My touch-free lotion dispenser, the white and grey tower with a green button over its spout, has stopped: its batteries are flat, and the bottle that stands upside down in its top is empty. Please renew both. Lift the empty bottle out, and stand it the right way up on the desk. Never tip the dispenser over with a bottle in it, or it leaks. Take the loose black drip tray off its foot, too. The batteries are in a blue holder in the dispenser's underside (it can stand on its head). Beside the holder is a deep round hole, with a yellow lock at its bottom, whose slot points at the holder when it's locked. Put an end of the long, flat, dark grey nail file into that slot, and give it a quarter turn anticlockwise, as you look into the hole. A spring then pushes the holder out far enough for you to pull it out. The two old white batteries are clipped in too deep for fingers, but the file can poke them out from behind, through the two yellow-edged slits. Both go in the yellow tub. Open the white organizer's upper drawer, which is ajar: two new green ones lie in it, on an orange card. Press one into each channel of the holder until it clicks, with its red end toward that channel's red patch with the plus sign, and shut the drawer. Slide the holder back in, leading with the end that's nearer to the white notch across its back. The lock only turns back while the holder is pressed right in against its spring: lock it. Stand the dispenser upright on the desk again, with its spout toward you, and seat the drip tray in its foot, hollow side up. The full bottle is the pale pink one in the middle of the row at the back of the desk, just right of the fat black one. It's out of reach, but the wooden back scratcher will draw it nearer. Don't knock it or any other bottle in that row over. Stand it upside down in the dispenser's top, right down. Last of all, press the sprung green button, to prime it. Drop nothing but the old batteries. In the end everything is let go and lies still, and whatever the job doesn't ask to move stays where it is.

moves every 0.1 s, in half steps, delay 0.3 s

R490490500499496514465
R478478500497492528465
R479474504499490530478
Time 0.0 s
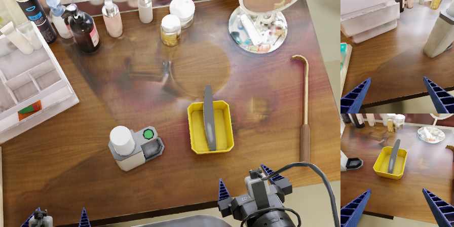C573 R540751292475556579595497532104e577691177 L433754271500557582600501499103e437692151

R477474506498490532500
R477478502496490532500
R477476502499490530500
R477476502498492532500 L506494511498502487481
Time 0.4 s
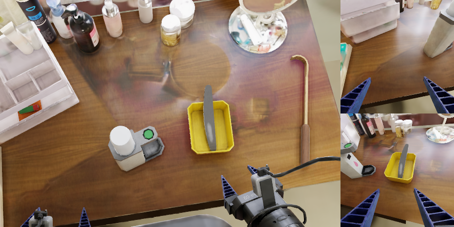C573 R535746292458550576591520537069e591686183 L433754271500557582600501499103e436693151

R477478502496492532500 L512488525497504473481
R477478502496490532500 L510480534499508471490e407510532
R476478500498490532500 L510482532499508473500e408504536
R476480500499490530500 L509488530497506473500
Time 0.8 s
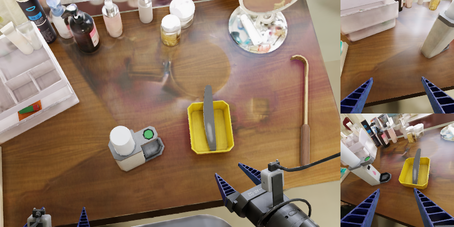C573 R530741292444540573582540542069e603680193 L435754272505558581600493499091e432693152

R476480500496490532500 L511488530497506471500
R476478500496490532500 L509486530497506473500
R476480500496490532500 L508486532497506473500
R474480499498490532500 L508486532499506471500
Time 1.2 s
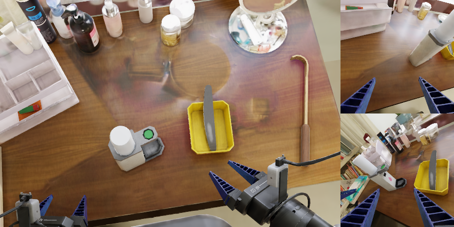C573 R525736293431525568567559546069e614674210 L438750279522556580595470494085e414694160

R476478500498490532500 L508488532497506471500
R487488502461498546500 L511490528497506471500
R498500502426502560500 L511488530497506471500
R500502500417504564500 L509490528495506473500
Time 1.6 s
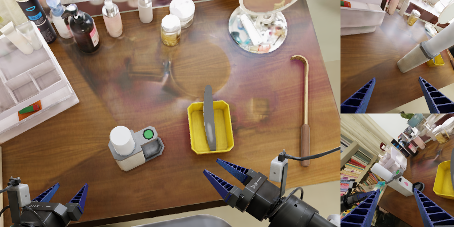C573 R519730292421506562543576548069e616674225 L441746286540550577584447491085e398691171

R500504500415506564500 L509490530497506473500
R500502500415504564500 L511490528497506471500
R500502500417504564500 L511490530496504469500
R500502500417506564500 L506484536497504471500
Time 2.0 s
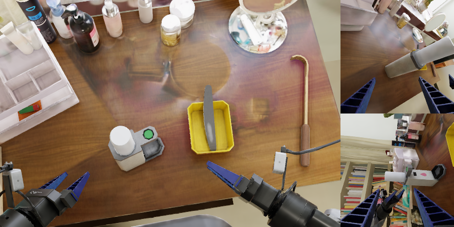C573 R518730293421505561499599490069e615675232 L444743292554541574570430488085e388688183

R500502500415506564500 L508484534499504471500
R500502500417506564500 L508486532498504469500
R500502500417506564500 L508488532496504469500
R477498506450498542500 L508486534497504471500
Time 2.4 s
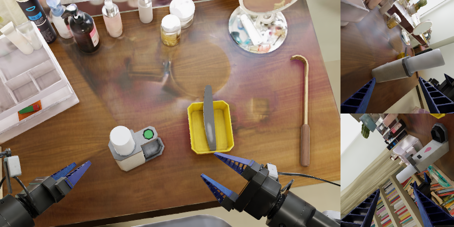C573 R518730292421506561454561435069e614677236 L448740298565529570552415488085e393697188

R453492514486492520500 L510484532497504471500
R444488518496490513500 L504492521499502484500
R444490516496490513500 L499500508
R448490517496492513500
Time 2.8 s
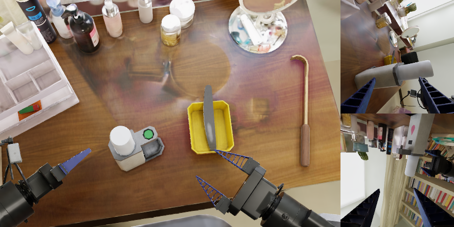C573 R513729294419503559442514420069e612681239 L450737304573515567530405489085e397703195

R457494514496492509500
R466496510499494508500
R481498505
R485498503497496504500
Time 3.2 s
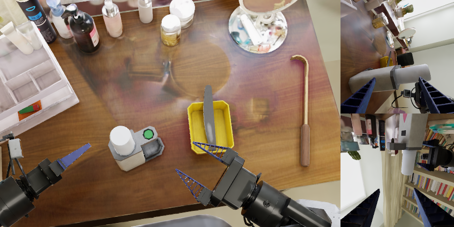C573 R504727297416498554446506416069e608686243 L450737304573514567529405489085e398705197

R483498505497496504500
R482498507499496504500
R487500504
R489498504500498502500
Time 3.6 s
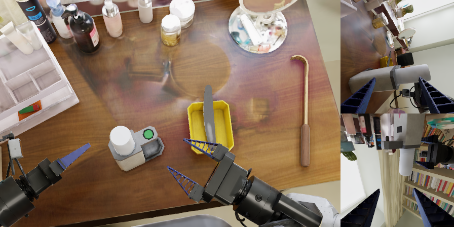C573 R499726298414495551449503414069e605689246 L450737305573514567529405489085e398705197

R487498504
R487498504499498504500
R489498504
R493500503
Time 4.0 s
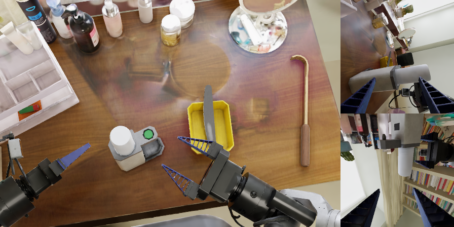C573 R496726299414494550450501413069e604691247 L450737305573514567529405489085e398705197

hold
hold
hold
hold
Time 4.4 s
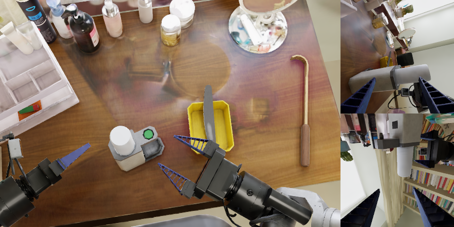C573 R495726299413492549450500413069e602693248 L450737305573514567529405489085e398705197

R477508504
R454516506
R446516508
R447518511
R447516513
R448516515
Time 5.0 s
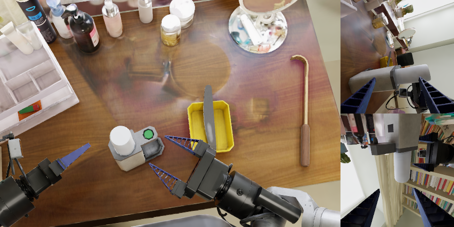C573 R487728300413492549451500413069e597697249 L450737305573514567529405489085e398705197

R472510511
R477506512
R471506515
R469504515
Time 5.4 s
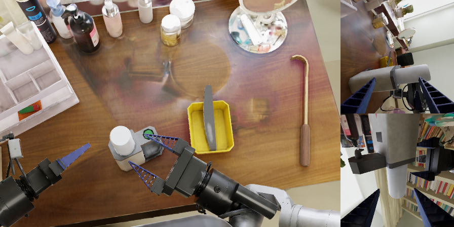C573 R478731302413492549451500413069e590703250 L450737305573514567529405489085e398705197

R486504512
R488502510
R486502512
R486502510
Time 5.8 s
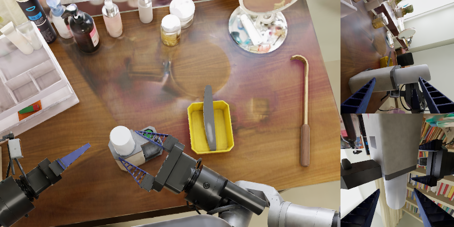C573 R473732304413492549451500413069e586705251 L450737305573514567529405489085e398705197

R490502508
R490502508
R490500508
R490500508
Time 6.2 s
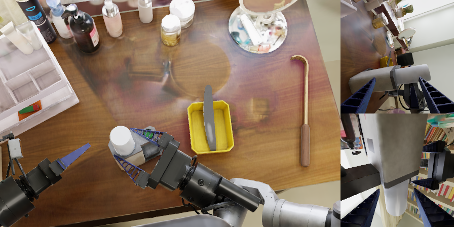C573 R470733306413492549451500413069e583706252 L450737305573514567529405489085e398705197

R492502509
R497502506500500502460
R500500502500500500460
R500500500500500500460
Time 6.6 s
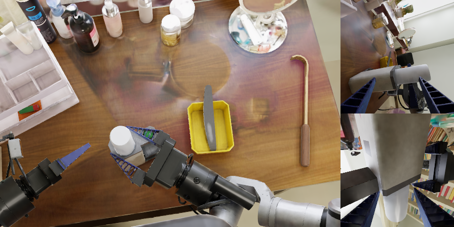C573 R468733307413492549451500413069e581707253 L450737305573514567529405489085e398705197

R500498500500500500460
R500498500500500500460
R500498500500500500460
hold
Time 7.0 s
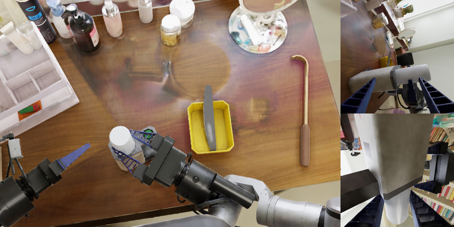C573 R467733308413492549451500413045e581707254 L450737305573514567529405489085e398705197

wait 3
R500468500
R500440500
R500438500
R500440498
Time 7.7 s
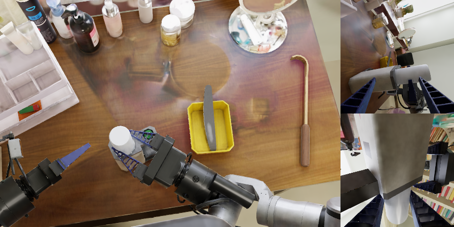C573 R467732308413493549451501413045e582707253 L450737305573514567529405489085e398705197

R502434498
R502442500
R527474509508506491490
R554500516516514481490
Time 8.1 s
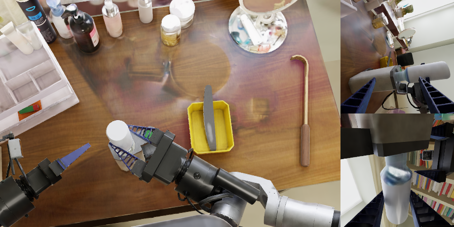C573 R467719308413493549451500413045e587705250 L450737305573514567529405489085e398705197

R565506522518518479490
R565506522518516477490
R565506524518516477490 L504500503485496495500
R565506524518518477490 L507500507469492492500
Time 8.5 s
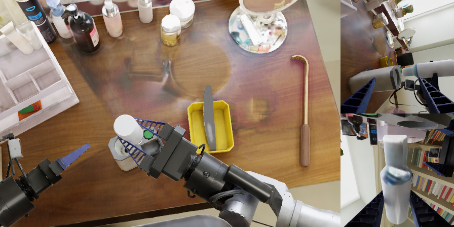C573 R476716311417497555445515418045e593703244 L450737305573514567529405489085e398705197

R562510526518518477490 L513498506467492494500
R562510530518518479490 L515498505467492492500
R561512532518518477490 L513500504465492492500
R559512531518516477490 L513500504465492494500
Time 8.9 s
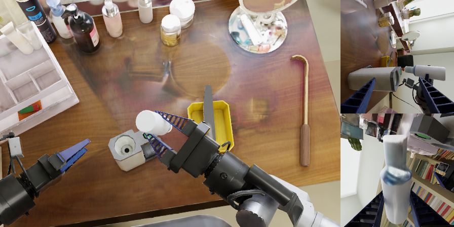C573 R489718316424503565440537429045e597702234 L451737306570523568524403508085e393700198

R559512531518516477490 L513498504467494494500
R561514532519518475490 L515498505467494492500
R563516532518518477490 L513500506465492492500
R563516532518518477490 L513500504465492494500
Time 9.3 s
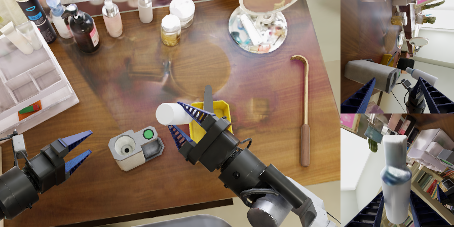C573 R500720321432505573440554441045e597702227 L452737308567535565516407533085e386692203

R561516532519518475490 L511500504467492494500
R561516532518518477490 L513500504467494492500
R563514532518518477490 L511500504467492494500
R561514532518518477490 L507502505468490498500
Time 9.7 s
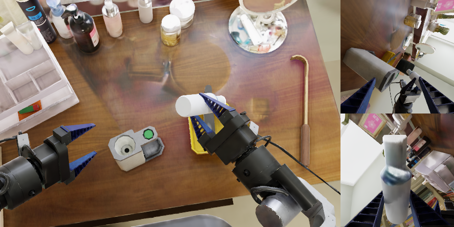C573 R514723329444505583446574459045e596703222 L455737309566548558506420560085e379680215

R561514532518518477490 L508500503469490501500
R563516532518516477490 L509500504471488503500
R537510519531510443490 L508500501472488507500
R511504506541504410490 L511500498474488511500
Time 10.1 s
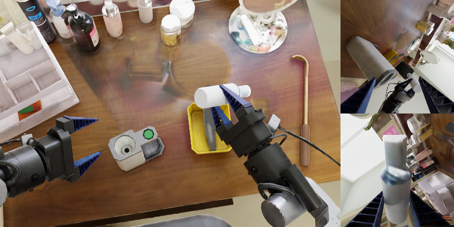C573 R527726335456502590457587477045e594705219 L457737311563559550497438578085e378671225

R502498500542500404490 L509500498475486516500
R502498500542500402490 L509500498476486518500
R502496500544500404490 L511500496478486522500
R502496500542500404490 L509500496479484525500
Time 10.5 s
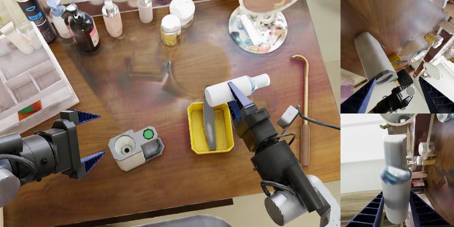C573 R531728338460500591512599505045e591707217 L457738311553574542490456589085e379663234

R518520513524506433490 L515498497479484525500
R532540526510510465490 L517498497477486524500
R539554532505510472490 L519498497479484525500
R537550533505510472490 L516500499479482527500
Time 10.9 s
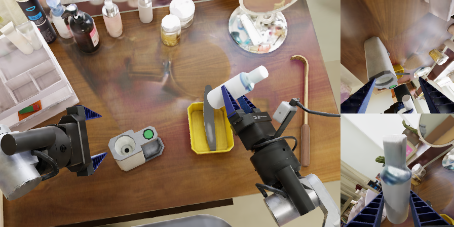C573 R532728338460501592566570528045e587708214 L458738311536586535485468594085e384661243

R537550533503512472490 L523500498477484526500
R537550533505512472490 L526498501479482525500
R539552533505510470490 L529498499479482525500
R539552532503510470490 L531500498477482526500
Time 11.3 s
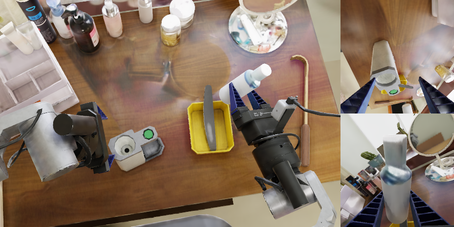C573 R541739345469505595584549524045e581712217 L463738310512597521477483596085e398661259

R537550531505510472490 L533500500479482527500
R535550533505510472490 L533500500479482525500
R535550531503510474490 L529500499480482523500
R530540526504510480490 L522500502484484521500
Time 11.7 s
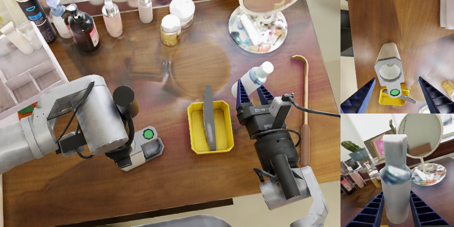C573 R549750352478507597594529519045e574716222 L470738308492600505467493594085e417660271

R523532520503508484490 L516500501487488518500
R510518510501504492490 L508500501492492509500
R508512510501502492490 Le512478502
R510516512502502490490 L496500501e502474502
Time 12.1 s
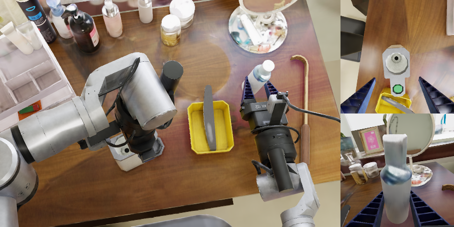C573 R555758357485508599598514514045e568718227 L476738308479597491459499591085e434660276

R510516510501502492490 L491500506
R507512507501502494490 L495502503
R505510507501502494490
R503508507501502494490
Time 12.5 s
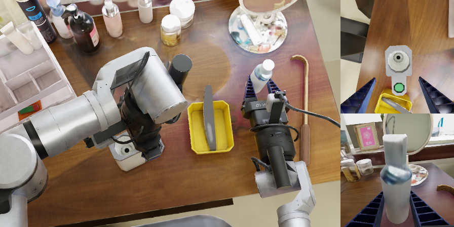C573 R557761359487508599599507512045e565719230 L476738308477597488457500590085e439657276

R505508507 Le500482500
R503506507503502496490 Le502480500
R505506507501502494490 L493498505
R501506504e509498508 L496500501
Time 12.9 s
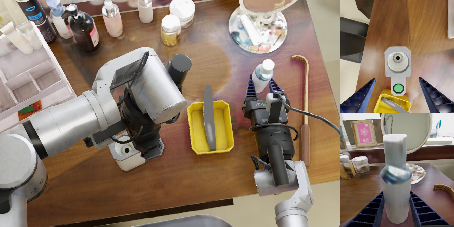C573 R559764360489508599599503510045e563719232 L477738308477597488456501590085e439657277

Re511498504
R494502499
R494502499
R496500499
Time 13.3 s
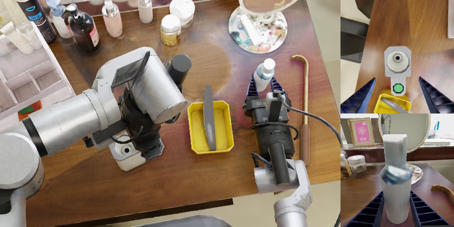C573 R560764361491508599600500509045e563719234 L476738308477597489456500590085e440654277

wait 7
R498508500 L492528497
R500516500 L485554495
R500518500 L481562490
R502514500 L485550491
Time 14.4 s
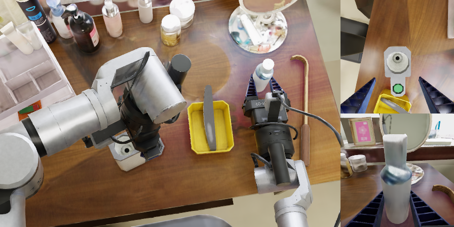C573 R559765361491508599600500509045e563719235 L476739308477597489456500590085e439655277

R500512500 L489540492
R500506502 L495522495
L494518497
L496520499
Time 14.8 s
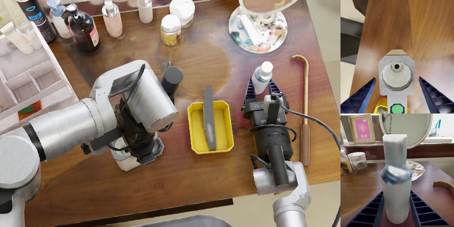C573 R559768361490508599600500510045e563719236 L473750307477597489456500590085e438660276

L494522497
Re511498504 L496518497
Re514498503 L496514497
R498504498 L498512498
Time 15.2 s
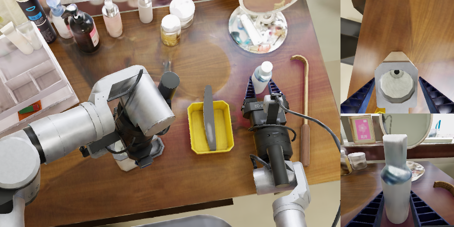C573 R559768361490507599600500510045e563719237 L472754306477597489456500590085e437662276

L498512498
L498514498
L498512500
L498508500500500500460
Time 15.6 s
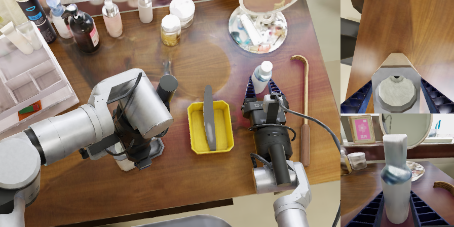C573 R559768361491507599600500509045e564718238 L471756306477597489456500590085e437664275

L500504500500500500460
L500502500500500500460
L500500500500500500460
L500500500500500500460
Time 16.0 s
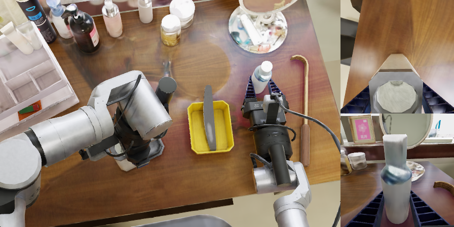C573 R559768361491507599600500509045e564718237 L470758306477597489456500590058e437665275

L500500500500500500460
hold
hold
hold
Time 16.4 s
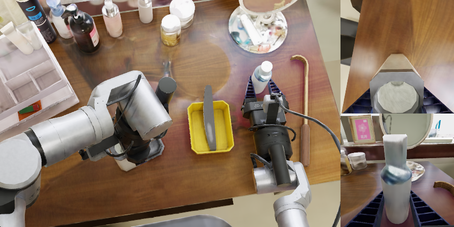C573 R559768361491507599600500509045e564718237 L470758306477597489456500590058e436665275

hold
R500502498500500500531 L500490500
R500502498500500500531 L500480500500504500490
R500500500500500500526 L502480511500518500490
R499494504502500500507 L505488519500532500490
R502478480 L502494523502536500490
R504464454 L502498523502536500490
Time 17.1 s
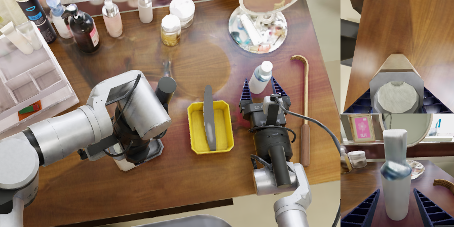C573 R559769360491508599600500509074e564718235 L470756306476597490462500592058e436664275

R506458444 L502500523500538500490
R504456446 L504498523500538500490
R486464453500494498460 L502498525502536500490
R469476460498490498460e523488453 L504498523502536500490
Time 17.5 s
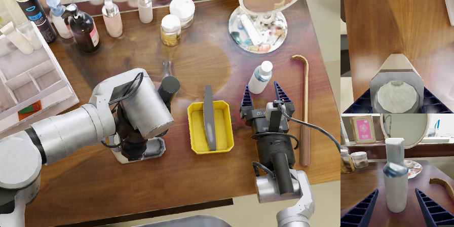C573 R561765352491509599600500509075e566718226 L470755311475597497489501599058e437663276

R450484471496486497460 L502498523500538500490
R435494476494482497475 L504498523500538500490e498508500
R433494478493482495487 L502498523502536500490e496508499
R435496476493482495500 L505500517500536500490
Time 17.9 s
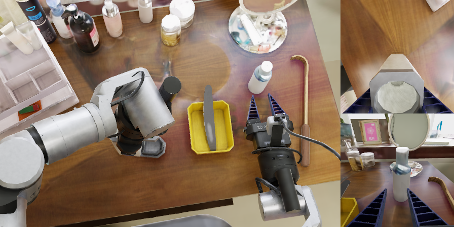C573 R555762343485512598599499515029e570717216 L471755315475597504518500598058e438663276

R433494478495482495500 L504498521500538498490
R433496478493482495500 L500498524500538500490
R433496478492482497500 L500498524500538500490
R435494478495482495500 L502498525500536500490
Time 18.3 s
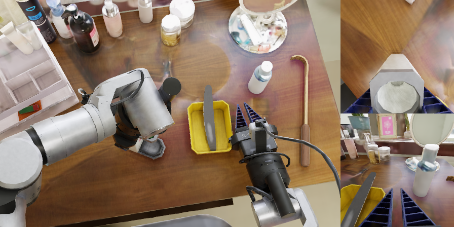C573 R541762337473519594596497528017e573715213 L471756319477597511545500589058e437663276

R435496478495482495500 L499496526502536500490
R433496478492482497500 L499496526502536500490
R433494480492482497500 L500496522502536500490
R432490481494482497500 L502498523502536500490
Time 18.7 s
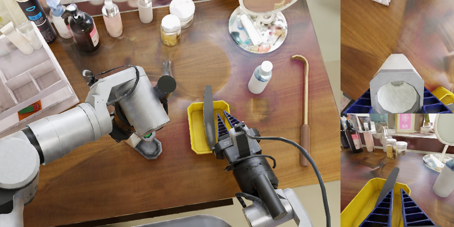C573 R528764331462526589591496541017e576714212 L471756324481597517569500573058e436663276

R433492480495482495500 L500498524500538500490e490510498
R433494480495480495500 L502498525500538500490e491512496
R433494480494480497500 L500498522500534498490
R433494480494482497500 L502498523500534498490
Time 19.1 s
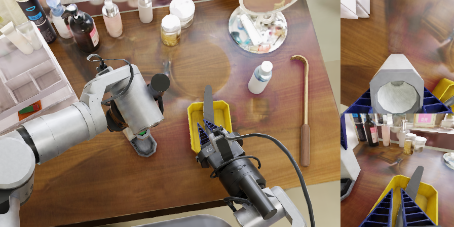C573 R514765326452534581585495552017e578714215 L472756329487597522587501549058e434663275

R431492479494482497500 L500498524500536500490
R430492481494482497500 L502498525500536498490
R432494481494482497500 L501496516500518498490
R433494480492482497500 L499496508
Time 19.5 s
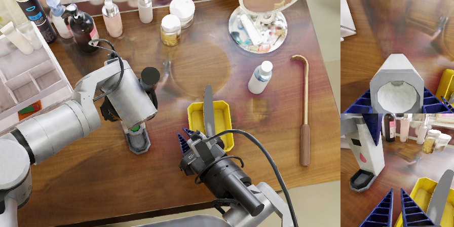C573 R501766320443541571577496563017e579714220 L472756333493597524597501523058e433664275

R438492481495484495500 L502496502
R448490486496486497500 L504496503
R457492490496488499500 L504496503
R476492500500492500500 L504496503
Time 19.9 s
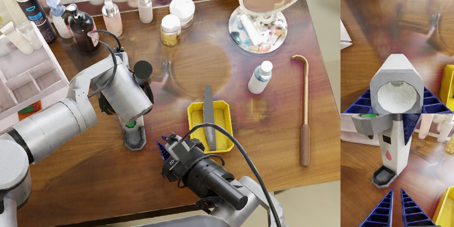C573 R488767315437547561569498573017e578715226 L472756334496597525599500515058e432664275

R480494498500494498500 L504496503
R478496498500494498500 L504496503
R476492498500494500500
R482494499
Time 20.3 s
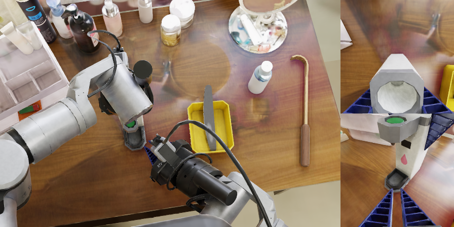C573 R482767312434549556564499577017e577715230 L472756335496597525599500515058e432664275

R486494501500498500500
R487494502500496500500
R487494502
R487496502500498500500
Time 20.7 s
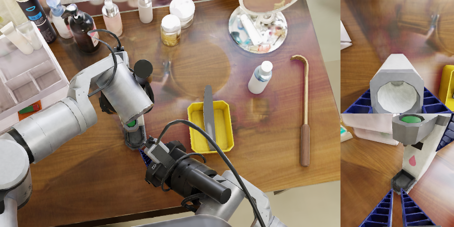C573 R478767311432551553562500579017e575716232 L472755335496597525599500515058e433664275

R487496502500496500500
R491492504
R497494506
R497494506
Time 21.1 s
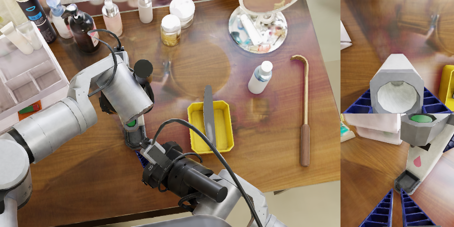C573 R476767310431552551560501580017e575716234 L472755335496597525599500515058e433664275

R499494506
R499492506
R497492506
R497492506
R497492506
R497492506
R497492506
R497494506
R499496504
R502496502
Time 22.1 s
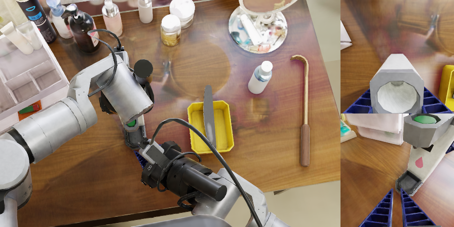C573 R476767310431552550559501581017e575716235 L472755335496597525599500515058e433664275

R502498502
hold
hold
hold
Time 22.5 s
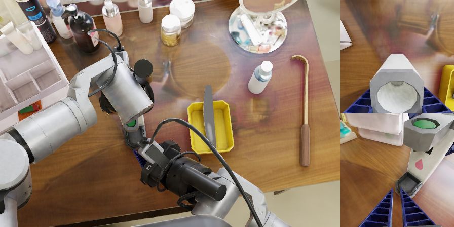C573 R475766310431551551559500581017e574716235 L472755335496597525599500515058e433664275

R492508511
R483516517500502498500
R486512512
R490512508
R490514512
R486510512
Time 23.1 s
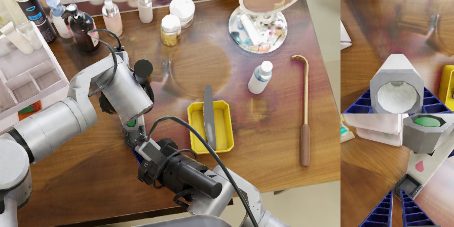C573 R473768312431551551560500580017e572716236 L472755335496597525599500515058e433664275

R489508506
R491508502
R494510501
R496510501
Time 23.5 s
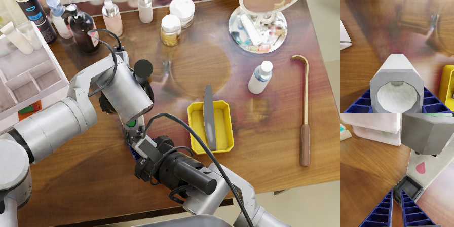C573 R471771314432552552560499580017e569717238 L472755335496597525599500515058e433664275

R495510503
R493510503
R496506501500500500484
R498502500500500500484
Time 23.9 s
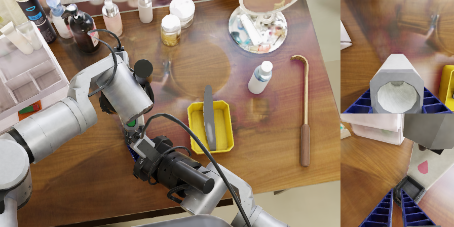C573 R471772315432552552560499580017e568717238 L472755335496597525599500515058e433664275

hold
hold
hold
hold
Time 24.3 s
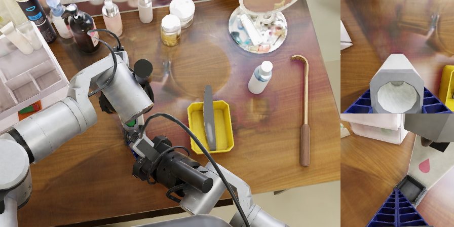C573 R470773315432552551560500580003e567717239 L472755335496597525599500515058e433664275

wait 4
R498488498
R498478498
R488478477
R480488456
R459500460498492502499
R441502479498486502499e483498538
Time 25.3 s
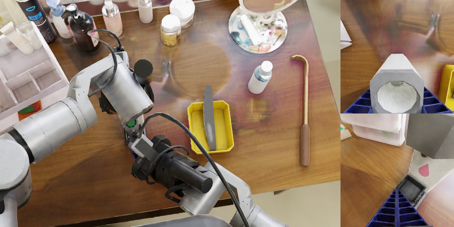C573 R469771314432552552560499580002e567717238 L472755335496597525599500515058e433664275

R436502494500484500499
R434504494500482498499
R436508496500482500499
R435508498500482500499
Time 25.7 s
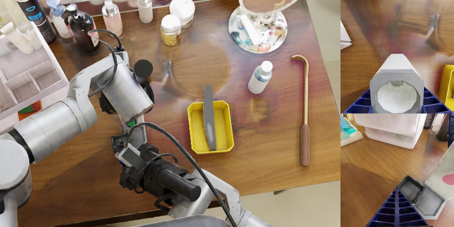C573 R460770308428551547555500584002e563718239 L472755335496597525599500515058e433664275

R439512499500484498499
R443508500500486500499
R463508501500490500499e475480546
R473508503500492498499e480480541
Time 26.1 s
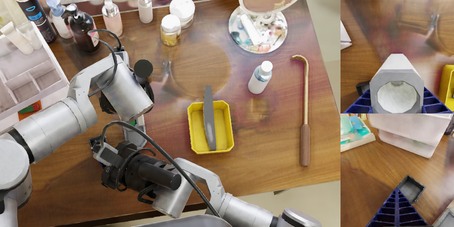C573 R446771307423551537543500590002e556716250 L472755335496597525599500515058e433664275

R473510501500490498499
R473506501500492500499
R481506503
R484506499500496500499
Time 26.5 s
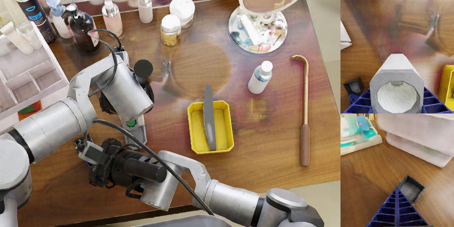C573 R437773307420551531536500593002e550712259 L472755335496597525599500515058e433664275

R490504498
R498508502
R498510500
R500512500e494492513
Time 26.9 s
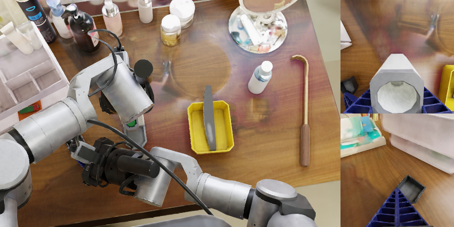C573 R433774308419551528532500595002e546710263 L472755335496597525599500515058e433664275

R500512500e496490513
R502512502
R502508502
hold
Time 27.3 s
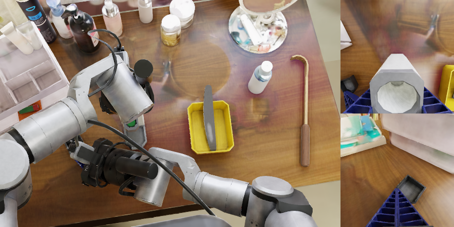C573 R432776307418551528532500595002e545709264 L472755335496597525599500515058e433664275

hold
hold
R500500500498498500515
R500500500500498500515
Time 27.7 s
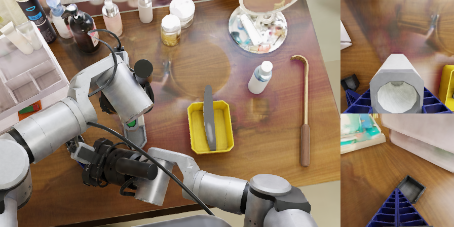C573 R433777308419551528532500595003e544709265 L472755335496597525599500515058e433664275

R504500503502500498510
R504502501
hold
hold
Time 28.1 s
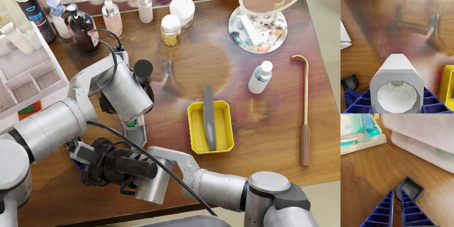C573 R432776308418551527531500595015e544708266 L472755335496597525599500515058e433664275

R505488497
R511474496
R515468497498502502500
R515470495
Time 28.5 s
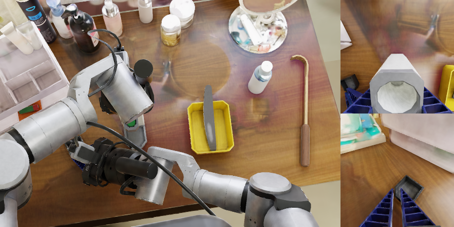C573 R433776308419551527532500595016e545708266 L472755335496597525599500515058e433664275

R531474485485506503500
R549478476472512507500
R558482474468516508500
R558482472468516510500
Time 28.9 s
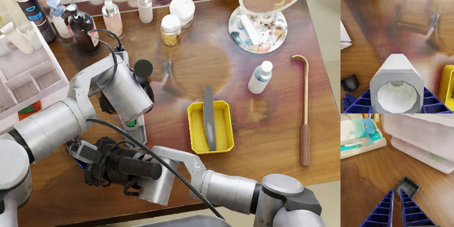C573 R436770306419551527533503594016e551709265 L472755335496597525599500515058e433664275

R558480472468516510500
R560482472468516508500
R558480472468514510500
R560482472468516510500
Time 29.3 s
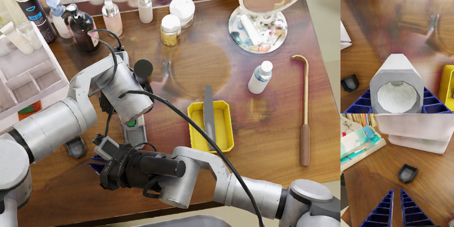C573 R449766300418552524543529585016e566709261 L472755335496597525599500515058e433664275

R560482474468516508500
R558482470468516508500
R559480476468516508500
R558480474468516510500
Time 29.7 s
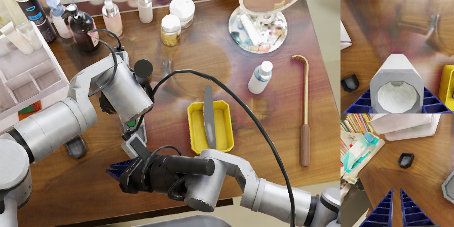C573 R460763295417552521549549572016e577707257 L472755335496597525599500515058e433664275

R557476488471516513500 L500470498501500496490
R556472494473516513500 L501442494502500490490
R536484501484510507500 L500450498503502492490
R535478508486510510540 L506478489503502482490
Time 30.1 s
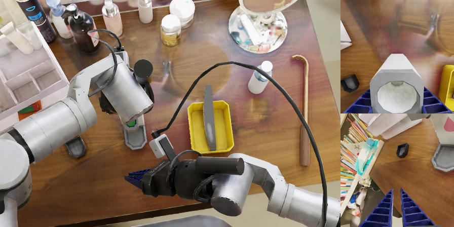C573 R472758290415550519552568551016e589702253 L472755335497597525599500515058e432664275

R545464518481514515540 L508490481503500470490
R538476517488510510540 L501494486502500480490
R531474522488510510536 L507494485501502482490
R539464532485514516523 L511490486503502474490
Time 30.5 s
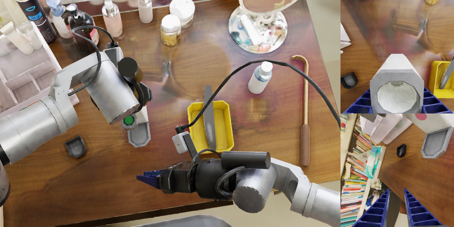C573 R482752292413544520548581533050e598695251 L472746333510595528598485515058e421660273

R542468536487516514509 L501494486502500476490
R541470534487514516500 L505492485503500474490e449524468
R542462538487512518500 L507488483503500470490
R536470535487510514500 L503492486502500476490
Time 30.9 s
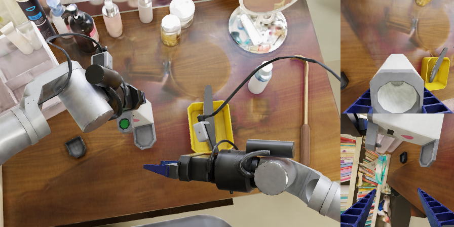C573 R488746297411538523543587523084e602692248 L473745331523593529595472515058e412662269

R533474530489502518500 L507490485503500474490
R537472531487496526500 L510486481504500466490
R541476540487494528500 L504488478505500464490
R538480537486490530500 L504488478505500462490
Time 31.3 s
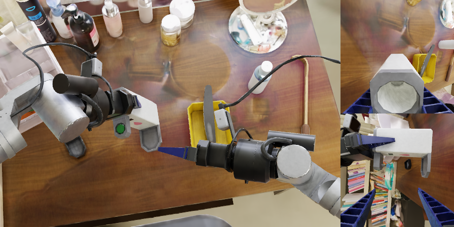C573 R495738303408529525533594512085e602694242 L474743329540586531588454514058e402666262

R536480537486486532500 L506486481505498462490
R536482537486486530500 L503486482505498462490
R522490526493494517500 L505484483505500462490
R508500512 L501488486505496464490
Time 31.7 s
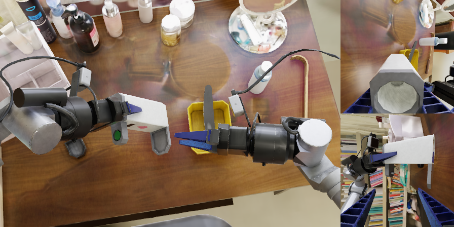C573 R503732309401507514507600502085e595700246 L475740324564569535570430511058e393674251

L503488484505498462490
L504486480503498462490
L501486482501498462490
L503486482503498462490
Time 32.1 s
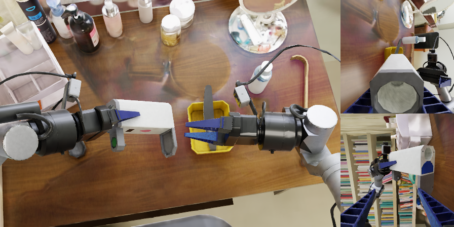C573 R506731313401500511500600499085e590702252 L477737321578550537552415507058e391683242

L501488486504498466490
L501490486503498472490
L502490490500500476490
L501494494501500486490
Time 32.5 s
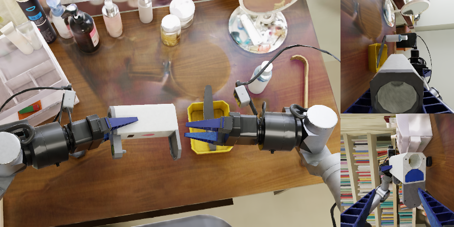C573 R506731313401500511500600499085e590702252 L477734317589524538525403503058e395696233

L501492496502500488490e520522489
L504488491503500482490
L502490488502500478490
L500492490502500480490
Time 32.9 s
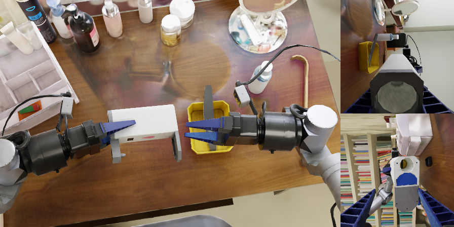C573 R506731313401500511500600499085e590702252 L477733316591513539513401502058e400702230

L501494496500500488490
L502496498
L502494498
L502492498
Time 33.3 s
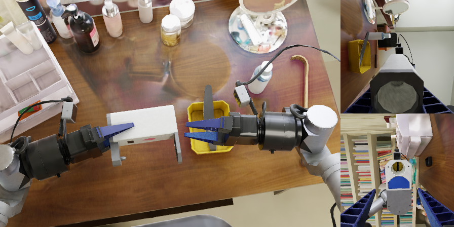C573 R506731313401500511500600499085e590702252 L478732314592502539502400501058e404706229

L502492498
L502492498
L502494498
L502494498
L502496498
L502496498
L502496498
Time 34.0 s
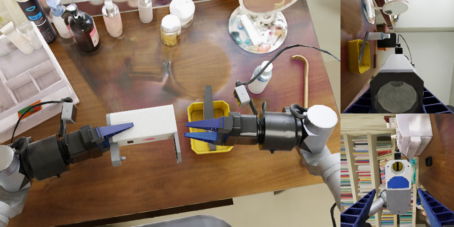C573 R506731313401500511500600499085e590702252 L478732314592501539501400501058e404706229

L502496498
L502496498
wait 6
R475500504
R448500507
R438500503
R449500503
R459500503
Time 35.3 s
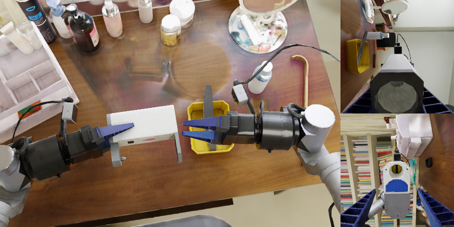C573 R501731314401500512500600499085e588703253 L478731314592500539500400501058e404706229

R476500500
R482502499
R479502502
R478502500
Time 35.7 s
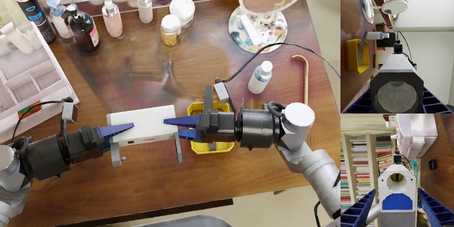C573 R493731314401499511499600500085e584705254 L478731314592500539500400501058e404706229

R482502501
R484502499500502498500
R486500499
R488502498
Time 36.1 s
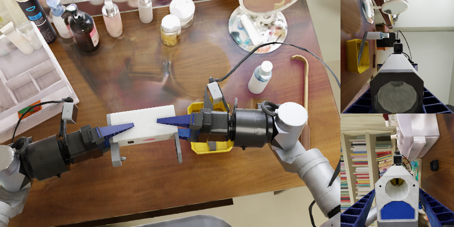C573 R489731315401500511499600500085e583706255 L478731314592500539500400501058e404706229

R488504500
R490502500
R494502499498500500460
R496502497500500500460
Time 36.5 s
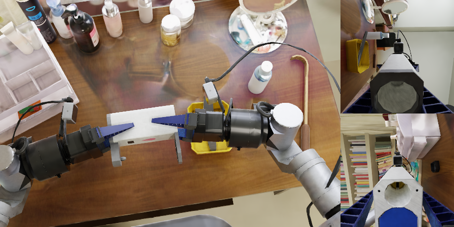C573 R487731315401500512500600500085e582706255 L478731314592500539500400501058e404706229

R498502498500498500460
R498500500500498500460
R498500498500500500460
R498500498500500500460
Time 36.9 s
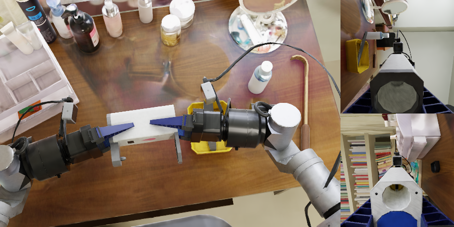C573 R486731315401500512500600500058e582706255 L478731314592500539500400501058e404706229

hold
hold
hold
hold
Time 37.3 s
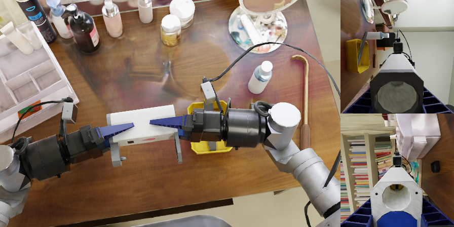C573 R486731315401500512500600500058e581706255 L478731314592500539500400501058e404706229

L500500500500500500527
L500500500500500500527
L500502500500500502523
L500502500500500502505
hold
L498504500
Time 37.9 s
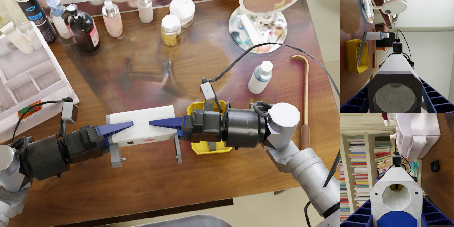C573 R486731315401500512500600500058e581706255 L478731314592500539500400501081e404706229

L498504500
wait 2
L476502489
L451500479
L437500476
L439498477
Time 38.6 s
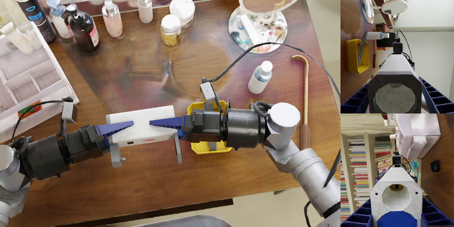C573 R486731315401500512500600500058e581706255 L477731313592501539500400501084e404706228

L441500479
L443500479498498498500
R496508501508494487490 L459496489483496493460
R492518501517488475490 L476494500469494490460
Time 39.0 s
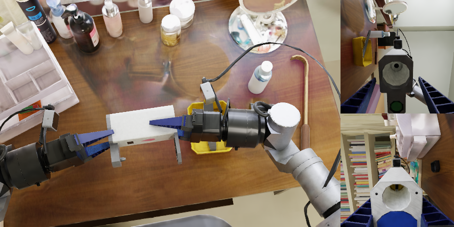C573 R486731315401500512500600500058e582706256 L464731308592501538501400501084e399704224

R490518500520484469490 L489490504468494488469
R490520498520482469490 L494490501466494488488e493498484
R490518500522484469490 L494490501466494488500
R490520500522484469490 L489486506468492486500
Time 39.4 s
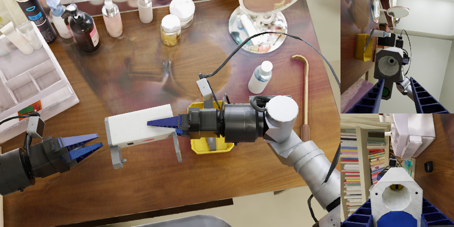C573 R485734315401512507512599507058e583703259 L458729307591502541494401516047e396702221

R490518498520482471490 L491488504468494488500
R492518501520484471490 L494492501466494488500
R492518501522484469490 L493490503466494488500
R492518501522484469490 L493490503466494488500
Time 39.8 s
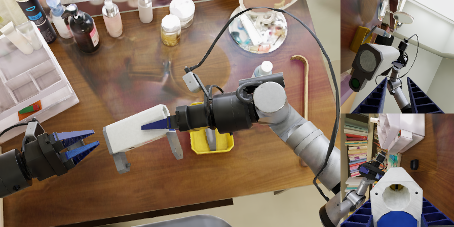C573 R483738315407536497534590526058e584695268 L457727308589505545483412544040e393700218

R489518502522484469490 L493490503466494488500
R491520502520484469490 L494492501466496488500
R492518501520484471490 L492490501466496488500
R494520501521482471490 L493488505466494488500
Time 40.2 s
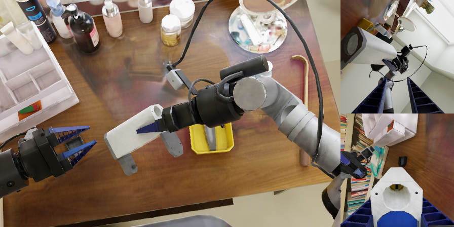C573 R481742316416554495547578541058e582689275 L455725309587508548473426562040e390696217

R494520501522482469490 L493488505466494488500
R491518502520484469490 L493488503466494488500
R489518502520484469490e455486526 L493488503466494488500e489484496
R491518502522484469490e451488522 L495490503466494488500e490484498
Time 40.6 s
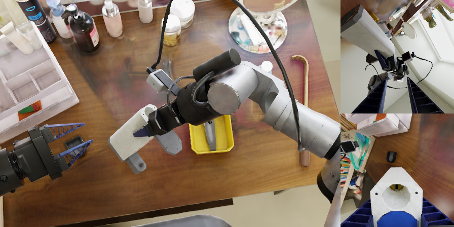C573 R480746316433574495558556560058e576682283 L453723309586513549463451579040e386691216

R492518501520484471490 L491488504468494486500
R493518503520482471490 L491488502468494488500
R493520505522484469490 L497494504481498494500
R495520507522484469490 L502496500
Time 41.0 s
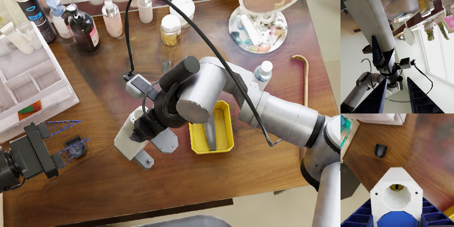C573 R478749316449586500560536571058e568679288 L452721310586517549456474586040e383688216

R495518505520484471490
R497516508516490477490
R499514506511492482490
R503512507506496491490
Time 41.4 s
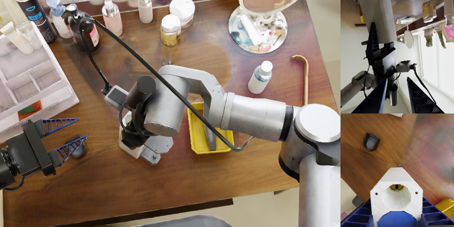C573 R476753316468594508556512582058e556676291 L451720311585519548454486588040e381685216

R505512507
R505514507503500496490
R505516505
R503512505
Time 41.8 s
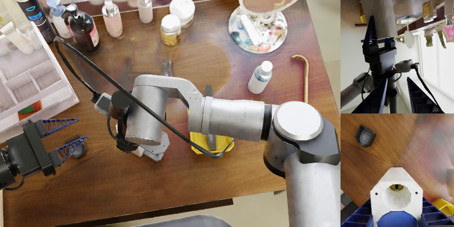C573 R475755317476596512552502585058e549675292 L451720310586519548454486588040e381685216

R503508507
R504506503
R504504503
R504502503
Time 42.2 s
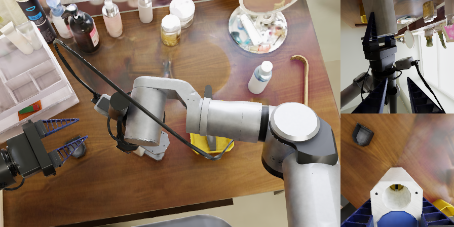C573 R475757317478597513552501585058e548675292 L451720310586519548454486588040e381685216

R503502505
R503502505
R503504505
R505502505
R503502505
R503502505
R504502503
R504502503
R503502505
R503504505
R503504505
R503502505
R503502505
R503502505
R503502505
R503502505
R504502503
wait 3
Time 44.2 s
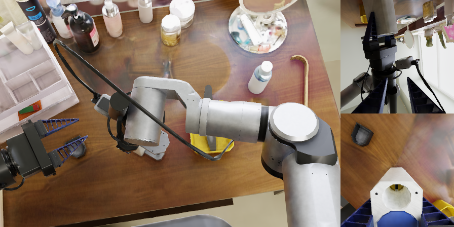C573 R475758317478597513552500585058e548676292 L451720310586519548454486588040e381685216

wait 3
R500502500
R500504500
R500502500500500500528
R500502500500500500528
R500502500500500500523
R502502500500500500505
R511464494
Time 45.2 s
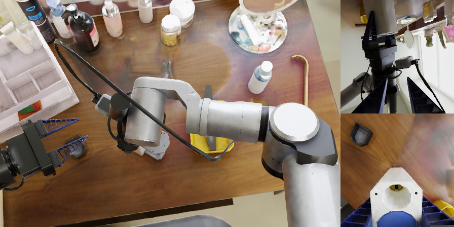C573 R475758318478597513552500585080e549675292 L451720310586519548454486588040e381685216

R519426487
R518406489
R518410489
R538446501500514500462
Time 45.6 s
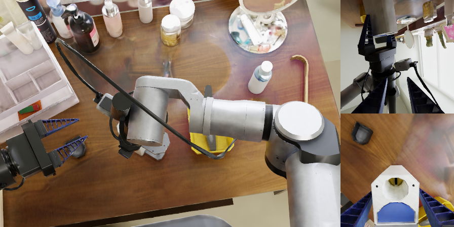C573 R477753317478597513553500585084e551674292 L451720310586519548454486588040e381685216

R555480512502526500462
R567500514500530498476e551512489
R565502514500530500494e547514486
R563508513500530500500
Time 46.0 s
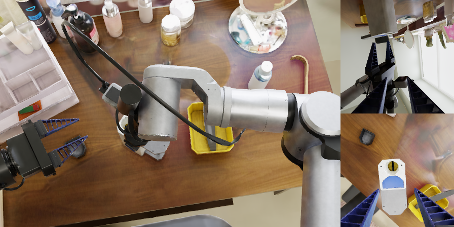C573 R484739316479596515559500581061e558667294 L451720310586519548454486588040e381685216

R562512515500530500500
R557522512498530500500
R554530514500532500500
R549540511500532500500
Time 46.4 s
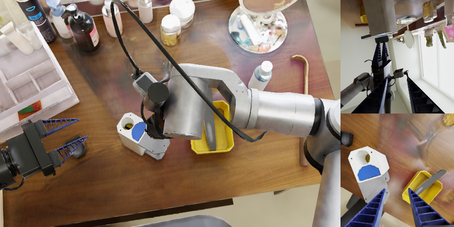C573 R499740320484596521577499563047e569669291 L451720310586519548454486588040e381685216

R547548509498530500500
R545552508498530500500
R549554511500532498500
R543550508500530498500e514534480
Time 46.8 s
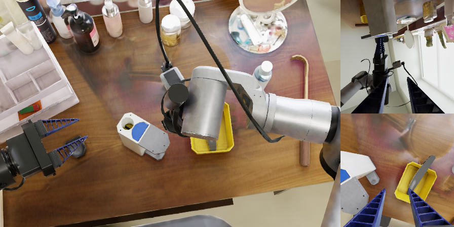C573 R508746323488596524589500546047e575671288 L451720310586519548454486588040e381685216

R538542505498524500500e509530483
R528534503498520500500
R517518505500512500500
R512516502500508500500
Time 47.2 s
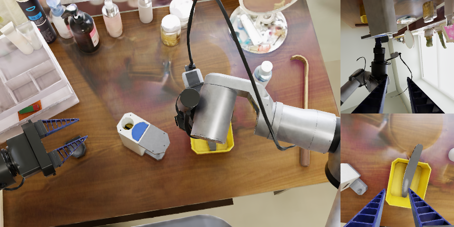C573 R517756325494596527597499526047e578676285 L451720310586519548454486588040e381685216

R514518503500510500500
R516518501498510500500
R514516501498508500500
R510514502500506500500
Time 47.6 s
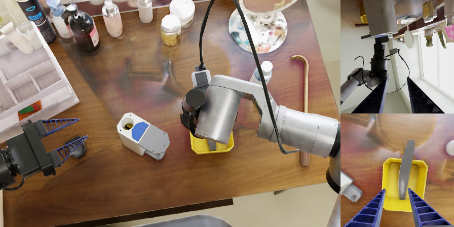C573 R521760327496596527599499516047e579678283 L451720310586519548454486588040e381685216

R508512501500506500500
R510510500498506500500
R510510502498506500500
R508510501500506500500
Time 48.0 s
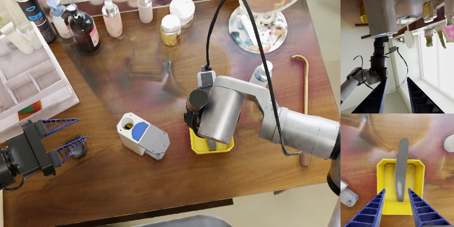C573 R523763327497596527599500512047e580679283 L451720310586519548454486588040e381685216

R504508499
R500504498
hold
hold
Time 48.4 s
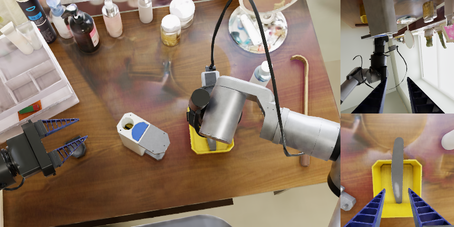C573 R525764328498596527600499508047e580680282 L451720310586519548454486588040e381685216

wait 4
R501514504
R501526508
R502530509
R502526509502500498500
R503520507
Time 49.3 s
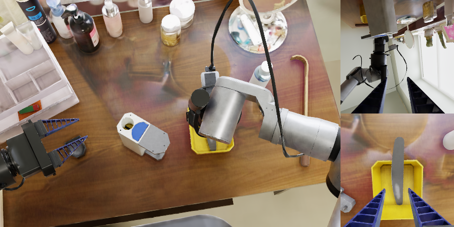C573 R524767328498596527600500508047e579681282 L451720310586519548454486588040e381685216

R500512500
R502510502
R501512504
R501512504
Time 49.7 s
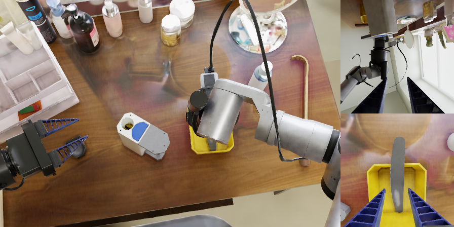C573 R525771330499596528600499508047e578683282 L451720310586519548454486588040e381685216

R501512504
R501512504
R502510502
R500506500502500500460
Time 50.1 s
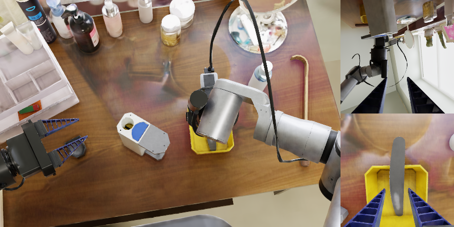C573 R524773331499596528600499508047e577684282 L451720310586519548454486588040e381685216

R500502500502500500460
R500500498500498500469
R500500500500500500474
R500500500500500500474
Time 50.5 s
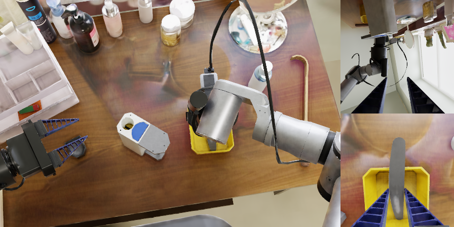C573 R524774331499596529600499507029e576685282 L451720310586519548454486588040e381685216

R500500498500500500474
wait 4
R500470500
R498440500
R493424505
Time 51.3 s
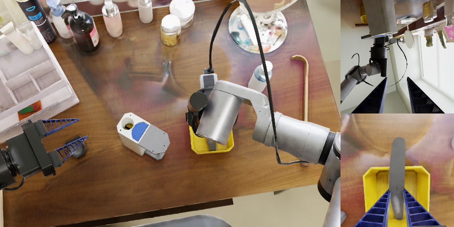C573 R524774331499596529600499508027e577684282 L451720310586519548454486588040e381685216

R493452503
R480458498509494504490 L509492504495496507500
R465448490515492507490 L517484505487494516500
R457436488519490510490 L528476501486498520500
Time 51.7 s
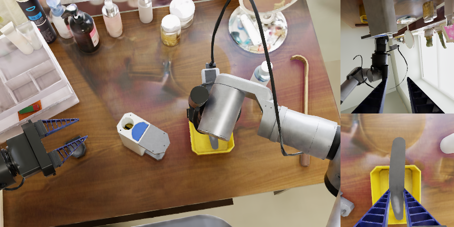C573 R525763331499596529600499507027e580680283 L451720310586519548454486588040e380682217

R475460493511492506490 L521484498494500511500
R473462493511492504490e505504495 L519486497494500511500
R465450492517492507490e505506495 L520486502487496516500
R452442483518490511490 L528474503487498518500
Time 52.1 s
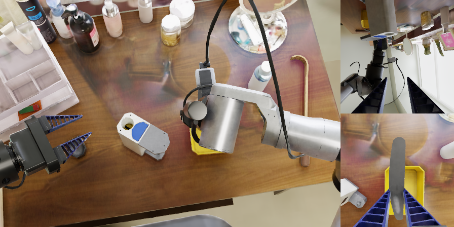C573 R518754329493592538599502513027e582678282 L454717311581532549452488587040e377673218

R474464489511494506490 L520484500492500511500
R471462491513492504490 L518486501494500513500
R463448491519492508490 L520486502487496518500
R454440483519488510490 L526474503488498520500
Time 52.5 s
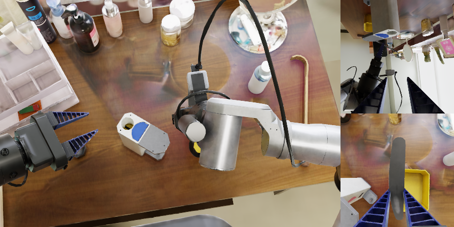C573 R512745327487587547598505518027e583678282 L457714312576544548451492587040e375663222

R472462489511492504490 L518482499494500511500
R471460493513494504490 L518482501494500511500
R463448489517492507490 L518486501487496516500
R454440483519488510490 L526474505490498521500
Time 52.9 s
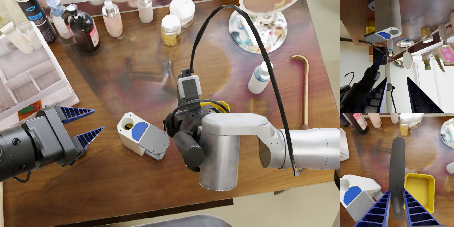C573 R505735325480580556597507524027e582677283 L461711313569556545449493586040e377649230

R471462491513492506490 L516486499494500513500
R469464490513492506490e489508502 L520482500492500513500
R462450487519490508490 L522484500484496519500
R460450485519490510490 L528474505489500518500e527478540
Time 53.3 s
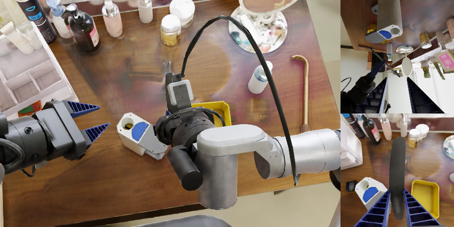C573 R498725323473572564595509531027e580677284 L465708314561567542447495585040e380640236

R466464488524488511490 L528474505484498521500e536480549
R468472488530484512490 L531468510481494527500
R477494484528482511490 L539458511482494529500
R485506491528484513490 L537462511480494529500
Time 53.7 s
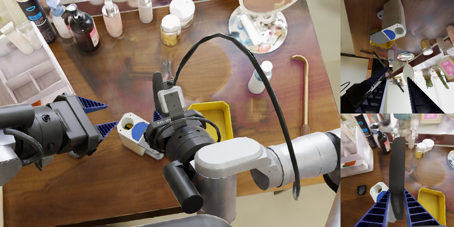C573 R491715322464558573592509538027e579679283 L468706313549581533444499583040e387634244

R490516490528484511490 L537462511480494529500
R492516490528484511490 L534462512480494529500
R494518491526486511490 L530464512481494525500
R495516493521490508490 L524470511484494519500e582496541
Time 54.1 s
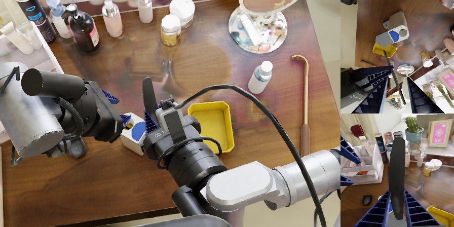C573 R487713320451538578586508550027e584683278 L475700314531592523441500581040e399629256

R497516495517492505490 L519478510487494516500e567506533
R498508500510496502490e510514477 L515488507492496509500
R500510500506496501490 L511488506495498507500
R496500501509494506490 L512486502494498509500
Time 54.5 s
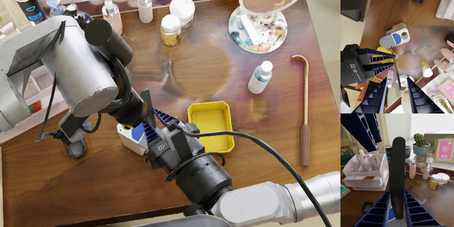C573 R484714318440516578580504560027e590688270 L481693315512599509438500578040e418624266

R500506502510496502490 L512488502494498509500
R500508500508498501490 L508492503495498507500e532512512
R498506498508496503490 L508492503495496507500e530514512
R496506497508496503490 L512492500495498505500
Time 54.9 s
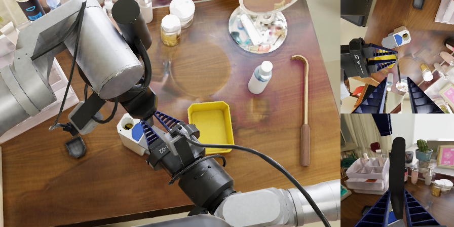C573 R484715318437510577578502563027e592690267 L483691316506600505437500577040e427625269

R498506500508496501490 L511490504495498505500
R498504500 L508492503
R500504502 L504496503
hold
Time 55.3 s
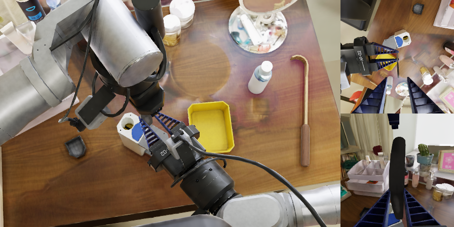C573 R484715318435505576576501565027e592691265 L485690316501600501436500576040e432626271

hold
hold
hold
hold
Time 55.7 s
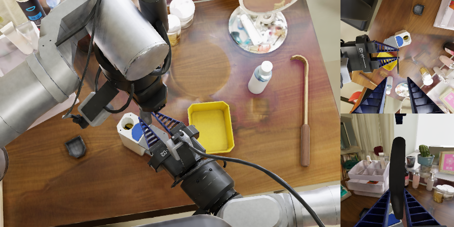C573 R483716318435504576576500565027e593691265 L485689316501600500435500576040e435626271

hold
L498524500
L498542500
L496546499
L498524500
L498520500
L498522502
L498524502
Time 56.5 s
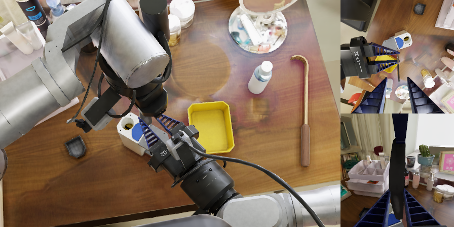C573 R483716318435504576576500565027e593691265 L485696316500600500435500576040e434629272

L498518502
L500514500
L500514500
L500514500e497516506
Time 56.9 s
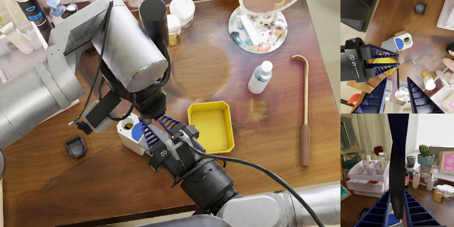C573 R483716318435504576576500565027e593691265 L485700316501600500435500576040e433630273

L498514500e497516506
L503512496
L502506498
L504502499500500500460
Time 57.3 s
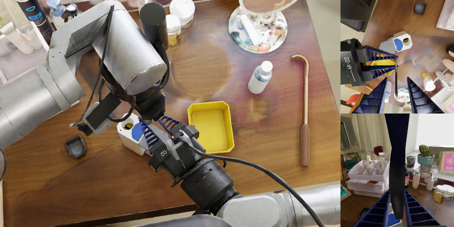C573 R483716318435504576576500565027e593691265 L484703317500600501435500576040e432632273

L502502500500500500460
L502500500500500500475
L500500502500500500494
hold
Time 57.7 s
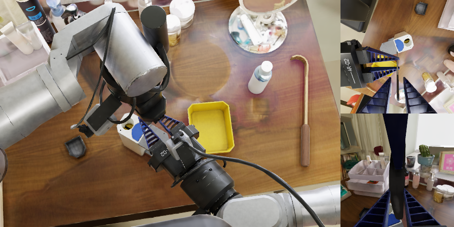C573 R483716318435504576576500565027e592691265 L485704316500600500435500576006e432633273

hold
hold
hold
hold
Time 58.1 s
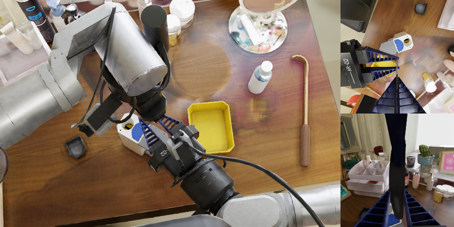C573 R483716318435504576576500565027e592691265 L485704317500600500435500576003e432633273

hold
hold
R500500498500500500540
R500500498500500500540
R500500500500500500540
R500500500500500500522
R500500500500500500508
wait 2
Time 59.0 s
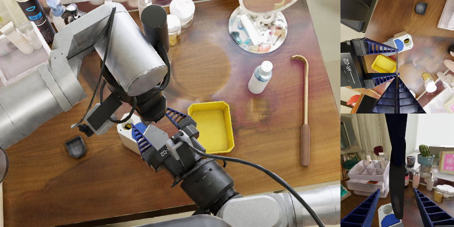C573 R483716318435504576576500565071e592691265 L485704317500600500435500576003e432633273

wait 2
R518500481
R533500461498500498500
R533514463490496490500
R523518474483490483500
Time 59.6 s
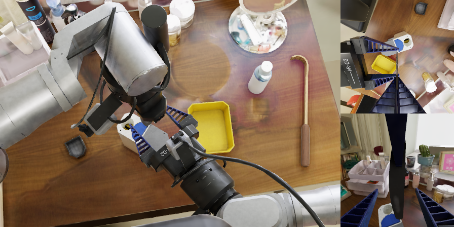C573 R484716317435503576576500566076e593690264 L485704317500600500435500576003e432633273

R515518482482488478500 L496502501500516500497
R511518486482486476500 L489502502500532500497
R511518486480486476500 L486502501500536500497
R510516488480486476500 L483502503500534500497
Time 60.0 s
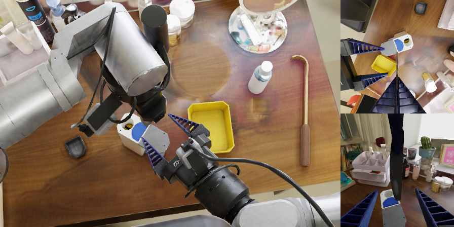C573 R490720311432520571572498570076e600681264 L484704317500600500439500580003e432634273

R508518489480486476500 L483502503500536500497
R509522494480486476500 L485502503500536500497
R512520490480486476500 L485502503500534500497
R514516488482486474500 L483502503500534500497
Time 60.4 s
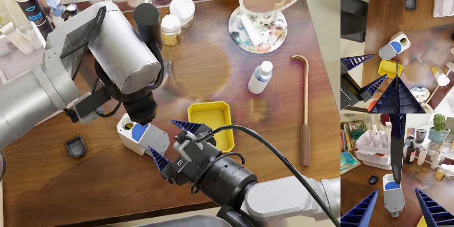C573 R493725308431543558564498577076e601668270 L482705317500600500464500593003e430635273

R514516490482486474500 L483502503500536500497
R514520492480486476500e482452523 L483502503500536500497
R508510501462524505500e497488504 L485502503500534500497
R503498507444562530500 L483502505500534500497
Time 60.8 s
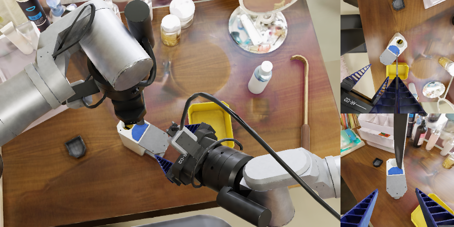C573 R495730305435562544556499583076e599657275 L479705317500600500487500599003e429636273

R504500503438570537500 L483502505500536500497
R501500504438572537500 L483500503500534500497
R504502503436572537500 L485500503500534500497
R502500502438572537500 L485502503500536500497
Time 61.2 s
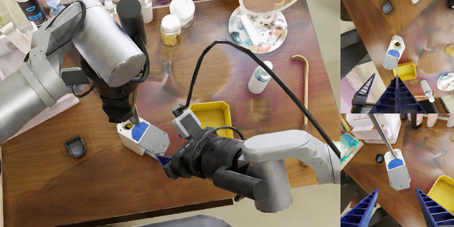C573 R496732304438569537575537556076e599655276 L476706318500600500519500598003e427637274

R504502503438572537500e520544467 L483502503500536500497
R502502500438570539500e521548465 L483502503500534500497
R504502503436572539500 L489500504500518500497
R502502500436572537500 L496500501
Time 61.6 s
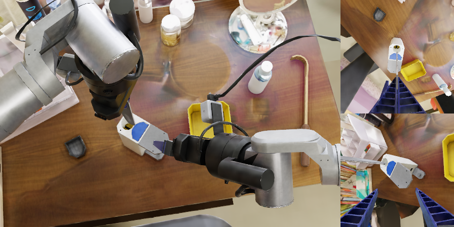C573 R496732304439570537571569487076e603660271 L474707318500600500546500589003e427638274

R502502500438572537500 Le501486496
R502502498438570537500 Le501484496
R502502498436570537500 L495498503
R502500498436572539500e496574444
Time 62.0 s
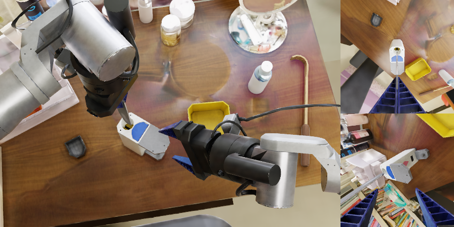C573 R496732304439570537532565431076e605669265 L473707319500600500552500585003e426638273

R502500498438572539500e489584437
R502502498436572539500
R502508498458540507500
R504514499480510478500
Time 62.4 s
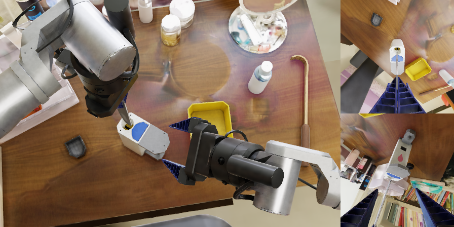C573 R496732304438569537464517408076e604682257 L472707319500600500552500585003e426637273

R499506504486500475500e458506563
R498510500486498477500
R500508502491500482500 Le500488498
R500508502489500482500 Le503486496
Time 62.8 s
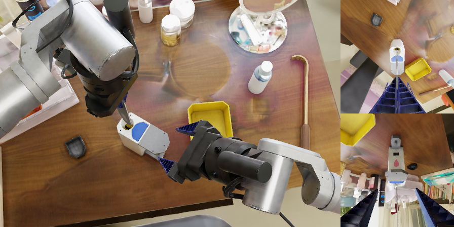C573 R497734303449580530448499415076e598689259 L472707319500600500552500585003e426636273

R502512498486500477500 L496498501
R501508504491500482500
R500504502496500491500
hold
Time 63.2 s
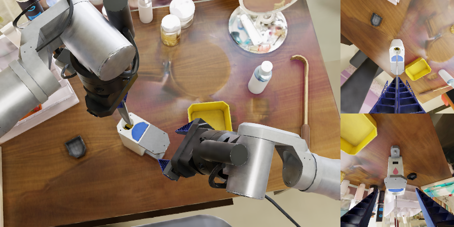C573 R497736303462590523448500415076e591689268 L472707319500600500552500585003e427635273

hold
hold
hold
hold
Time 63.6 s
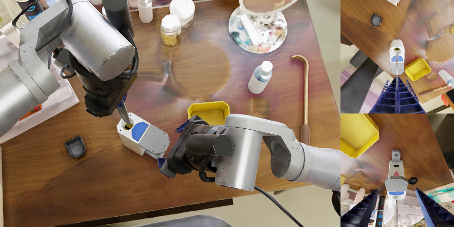C573 R497737304465591521448500415076e587689272 L472707319500600500552500585004e427635273

hold
R491512506
R481522513
R477524514
R481520513
R486516510
R493508507
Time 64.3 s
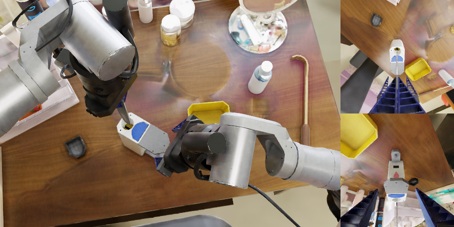C573 R495740305465592521448500415076e585690273 L472707319500600500552500585004e427635273

R493506507
R490506508
R491508506
R493508507
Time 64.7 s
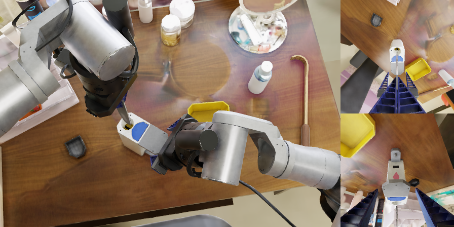C573 R492743307466592521448499415076e582692273 L472707319500600500552500585004e427635273

R493508505
R493506507
R493504505
R497502504502500500460
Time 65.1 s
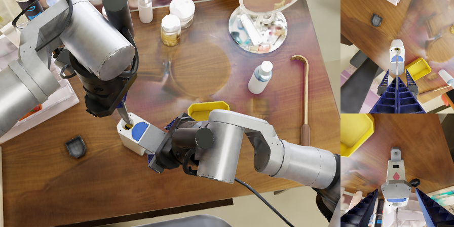C573 R490745308466592521448500415076e581693273 L472707319500600500552500585004e427635273

R500500502502500500460
R500500500500500500460
R498500500500500502460
R500500500500500500460
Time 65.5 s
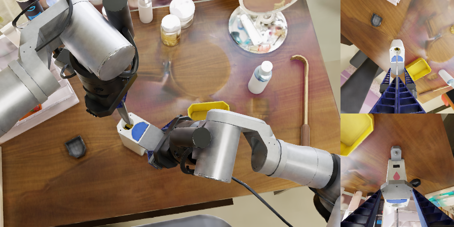C573 R490745308466592521448500415058e580693274 L472707319500600500552500585004e427635273

R500500500500500500460
hold
hold
hold
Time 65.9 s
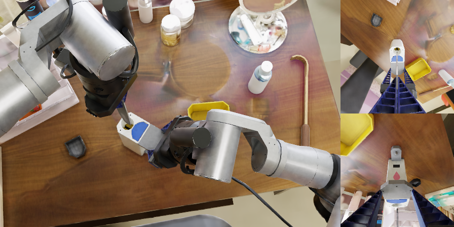C573 R490745308465591521448500415058e580693274 L472707319500600500552500585004e426635273

hold
L500506500
L500510500
L502514500500502500497
L502514500
L502514500
L502514500
L504514501
L504514501500502502497
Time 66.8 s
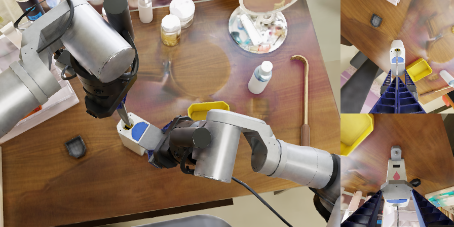C573 R490745308465591521448500415058e580693274 L472709319500600500553500585004e426636273

L502514500
L502514500
L502514500
L502514500
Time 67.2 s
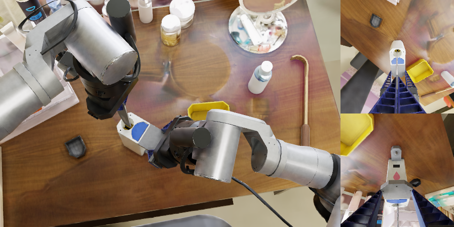C573 R490745308465591521448500415058e580693274 L472711319499600500554501584004e427637273

L504516501
L504516501
L502514498
L502514498
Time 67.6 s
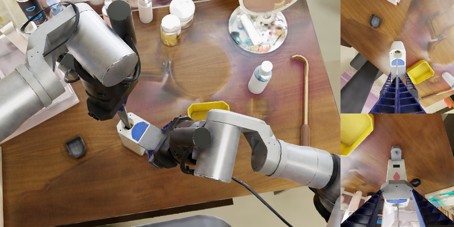C573 R490745308465591521448500415058e580693274 L472714319499600500554501584004e427638273

L502514500
L502514500
L504514501
L504514501
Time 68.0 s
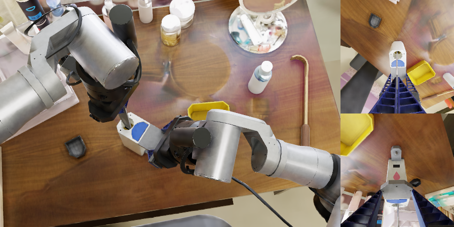C573 R490745308465591521448500415058e580693274 L472716319499600500554501584004e427639274

L502514500
L502514500
L502516500
L504516499
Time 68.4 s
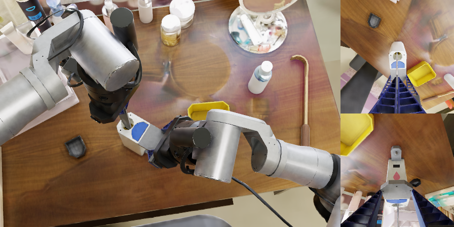C573 R490745308465591521448500415058e580693274 L472718319499600500554501584004e427640274

L504514499
L504514501
L502514500
L502514500
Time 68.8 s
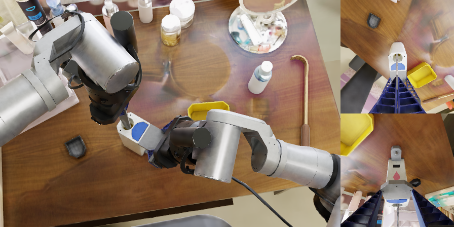C573 R490745308465591521448500415058e580693274 L472721319499600500554501584004e426641274

L502510500
L502506498
L502504500
hold
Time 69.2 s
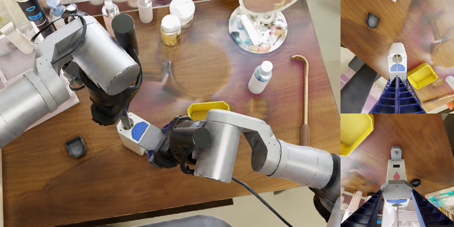C573 R490745308465591521448500415058e580693274 L472723319499600500554501584004e426642274

hold
hold
hold
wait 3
L500500500500466500497
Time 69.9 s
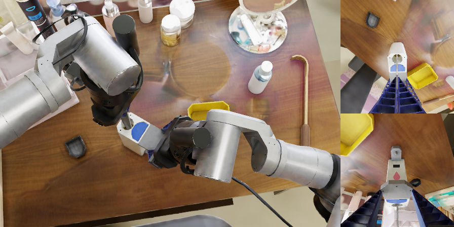C573 R490745308465591521448500415058e580693274 L472723319499600500554501584004e427642274

L500500500502434500497
L498500498502426500497
L498500500502426500497
L498500500500428500497
L498500500500428500497e490506498
L498500500502426500497e490508498
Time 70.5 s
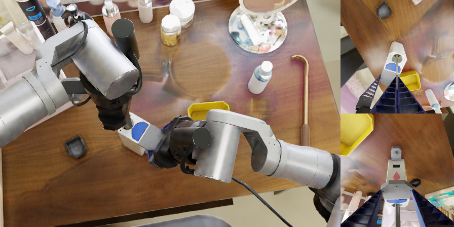C573 R490745308465591521448500415058e580693274 L472723319499600500509500600003e425641274

L500500498502426500497
L498500498500426500497
L498500500500426500497
L498500498500426500497
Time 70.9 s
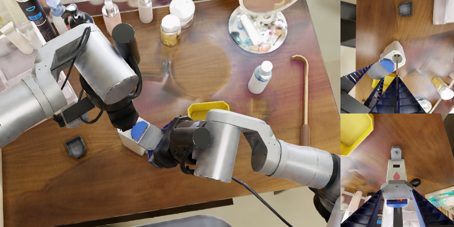C573 R490745308465591521448500415058e580693274 L472723319499600500453499588003e424641273

L500500498500428500497
L500500498500460500497
L500500498500492500497e496508501
L500496498e496508501
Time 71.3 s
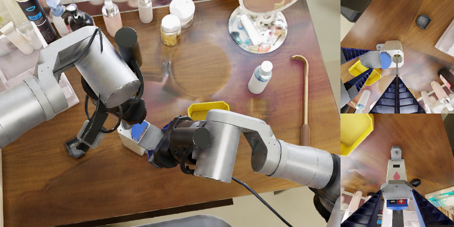C573 R490745308465591521448500415058e580693274 L472723319499600500412499548003e424640273

L500492498
L500492498500512500497
L500494498500526500497
L500496498500516500497
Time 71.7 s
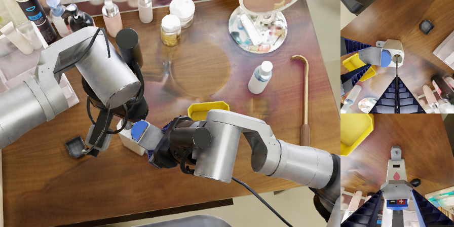C573 R489745308465591521448500415058e580693274 L472723319499600500408499539003e424641273

hold
hold
hold
hold
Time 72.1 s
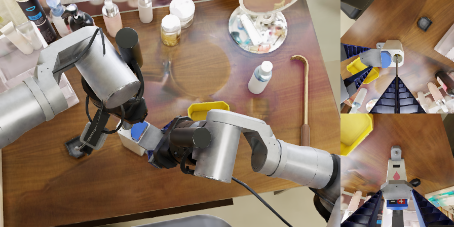C573 R489745308465591521448500415058e580693274 L472723319499600500413499549003e424641273

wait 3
R500500500500500500514 L500468500
R500500500500500500509 L500438500
R500500500500500500507 L501450504
R498480502 L501450506
R496460501 L500434502
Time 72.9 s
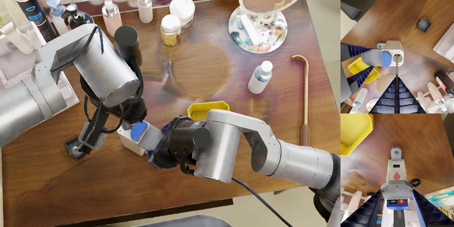C573 R490745308465591521448500415063e580693274 L472719318499600499413499549003e424639273

R477458512497498495500 L480448507502516498497
R464468518494498489500 L458482507502534498497
R457472523492500486500 L449500501500538500497
R460476521491500484500 L453500500498538500497
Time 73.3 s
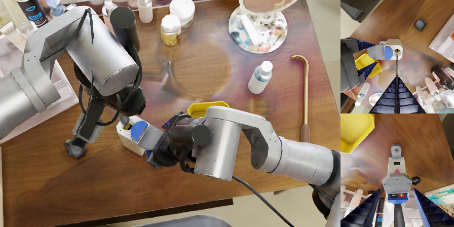C573 R489741309467592520448500415067e577691276 L471707319499600500414499551003e423634272

R470482519488500479500 L451500501500536500497
R479488512486498477500 L451500503500536500497
R490494508492500486500 L457500502500534500497e473514491
R495498503e497468516 L463500503500528498497
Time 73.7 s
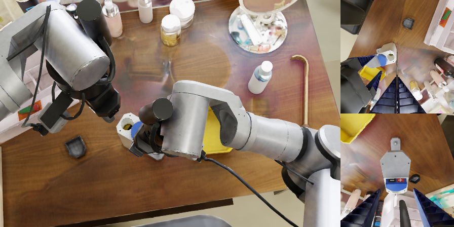C573 R481736313477596514448500415067e563686285 L461706319499600500432499574003e417634269

Re510468514 L471500503498522498497
L484500501498510500497
L487500502500508500497
L484500501500512500497
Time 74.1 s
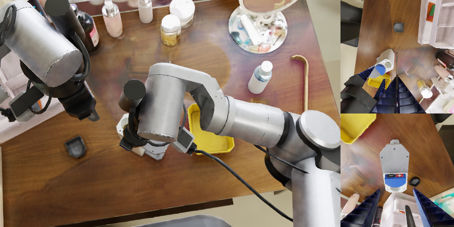C573 R480735314485598509448500415067e555679290 L452706320500600500454500589003e411636267

Re507482507 L484500501500512500497
Re507478507 L487500502500510500497
L487498502500508500497
L487498502500508500497
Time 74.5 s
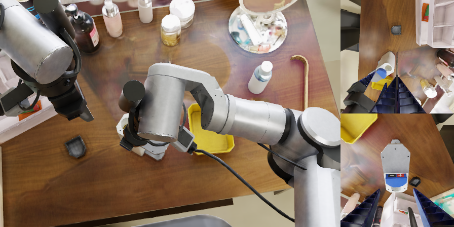C573 R479735314485598509448500415067e556677291 L450706320500600500460500592003e409636266

L487500502500508498497
L489500502
L496500501
Re503488505 Le502490498
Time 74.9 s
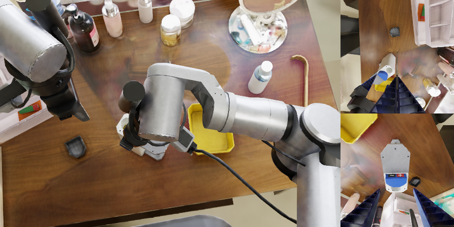C573 R479735314485598509448500415067e557675292 L447705320500600500468500595003e408636266

Re503488505 Le502490498
L497500504
hold
hold
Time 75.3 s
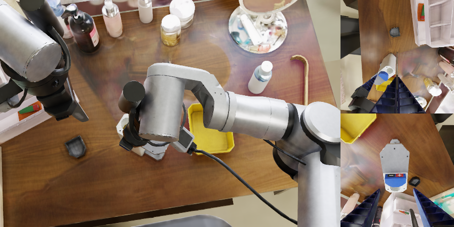C573 R479734314485598509448500415067e557674292 L446705320500600500468500595003e408636265

hold
R502512500
R502520500
R504524499
R502514498
R502514498
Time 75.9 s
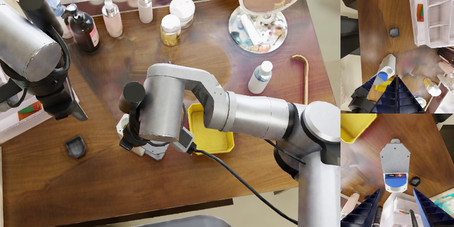C573 R479736314485598509448500415067e557674292 L446705320500600500468500595003e408635265

R500514500
R500514498
R500512500
R502514500
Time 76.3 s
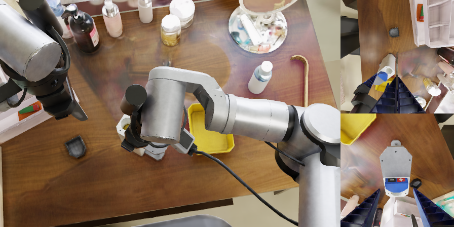C573 R480739314485598509448500415067e558675291 L446705320500600500468500595003e408635265

R502514498
R500510498
R500504498500498500460
R500502500500498500460
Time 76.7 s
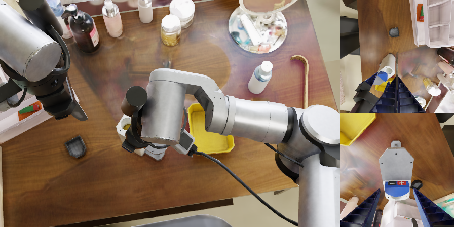C573 R480741314485598509448500415067e558676291 L446705320500600500468500595003e408635265

R500502500500500500460
R500502500500500500460
R500502498500500500460
R500502498500500500460
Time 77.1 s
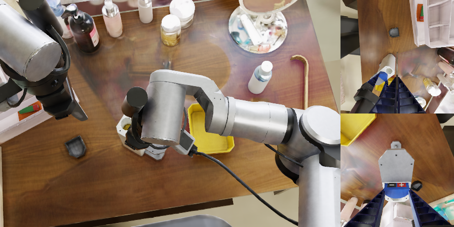C573 R480742314485598509448500414047e558677291 L446705320500600500468500595003e408635265

hold
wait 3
R500474500
R500444500
R497426504
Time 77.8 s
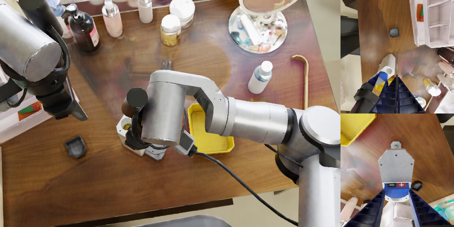C573 R480742314485598509448500415047e558676291 L446705320500600500468500595004e408635265

R497426506
R497428504
R499428504
R525454507510494510490
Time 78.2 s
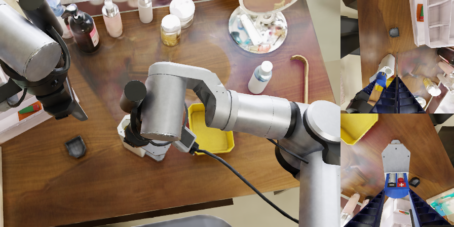C573 R480730313485599508448499415047e558672292 L446705320500600500468500595004e408635265

R553478512517492517490e601490482
R568494506519490518490e620498467
R565492502521488518490
R562496503521490520490 L524512511505512493497
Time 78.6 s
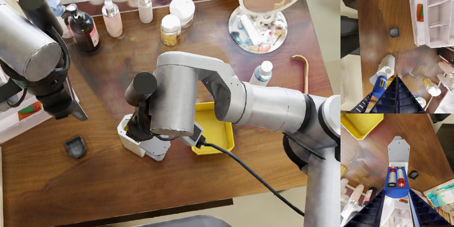C573 R484721315480597513450501414047e564668292 L446705320500600500468500595004e408635265

R562498505521492520490 L551524522511522484497
R560510505521494518490 L561530521510526479497
R556518504523494516490 L559528523510526479497
R551532501527496517490 L559526523512524480497
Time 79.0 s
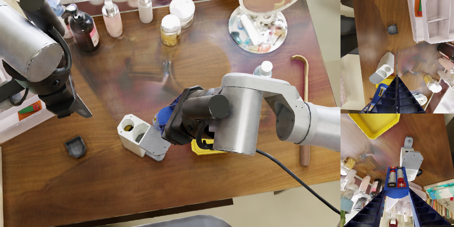C573 R499720316464589526456508411047e591667280 L451708323506600504475497597003e408637266

R547540500530498516490e562516404 L559526523512524480497
R544552494528500515490e546530403 L560528517512524480497
R541554499527502517490 L561528511510524477497
R543558498526500515490 L561528501510524479497
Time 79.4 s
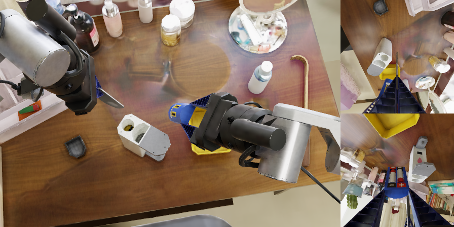C573 R508724318453578541457520412047e606668264 L462713327520597509492492599003e408643267

R544558502526500515490 L562526497510524479497
R544560502519494516490 L563526487512526480497
R544562502515490517490 L564526483512524480497
R542558506512486514490 L558524482510522481497
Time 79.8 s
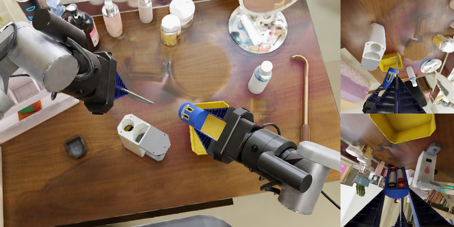C573 R516735318444561556455533417047e613674245 L475718329537592512509483598003e409650268

R534552504506484511490 L550520485507518483497
R527538509507484507490 L539514487506516487497
R515522507504490503490 L522508492503508492497
R511516506501492504490 L519506495501506492497e504524499
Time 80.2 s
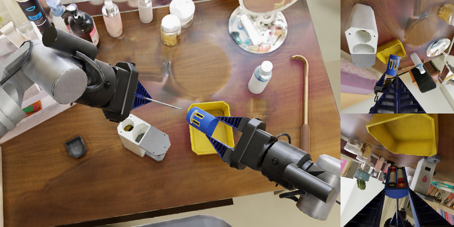C573 R524747318430546555459536416047e613678240 L489724327553584512524472593003e409658268

R509512506503490507490 L521506496503508492497e504526499
R513520504502492502490 L518508493503506494497
R509514506502492502490 L513506496503506494497
R505510505501494504490 L513504496501506494497
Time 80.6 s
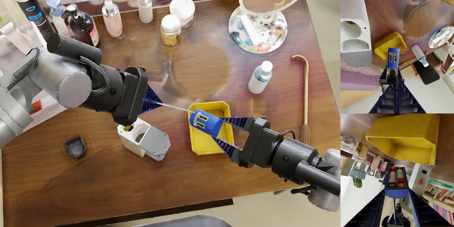C573 R526751319425543550463536414047e611679245 L493725325557581511528468591003e410663268

R505508505504496503490 L511504498501502496497
R506508503502494502490 L511504498503502496497
R505506505502494502490e490504519 L513504496503504496497
R505506507504496503490 L513502494501506496497
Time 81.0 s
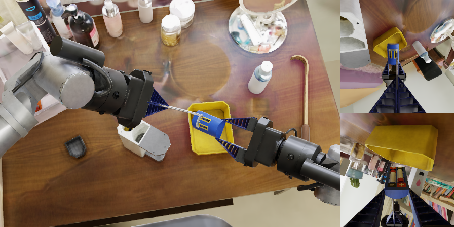C573 R528754319422541547466535413047e610680248 L496727324561579509531466589003e411666268

R501504504 L506500499
R501500504
R499496504
R499496504
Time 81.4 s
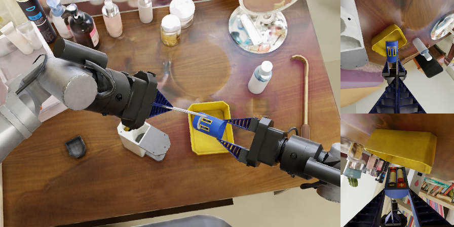C573 R529756319419539544468535412047e608682250 L498727324563577509533464587003e412667268

R499496504
R499496504
R499496504
R499496504
R499498504
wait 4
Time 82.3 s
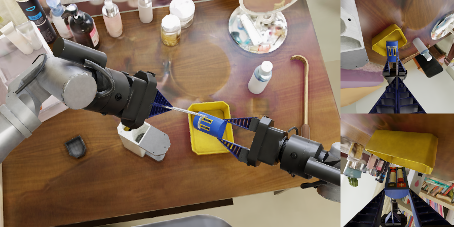C573 R530756319419539545469536412047e608682250 L498727324563577509532464587003e412668268

L501504496500498500497
L503506492502498502497
L503508492
L501508492502498502497
L501508496
L501510494
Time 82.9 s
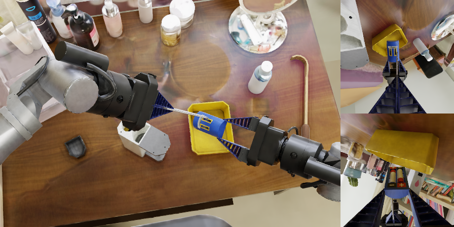C573 R529756319419539545469536412047e608682250 L499728323562578509532464588004e411668268

L501508496
L503508494
L503510494
L503508496
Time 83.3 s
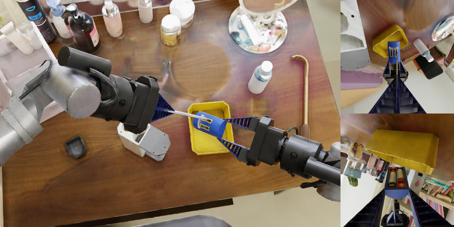C573 R529756319419539545469536412047e608682250 L499730322562578510531464588004e411668267

L504506499
L506508501
L508510503
L508510503
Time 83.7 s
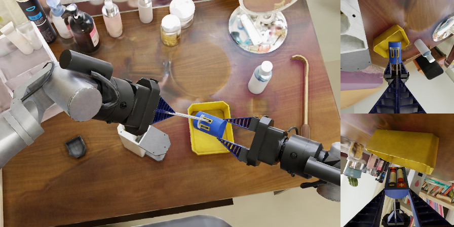C573 R529756319419539544469536412047e608682250 L500731321562578510531464588004e411669267

L506508503
L505508505
L506510503
L506512501
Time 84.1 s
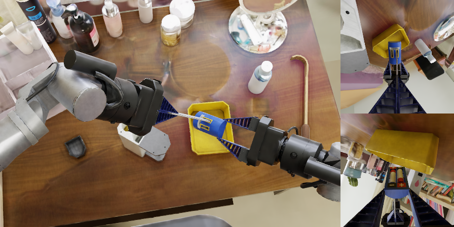C573 R529756319419539545469536412047e608682250 L501732322562578510531464588004e413669268

L506512501
L506512501
L506512503
L504510503
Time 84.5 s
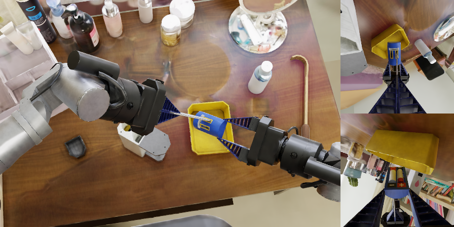C573 R530756319419539545469536412047e608682250 L503734322562578510531464588004e414670268

L498502500
L494494499
L492492501
L492490501
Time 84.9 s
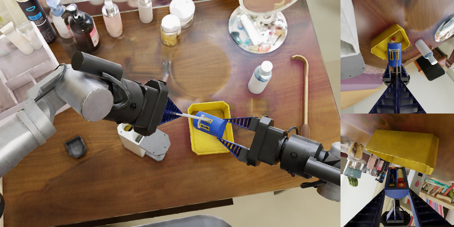C573 R529756319419539545469536412047e608682250 L504735322562578510531464588004e415671268

L492488501
L492488499
L492488499
L492488499
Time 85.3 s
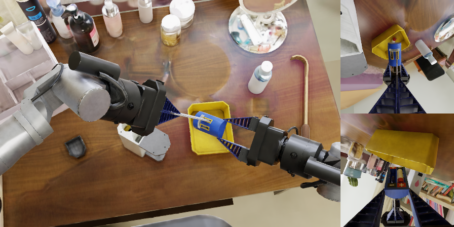C573 R529756319419539544469536412047e608682250 L502734322562578510531464588004e414670268

L492488501
L492490501
L492488501
L492488499
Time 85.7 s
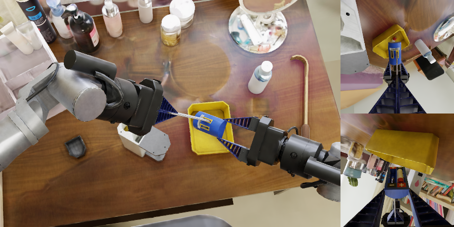C573 R529756319419539544469536412047e608682250 L501732322562578510531464588004e412669268

L492488499
L492490499
L494490501
L494496497
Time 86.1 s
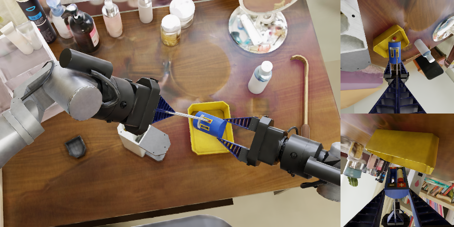C573 R529756319419539544469536412047e608682250 L499730322562578510531464588004e411668267

L495500493
L496504489
L496504489
L496506489
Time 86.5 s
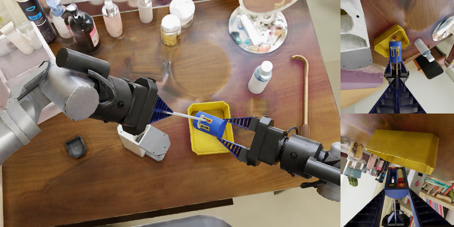C573 R529756319419538544469536412047e608682250 L498729321562578510531464588004e410668267

L496506491
L496508489
L496508489
L496508489
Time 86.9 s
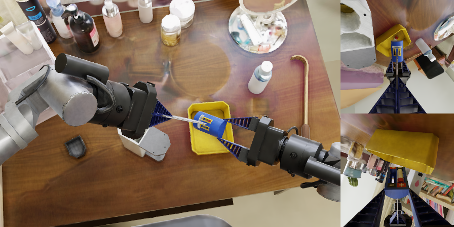C573 R529756319419538544469536412047e608682250 L498730319562578510531464588004e408668265

L495504493
L500504500
L505506505
L503506505
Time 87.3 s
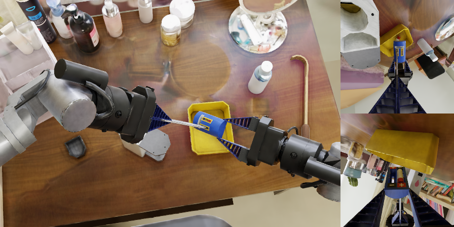C573 R529756319419538544469536412047e608682250 L497731317562578510531464588004e407668265

L505504507
L507504507
L505502505
L502506502
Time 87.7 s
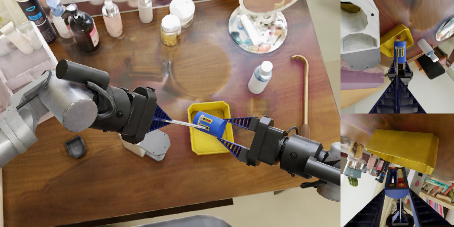C573 R529756319419538544469536412047e608682250 L498732318562578510531464588004e407669265

L504508501e504512499
L506510501
L506508499
L504508501
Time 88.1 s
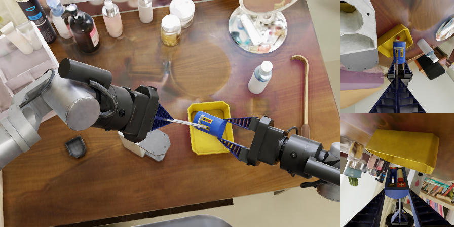C573 R529756319419538545469536412047e608682250 L499733318561578510532464588004e408669265

L506508501
L506510501
L508512501
L508512501
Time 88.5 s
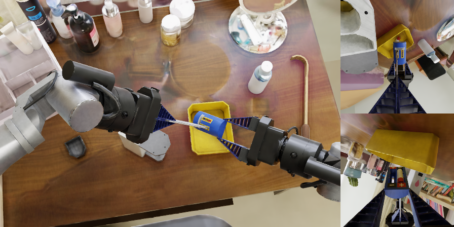C573 R529756319419539545469536412047e608682250 L500734318562578510531464588004e409671266

L506512501
L506512501
L504508501
L498500502
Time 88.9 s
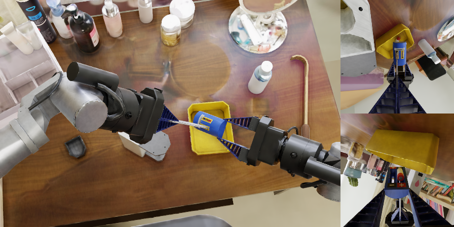C573 R529756319419539545469536412047e608682250 L502736318562578510531464588004e411672266

L494496501
L490492500
L490490498
L492490501
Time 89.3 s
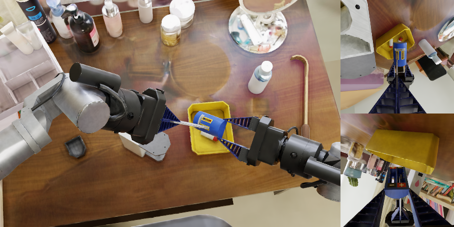C573 R529756319419538545469536412047e608682250 L502737318562578510531464588004e411672266

L494490499
L496492499
L498496500
hold
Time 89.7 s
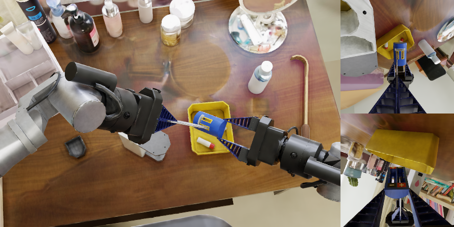C573 R529756319419538545469536412047e608682250 L500735318562578510531464588004e410672266

hold
hold
hold
hold
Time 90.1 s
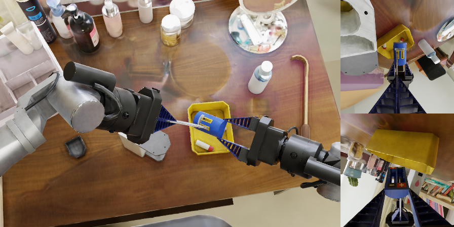C573 R529756319419538545469536412047e608682250 L500735318562578510531464588004e409671265

hold
L480476498
L462454495500502500497
L472464497
L482468499505516505497
L476460498508530512497
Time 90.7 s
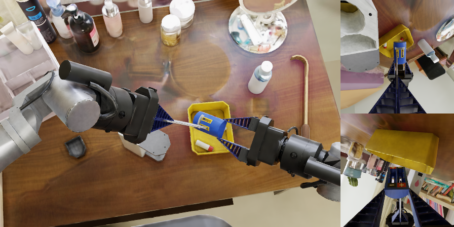C573 R529756319419538544469536412047e608682250 L497732317562578510531464588004e408670265

R490482476489504504490 L474454509510528512497
R482466454480510509490 L478462508510526510497
R479466447480508509490 L483472505507522507497
R477466447480508509490 L483470505507520507497
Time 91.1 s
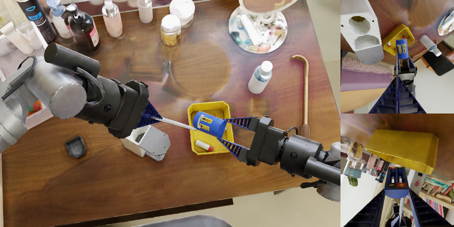C573 R529755318420539545467533412047e609680249 L491722317557582504548462579004e407664266

R478460445478512510490 L481468505508524510497
R479464447480510511490 L483468505507522507497
R479464447480508511490 L483470505507522507497
R478462445478510508490 L481468505508524510497
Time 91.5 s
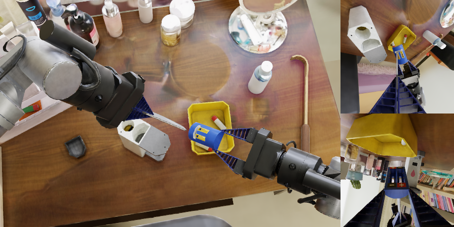C573 R525747307421541545458517411047e614674243 L486716317552585499564462566003e410658268

R479466449480510509490 L485468503506520509497
R489480472525486486490 L481466505506526509497
R498494491568462462490 L477462504510532512497
R502500502582456454490 L479464506512532512497
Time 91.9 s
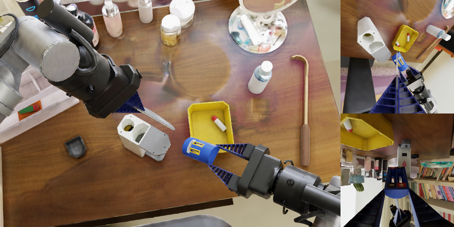C573 R521741298421542545452503412047e616669237 L483711318547588495575463554003e413654270

R504502503582458454490 L479472504510534514497
R502500502579458456490 L481484503510534514497
R500500500579458456490 L485490503510534514497
R500498500579458456490 L489500502510534514497
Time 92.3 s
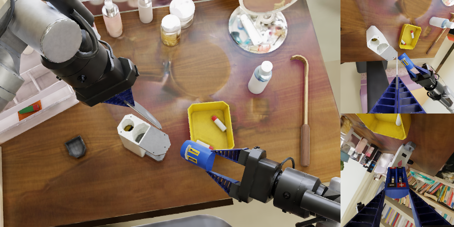C573 R520740296421542544489561422047e617668234 L478702318536593491590468528003e419647272

R500498500579458456490 L491506502510534514497
R498498500579458456490 L492510501510534514497
R498498500579458456490 L494512501510534514497
R498498498579456456490 L494514499512536514497
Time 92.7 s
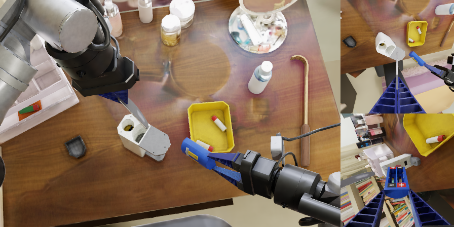C573 R521740296421543544535590475047e617668233 L475702319524597491597476501003e425644274

R500498498579458456490 L496514499512536514497e511478498
R500498498579458456490 L496512499510534514497e511476498
R498498498577458457490 L489510502512532514497
R498498500545476476490 L496508501506520509497
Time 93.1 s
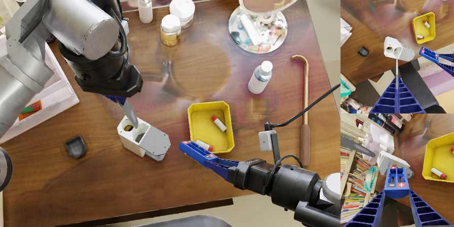C573 R521740297421543545559572535047e617668232 L474704319514599494596485477003e428642274

R498500498545476476490 L498508502506522509497
R500500500570462460490 L496512501508530512497
R498500498543478475490e500498498 L498510498505520507497
R498500498509496496490 L500504500502506502497e502486498
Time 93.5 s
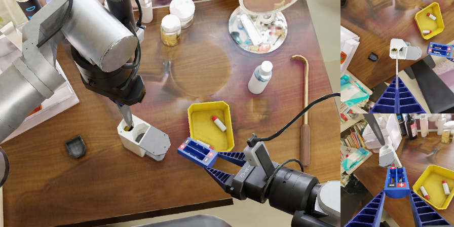C573 R520739297421542545557522580047e617668230 L472705319504600499589496455003e429639274

Le502486498
L497500504
hold
hold
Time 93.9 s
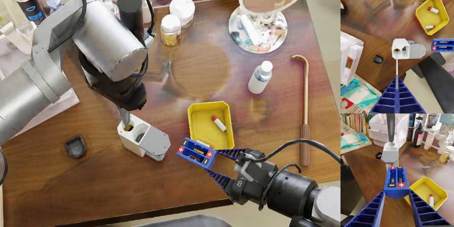C573 R520739297421542545549500587047e617669229 L472706319500600501585500447003e430638274

hold
L500506500
L500510498
L498514498
L498514498
L498514498
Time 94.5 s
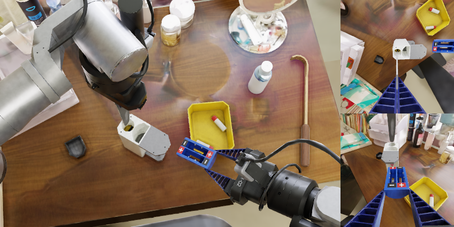C573 R520739297421542545549500587047e617669229 L472707319500600501585500448003e430638274

L498514498500498500497
L498514498e502492498
L498514498e504492499
L496510501
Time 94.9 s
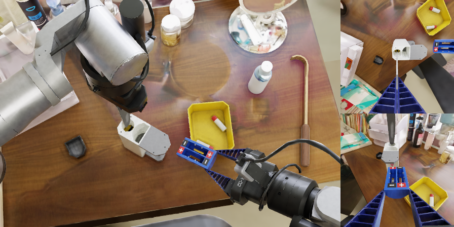C573 R520739296421542545549500587047e617669229 L472709318501600501586500448003e429638274

L498512500
L500510500
L500510498
L500512498
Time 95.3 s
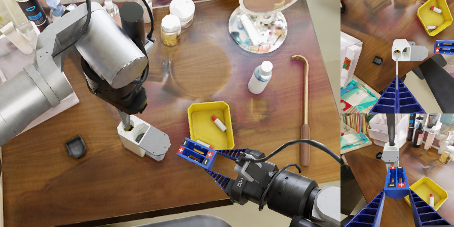C573 R520739296421542545549500587047e617669229 L472712318501600501586500449004e429638274

L500510498
L500510500
L500512500
L500510498
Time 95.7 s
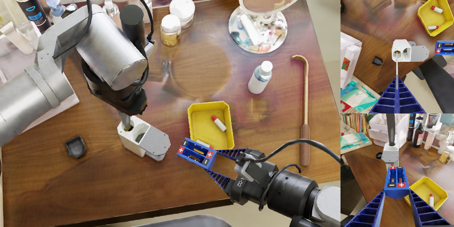C573 R520739296421542545549500587047e617669229 L472713318501600501586500449004e428638274

L500510498
L500514498
L500512498
L502510498
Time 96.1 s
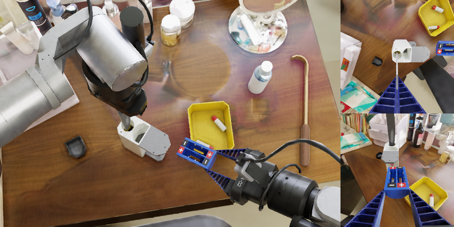C573 R520739296421542545549500587047e617669229 L472714318501600501586500449004e428639274

L502512500
L500510500
L500510498
L500512500
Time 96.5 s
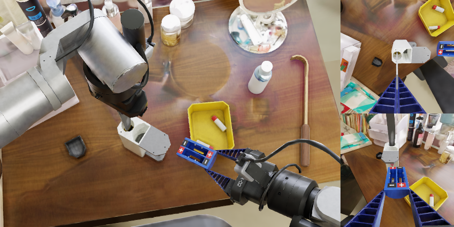C573 R520739296421542545549500587047e617669229 L472716318501600501586500449004e428640274

L500510498
L500512498
L502514498
L500510498
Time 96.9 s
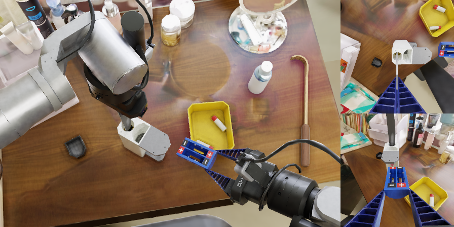C573 R520739296421542545549500587047e617669229 L472718318500600501586500449004e428641274

L502510498
L500512498
L500510498
L500510498
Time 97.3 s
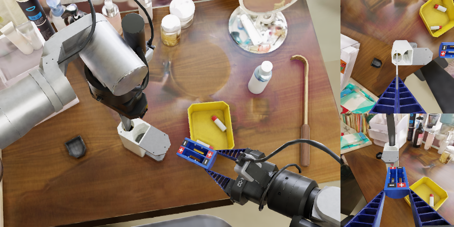C573 R520739296421542545549500587047e617669229 L472719318501600501586500449004e428641274

L502514498
L500512498
L500510498
L500512498
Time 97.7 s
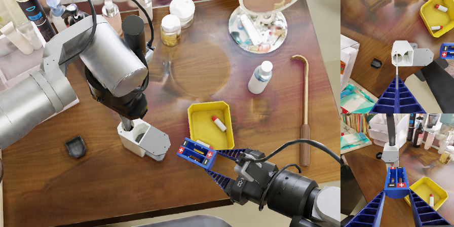C573 R520739296421542545549500587047e617669229 L472721318501600501586500449004e428642275

L500510498
L500506498
L502504498
L502504498
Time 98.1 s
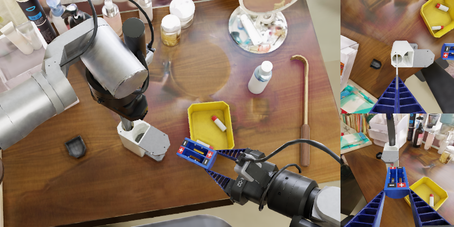C573 R520739296421542545549500587047e617669229 L472723318501600501586500449004e428643275

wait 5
L500500500500500500527
L500500500500500500527
L500500500500500500519
hold
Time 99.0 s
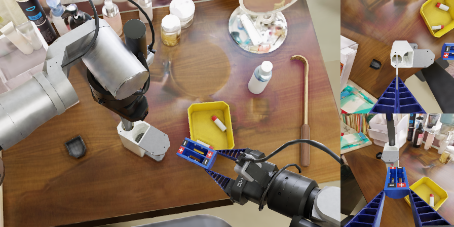C573 R520739296421542545549500587047e617669229 L472723318500600501586500449007e428643275

hold
hold
hold
L500472500
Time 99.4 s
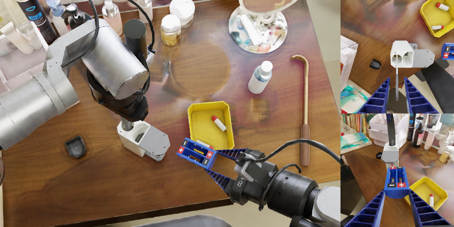C573 R520739296421542545549500587047e617669229 L472723318500600501586500449029e428643275

L500444500
L499432504
L497436506
L474472509504486501470
L455506514508474499470
L443530512508474499484
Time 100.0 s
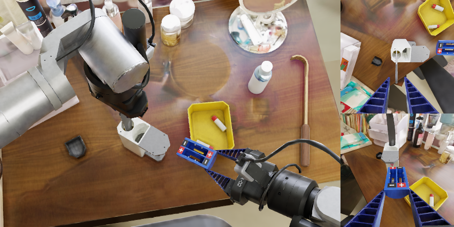C573 R520739296421542545549500587047e617669229 L472714318500600501586500448029e428639274

L445534510508474499500
R489520492500494502490 L443536510508472501500
R477538484501490504490 L443536510508472501500
R459538482503488507490 L443534510510472500500
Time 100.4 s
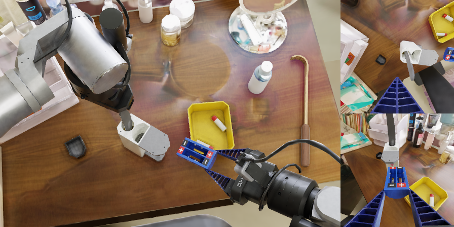C573 R520739296421542545549500587047e617670229 L464715321500600507593502464000e421638272

R442528483501488506490 L443534512510474500500e456522484
R436522484501488504490 L445536510508474499500e462526485
R436522484503486505490 L450534509509472498500
R434524484503486507490 L447532513508472499500
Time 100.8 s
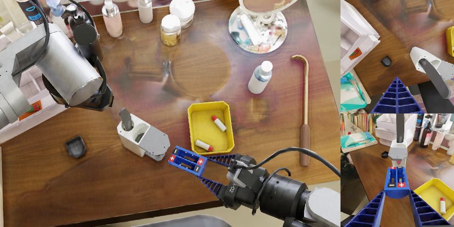C573 R514746293417539539543501590047e614678229 L452722324497599514599505485000e412640269

R434524484501488506490 L443534510508472499500
R436524482501488506490 L441534512508472499500
R436524482503486507490 L441536510508472501500
R436524482503486505490 L443536512510472500500
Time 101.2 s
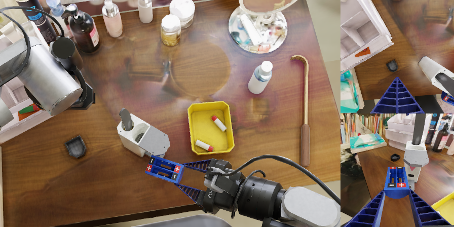C573 R500750290412535532534501594047e609688234 L441729326494598520600505506000e406645266

R436522484501488504490e461538525 L441534512510472500500
R436522482501488506490 L441534510508472499500
R436524482503486507490 L443534510508472499500
R442524485503488505490 L443532510508474501500e486528489
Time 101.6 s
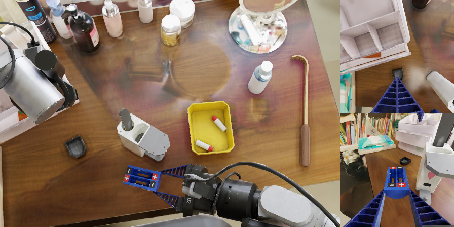C573 R485756285408530523524501597047e600698238 L428737329489596526596503529000e400648263

R453518489502492502490 L454526508506478501500e488528490
R461514489502492502490 L464520508504482499500
R477508494502494502490 L479508506504490499500
R482508497 L491500502
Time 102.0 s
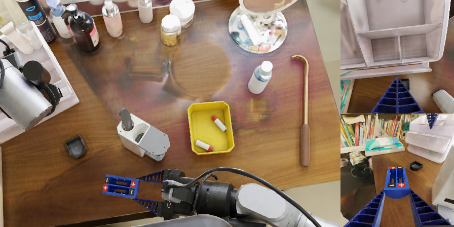C573 R473760282405527516516501599047e591706240 L417744331484594529589501546000e398652261

R480508498502496502490 L498498502
R479506494
R484506499500498502490e489504514
R486504497e491502515
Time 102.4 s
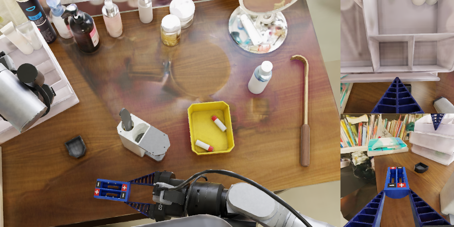C573 R469762280404525512512500599047e587708241 L415746332483594530587500550000e397654260

R488504498500496500490
R488502498
R488502498
R489504496502498500490
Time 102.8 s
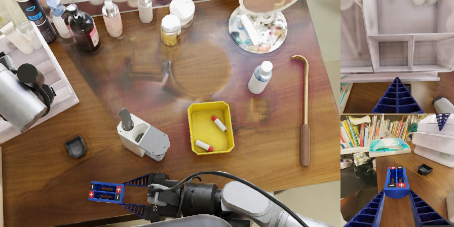C573 R466763280404524511511501599047e584710242 L415746332483594530587500550000e397654260

R492502499
hold
hold
hold
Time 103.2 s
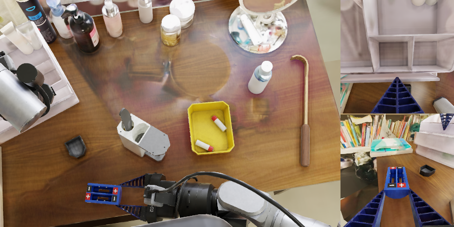C573 R464764279403524510510500599047e583710243 L415746332483594530587500550000e397654260

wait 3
L500514500
L500530500
L502540498
L501540496
L506524487
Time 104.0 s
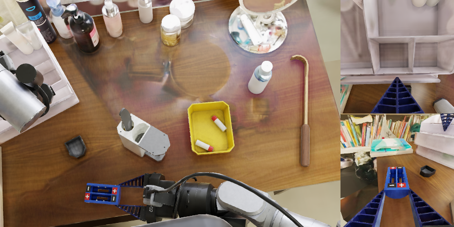C573 R464764279403524509510500600047e582710243 L415748333483594530587499550000e397655260

L512510478
L523504464
L525504452
L530504445
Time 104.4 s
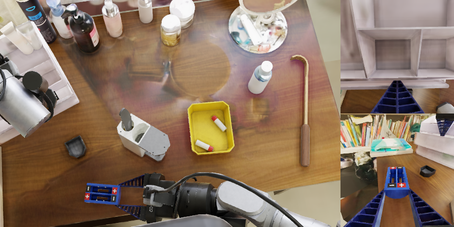C573 R464764279403524509510500600047e582710243 L416752331484594531586499550000e397657260

L530504445
L528504448
L525504454e490510490
L519504465e493512493
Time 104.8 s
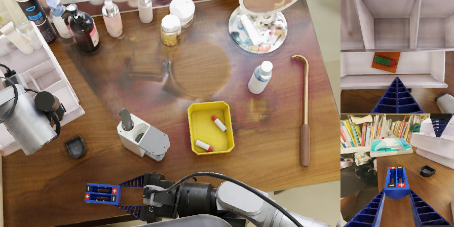C573 R464764279403524509510500600047e582710243 L421752322483594531586499551000e394657258

L517502475
L500490502496500499529
L490482523496500499529
L486478534500498500520
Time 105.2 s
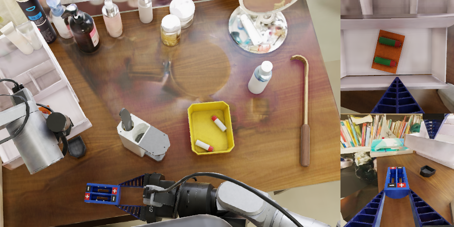C573 R464764279403524509510500600047e582710243 L425753316483594530587499550000e393657256

L494484523
L494488519498500500500
L495490515
L496492513
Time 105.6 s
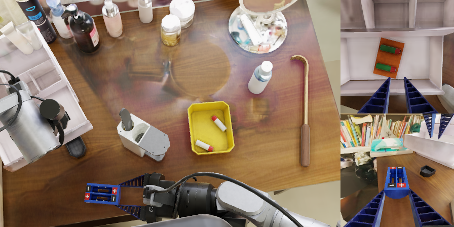C573 R464764279403524509510500600047e582710243 L423750319484595528586500550028e393656257

L498494510
L498494510
L498494510
L499494508498500500500
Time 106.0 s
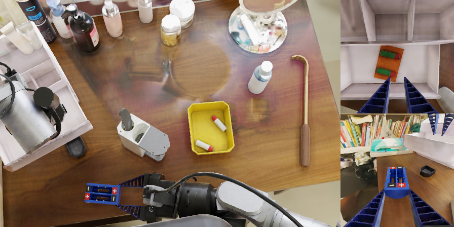C573 R464764279403524509510500600047e582710243 L421748322484595528586500550028e394655258

L499494506
L501496504
hold
hold
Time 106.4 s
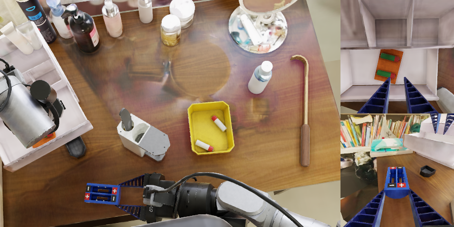C573 R464764279403524509510500600047e582710243 L421747324484595527586500550028e395655258

hold
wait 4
L485522505506516503536
L470542509509530504536
L474536495504518503522
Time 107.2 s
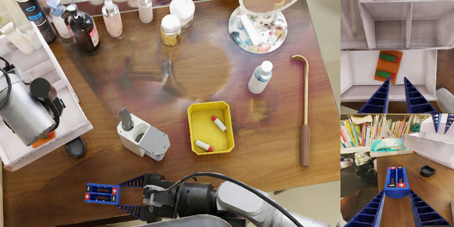C573 R464764279403524509510500600047e582710243 L421747324484595527586500550028e395655258

L480530498506516503505
L482532507508522503500
L474538495506518503500
L484520499504510501500
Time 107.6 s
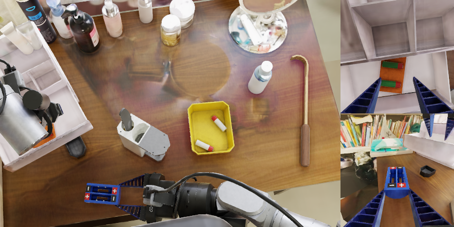C573 R464764279403524509510500600047e582710243 L417752327488592536594499535063e392657255

L490516498
L497516504
L497520504
L497518504
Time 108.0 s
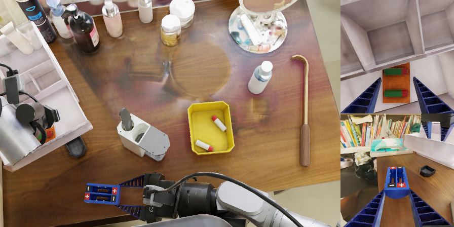C573 R464764279403524509510500600047e582710243 L414757327489591539596500527064e391660253

L496512501
L496512501
L498514502
L498514502
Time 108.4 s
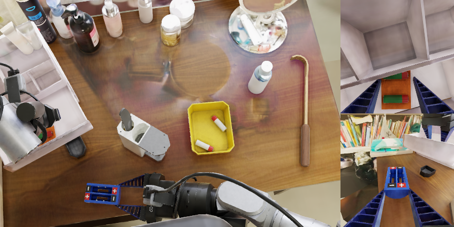C573 R464764279403524509510500600047e582710243 L413760328490591539596500527064e392661254

L498510502
L498506500
L501504496
L501504496500502500460
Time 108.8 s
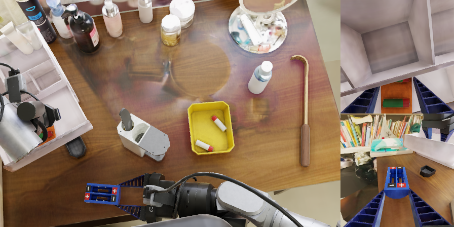C573 R464764279403524509510500600047e582710243 L413762329489591539596500527064e392662255

L501504496500502500460
L501504496500500500460
L501504496498500500460
L501504494498502500460
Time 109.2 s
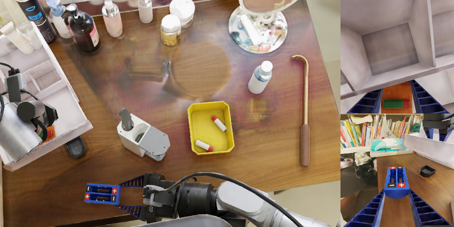C573 R464764279403524509510500600047e582710243 L413762329489591539596500526050e393662255

L499500496
L499496496
L499498496
hold
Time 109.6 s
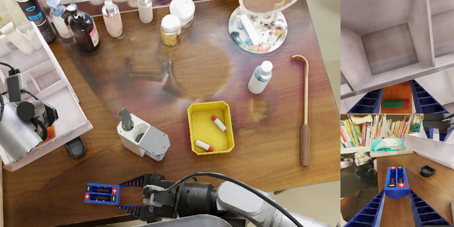C573 R464764279403524509510500600047e582710243 L413762329490591539597500526050e392662255

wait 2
L507460483
L516418468
L528410467
L535426466498504500490
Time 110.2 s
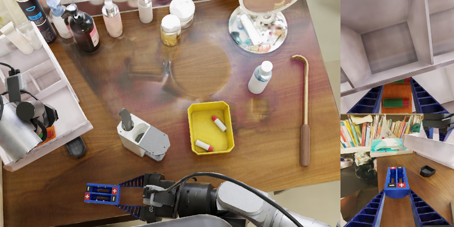C573 R464764279403524509510500600047e582710243 L413760328490592539597500526050e392661254

L542466459494510499490
L546492458492512497490e493502493
L545508451491512496490e495512495
L547508454491512496490
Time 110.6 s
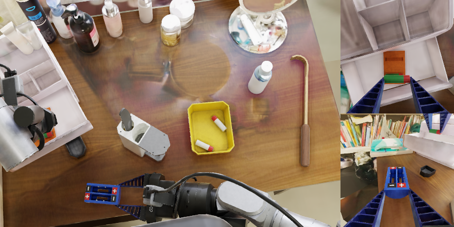C573 R464764279403524509510500600047e582710243 L420744320491592537597500524050e388652250

L547510452491512496490
L549510452491514496490
L548514450489514496490
L548518450489512496490
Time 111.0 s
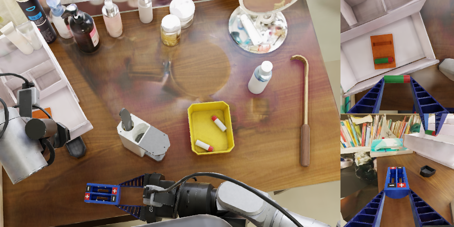C573 R464764279403524509510500600047e582710243 L429746310496595531599499515050e387653250

L545520451488512498490
L545522451488514498490
L543524453491514496490e509528508
L544528451491512496490e509532506
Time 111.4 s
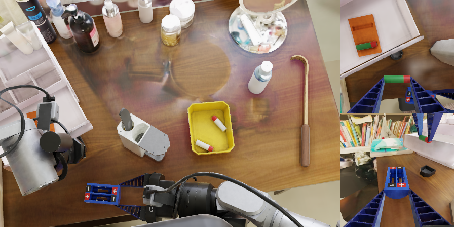C573 R464764279403524509510500600047e582710243 L438749300500597524600498507050e388655251

L542524457491510496490
L535518464491510496490
L526516470492508499490
L515512482
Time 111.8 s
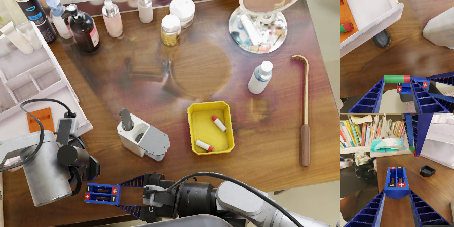C573 R464764279403524509510500600047e582710243 L446753292504598518600496499050e390659253

L513510484496504499490
L513510482
L513510482496504499490
L513508486496504499490
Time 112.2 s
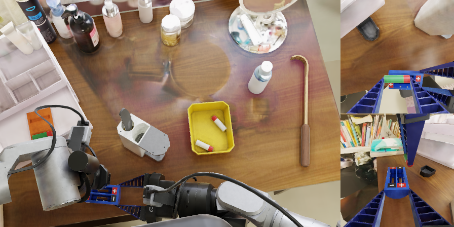C573 R464764279403524509510500600047e582710243 L451756287506599514600495494050e392661255

L510506488
L508506489498502500490
L508508489
L508508489496504499490
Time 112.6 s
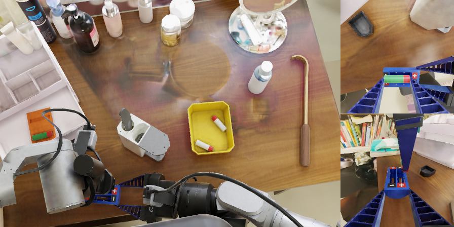C573 R464764279403524509510500600047e582710243 L453757285507599512600494493050e393663256

L508506489
L503504494
hold
hold
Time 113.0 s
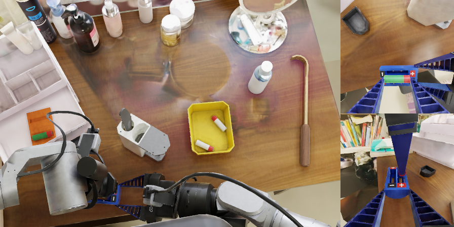C573 R464764279403524509510500600047e582710243 L455758283507599510599494491050e394663256

hold
L500508498
L498514498
L500518500
L502518500500500498490
L502512500500500498514
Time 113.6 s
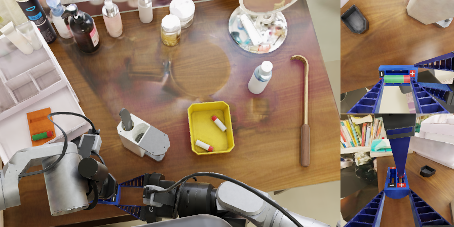C573 R464764279403524509510500600047e582710243 L455760282507599510599494491050e394664256

L500504500500500500508
L500490502500500500506
L500480502
L499484504502500500460
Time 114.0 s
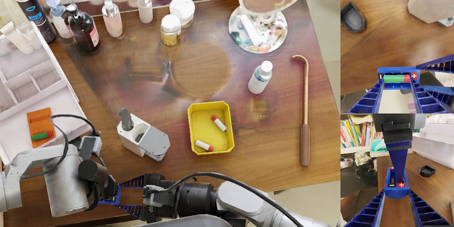C573 R464764279403524509510500600047e582710243 L455762282508599510599493490059e394665256

L499494504502500498460
L500498502500500498466
L502498502500500500485
L504504503500500500494
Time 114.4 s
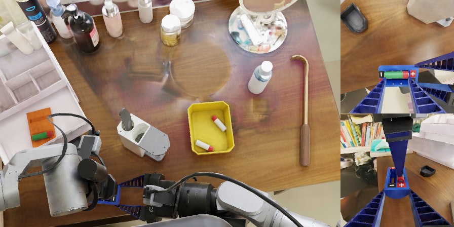C573 R464764279403524509510500600047e582710243 L454760282508599510599493490025e394664256

L502508502
L500512502
L502512500
L502512500
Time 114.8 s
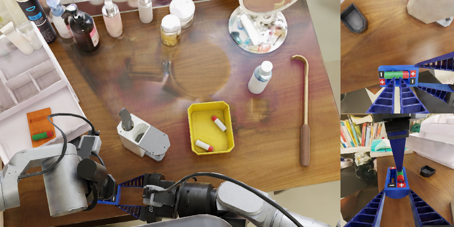C573 R464764279403524509510500600047e582710243 L455760282508599510599493490010e394664256

L502514500
L502510500
hold
hold
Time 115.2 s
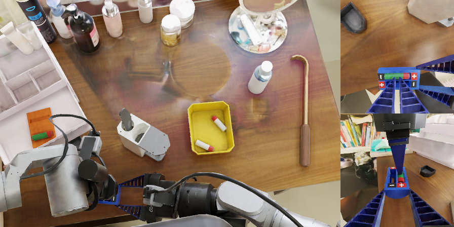C573 R464764279403524510510500600047e582710243 L455763282508599510599493490010e394666256

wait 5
L500482500
L498464502
L480458523504494501540
L463464538504490503540
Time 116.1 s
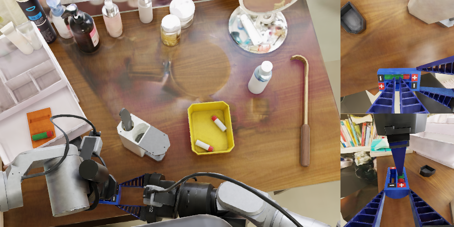C573 R464764279403524509510500600047e582710243 L455763282508599509599493491010e394665256

L453468544504490503540
L453470548506490503522
L453470546504488503509
L453470546504488503500
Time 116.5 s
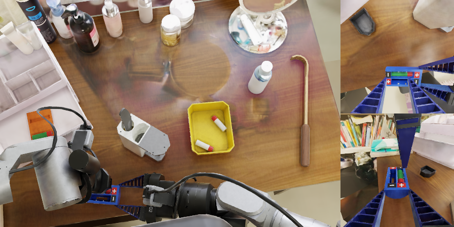C573 R464764279403524509510500600047e582710243 L449756287506599510600494495054e392661254

L451470548504488503500
L451470546504488503500
L451470548504488503500e492496490
L451470546504488503500e493498493
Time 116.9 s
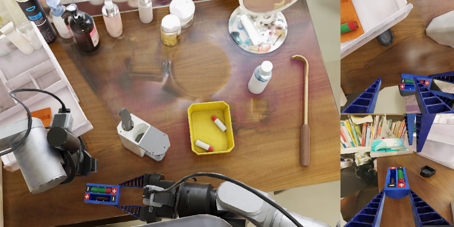C573 R464764279403524509510500600047e582710243 L440751295504599512600495503063e389657252

L452472542504486503500
L452472542504488503500
L456480543502488502500
L456488543501488504500
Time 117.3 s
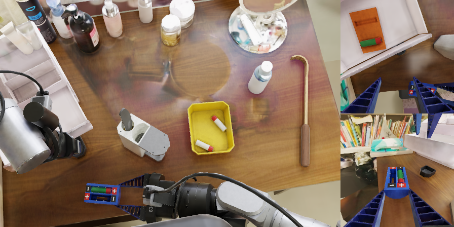C573 R464764279403524509510500600047e582710243 L430746304501599514599497511063e388655251

L463506534504490503500
L473518528504490503500
L481520517502492502500
L488518512
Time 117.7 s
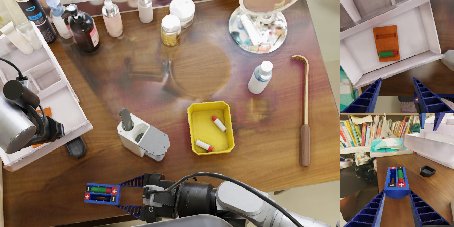C573 R464764279403524509510500600047e582710243 L421744312498599516598499519063e389655252

L488516510500496500500
L490514508
L493512507500496500500
L493510505
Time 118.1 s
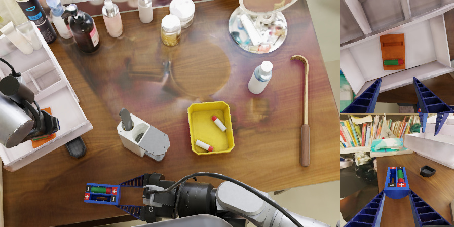C573 R464764279403524509510500600047e582710243 L418749315497599516597500523063e390657252

L493508505
L495508505502498500500
L495508505
L495506503
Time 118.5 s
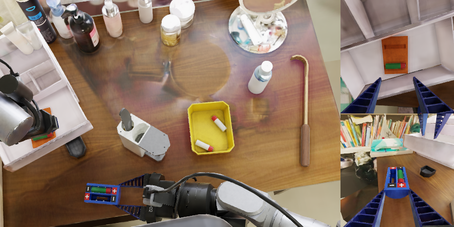C573 R464764279403524509510500600047e582710243 L417751316496599516597500525063e390659253

L497502504
hold
hold
hold
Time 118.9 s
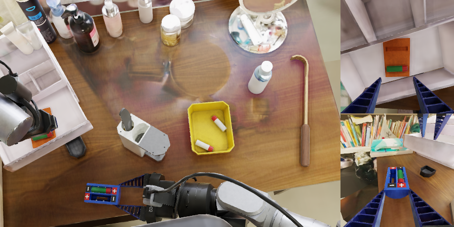C573 R464764279403524509510500600047e582710243 L416752316496599517597500525063e390659253

L500516500500498502500
L500530498
L503534494
L500520498
L500516500
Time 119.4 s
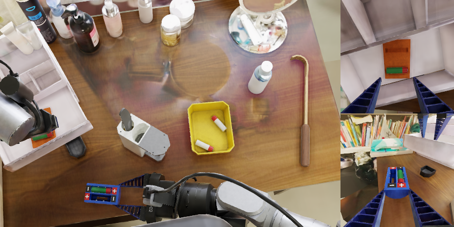C573 R464764279403524509510500600047e582710243 L416756316495599517597500526063e391661254

L497516504
L498512502
L498510502
L500510502
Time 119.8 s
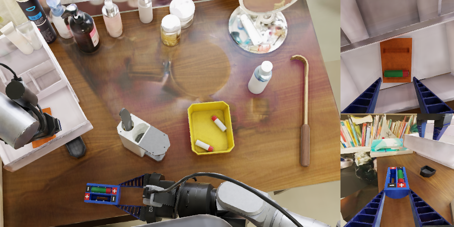C573 R464764279403524509510500600047e582710243 L416760316495599516597500526063e392663254

L500512502
L500508502
hold
hold
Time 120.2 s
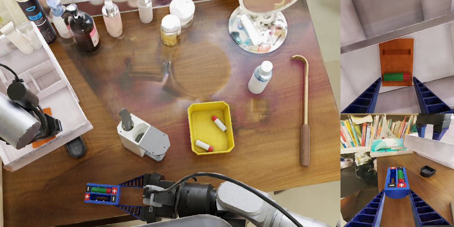C573 R464764279403524509510500600047e582710243 L416762317495599516597500526063e393664255

L500500500500500500460
L500498500500500500460
L500500500500500500460
L500500500500500500460
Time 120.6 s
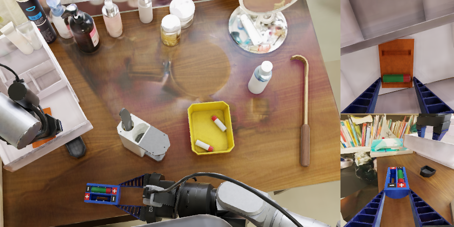C573 R464764279403524509510500600047e582710243 L416762317495599516597500526062e393665255

L500498500500500500460
L500496500
L500492500
L500492500
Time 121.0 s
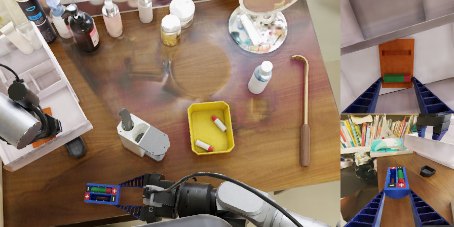C573 R464764279403524509510500600047e582710243 L416762317495599516597500526062e393665255

L500494502
L500494502
L500496500
L500496500
L500496502
L498496502
L498496502
L498496502
L498496502
L498496502
L500496502
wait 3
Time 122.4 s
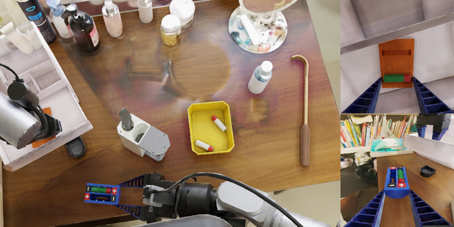C573 R464764279403524509510500600047e582710243 L416762317495599516597501526062e393664255

L500502500
L500506500
L500506500500498500514
L502506500500500500505
L502502500
L502500500
hold
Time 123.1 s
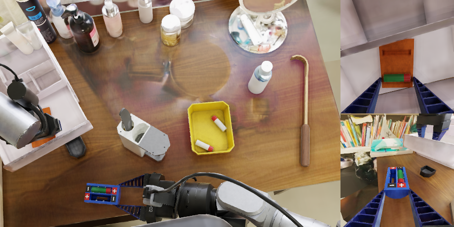C573 R464764279403524509510500600047e582710243 L416762317495599516596501527069e393664255

hold
L502500500500500498460
L502500500500500498460
L500500502500500500460
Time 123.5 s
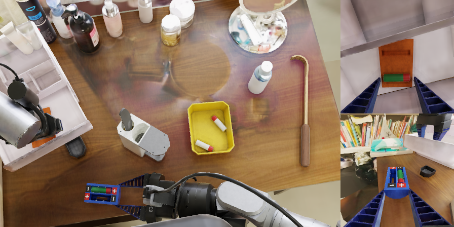C573 R464764279403524509510500600047e582710243 L416762317495599516596501526066e393664255

L498502500500500500460
L500502500500500500460
L500502500500500500460
L500498500
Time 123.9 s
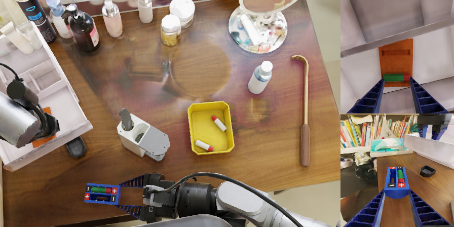C573 R464764279403524509510500600047e582710243 L416762317495599516596500526050e393664255

L500494498
L500494498
hold
hold
hold
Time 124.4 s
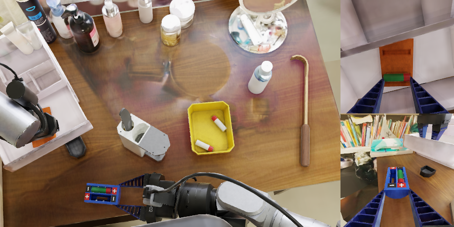C573 R464764279403524509510500600047e582710243 L416761317495599516596500526050e393664255

L502470498
L502440498
L504430503
L509434496500496500490
L514434488500490498490
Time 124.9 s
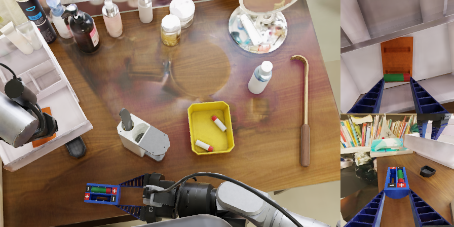C573 R464764279403524509510500600047e582710243 L416757316495599516596500527050e392662254

L526462480498480498490
L534494472496470497490
L539510466495468495490e502518500
L537512464495468495490e502520500
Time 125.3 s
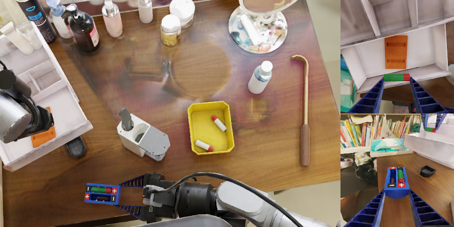C573 R464764279403524509510500600047e582710243 L418744315495599516594500534050e390656253

R500500498500504500490 L541512465495468495490
R498500498500510500490 L541510467495470495490
R497500493500514500490 L539508466495470495490
R496498491500514502490 L539508466495468495490
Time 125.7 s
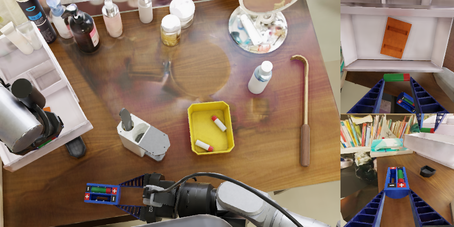C573 R464764280403524511511500599047e582711242 L426745307495599510580498560050e390657253

R498498489500512502490 L541510465495468495490
R499498494500512500490 L539510464493468495490
R499498494500514500490 L539510464493468495490
R496498491500512500490 L539508466495468495490
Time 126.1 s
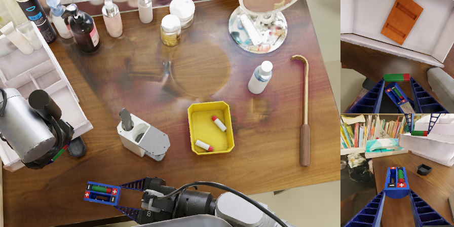C573 R464764279405524520521500598047e582712236 L434746301496600506563498578050e391659253

R497500493500512500490 L539508464495468495490
R497498493500514500490 L539510466495468495490e502524498
R499498494500508502490 L524508480496436497490e498528491
R499498496 L510504492498402498490
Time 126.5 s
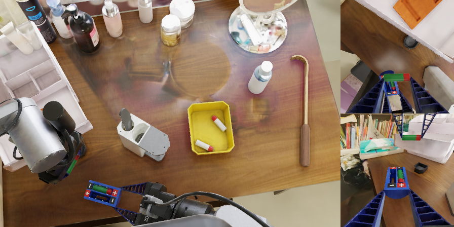C573 R464764278407524529530499595047e582713230 L441747294499600501540499592050e391661254

L502500498500394498490
L500500498500394500490
L500502498500396500490
L503502496500396500490e502534490
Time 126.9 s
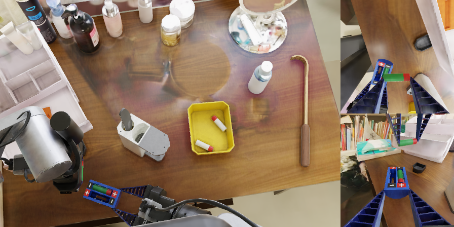C573 R464764277408523533533500594047e581714226 L444748291500600500486500599050e391665253

L516516479501430496490e501542484
L533528461501466492490
L534530457499476492490
L529526463499480492490
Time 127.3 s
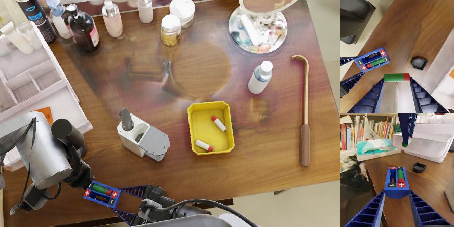C573 R464764277408523532533500594047e581714226 L444748291500600501421499561050e390669250

L522522469501484494490
L514514480500494498490
L513512484498496498490
L513512484500492498490
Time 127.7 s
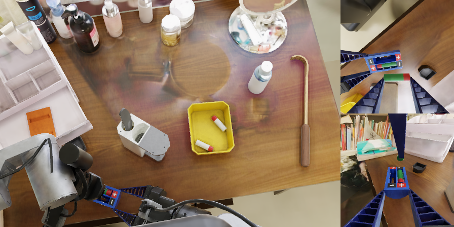C573 R463764277408523532533500594047e581714226 L449753284504600502410503544050e390674247

L513514482501492496490
L513512484499494496490
L508510487498494498490
L510508490e504524489
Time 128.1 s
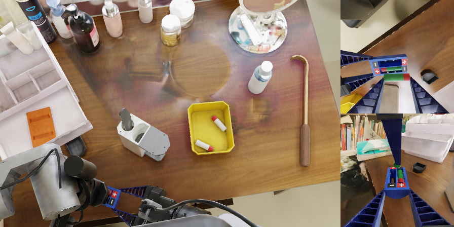C573 R463764277408523532533500594047e581714226 L452756281506600504408504538050e390677246

L510508488500496498490e504528487
L510508488501494496490
L508506491
L507502497
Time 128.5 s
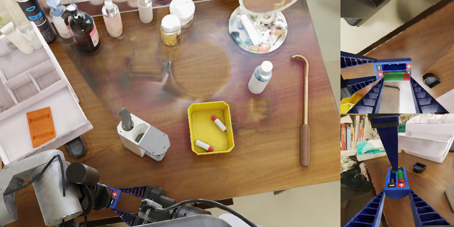C573 R463764277408523532533500594047e581714226 L453757280506600504406505535050e390679244

L504500499
L504500499
L504500499
L504502499
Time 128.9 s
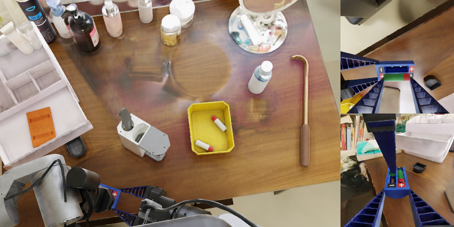C573 R463764277408523532533500594047e581714226 L454758278507600504406506533050e390681243

hold
hold
L504502499
L504502499
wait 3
L498510498
L496518497
L497518495
L498514498
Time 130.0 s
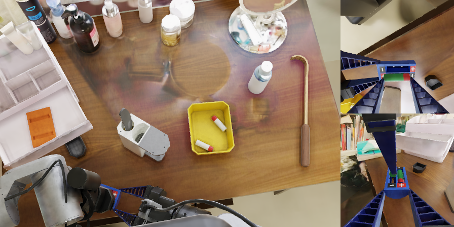C573 R463764277408523532533500594047e581714226 L454758278508600504406506533050e390681243

L500512498e504522487
L500510498e504524487
L498504500500498500514
L498500502500500500509
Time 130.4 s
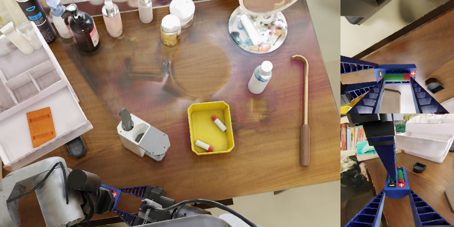C573 R463764277408523532533500594047e581714226 L454761278508600504406506534050e390683242

L498490500500500500506
L496482497
L496486499500500500460
L496494501502500500460e501512492
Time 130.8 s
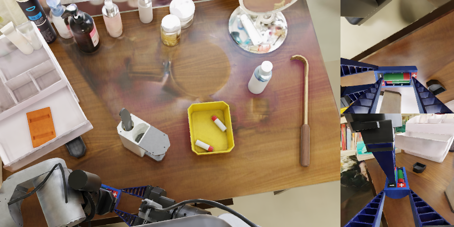C573 R464764277408523532533500594047e581714226 L454762277508600504406507533058e391685240

L495496503502500502466e504516491
L502498498500500500484
L502504500500500500494
L500510500
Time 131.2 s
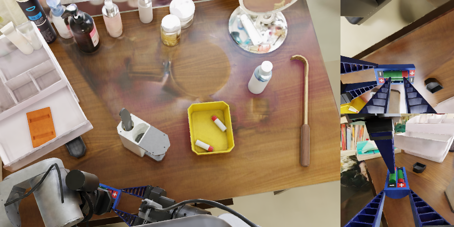C573 R464764277408523532533500594047e581714226 L453760277508600504406506533021e390686239

L500510500
L500512498
L500512498e506516489
L500512498e506518489
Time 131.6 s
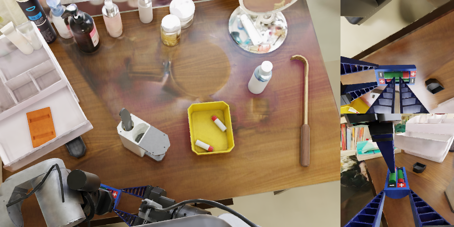C573 R464764277408523532533500594047e581714226 L454761278508600504406506533010e391687239

L498508500
L498504500
L496502499
L496502499
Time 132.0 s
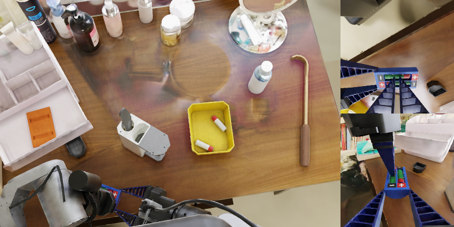C573 R464764277408523532533500594047e581714226 L454763277508600504406506533010e392689238

L496502499
L496502499
L496502499
L496502499
L496502499
L494472501500504502500
L491442504500506502500
L494444511502506500500
R502504502 L487474518503518505500
R502504502 L479492525502532509500
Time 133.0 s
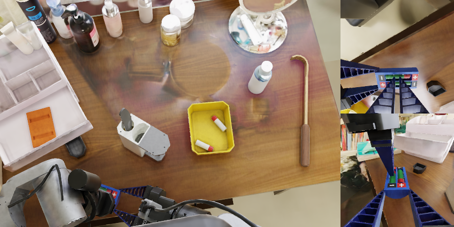C573 R463763277408523532533500594047e581714226 L454760277508600503406506535010e392689238

R502504500 L473498528500536510500
R502504500 L473498528500534510500
R502504500 L472498529500534510500
R502504500 L473498528500536510500
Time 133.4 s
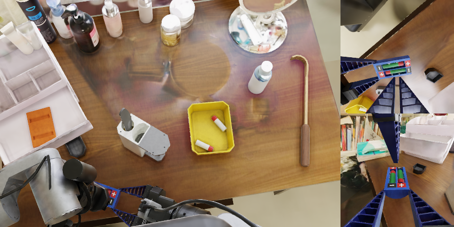C573 R463763277408523532533499594047e580714226 L451755281505600503414503551010e391684242

R507480507496500489490 L473498528501532508500
R512478510495502485490 L485498516501516504500
R512454510497498481490 L485498516501516506500
R510464502493498484490 L486500512501518506500
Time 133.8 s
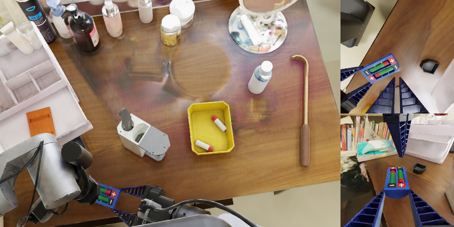C573 R464763278409525533534500594047e581712230 L446755286499600503431498572010e391681245

R512450512495496481490 L483498517501520506500
R518444513491498474490 L480498521501530508500
R511446516497496481490 L482498519501520506500
R510448512495498481490 L483498517499520506500
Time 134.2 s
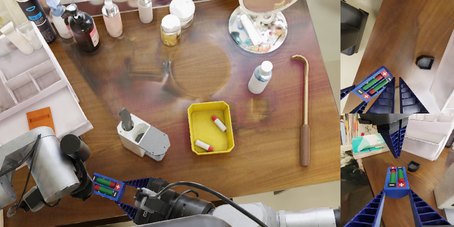C573 R467757281414539532535501594047e588700258 L444755289496600504442495581010e392679247

R521446518491502472490 L478498520499528508500
R511446518497498481490 L482498519501520506500
R513448519495498481490 L485500516501522504500
R522444522491500474490e477410547 L482498519501530506500
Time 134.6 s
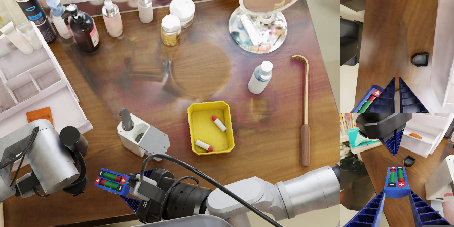C573 R472745285424558529536501593047e585682277 L440754294492600505461492592010e392677249

R510444524499500484490e482432529 L483498515501520506500
R510446522497500483490 L485498514501520506500
R523444520491500474490 L485498516501528508500
R509444530499500482490 L487498514501520506500
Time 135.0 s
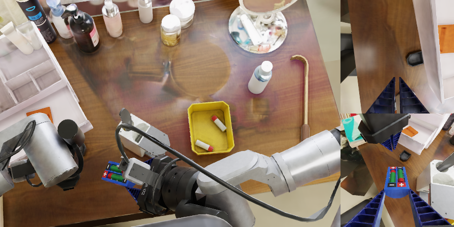C573 R475737287432569525536501593047e581666287 L438754296490599507476491597010e393675250

R511448528497502481490 L490498510501520506500
R522444526491502474490 L488498510501528506500
R510446532497502483490 L490498508501522504500
R500474520481542503490e500502500 L490498508501524506500
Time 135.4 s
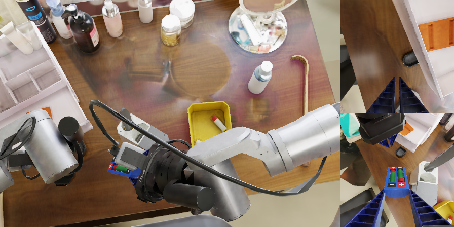C573 R479727290445581520536501593047e576650291 L436754299487599509494490599010e393674251

R501496506459580515490e512534500 L492498509501532508500
R500502502452588520490 L492498509502536511500
R501500504452588518490 L493498505502536511500
R502500502452588518490 L495498503501536508500
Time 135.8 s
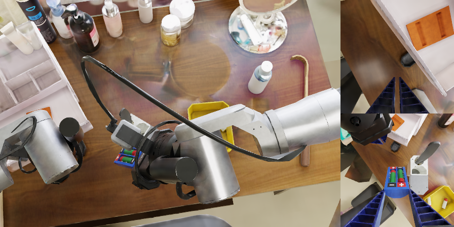C573 R481720293454587519555512583047e574643291 L434754301485598512514490598010e393672252

R501500504454588520490 L493498505501536508500
R501500504454588520490e522544492 L493498507501536508500
R500500500452588518490e518548491 L495498505500536510500
R498500500452588520490 L495498505500536510500e497502495
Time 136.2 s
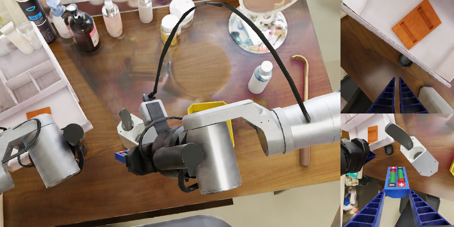C573 R481720293454587518588543521047e577649291 L433754302482597518541491591010e393671252

R500500500454588520490 L495498505501536508500e495504493
R502500500454588518490 L495498503501536508500
R502500500452586518490 L495498505501536508500
R500500500452586520490e506552487 L495498507501534508500
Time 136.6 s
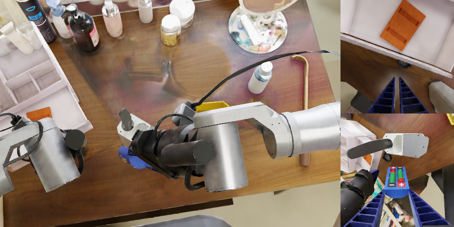C573 R481720293453587518569548446047e581657289 L432754303481595523565495576010e392670252

R500502500454588518490e503560486 L492496513501530506500
R498500498454588520490 L484498523501520504500
R500500498454586520490 L475498534501508504500
R502504525470556499490 L470498541
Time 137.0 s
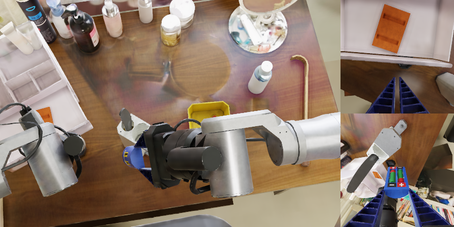C573 R481720294454587518501521402047e583665286 L431754305483594529584499554010e391669251

R499504551484522477490e433496532 L471498548
R495500570487516471490e420484536 L471498550
R496500568487518473490 L470496551e509508506
R498502569487518473490 L471496550e511510508
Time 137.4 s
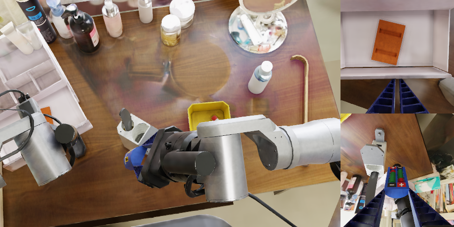C573 R481721298462591516460499408047e576670288 L426754312483594529586500550010e392668252

R500504565487516473490 L471498546
R501502541493510482490 L482498529
R501500516499504494490 L484496530
L484498532
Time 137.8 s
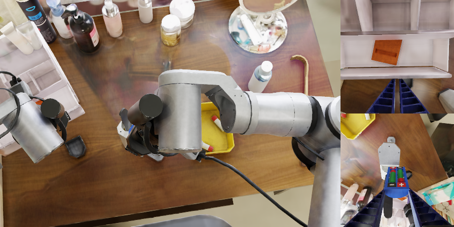C573 R480722311483598509450499414047e562666293 L420754322482594529586501550010e394669254

Re504480503 L482494533
Re506478503 L490496521
R503500505 L493496517
L493496517
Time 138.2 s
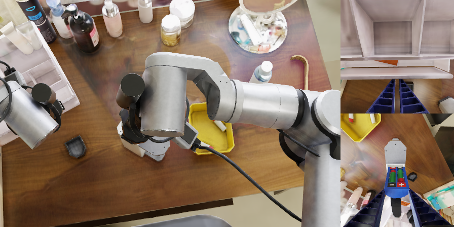C573 R480722312485599508449500414047e558664295 L417754328482594529586501551010e395669256

L491496517
L493496515
L496496513
L496496513
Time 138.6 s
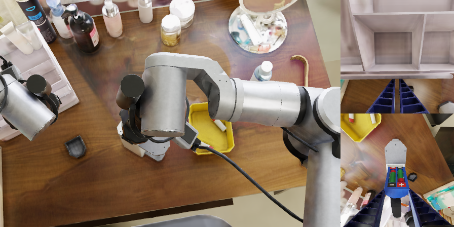C573 R481722313486599509449500414047e558662295 L415754330482594529586501551010e397669257

Re502486502 L494496513
Re502484502 L494496513
L498496510
L501496506
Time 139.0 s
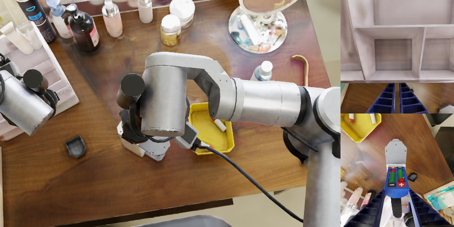C573 R480722312485599509448500414047e558661295 L414754332482594529586501551010e398669258

L499496504
L499496504
L499496504
L499496504
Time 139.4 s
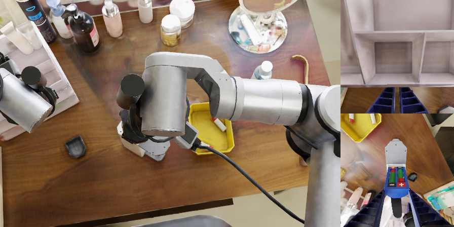C573 R481722313486599509448500414047e559660295 L414754333482594529586500551010e398669258

L499496504
L499496504
L499496504
L500496502
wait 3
R500502500
R500504502
R500506502500502500490
R500508502
R500510500
R502512500
R500514500
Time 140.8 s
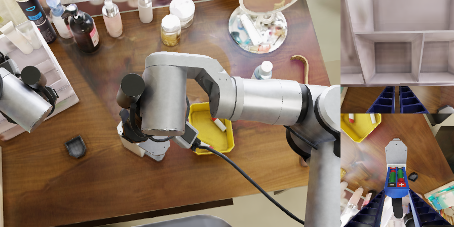C573 R481722313486599509447500415047e559660295 L414754333482594530586500551010e398669258

R500514498
R500514498
R500514498
R500514498
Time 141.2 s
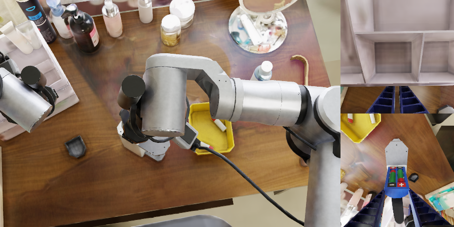C573 R481725313486599509447500415047e559661295 L414754333482594530586500551010e398669258

R500514498
R500514498
R500514498
R500514498
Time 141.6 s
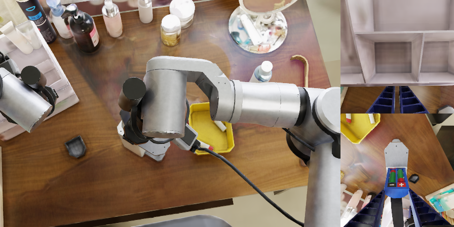C573 R481727313486599509447500415047e559662295 L414754333482594530586500551010e398669258

R500514498
R500514500
R500514500
R500514500
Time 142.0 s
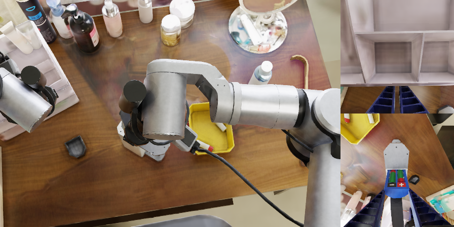C573 R481729313486599509447500415047e559663294 L414754333482594530586500551010e398669258

R500514498
R500514498
R500514498
R500514500
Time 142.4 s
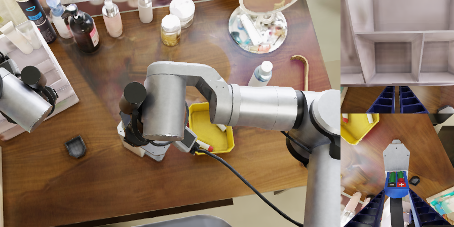C573 R481732313486599509447500415047e559665294 L414754333482594530586500551010e398669258

R500514500
R500514498
R500514498
R500514498
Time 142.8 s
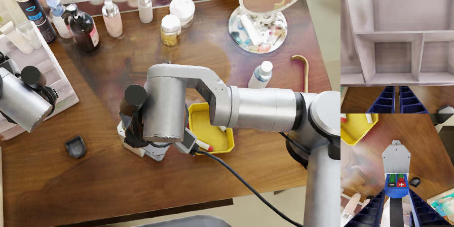C573 R481734313486599509447500415047e559666294 L414754333482594530586500551010e398669258

R500514500
R500514500
R500512498
R500514498
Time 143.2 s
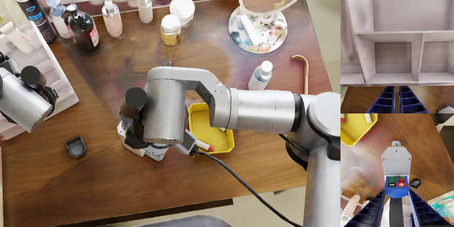C573 R481736313486599509447500415047e559667294 L414754333482594530586500551010e398669258

R500514500
R500514500
R500514498
R500510498
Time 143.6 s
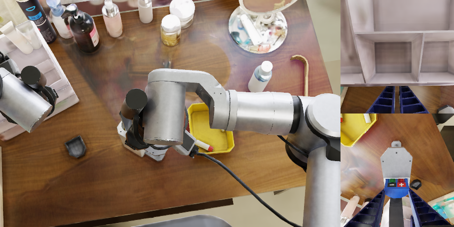C573 R481738313486599509447500415047e559668293 L414754333482594530586500551010e398669258

R500504498
hold
hold
R500502500500500500514 L513480484500496498500
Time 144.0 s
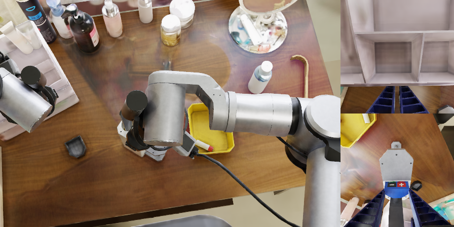C573 R481740313486599509447500415047e559669293 L414754333482594530586500551010e398669258

R500502500500500500512 L528458471501490496500
R500500500500500500510 L531464475499494496500
R500482500 L533472484499482496540
R500462500 L535472488499468494540
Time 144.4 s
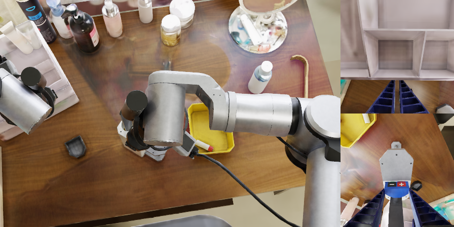C573 R481740313486599509447500415057e559668293 L416749331482594529583499555010e397668258

R498470502508500512460 L546470494499468492532
R496490501514500523460 L544472492499466492513
R499506494515498527464 L542472491500464490500
R497504493517498530483 L542470491500464490500
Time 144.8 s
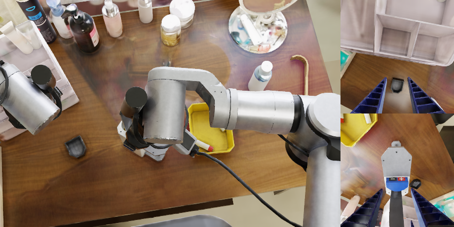C573 R480736314484598510447500415051e561668293 L421743328480595526573497568047e397665259

R499504492515498527495 L542470493499464492500
R499504494515500527500 L542472493499466492500
R499504494515500527500e557544454 L540472491499466492500
R499506492515498527500e554546449 L540470491498464491500
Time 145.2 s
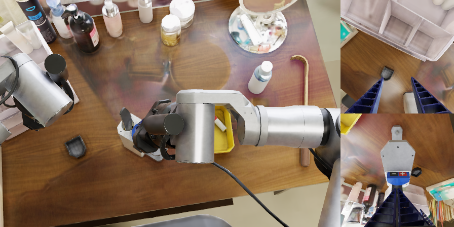C573 R480735314462590524447501415005e575673287 L429736327479596520547492588055e402664263

R499504494507500516500 L542470491498464491500
R503506492 L540470493499464492500
L540472493499464492500
L540472491499464492500e518468513
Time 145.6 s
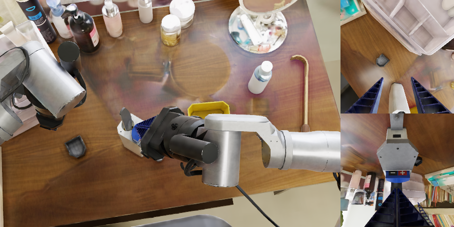C573 R479736314448579532447500415005e584679281 L437729325480597514520490597055e407662266

L540472491499464492500e516462513
L533470496499464494500
L536472492499466492500
L540470491499466492500
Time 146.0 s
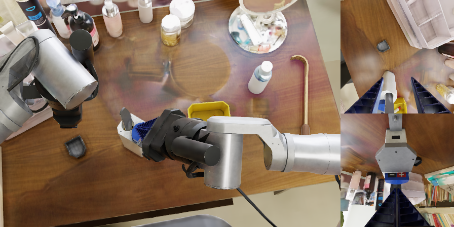C573 R479736314448579532447500415005e585679280 L445723324483598509491489599055e411658269

L540470491498464491500e519466510
L542472491499464492500e517460507
L531470496501464494500
L536472492499464492500
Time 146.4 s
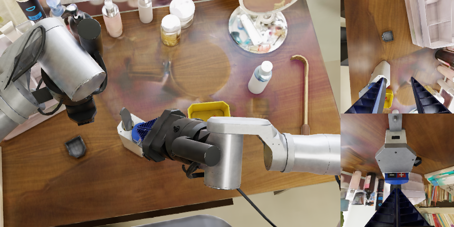C573 R479736314448579532447500415005e585679280 L453716322488599504464492593055e415653271

L538472491499466494500
L540472491499466496500e522464504
L538478493499470504500e539456507
L529484497499474516500
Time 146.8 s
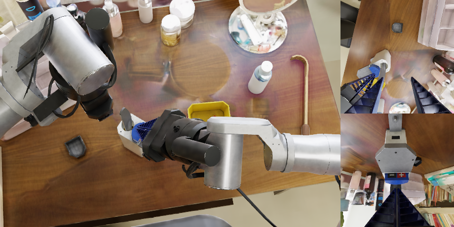C573 R479736314448579532447500415005e585679280 L459710321491600502439493579055e419647273

L520494493498486512500
L515498495498488510500
L516502493497484514500e550472503
L517502495498492512500e545468500
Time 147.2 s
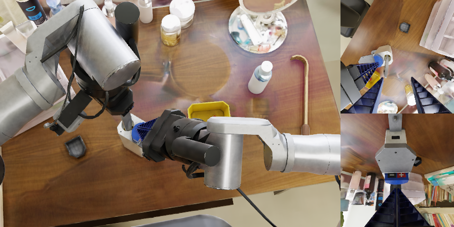C573 R479736314448579532447500415005e585679280 L466705320486599500426489566055e427641274

L510504502502492500500
L513510498502490490500
L513510494500490488500
L513510494501492484500e473492493
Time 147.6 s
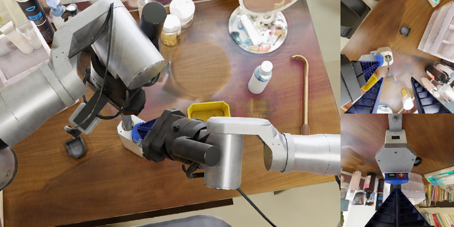C573 R479736314448579532447500415005e585679280 L469705319481598498421485559055e432637274

L513512496502494480500e461492491
L507512497503494482500
L507512493501494484500
L505508493499498492500
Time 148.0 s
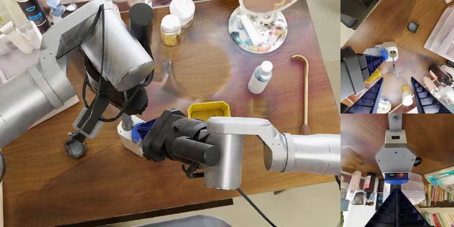C573 R479736314448579532447500415005e585679280 L471706319493600499416494554055e428637273

L505506497
L505504497
L505504497
L505504497
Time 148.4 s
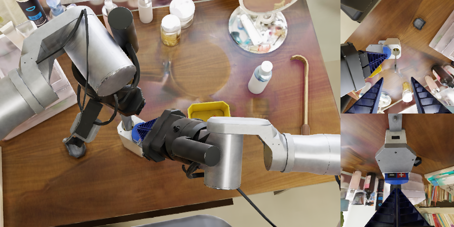C573 R479736314448579532447500415005e585679280 L472708319499600500414499551055e423637272

L505504497
L505504497
L502504498
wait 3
R498516500 L500522500
R498532502 L500542500
R500540500 L499548496
R502534500 L499538496
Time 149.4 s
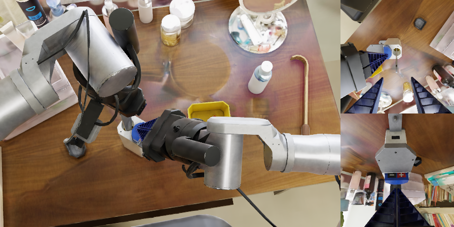C573 R479736314448579533447500415005e585680279 L472709319500600500414499552055e423638272

R505532497 L498532498
R507522497 L498520498
R507514497 L498516498
R504510499 L500516500
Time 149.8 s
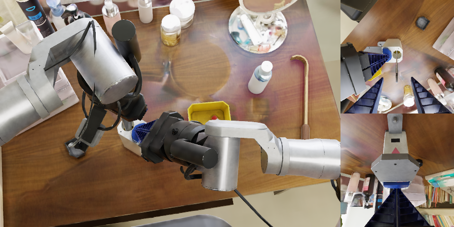C573 R478742314447578533447500415005e584683278 L472717319500600500414500551055e422641273

R504508499 L498516498
R504508499 L498514498
R504508499 L498514500
R504508499 L498514500
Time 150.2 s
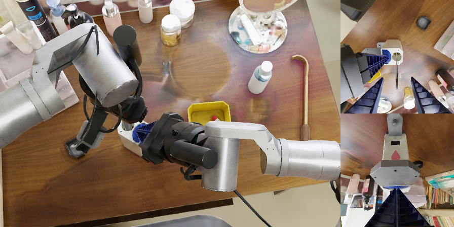C573 R478743314447578533447500415005e584684278 L472720318500600500414500552055e422643273

R504508499 L500512500
R504508499 L498510500
R504506499 L498506500500500500460
R505506497 L498502500500500500460
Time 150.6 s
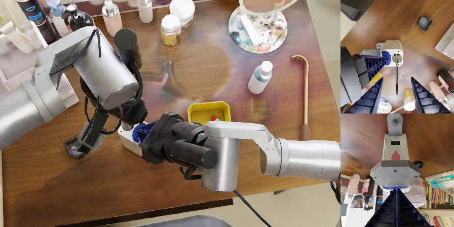C573 R478743314447578533447500415005e584684278 L472722318500600500414500552055e422644273

R505506497 L498500500500500500460
R504506499 L498500500500500500477
R504506499 L498500500500500500494
R505506497
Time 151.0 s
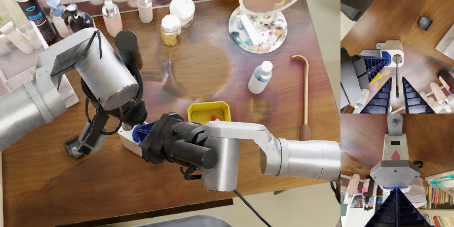C573 R478743314447578533447500415005e584684278 L472723318500600500414500552014e422645273

R505506497
R504506499
R504506499
R504506499
R504506499
R504506499
R504506499
R504506499
R504506499
R504506499
R504506499 L500500500500534500497
R504506499 L500500500500566500497
R504506499 L498500502500572500497
R504506499 L498500502500572500497
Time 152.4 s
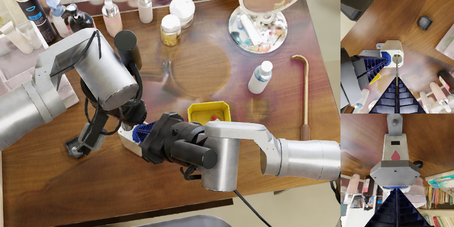C573 R478743314447578533447500415005e584684278 L472723318500600500421500562004e422645273

R504506499 L498500502500572500497
R504506499 L500500502500574500497
R504506499 L500500502500574500497e506520503
R504506499 L500500502500572500497e508522503
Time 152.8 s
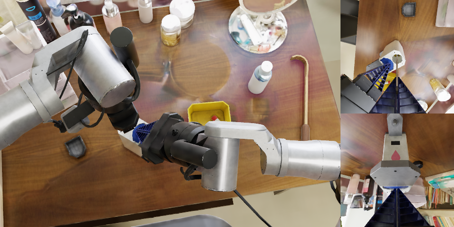C573 R478743314447578533447500415005e584684278 L472723318500600500460500592004e422646273

R504506499 L500500502500572500497
R504506499 L500500502500572500497
R504506499 L500500502500572500497
R504506499 L500500502500574500497
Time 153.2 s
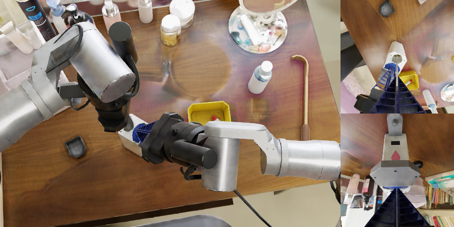C573 R478743314447578533447500415005e584684278 L472723318500600500517500598003e423649274

R504506499 L500500502500540500497
R504506499 L502500502500506502497
R504506499 L500496500
R504506499 L500492500
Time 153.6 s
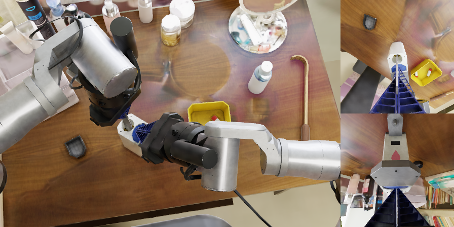C573 R478743314447578533447500415005e584684278 L472723318501600500565500576003e425650274

R504506499 L500494500502488500497
R504506499 L500494500502476500497
R504506499 L500496502500486500497
R504506499
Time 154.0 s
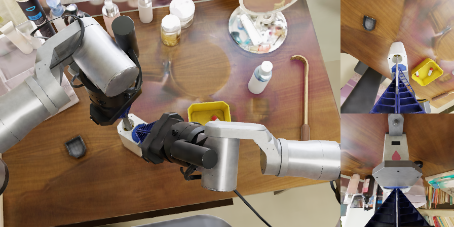C573 R478743314447578533447500415005e584684278 L472723318500600500562500579003e425649274

R504506499
R504506499
R504506499
R504506499
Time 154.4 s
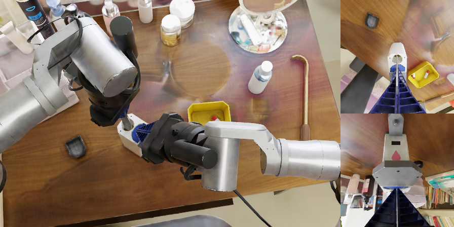C573 R478743314447578533447500415005e585683278 L472723319500600500557500582003e425648274

R504506499
R504506499
R514482490 L502466498
R525456484 L503432496
R512462492 L502420502
R496480501 L500426502
R496494501 L500450502
R498494502 L472474497509514496497
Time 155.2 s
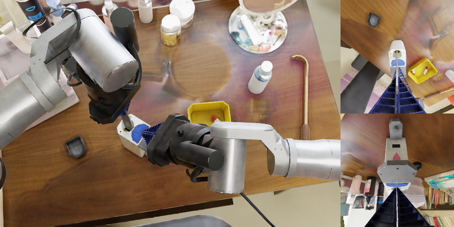C573 R482740312449580532447500415005e587681278 L473714318500600499557501582004e425645274

R498494502 L445488488514528490497e410482467
R496494501 L438494483516532489497e398486455
R496494501 L439498479516534493497
R496494501 L445510476514536492497
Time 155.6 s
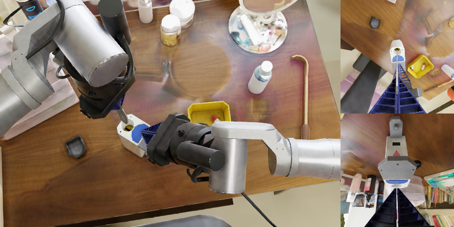C573 R482739312448579532447500415005e587680278 L468704317504600505565493576004e418640270

R498494502 L451516477512534490497
R496490501494500489540 L458532474510534492497
R493488503484502477540 L464542475507536493497
R488482510483502472540 L470554474505536495497
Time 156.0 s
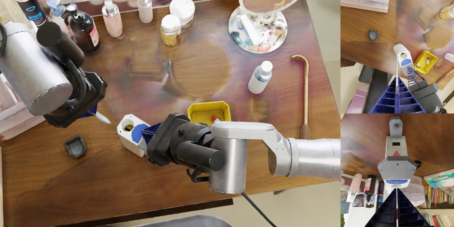C573 R482739312448579532447500415005e586679279 L457705313512598513580483558004e402639262

R492484511483502470540 L472560475505536497497
R492484509485502471535e422478537 L472562473505536497497
R492484511485502471518e419480530 L472562473505536495497
R492488509502460478505 L471564472505536495497e472540466
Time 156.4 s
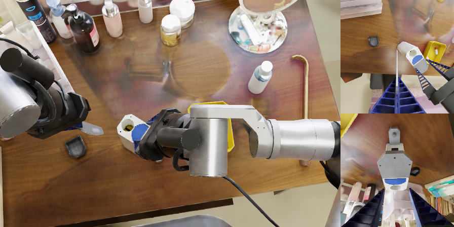C573 R481737312464591522446499416058e576675286 L450713309520597514592476532004e391644254

R496492509519416485500 L472564473505534495497e476540467
R503500505521404486500 L476558475508532491497
R499498504523402486500 L478554478512530490497
R499496506523404486500e489496502 L478552478515528484497
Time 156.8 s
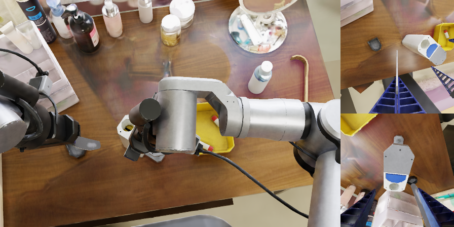C573 R480735312479597514475508404085e564670292 L444728303528595511596472501003e385652246

R499496504521404486500e487500502 L481552480516526481497
R496498501521404488500 L479552482516522481497
R497498504523404488500 L479548484518522479497
R498498502521404486500 L479548484518522479497
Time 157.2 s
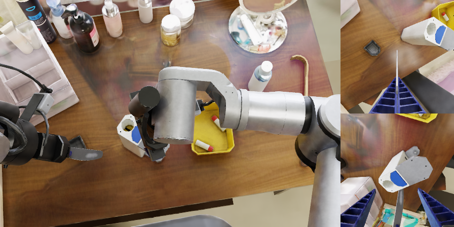C573 R481735313479597514541522411085e563667293 L441737299539591513591464477003e381656239

R497498504523404486500 L477550484518520479497
R497498504523404486500e481498503 L480552486516518481497
R498498502521402486500e484502501 L482556489513514484497
R496496501521402488500 L483552472506506491497
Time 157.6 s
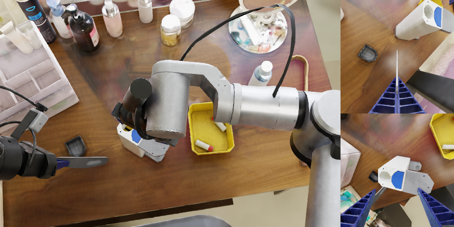C573 R481735313479597514594524477085e560664294 L437748296558580516575455452003e378664230

R498496502523404486500 L482550456e498528467
R498498500523404486500 L485548450e497522463
R496498499523400486500 L485556440
R498506502512446492500e496508499 L492556446
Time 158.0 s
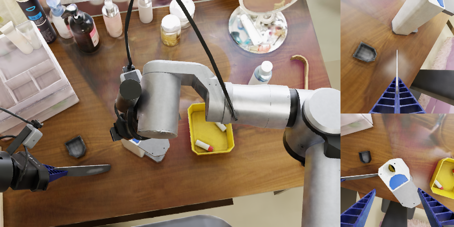C573 R481735313479597514585511551085e556663295 L434757291566573518568452444004e378672225

R498512502502490500500e498518498 L495546458
R498514500 L498540465
R498506502 L498526477
L497524481
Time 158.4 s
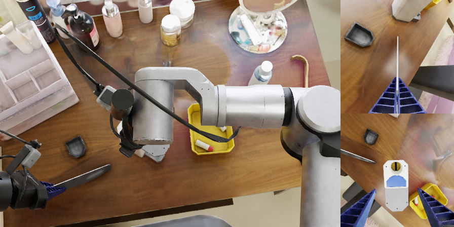C573 R480737313479597514556500583085e555662295 L433766282565574517568452445004e378675219

L497524481
L500526480
L499522484e506518487
L499518486e506518487
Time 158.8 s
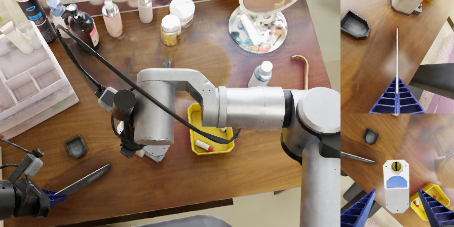C573 R480737313479597514556500583085e555663295 L433770279565574517568452445004e378677217

L498514487
L498514489
L498514489
L498514487
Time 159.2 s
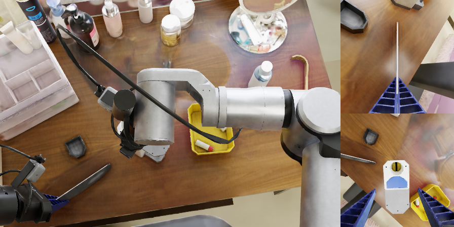C573 R480738313478597514556500583085e555663295 L433773276565574517568452445004e379679215

L498512489
L498510491
L497508493
L497506493
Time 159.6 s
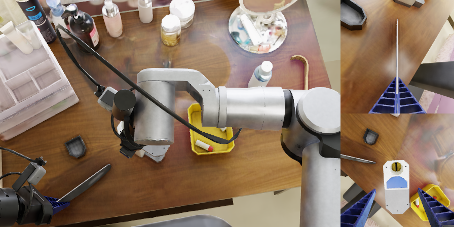C573 R480738313478597514556500583085e555663295 L433775276565574517568452445004e379680215

L497506493
L497506493
L497506493
L497506493
L499504496
L498504498
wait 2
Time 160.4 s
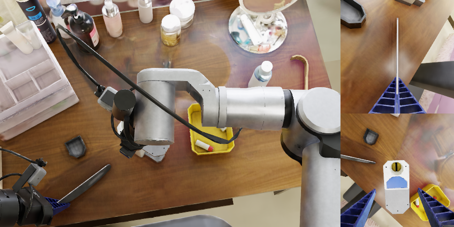C573 R480738313478597514556500583085e555663295 L433775275565574517568452445004e379680215

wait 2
R495528503 L500498500500500500540
R488556508 L500496500500500500540
R491570506500498498500 L502492500500500500540
R490564508 L502490502500500500523
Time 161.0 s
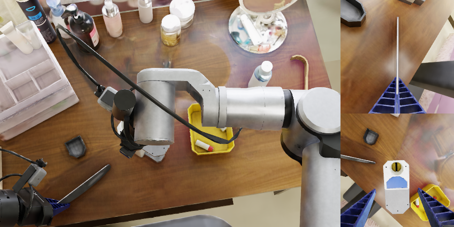C573 R480738314478596514556500583085e555664295 L433776275565574517569452445009e379680215

R495540503 L504492503500500500509
R495532503 L500480502
R493534507 L500470502
R495536503 L499470504e494492487
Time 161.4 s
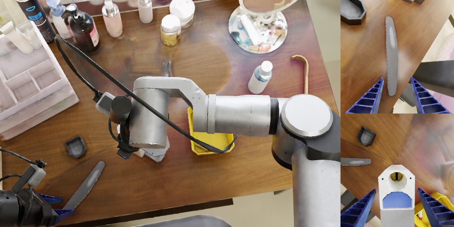C573 R477751315478597515555500584085e551670293 L433775274564575516569452446055e379679214

R497530504 L501474504e498496487
R500516500498500498460 L501474504
R502506500498500498460 L502476502
R502500500500500500460e503508496 L502480502
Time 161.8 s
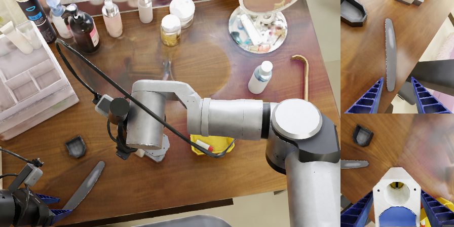C573 R475757316478596515555500584085e549673292 L432771274564575516569453446055e378677213

R502498500500500500460e505508497 L502482502
R500498498500500500460 L499482504
R500498498500500500460 L502482502
R500498500 L502482502
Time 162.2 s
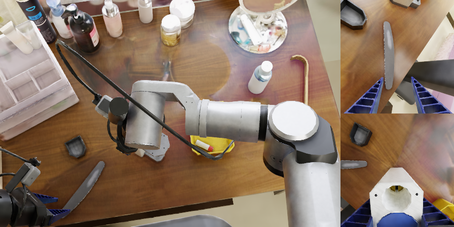C573 R476758317479597514555500584058e548674292 L431768274564575516569453446055e377676212

L502484502
L504490503
L504494503
L504494503
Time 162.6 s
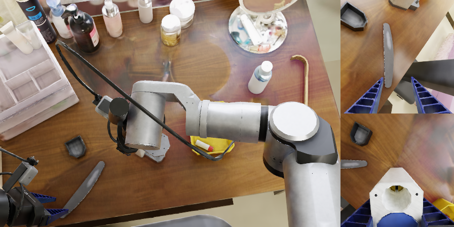C573 R476758316479597514555500584058e549675292 L430766274564575516569453446055e376674212

L504494503
L504494503
L504494503
L504494503
L504496503
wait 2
R500466500497502504490 L508470510498498491530
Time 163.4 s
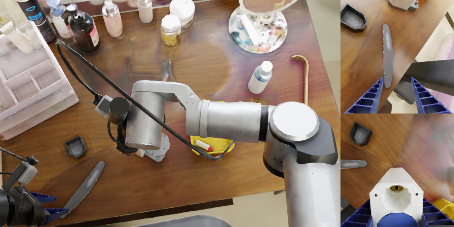C573 R476758316479597514555500584058e549675292 L431765274564575517569452446055e376673212

R502434498494504509490 L515442517495494485530
R504440503490508521490 L519448532492488478517
R509466498485512528490 L528464534489486472500
R515480497480514529490 L530470538487486469500
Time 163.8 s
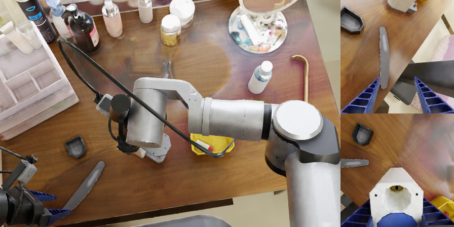C573 R476752316476596512556503583058e553674292 L433759275568571516567447448082e376674212

R511480494480514529490 L527470540487486469500
R511478498480516529490 L527470540487484469500
R511478496480516531490 L528470538487484471500
R513478498482516531490e554528469 L528470538487484471500
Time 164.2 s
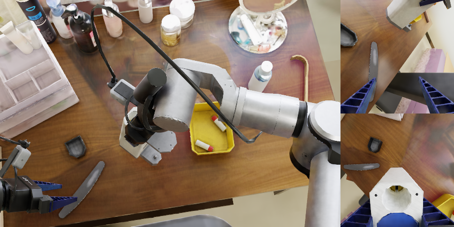C573 R479745316458591504561525575058e565674290 L439752282581556517558428460084e379678216

R513478496480514529490 L527468540487484469500
R509478496480514529490 L528470538487484469500
R510480502482516529490 L528470538487484469500
R512484500480516529490 L528470538487486469500
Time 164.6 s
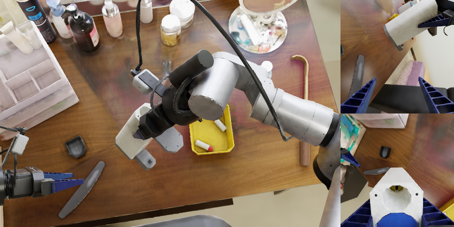C573 R481741315441581497560546565058e575677286 L445746289589541522545415473084e382684219

R510486502480518529490 L528470538487486469500
R508488501480518529490 L528470538487486471500e530536505
R506492501481514525490 L525474531489486474500e526534501
R504496503487510518490 L516480523493490480500
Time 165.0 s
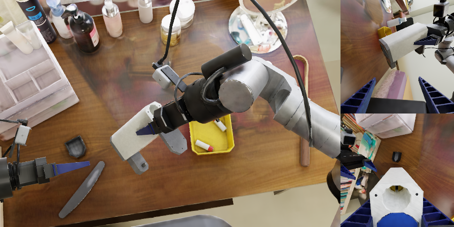C573 R483736315423563494553569549058e583683279 L452738297594519530524404487084e387692222

R502498500489508514490 L511488518492492486500
R500498498491508515490 L511486518492492486500
R500498500492508513490 L511488516494492487500
R500498500492506511490 L510492514496494489500
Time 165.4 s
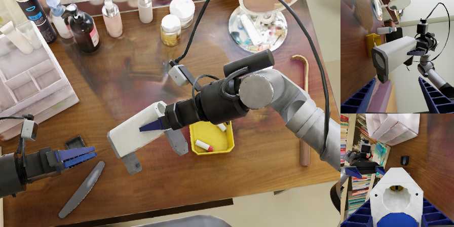C573 R484734315415552495546580539058e586687274 L456734302593508535511401495084e391697223

R500498500494504509490 L508494512496496491500
R500500498495504505490 L506494511497496493500
R500498498489508516490 L503496507
R500494500483514527490e490544464 L499498504
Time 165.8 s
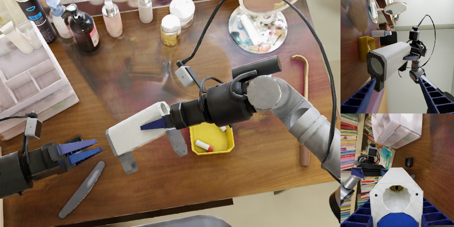C573 R484734315410543496540586533058e586691270 L458731304592501539501400500084e393699223

R504500499479516529490
R502496500478516531490
R502496500479516529490
R504498499479514529490
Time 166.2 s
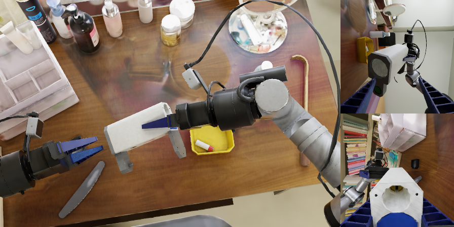C573 R484733315404528500528594521058e585697265 L459731305592500540500400500084e394699223

R504496499478514531490
R504498501479516529490
R502500500487510516490
R500502498495502505490
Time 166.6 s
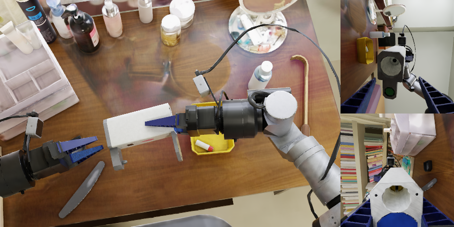C573 R484731315401510506510599507058e582704259 L458731305592500540500400500084e394699223

hold
hold
R498496500
R498496500
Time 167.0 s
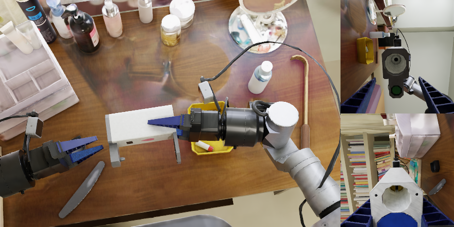C573 R485732315401501511501600499058e580707255 L458731305592500540500400500084e394699223

hold
hold
L526502511
L551502522
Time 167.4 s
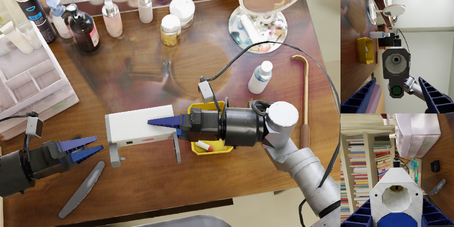C573 R485731315401501511501600499058e580707255 L458731305592500540500400500084e394700224

L559500521
L550500517
L540500513
L523500506
L517502505
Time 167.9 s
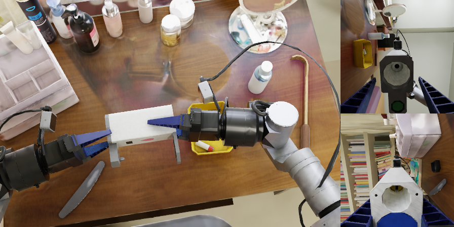C573 R485731315401501511501600499058e580707255 L467731310591500541500400500084e397701226

L519504506
L521502506
L517502505498500500500
L516500503
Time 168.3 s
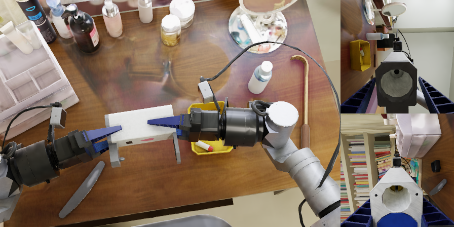C573 R485731315401501511501600499058e580707255 L473731312592499540500400500084e399703228

L514502503
L514502503
L511502504
L509504504
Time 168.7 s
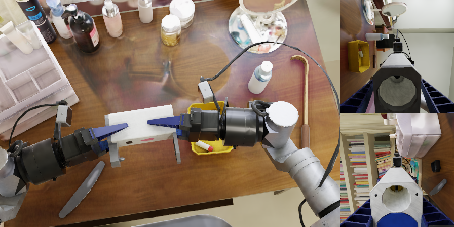C573 R485731315401501511501600499058e580707255 L476731313591499541499400500084e400703229

L506504501500502502460
L502504498500502502460
L500502500500500500460
L500502500500500500460
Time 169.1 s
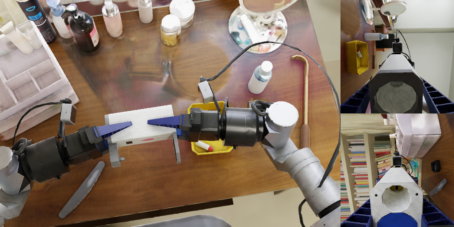C573 R485731315401501511501600499058e580707255 L478731314592499540499400500071e401703230

L498504498500500500460
L498502498500500500460
L500502500
hold
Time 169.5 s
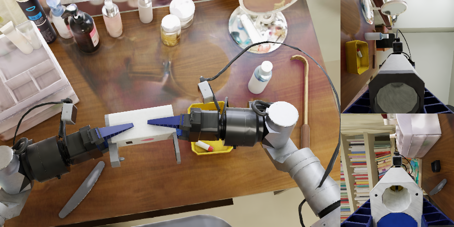C573 R485731315401501511500600499058e580707255 L478731314592499540499400500059e401703230

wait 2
R500500500500500500528
R500500500502500500528
R500500500502500500523
R500504500500500498505
R500504500
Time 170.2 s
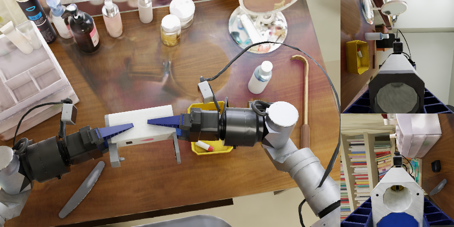C573 R485731315401500511500600499071e580707255 L477731314592500540499400500059e401704230

R500504498
R500506498
R502508498
R502510498
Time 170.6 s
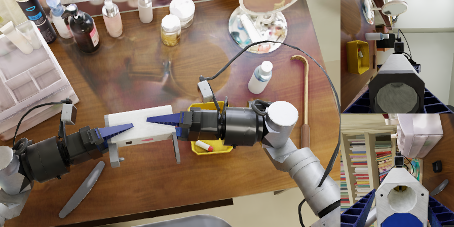C573 R485730315401500511500600499084e580707255 L477732314592500540500400501059e401704230

R529510495
R556508494
R568508494
R566508494
R566510494
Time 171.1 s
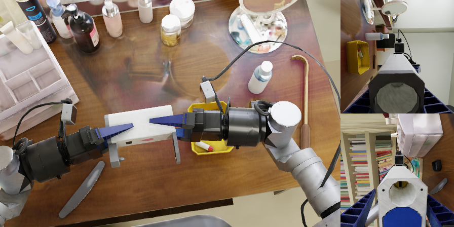C573 R490730314401500510500600500084e582706254 L477731314592500540499400500059e401704230

R566512494501502496500
R565524498503508484466 L498510502497502516490
R565532502507512473466 L497518504496502534490
R563534501510514467479 L495518505499502538490
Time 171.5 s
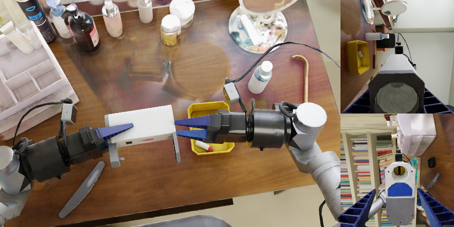C573 R501730313401500510500600500084e588704252 L478731314592500540499400500059e400703230

R561534501510514467500e545476453 L500516500499504536490
R561534499510514467500e541474455 L498520502497504538490
R563532501512514468500 L495518503499504538490
R565532500512512468500 L497518504499504538490
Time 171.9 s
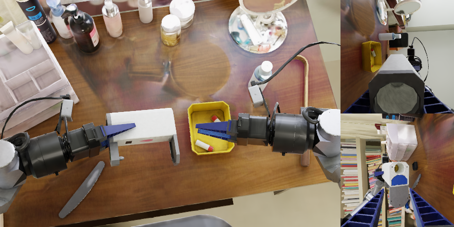C573 R516736314404520521522597505051e598698244 L477736314589524538525403503059e393694233

R563532499510514467500 L497518504497502538490
R563534501510514467500 L497516506499502538490
R561534499510512467500 L495518505499504538490
R565534502510514467500 L495518507499504538490e511438549
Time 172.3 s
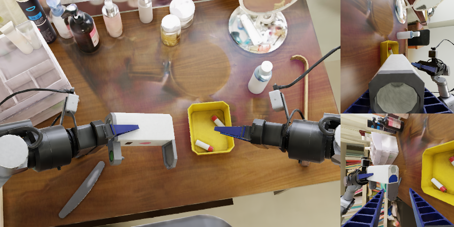C573 R527742315413537532541591509051e605692237 L476740315581546536548412505059e389683239

R563532499510514467500 L492516509501504539490e520446548
R563532499510514467500 L497516506499506538490
R562532497510512467500e518462481 L499516504499506538490
R562532497510512467500e516460489 L497516508499504538490
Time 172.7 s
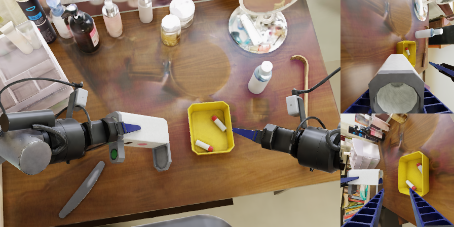C573 R542749317430555546565575510051e612682231 L475745316562571533573432506058e390668250

R561530499510512467500 L497516508499504538490
R558530496510510469500 L496516509499504536490
R532520494505504483500 L494508509500502520490e527500521
R535520496506508481500 L494508511500500522490
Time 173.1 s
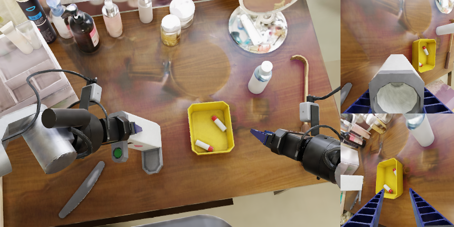C573 R556755318450565557582557507051e616675228 L474749316541587529590456505058e398661260

R557526502509512471500 L492516511498500532490
R565530502512514468500 L498514512499502536490
R565528502512514470500 L490518512499502536490
R563528501510514469500 L492518513500502535490
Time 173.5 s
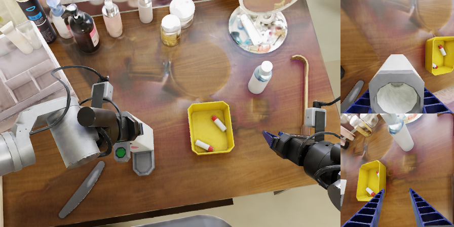C573 R565759318466569563591541504051e614676223 L474752316523594527597476504058e407659267

R559526501509514471500 L494518513500500520490
R547520500508512477500 L496516511501500508490
R539518499506510481500 L492516509
R525512498502506488500 L495510503e500516498
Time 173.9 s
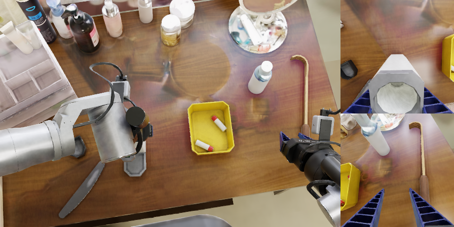C573 R577764319486569571598522498051e608688214 L473756317503597526600496502058e419659272

R518510499501504492500 L495504505
R524508502504504489500 L499500504
R523512498502504488500 L499500504
R518510499502502490500 L499500504
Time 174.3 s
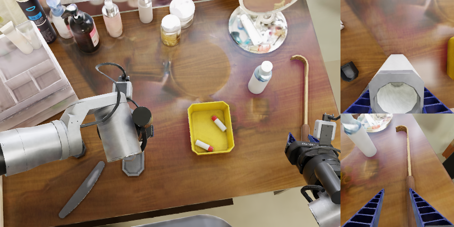C573 R583767319498568574599511493051e601695209 L472758318500597525600499502058e421661273

R516506501501502492500 L499500504
R514506501503502494500 L499500504
R512506500503502494500 L497500504
R514508499501502492500
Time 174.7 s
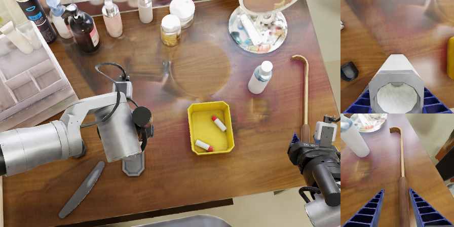C573 R587769319504566575599505490051e598698207 L472758318500597525600499502058e421661273

R514506499501502492500
R508504499
R504502499
hold
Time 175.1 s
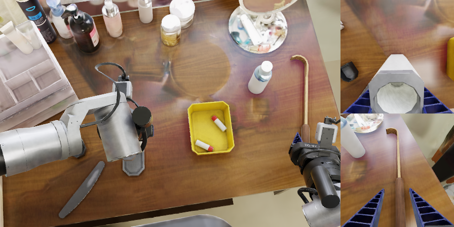C573 R589770319508564576599501488051e596699206 L472758318500597526600499502058e421661273

hold
hold
hold
hold
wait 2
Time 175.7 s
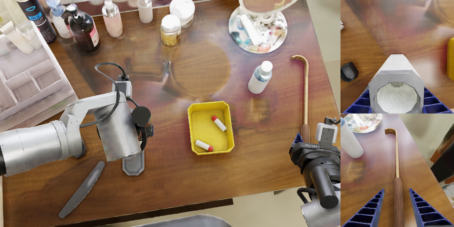C573 R590770319509564576599500488051e595700206 L472758318500597526600499502058e421661273

R500512500 L500500500500500500527
R502524500 L500500500500500500527
R500530500 L500500500500500500522
R500530500 L502500500500500500505
R498526502 L501470492
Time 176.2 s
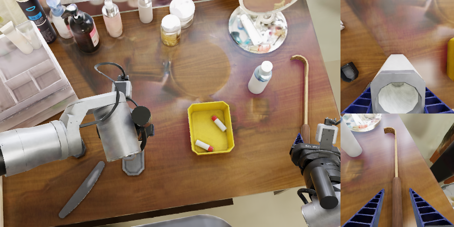C573 R590771319509564576599500488051e595700206 L472758318500597526600499502071e421661273

R500522502 L501442484
R500518502 L505438485
R498510502498500500460 L504440480
R498502502500500500460 L500434480
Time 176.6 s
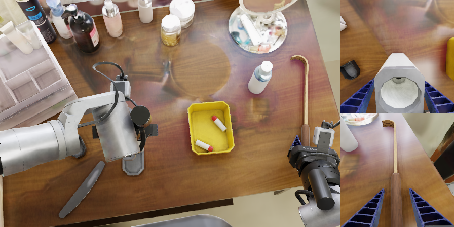C573 R591778319509564576599500488051e592703207 L472753317500597526600499503084e419658272

R497498504500500500464 L501442484
R498498502500500502481 L477462484513506498460e453488479
R498498502500500502481 L451476481523510498460e424494462
R498498502500500500481 L441490469523510498460
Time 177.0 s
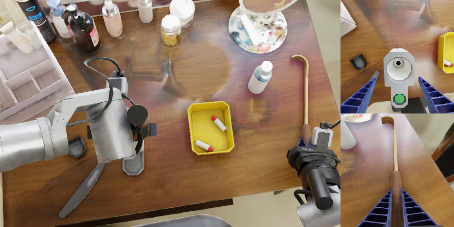C573 R591779319509564576599499488020e592703208 L472742314500597526600499503084e415652271

L447496470523512496464
L450514471521512498477
L456526474521512498491
L464544475521512496500
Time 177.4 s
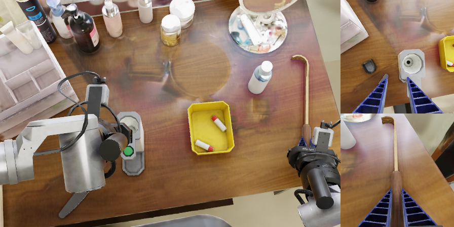C573 R591779319509565576599500488020e592703208 L461736312504591542600497497032e402650264

L468556476521512496500
L470566474519510497500
L472570477519510497500e466570441
L471570479521510498500e471572436
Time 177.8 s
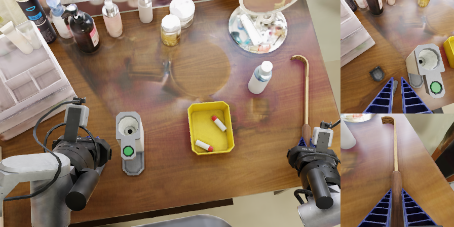C573 R591779319509565576599500488020e592703208 L452743310511579560599496487016e389656251

L467570482521508496500
L471566482519508497500
L471560482514504499500
L480546486511504498500
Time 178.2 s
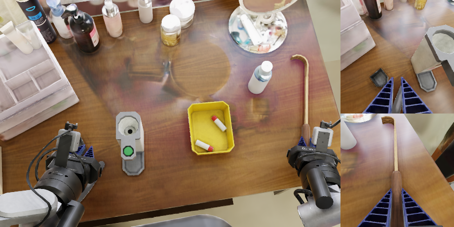C573 R590779319509565576599500488020e592703208 L447755308519566573597497477016e383668240

L489526492506502499500
L492520497506502499500
L496520499509504498500
L491522494506502499500
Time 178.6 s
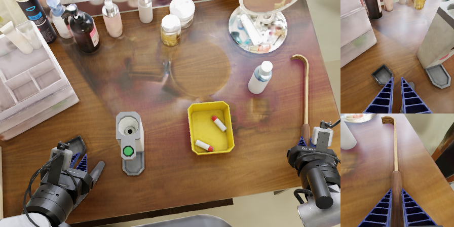C573 R590779319509565576599500488020e592703208 L442763305521560577597499474016e382676232

L495518495504502499500
L498514498
L496512499504502499500
L498510500e502518480
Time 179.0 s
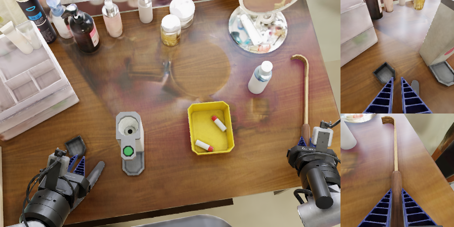C573 R590779319509565576599500488020e592703208 L440767305523555580596500472016e382679229

L496514497502500498500
L498510500504500499500
L500506498
hold
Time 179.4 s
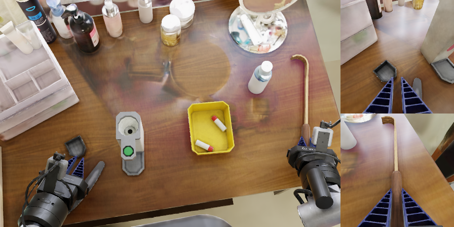C573 R590779319509565576599500488020e592703208 L439770305525552581596500471016e382682226

hold
hold
hold
hold
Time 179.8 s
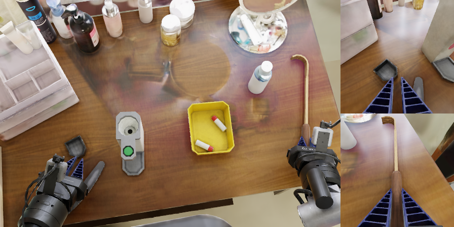C573 R590779319509565576599500488020e592703208 L439770304525552582596500471016e383684225

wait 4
R500480500 L502510513
R500464500 L504516523
R502470500 L500512520
R502478498 L501510518
R503478496 L501512516
R504476499 L501508516
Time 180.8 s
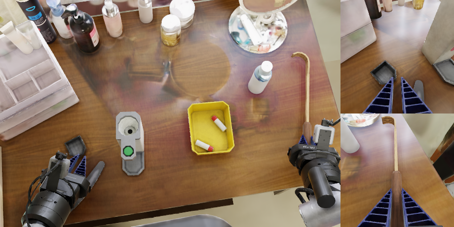C573 R590774320509565576599500488020e594702207 L440772307525552582596500471016e384685226

R502480498 L500508512
R502488498 L500506510
R502496498 L499508508
L499508506
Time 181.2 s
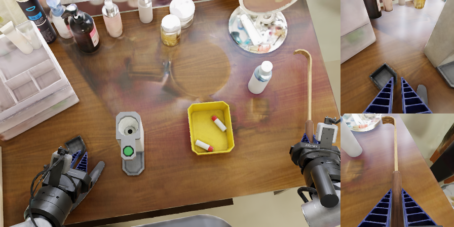C573 R590769319509565576599500488020e595700207 L441774310525552582596500471016e386687228

L501510506
L499512506500498500500
L499512506
L498508502500500500483
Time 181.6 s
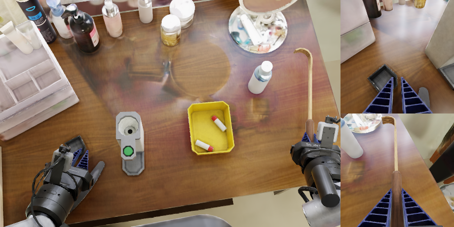C573 R590769319509565576599500488020e596700207 L441776311525552582596500471016e387688228

L498502502500500500483
L496502499500500500495
L496502499
L496502499
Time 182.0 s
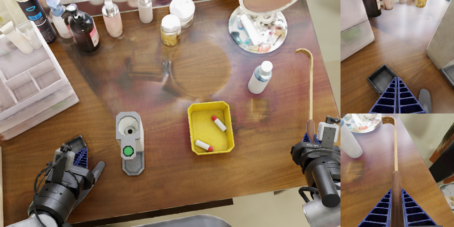C573 R590769319509565576599500488020e596699206 L441777312525551582596500471004e388690229

hold
hold
hold
hold
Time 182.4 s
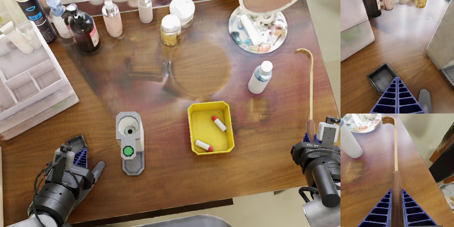C573 R590769319509565576599500488020e596699207 L441777312525551582596499471003e388689229

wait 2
R489472506500496500490 L498492498
R478444510498492500490 L498484498
R470430517498490500490 L504476499
R480458511498494500490 L506482499
R475442514498492498490 L524466468500514500498
R463416516496490499490 L541448434500524500498
R459406525500488500490 L545456441500522498498
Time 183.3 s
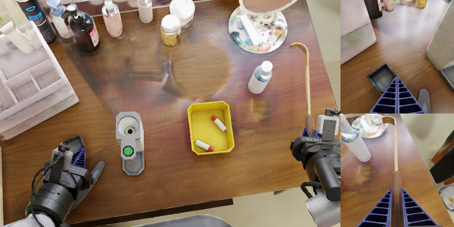C573 R586759321506566575600499493020e602694210 L441774311525551582596500472003e385686228

R466424520498490498490 L542474457500518498498
R470432517498490498490 L537482466500516498498
R479454514500494500490 L522490478498510498498
R477460514500494500490 L528500491498510500498
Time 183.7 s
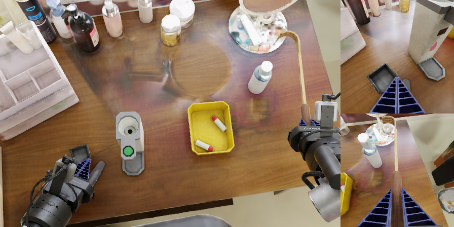C573 R580744323502569572600498499020e607690216 L448766301536551578591500458003e382681226

R463452514496492499490 L541504497500512500498e510518502
R456440518498492498490 L549506497502514498498e511524504
R448446519500492498490 L545510500500512498498
R442454518498490500490 L546512502500512500498
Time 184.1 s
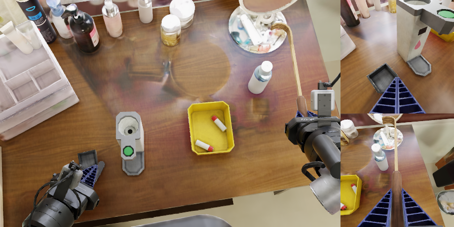C573 R574734326498571570600498504020e610686225 L454766298543552574586500450003e382681226

R438456519498490500490 L550510505500512500498
R463472514 L530508501500508498498
R461474513500494500490 L528506501502508498498e511516504
R449468513496494499490 L536512503500510500498
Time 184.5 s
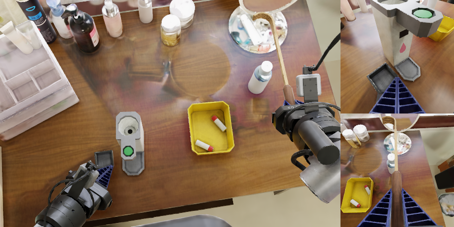C573 R565725328496572569600498509020e611684236 L462768298549552571583499444003e384684228

R440458519498492500490 L550510503500512500498
R463474514 L530504503502508500498
R463474514500494500490 L530506501500508498498
R449468513496494499490 L538512503500510500498
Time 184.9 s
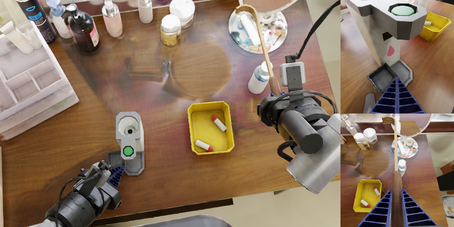C573 R554718331492574567599497514020e607683250 L470770299554551567578500437003e387688231

R438458519498492500490 L550510505500512500498
R461474513 L530506501500508500498e513516504
R463476514500494500490e488464543 L510500500e503510492
R451470513496494499490e479452557
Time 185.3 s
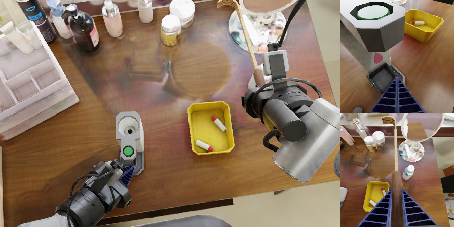C573 R544712334490575565598497518020e603680261 L477773299559551563573499432003e390690234

R441458520498492498490
R463474514
R461474511498496500490e479462535
R449468513496494499490e471450546
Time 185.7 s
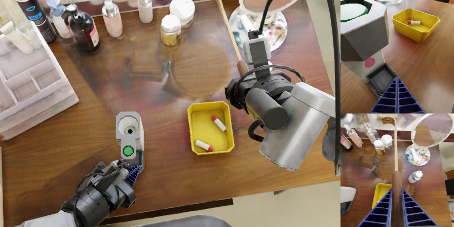C573 R537707336488576564598497522020e599675270 L478773299559551562572499431003e392691234

R441456522500492500490
R463474512
R463478514498494500490
R450474519496492497490e466452532
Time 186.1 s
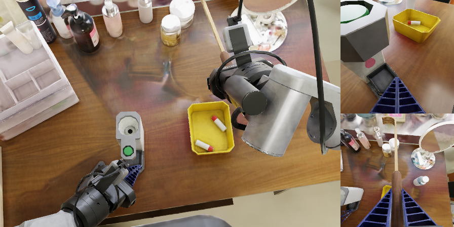C573 R525700339485577561596498526020e591667280 L478773299559551562573499431003e392691234

R441476532498492500490e461446534
R449484544498494498490
R452502550496492499490
R455510555496492499490
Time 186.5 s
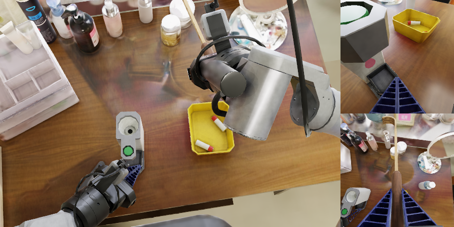C573 R517696342483579559595498531020e584663286 L478773299559551562572499431003e392691234

R462520554496496499490
R460524550498494500490e459492515
R462532542496494499490e463496512
R463538536496494499490
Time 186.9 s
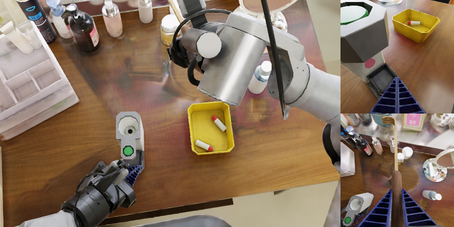C573 R506697353480581556593498537020e574660291 L478773299559551562572499431003e392691234

R460546527496492499490
R463552522496492497490
R466550518498494498490
R471542515498494500490
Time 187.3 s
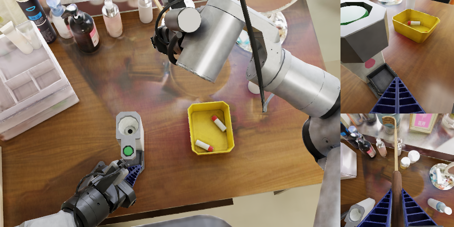C573 R498705360477582552591499542020e566661294 L478773299559551562572499431003e392691234

R477534512
R488522508
R491518506498498500490
R488518508
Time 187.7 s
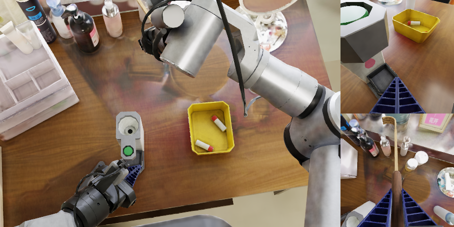C573 R492714363475583550589499546020e560664294 L478773299559551562572499431003e392691234

R487518506498496500490
R489512506
R491508504
R491508504
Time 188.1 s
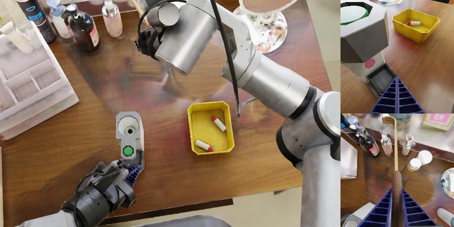C573 R490718364475584548588500547020e557665294 L478773299559551562572499431003e392691234

R493508505
R493508505500498498490
R491508504
R493504505
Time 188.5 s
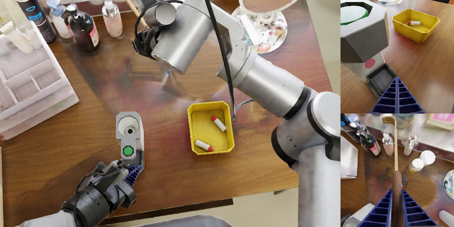C573 R489720365474584548588500547020e555666294 L478773299559551562572499431003e392691234

R497500504
R499498504
R500498502
R498498502
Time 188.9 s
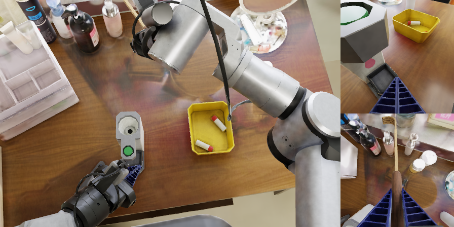C573 R488722365474585547588500548020e554667294 L478773299559551562572499431003e392692233

R498498502
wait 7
R502524498 L500504500499498494498
R507550497502498500490 L500508500501496486498
R508568491 L496516501499496492498
R505566493 L492518501
R501564496 L498508502
R504566499 L496510499
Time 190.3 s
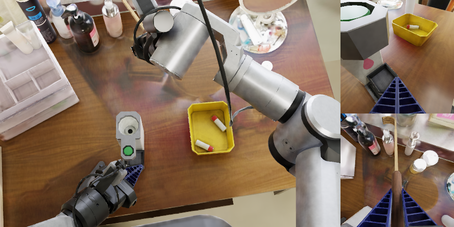C573 R488729365474584548587499549020e555670293 L479774299561547563573495432003e392695229

R505568497 L498508500
R505568497 L498506500
R505562497 L498504500
R504550499 L496504499
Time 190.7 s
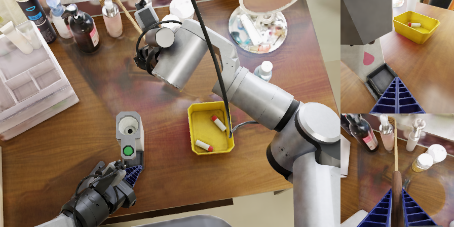C573 R488740365474583548587499549020e554675292 L479775299561547563573495432003e393697228

R504542499 L496504497
R502526498 L498504498
R505522497 L498504500
R502520498 L498502500
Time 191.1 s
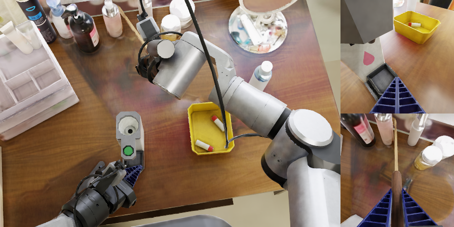C573 R488752365474583548587499549020e552680290 L479775299561547563573495432003e393697228

R505524497 L496504499
R502518498 L496504497
R502516498 L496504497
R502516498 L498504498
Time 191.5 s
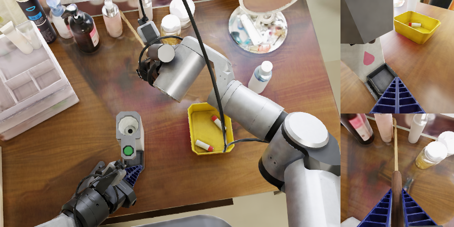C573 R488756365474584548587499549020e551682289 L479775299561547563574495432003e393697228

R502516498 L498504498
R502516498 L498502498
R502512498 L498502498
R504508499 L498504498
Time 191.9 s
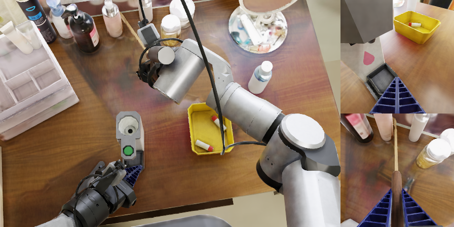C573 R488758365474584548587499549020e550683288 L479775299561547563574495432003e393697228

R502504498 L498504498
R502504498 L496504497
L496504497
L496504499
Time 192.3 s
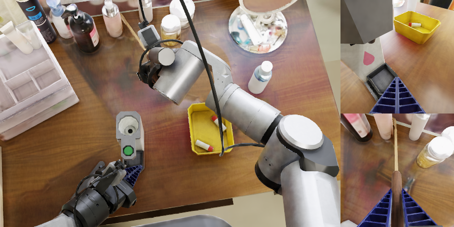C573 R488759365474584548587499549020e550683288 L479775299561547563574495432003e393697228

L498504500
L498504498
L498504498
L498504498
L498504498
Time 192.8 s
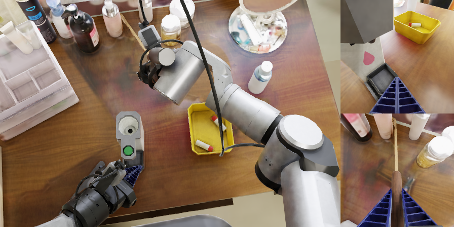C573 R488760365474584548587499549020e550683288 L479775299561547563574495433003e393697228

L498504498
L498504498
L498504498
L498502498
L498502500
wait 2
L498498498
L498494498
L496496497499498508498
L494496499499494516498
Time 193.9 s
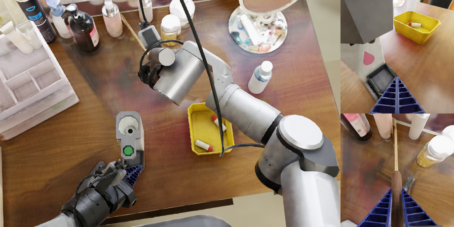C573 R489760365474584548587499549020e550683288 L479775299561547563574495432003e393696228

L498498500500498510498
L504500499
L500506500
L502506500
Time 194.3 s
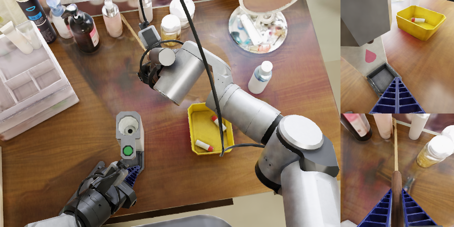C573 R489760365474584548587499549020e550683288 L478775299556552564575499434003e393694233

hold
hold
hold
hold
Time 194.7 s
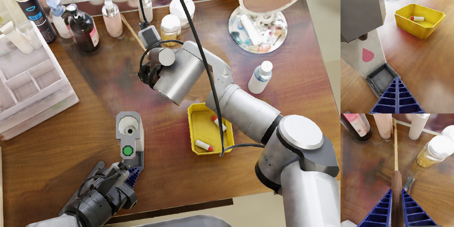C573 R489760365474584548587499549020e550684288 L478776299556552564575500434003e393694233

R500500490 L500500502500500500514
R501500482502500502490 L500500502500500500512
R504500476 L491486492500500500508
R505500474502498500490 L485474483
R510500469 L468474474
R517500462 L457478468
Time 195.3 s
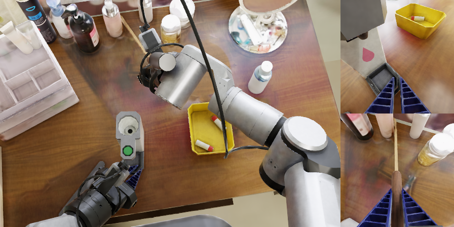C573 R489760363473583549587500549020e553684287 L478776298556552564575499434013e392693233

R525500454 L454474471495496505500
R526500446 L459466478492494509500
R529502442 L472446489489494516486
R529502440 L472440495481492525486
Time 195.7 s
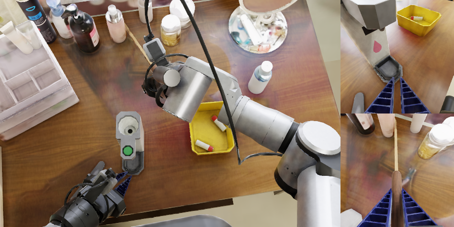C573 R492760356473583549587499549020e560686285 L470772293555554564576500435013e387687229

R532500439 L483428503481492525500
R530500438e549518466 L480430500483492525500e502428545
R529500440e545518464 L478430500483492525500e506436536
R529500440 L479430504484490523500
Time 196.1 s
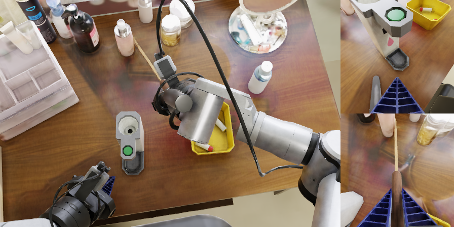C573 R499760343473583549587499549020e572689280 L461761291540571559581504441000e383671238

R531498443 L479426506485494518500
R529500442 L475426506485498514500
R519500463 L480450509494498509500
R516500468 L480452509497504495500
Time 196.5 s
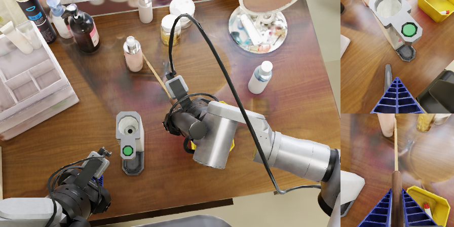C573 R504760333473583549587499549020e580691275 L456750289524583550583509445000e384658245

R519498465 L470444499491510484500
R521500461 L466440508495508485500
R522500457 L478468508499502494500
R522500457 L493490505
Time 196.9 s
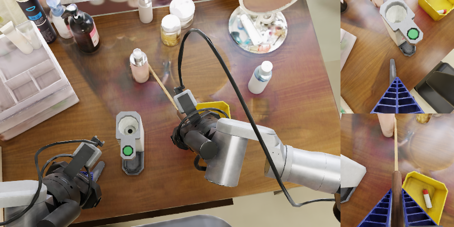C573 R509760324473583549587499549020e587691270 L451738289527587541581503442000e383645242

R519502461
R512502478e514506480 Le497506493
R511500482e511506482 Le495506493
R510498481
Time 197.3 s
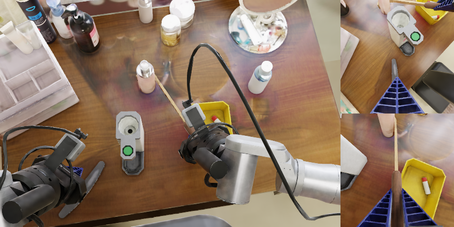C573 R513760316473583549587499549020e592690266 L449734290530587540581500441000e380639235

R510498481
R509500485
R508500487
R508500487
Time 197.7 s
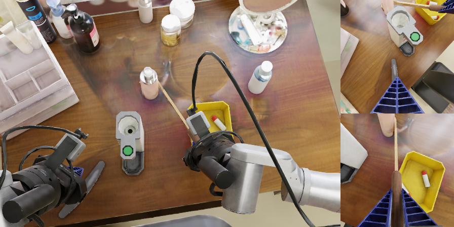C573 R515760313473583549587499550020e594691263 L449734290530587540581500441000e379640234

R506500489
R506500489
R506500489
R505500493
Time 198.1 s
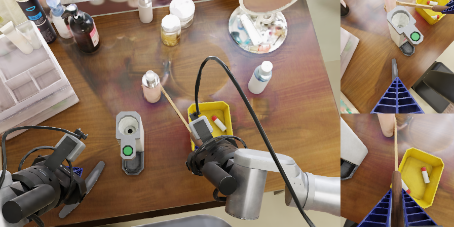C573 R517760310473583549587499550020e596690261 L448734290529587540581500441000e379640234

R503500496
hold
hold
R498494512
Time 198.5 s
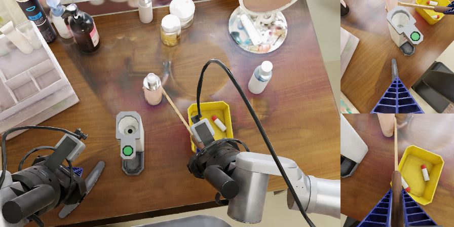C573 R517760309473583549587499550020e597690260 L448734290529587540581500441000e379640234

R496486524
R494478533
R496478534502502500490
R520478536
R544478537
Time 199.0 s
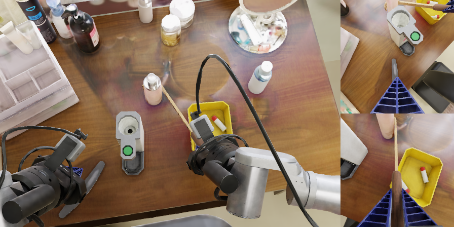C573 R517758312473583548587500550020e597688262 L448734290529587540581500441000e379640234

R561482535504502501490
R562488528506502501490
R566500516508506503490
R567506510509508504490
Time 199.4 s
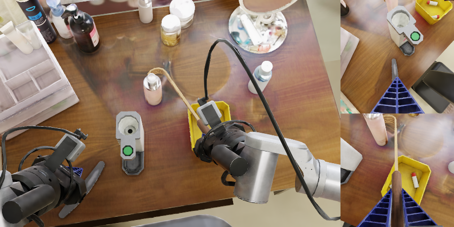C573 R524754319472582550587500549020e601683262 L448734290529587540581500441000e379640234

R567514502509508504490
R563514501511510506490e531490441
R560522495511510504490e524502437
R554530492511510504490
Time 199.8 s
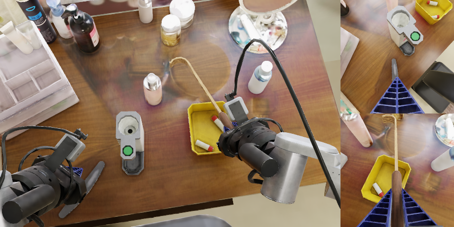C573 R537754322473578557589499545020e609677254 L448734290529587540581500441000e379640234

R544540484509510504490
R537548478509510506490
R527554472509508506490
R525554474508508503490
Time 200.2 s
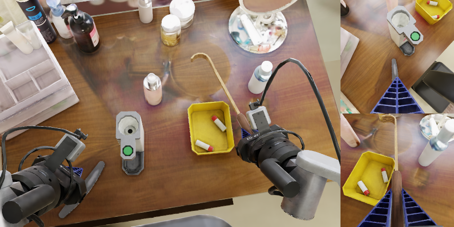C573 R548760320474571565592498538020e612678241 L448734290529587540581500441000e379640234

R516538481506506503490
R515530486506506503490
R512528490506506503490
R510528488504504501490
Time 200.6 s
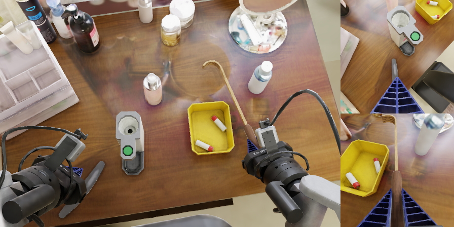C573 R552770315475566571594499534020e610686229 L448734290529587540581500441000e379640234

R510520492504504501490
R507516493
R507510495
R504508499
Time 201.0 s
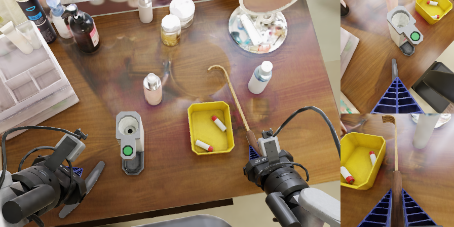C573 R554774314476563574595499532020e608690223 L448734290529587540581500441000e379640234

R502510502e490512488
R500512502e488514488
R502510500
R502510500
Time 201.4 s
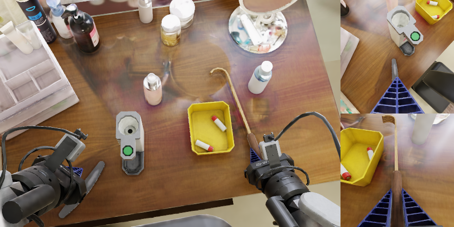C573 R554777313477563574595499531020e606692220 L448734290529587540581500441000e379640234

R502506500
hold
hold
hold
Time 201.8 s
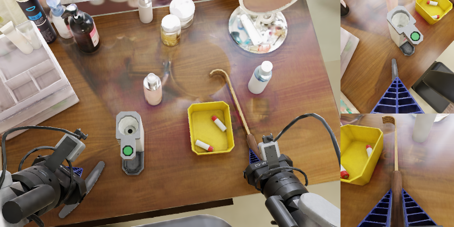C573 R554779312477563574595499530020e604694219 L448734290529587540581500441000e379640234

hold
R502502500502500500526
R502500500502500500526
R502500500500502500521
hold
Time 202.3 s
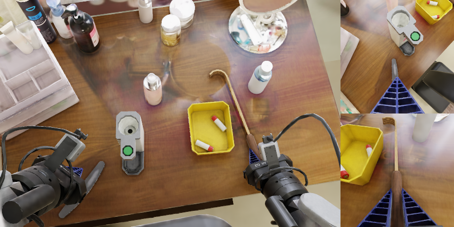C573 R554779313477562575595499531024e604694219 L448734290529587540581500441000e379640234

R496496501
R495496503
R496498501
R497474504
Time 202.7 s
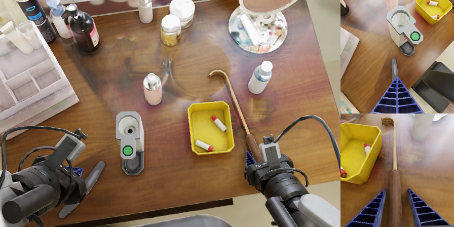C573 R555779312477562575595499530045e604694218 L448734290529587540581500441000e379640234

R499448504500498502500
R506424523507488505530
R513416541513482508530
R496438542513482508517
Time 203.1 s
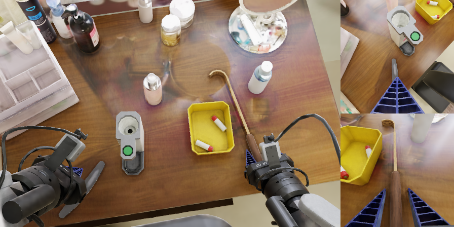C573 R555776313477563575595499530045e605692219 L448734290529587540581500441000e379640234

R472462533511484508500
R452484530509486508500
R442496528509486506500
R435500525509484508500
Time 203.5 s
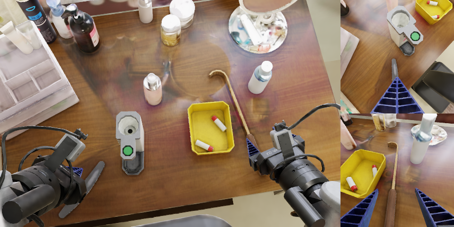C573 R555763319465555576591501541074e611684223 L448734290529587540581500441000e379640234

R436498525509486508500
R438498525509486506500
R435498525509486506500
R436500525509486506500
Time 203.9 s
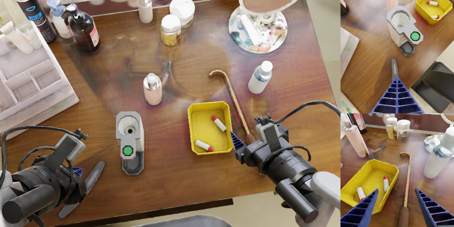C573 R542762325454548575586503551075e608689229 L448734290529587540581500441000e379640234

R436500525509486508500
R438500525507486505500
R436498525507486505500
R436498525509484506500
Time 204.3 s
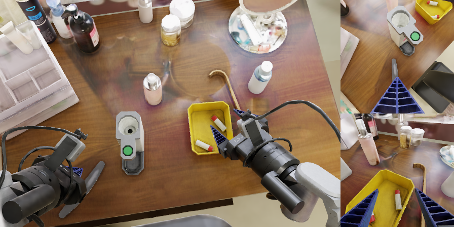C573 R529762330444541572580503560075e603696235 L448734290529587540581500441000e379640234

R436500525509486506500
R438500525509486506500
R436498525509486508500
R445500524509488506500
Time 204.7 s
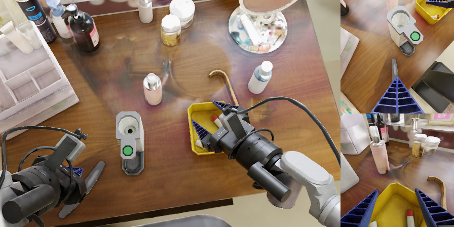C573 R516762335435534568573503568075e596701241 L448734290529587540581500441000e379640234

R454498520508490503500
R463500516506492503500
R478498510504494503500
R482498509502496502500
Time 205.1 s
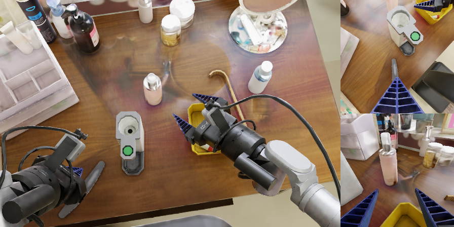C573 R504762339428528564567502574075e588705247 L448734290529587540581500441000e379640234

R480498511504496503500
R476496508504494503500
R486496508e491498517
R486496508502498500500
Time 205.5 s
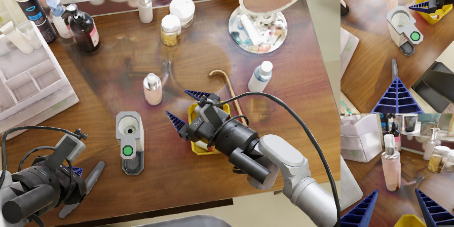C573 R499763341425525562564501577075e585707250 L448734290529587540581500441000e379640234

R487500506502496500500
R487498506
R489496506502498502500
R487496504
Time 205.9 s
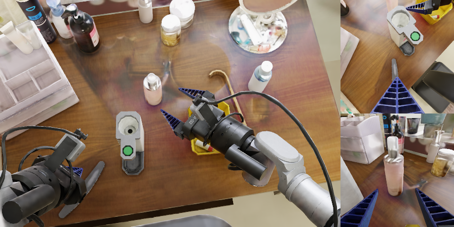C573 R497763342424524560562501578075e582707252 L448734290529587540581500441000e379640234

R493496503
R497496504
R498496502
R498496502
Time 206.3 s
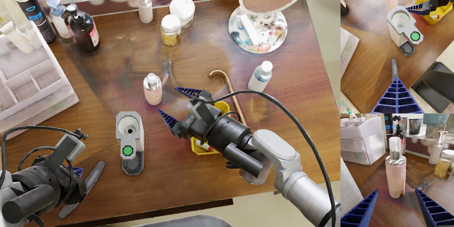C573 R495763343423523560561501579075e580708253 L448734290529587540581500441000e379640234

R498496502
R498496502
R498496502
R498496502
R498496502
R498496502
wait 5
R483506513
R467512524
R467514524
R485512514
R488510510500498498500
R486510512
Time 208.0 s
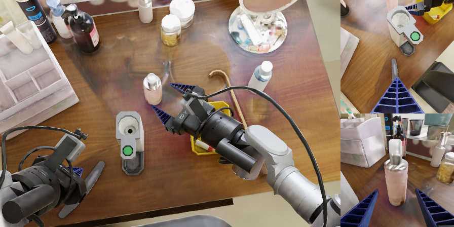C573 R490764347423522560561501579075e575709256 L448734290529587540581500441000e379640234

R484508511
R488510508
R491508506
R493506507
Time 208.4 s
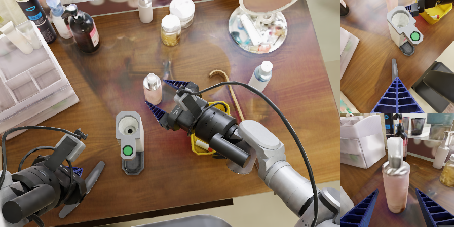C573 R487765349422522559561500580075e571709259 L448734290529587540581500441000e379640234

R493504507
R493506507
R493506507
R497504506
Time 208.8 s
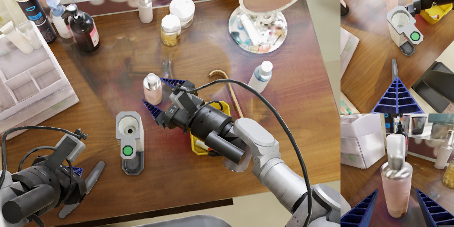C573 R485766350422522559560500580075e568709261 L448734290529587540581500441000e379640234

R502502502500500500460
R502502500500500500460
R502502498500502500460
R502502498500502500460
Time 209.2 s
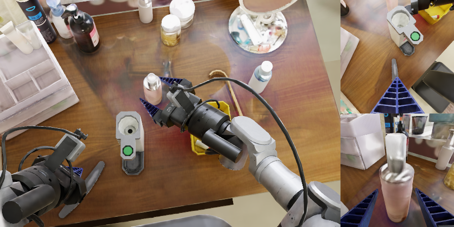C573 R483766351422522559560500580068e565709262 L448734290529587540581500441000e379640234

R500502498500500500460
R500502500500500500460
hold
hold
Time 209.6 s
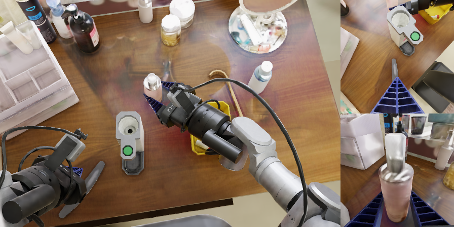C573 R484766352423522559561500579045e565709261 L448734290529587540581500441000e379640234

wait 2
R503460496497500504490
R503418492495500507490
R501394482490500521490
R500396467484500530490
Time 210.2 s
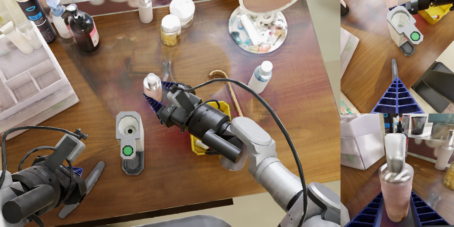C573 R484764352423523560562501579045e569708261 L448734290529587540581500441000e379640234

R506400467484502530490
R507398471484502532490
R507396471484504532490
R511398474484504532490
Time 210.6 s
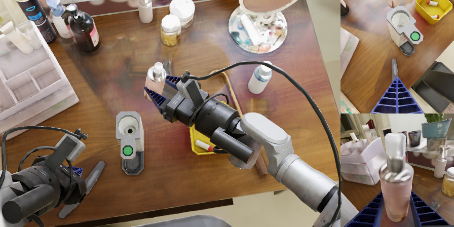C573 R486743348421515559561519577045e582703259 L448734290529587540581500441000e379640234

R507398471484502532490
R511398474482504531490
R505438483453502548490
R499480492423500563490
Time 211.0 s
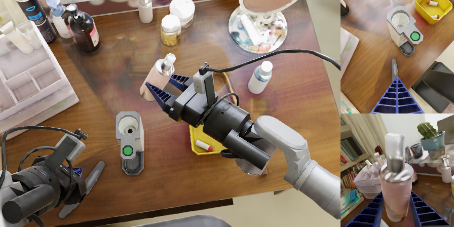C573 R488722342420504560556543571045e591700255 L448734290529587540581500441000e379640234

R502502500415500564490
R500500500415498564490
R500500500415500566490
R500500500415500566490
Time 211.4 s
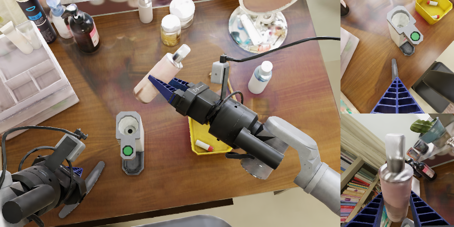C573 R489715340421500561533584543045e594697254 L448734290529587540581500441000e379640234

R498500498415500566490
R500500500417500564490
R498500498417498566490e501486518
R500500500415498566490e501486518
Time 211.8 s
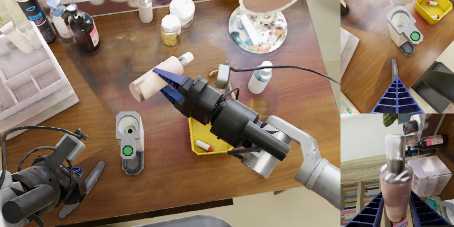C573 R489715340421500561479594472045e595695258 L448734290529587540581500441000e379640234

R483502483443492544490
R468500466475486528490
R461500460484484523490
R460500462482484523490
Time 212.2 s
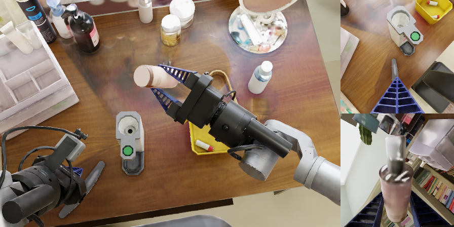C573 R488715339420500560449552432045e594693260 L448734290529587540581500441000e379640234

R460500462481484525490
R462500463483484525490
R466502463484486521490
R473502471487488518490
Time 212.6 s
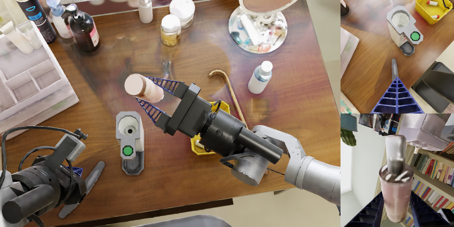C573 R479715331414491550449528418045e590694264 L448734290529587540581500441000e379640234

R476500477489490514490
R486500487495494507490
R490498490495494507490
R490498488492494509490
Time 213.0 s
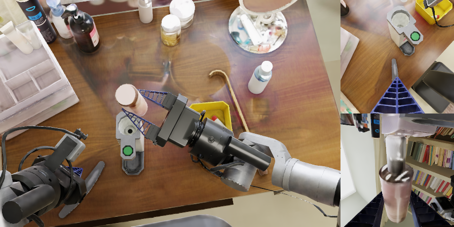C573 R473715324411484544454512412045e585696266 L448734290529587540581500441000e379640234

R488498488495496507490
R490498490497496506490
R492498490497496508490
R493498493495496507490
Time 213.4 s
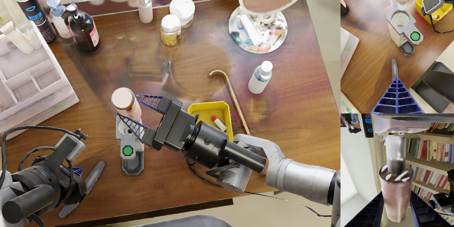C573 R471715322411482541457506410045e583697267 L448734290529587540581500441000e379640234

R492500490495496505490
R493498493497498506490
R495498495
hold
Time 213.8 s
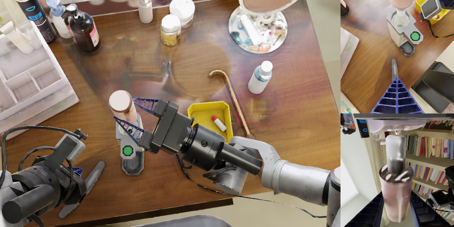C573 R469715320410480540459502409045e581698267 L448734290529587540581500441000e379640234

hold
hold
R502504498
R502508498
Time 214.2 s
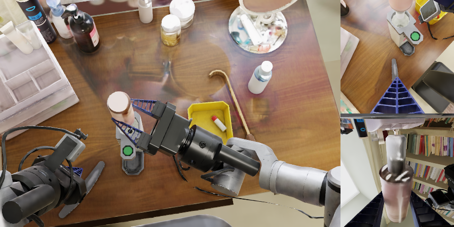C573 R468715320411478539460501408045e580699267 L448734290529587540581500441000e379640234

R500508498
R500508498
R502510498
R502508500
R502508500
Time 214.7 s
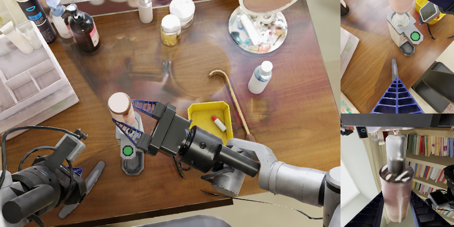C573 R469716320411478539460500408045e580699267 L448734290529587540581500441000e379640234

R500510498
R500506498
R500506498
R502510500
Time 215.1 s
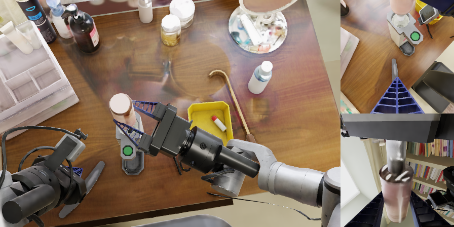C573 R469718320411478539460500409045e579700267 L448734290529587540581500441000e379640234

R500508500
R500508500
R500508498
R500506498
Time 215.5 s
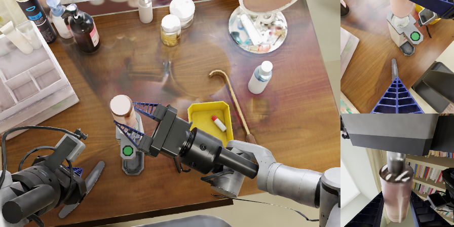C573 R469720319411478539460500408045e578701267 L448734290529587540581500441000e379640234

R500506500
R500510500
R500508500
R500506500
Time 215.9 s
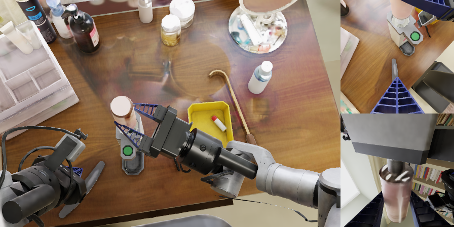C573 R469721319411478539460500409045e577701266 L448734290529587540581500441000e379640234

R500508500
R498506500
R498506500
R500508500
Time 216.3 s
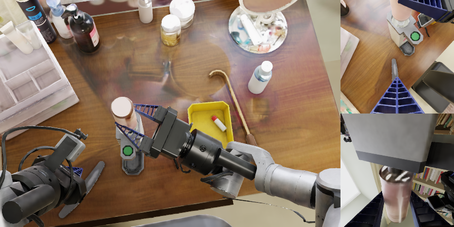C573 R469723319411478539460500409045e576702266 L448734290529587540581500441000e379640234

R500506500
R500504500
R498506500
R498506500
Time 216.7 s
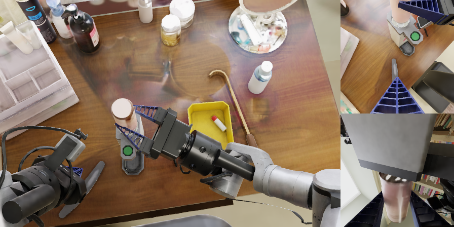C573 R469725319411478539460500409045e575703266 L448734290529587540581500441000e379640234

R500506500
R500508500
R500506500
R500506500
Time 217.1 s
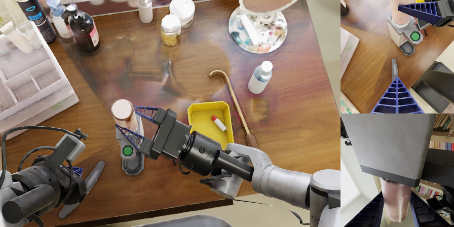C573 R469726319411478539460500409045e574703266 L448734290529587540581500441000e379640234

R500506500
R498506500
R498506500
R500508500
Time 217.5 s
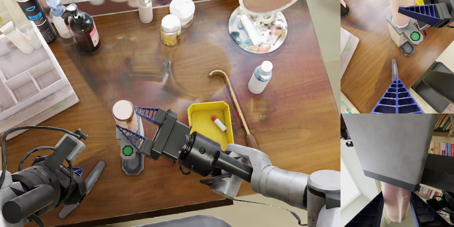C573 R469728319411478539460500409045e573704266 L448734290529587540581500441000e379640234

R500506500
R500506500
R498506500
R498506500
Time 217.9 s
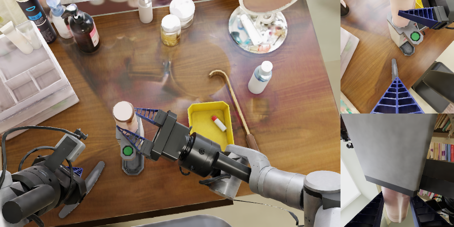C573 R469730319411478540459500409045e571705266 L448734290529587540581500441000e379640234

R500506500
R500508500
R500506500
R498506500
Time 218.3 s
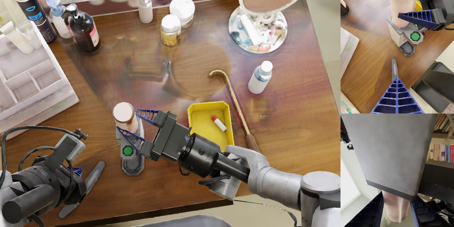C573 R469731319411478540460500409045e570705265 L448734290529587540581500441000e379640234

R498508500
R500504500
hold
hold
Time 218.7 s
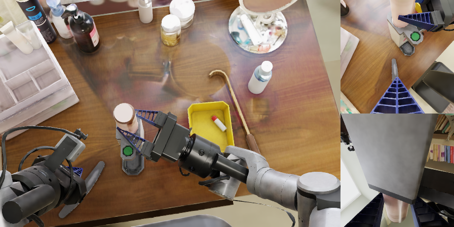C573 R469733319411478539460500409045e569706265 L448734290529587540581500441000e379640234

hold
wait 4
R500502500500500500516
R500502500500500500516
R500502500500500500513
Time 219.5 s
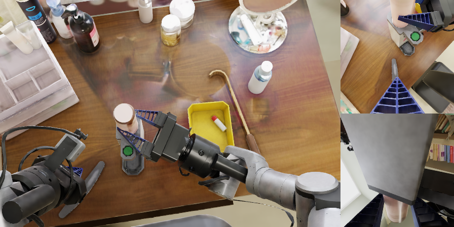C573 R469733319411478539460500408045e568706265 L448734290529587540581500441000e379640234

hold
hold
R498496500
R498496500
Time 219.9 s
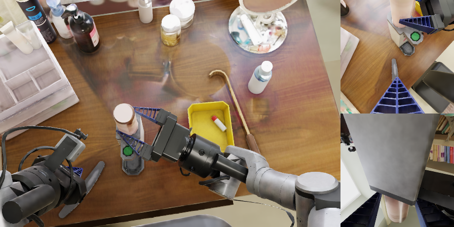C573 R469733319411478539460500408059e568706265 L448734290529587540581500441000e379640234

R515488495
R530482489
R543478488
R547472486
R555466490500500500521 L521504510
R557462490500500500521 L541510522
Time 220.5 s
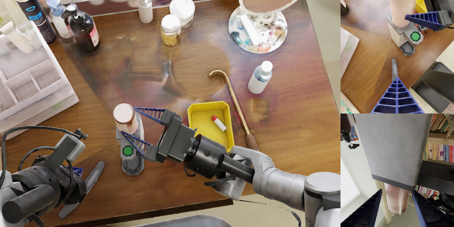C573 R474730318410478539460501408059e575703265 L448734290529587540581500441000e380640235

R544470492500500502511 L539508521
R544470492 L537508521
R552464491 L542510524
R548468495 L539508521
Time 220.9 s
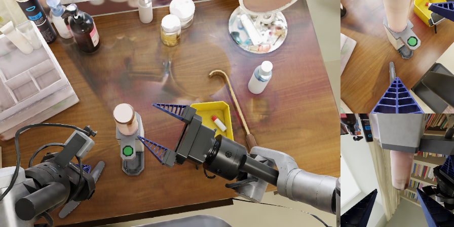C573 R485724316410478539460501408080e587697263 L454735293530587540581500441000e383642241

R521482496 L538508523
R504494499 L540508524
L537506521e523526531
L520502514e510518514
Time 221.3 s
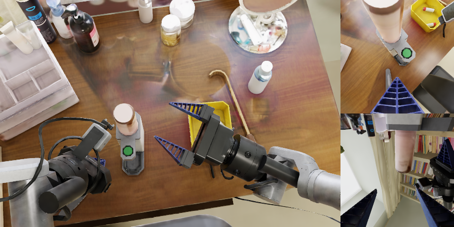C573 R493718314410478538461501408080e594692262 L462738297529587540581500441000e387646249

L517504509
L518506511
L521504510
L517502509
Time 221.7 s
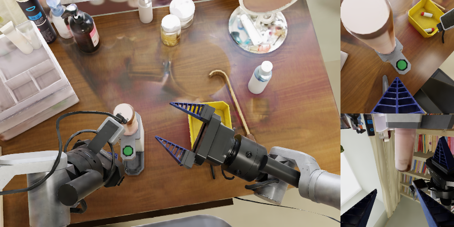C573 R493718314410478538461501408080e594692262 L468738300529587540581500441000e391650255

L513502508
L510502510
L511502508
L511500508
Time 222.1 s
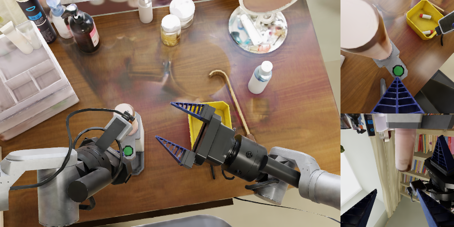C573 R493718314411478539460500408080e594692262 L471739301529587540581500441000e394651257

L511500508
L507500505
hold
hold
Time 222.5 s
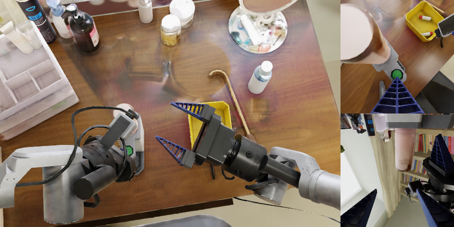C573 R493718314411477539460500408080e594692262 L473740302529587540581500441000e395652259

hold
L502504502
L500508502
L498512500
L498514498
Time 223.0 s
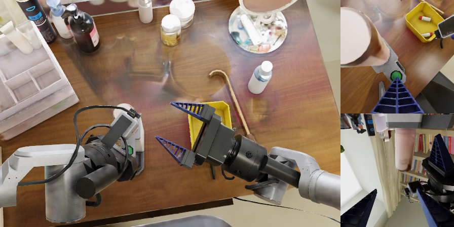C573 R493718314411477539460500408080e594692262 L473740303529587540581500441000e396652259

L501514496
L501510496
L500508498
L500508498
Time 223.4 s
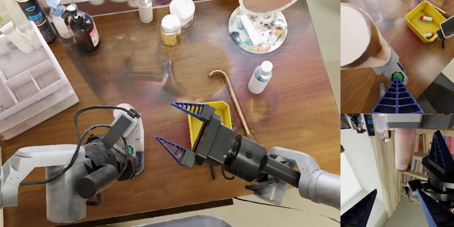C573 R493718314411477539460500408080e594692262 L473742303529587541581501441000e396653259

L500508498
L501508496
L501510496
L501510496
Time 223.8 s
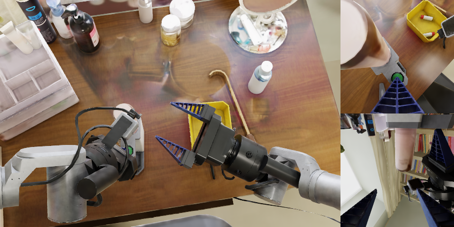C573 R493718314411477539460500408080e594692262 L473743303529586541581501441000e396654259

L499510496
L499508496
L499506496
L500500500
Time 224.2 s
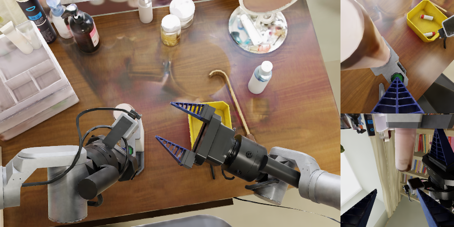C573 R493718314411477539460500408080e594692262 L473744303529586541581501441000e396655259

hold
hold
hold
hold
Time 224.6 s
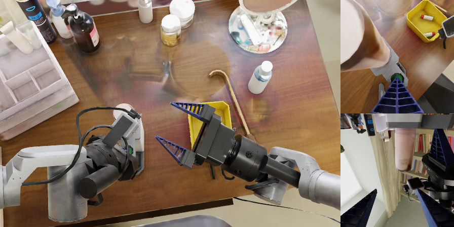C573 R493718314411477539460500408080e594692262 L473744303529587541581500441000e396654259

L498484498
L498466498
L474464487502500500540
L454470475504500499540
L449480468502500498540
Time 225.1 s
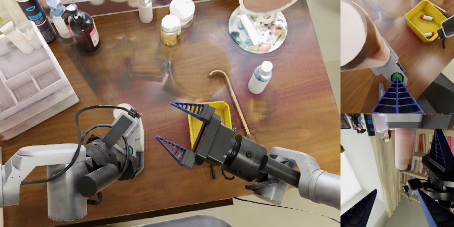C573 R493718314411477539460500408080e594692262 L473741303529587540581500441000e395652258

L457488470498502500540
L466492475498502500536
L482494487500500500521e482500476
L484496487500500500507
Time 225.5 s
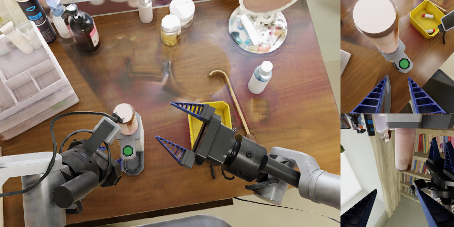C573 R493718314411477539460500408080e594692262 L464736299529586541581501441051e389648251

L482494487
L482494489
L488496490
L490496490
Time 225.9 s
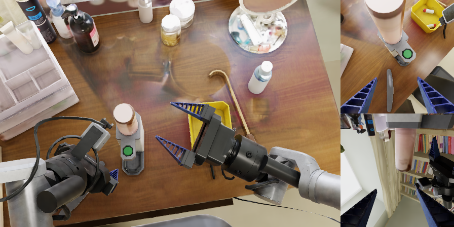C573 R493718314411477539460500408080e594692262 L459735296529586541581501441079e384646245

L492498490
L491498492
L489498492
L490498490
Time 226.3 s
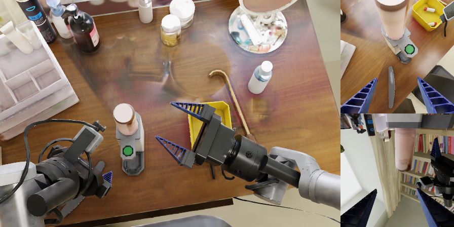C573 R493718314411477539460500408080e594692262 L456734294529586541581501441079e382645242

L495498493
L499500496
hold
hold
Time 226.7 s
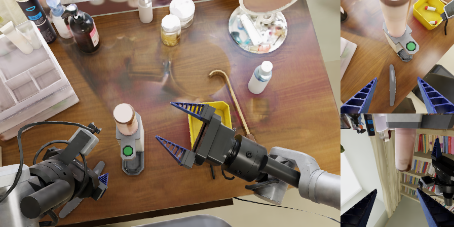C573 R493718314411477539460500408080e594692262 L455734293529586541581501441079e382644240

hold
hold
hold
hold
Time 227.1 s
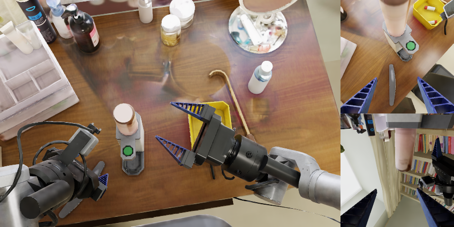C573 R493718314411477539460500408080e594692262 L455734293530586541581501441079e381644240

hold
hold
hold
hold
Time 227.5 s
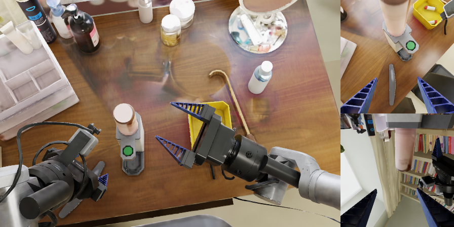C573 R493718314411477539460500408080e594692262 L455734293530586541581500441079e381644240

hold
hold
hold
hold
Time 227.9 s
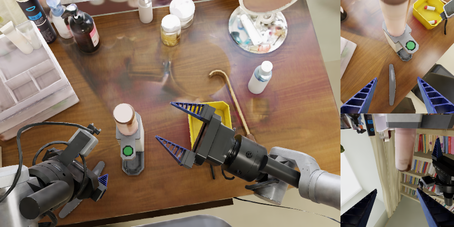C573 R493718314411477539460500408080e594692262 L455734293530586541581500441079e381644240

done
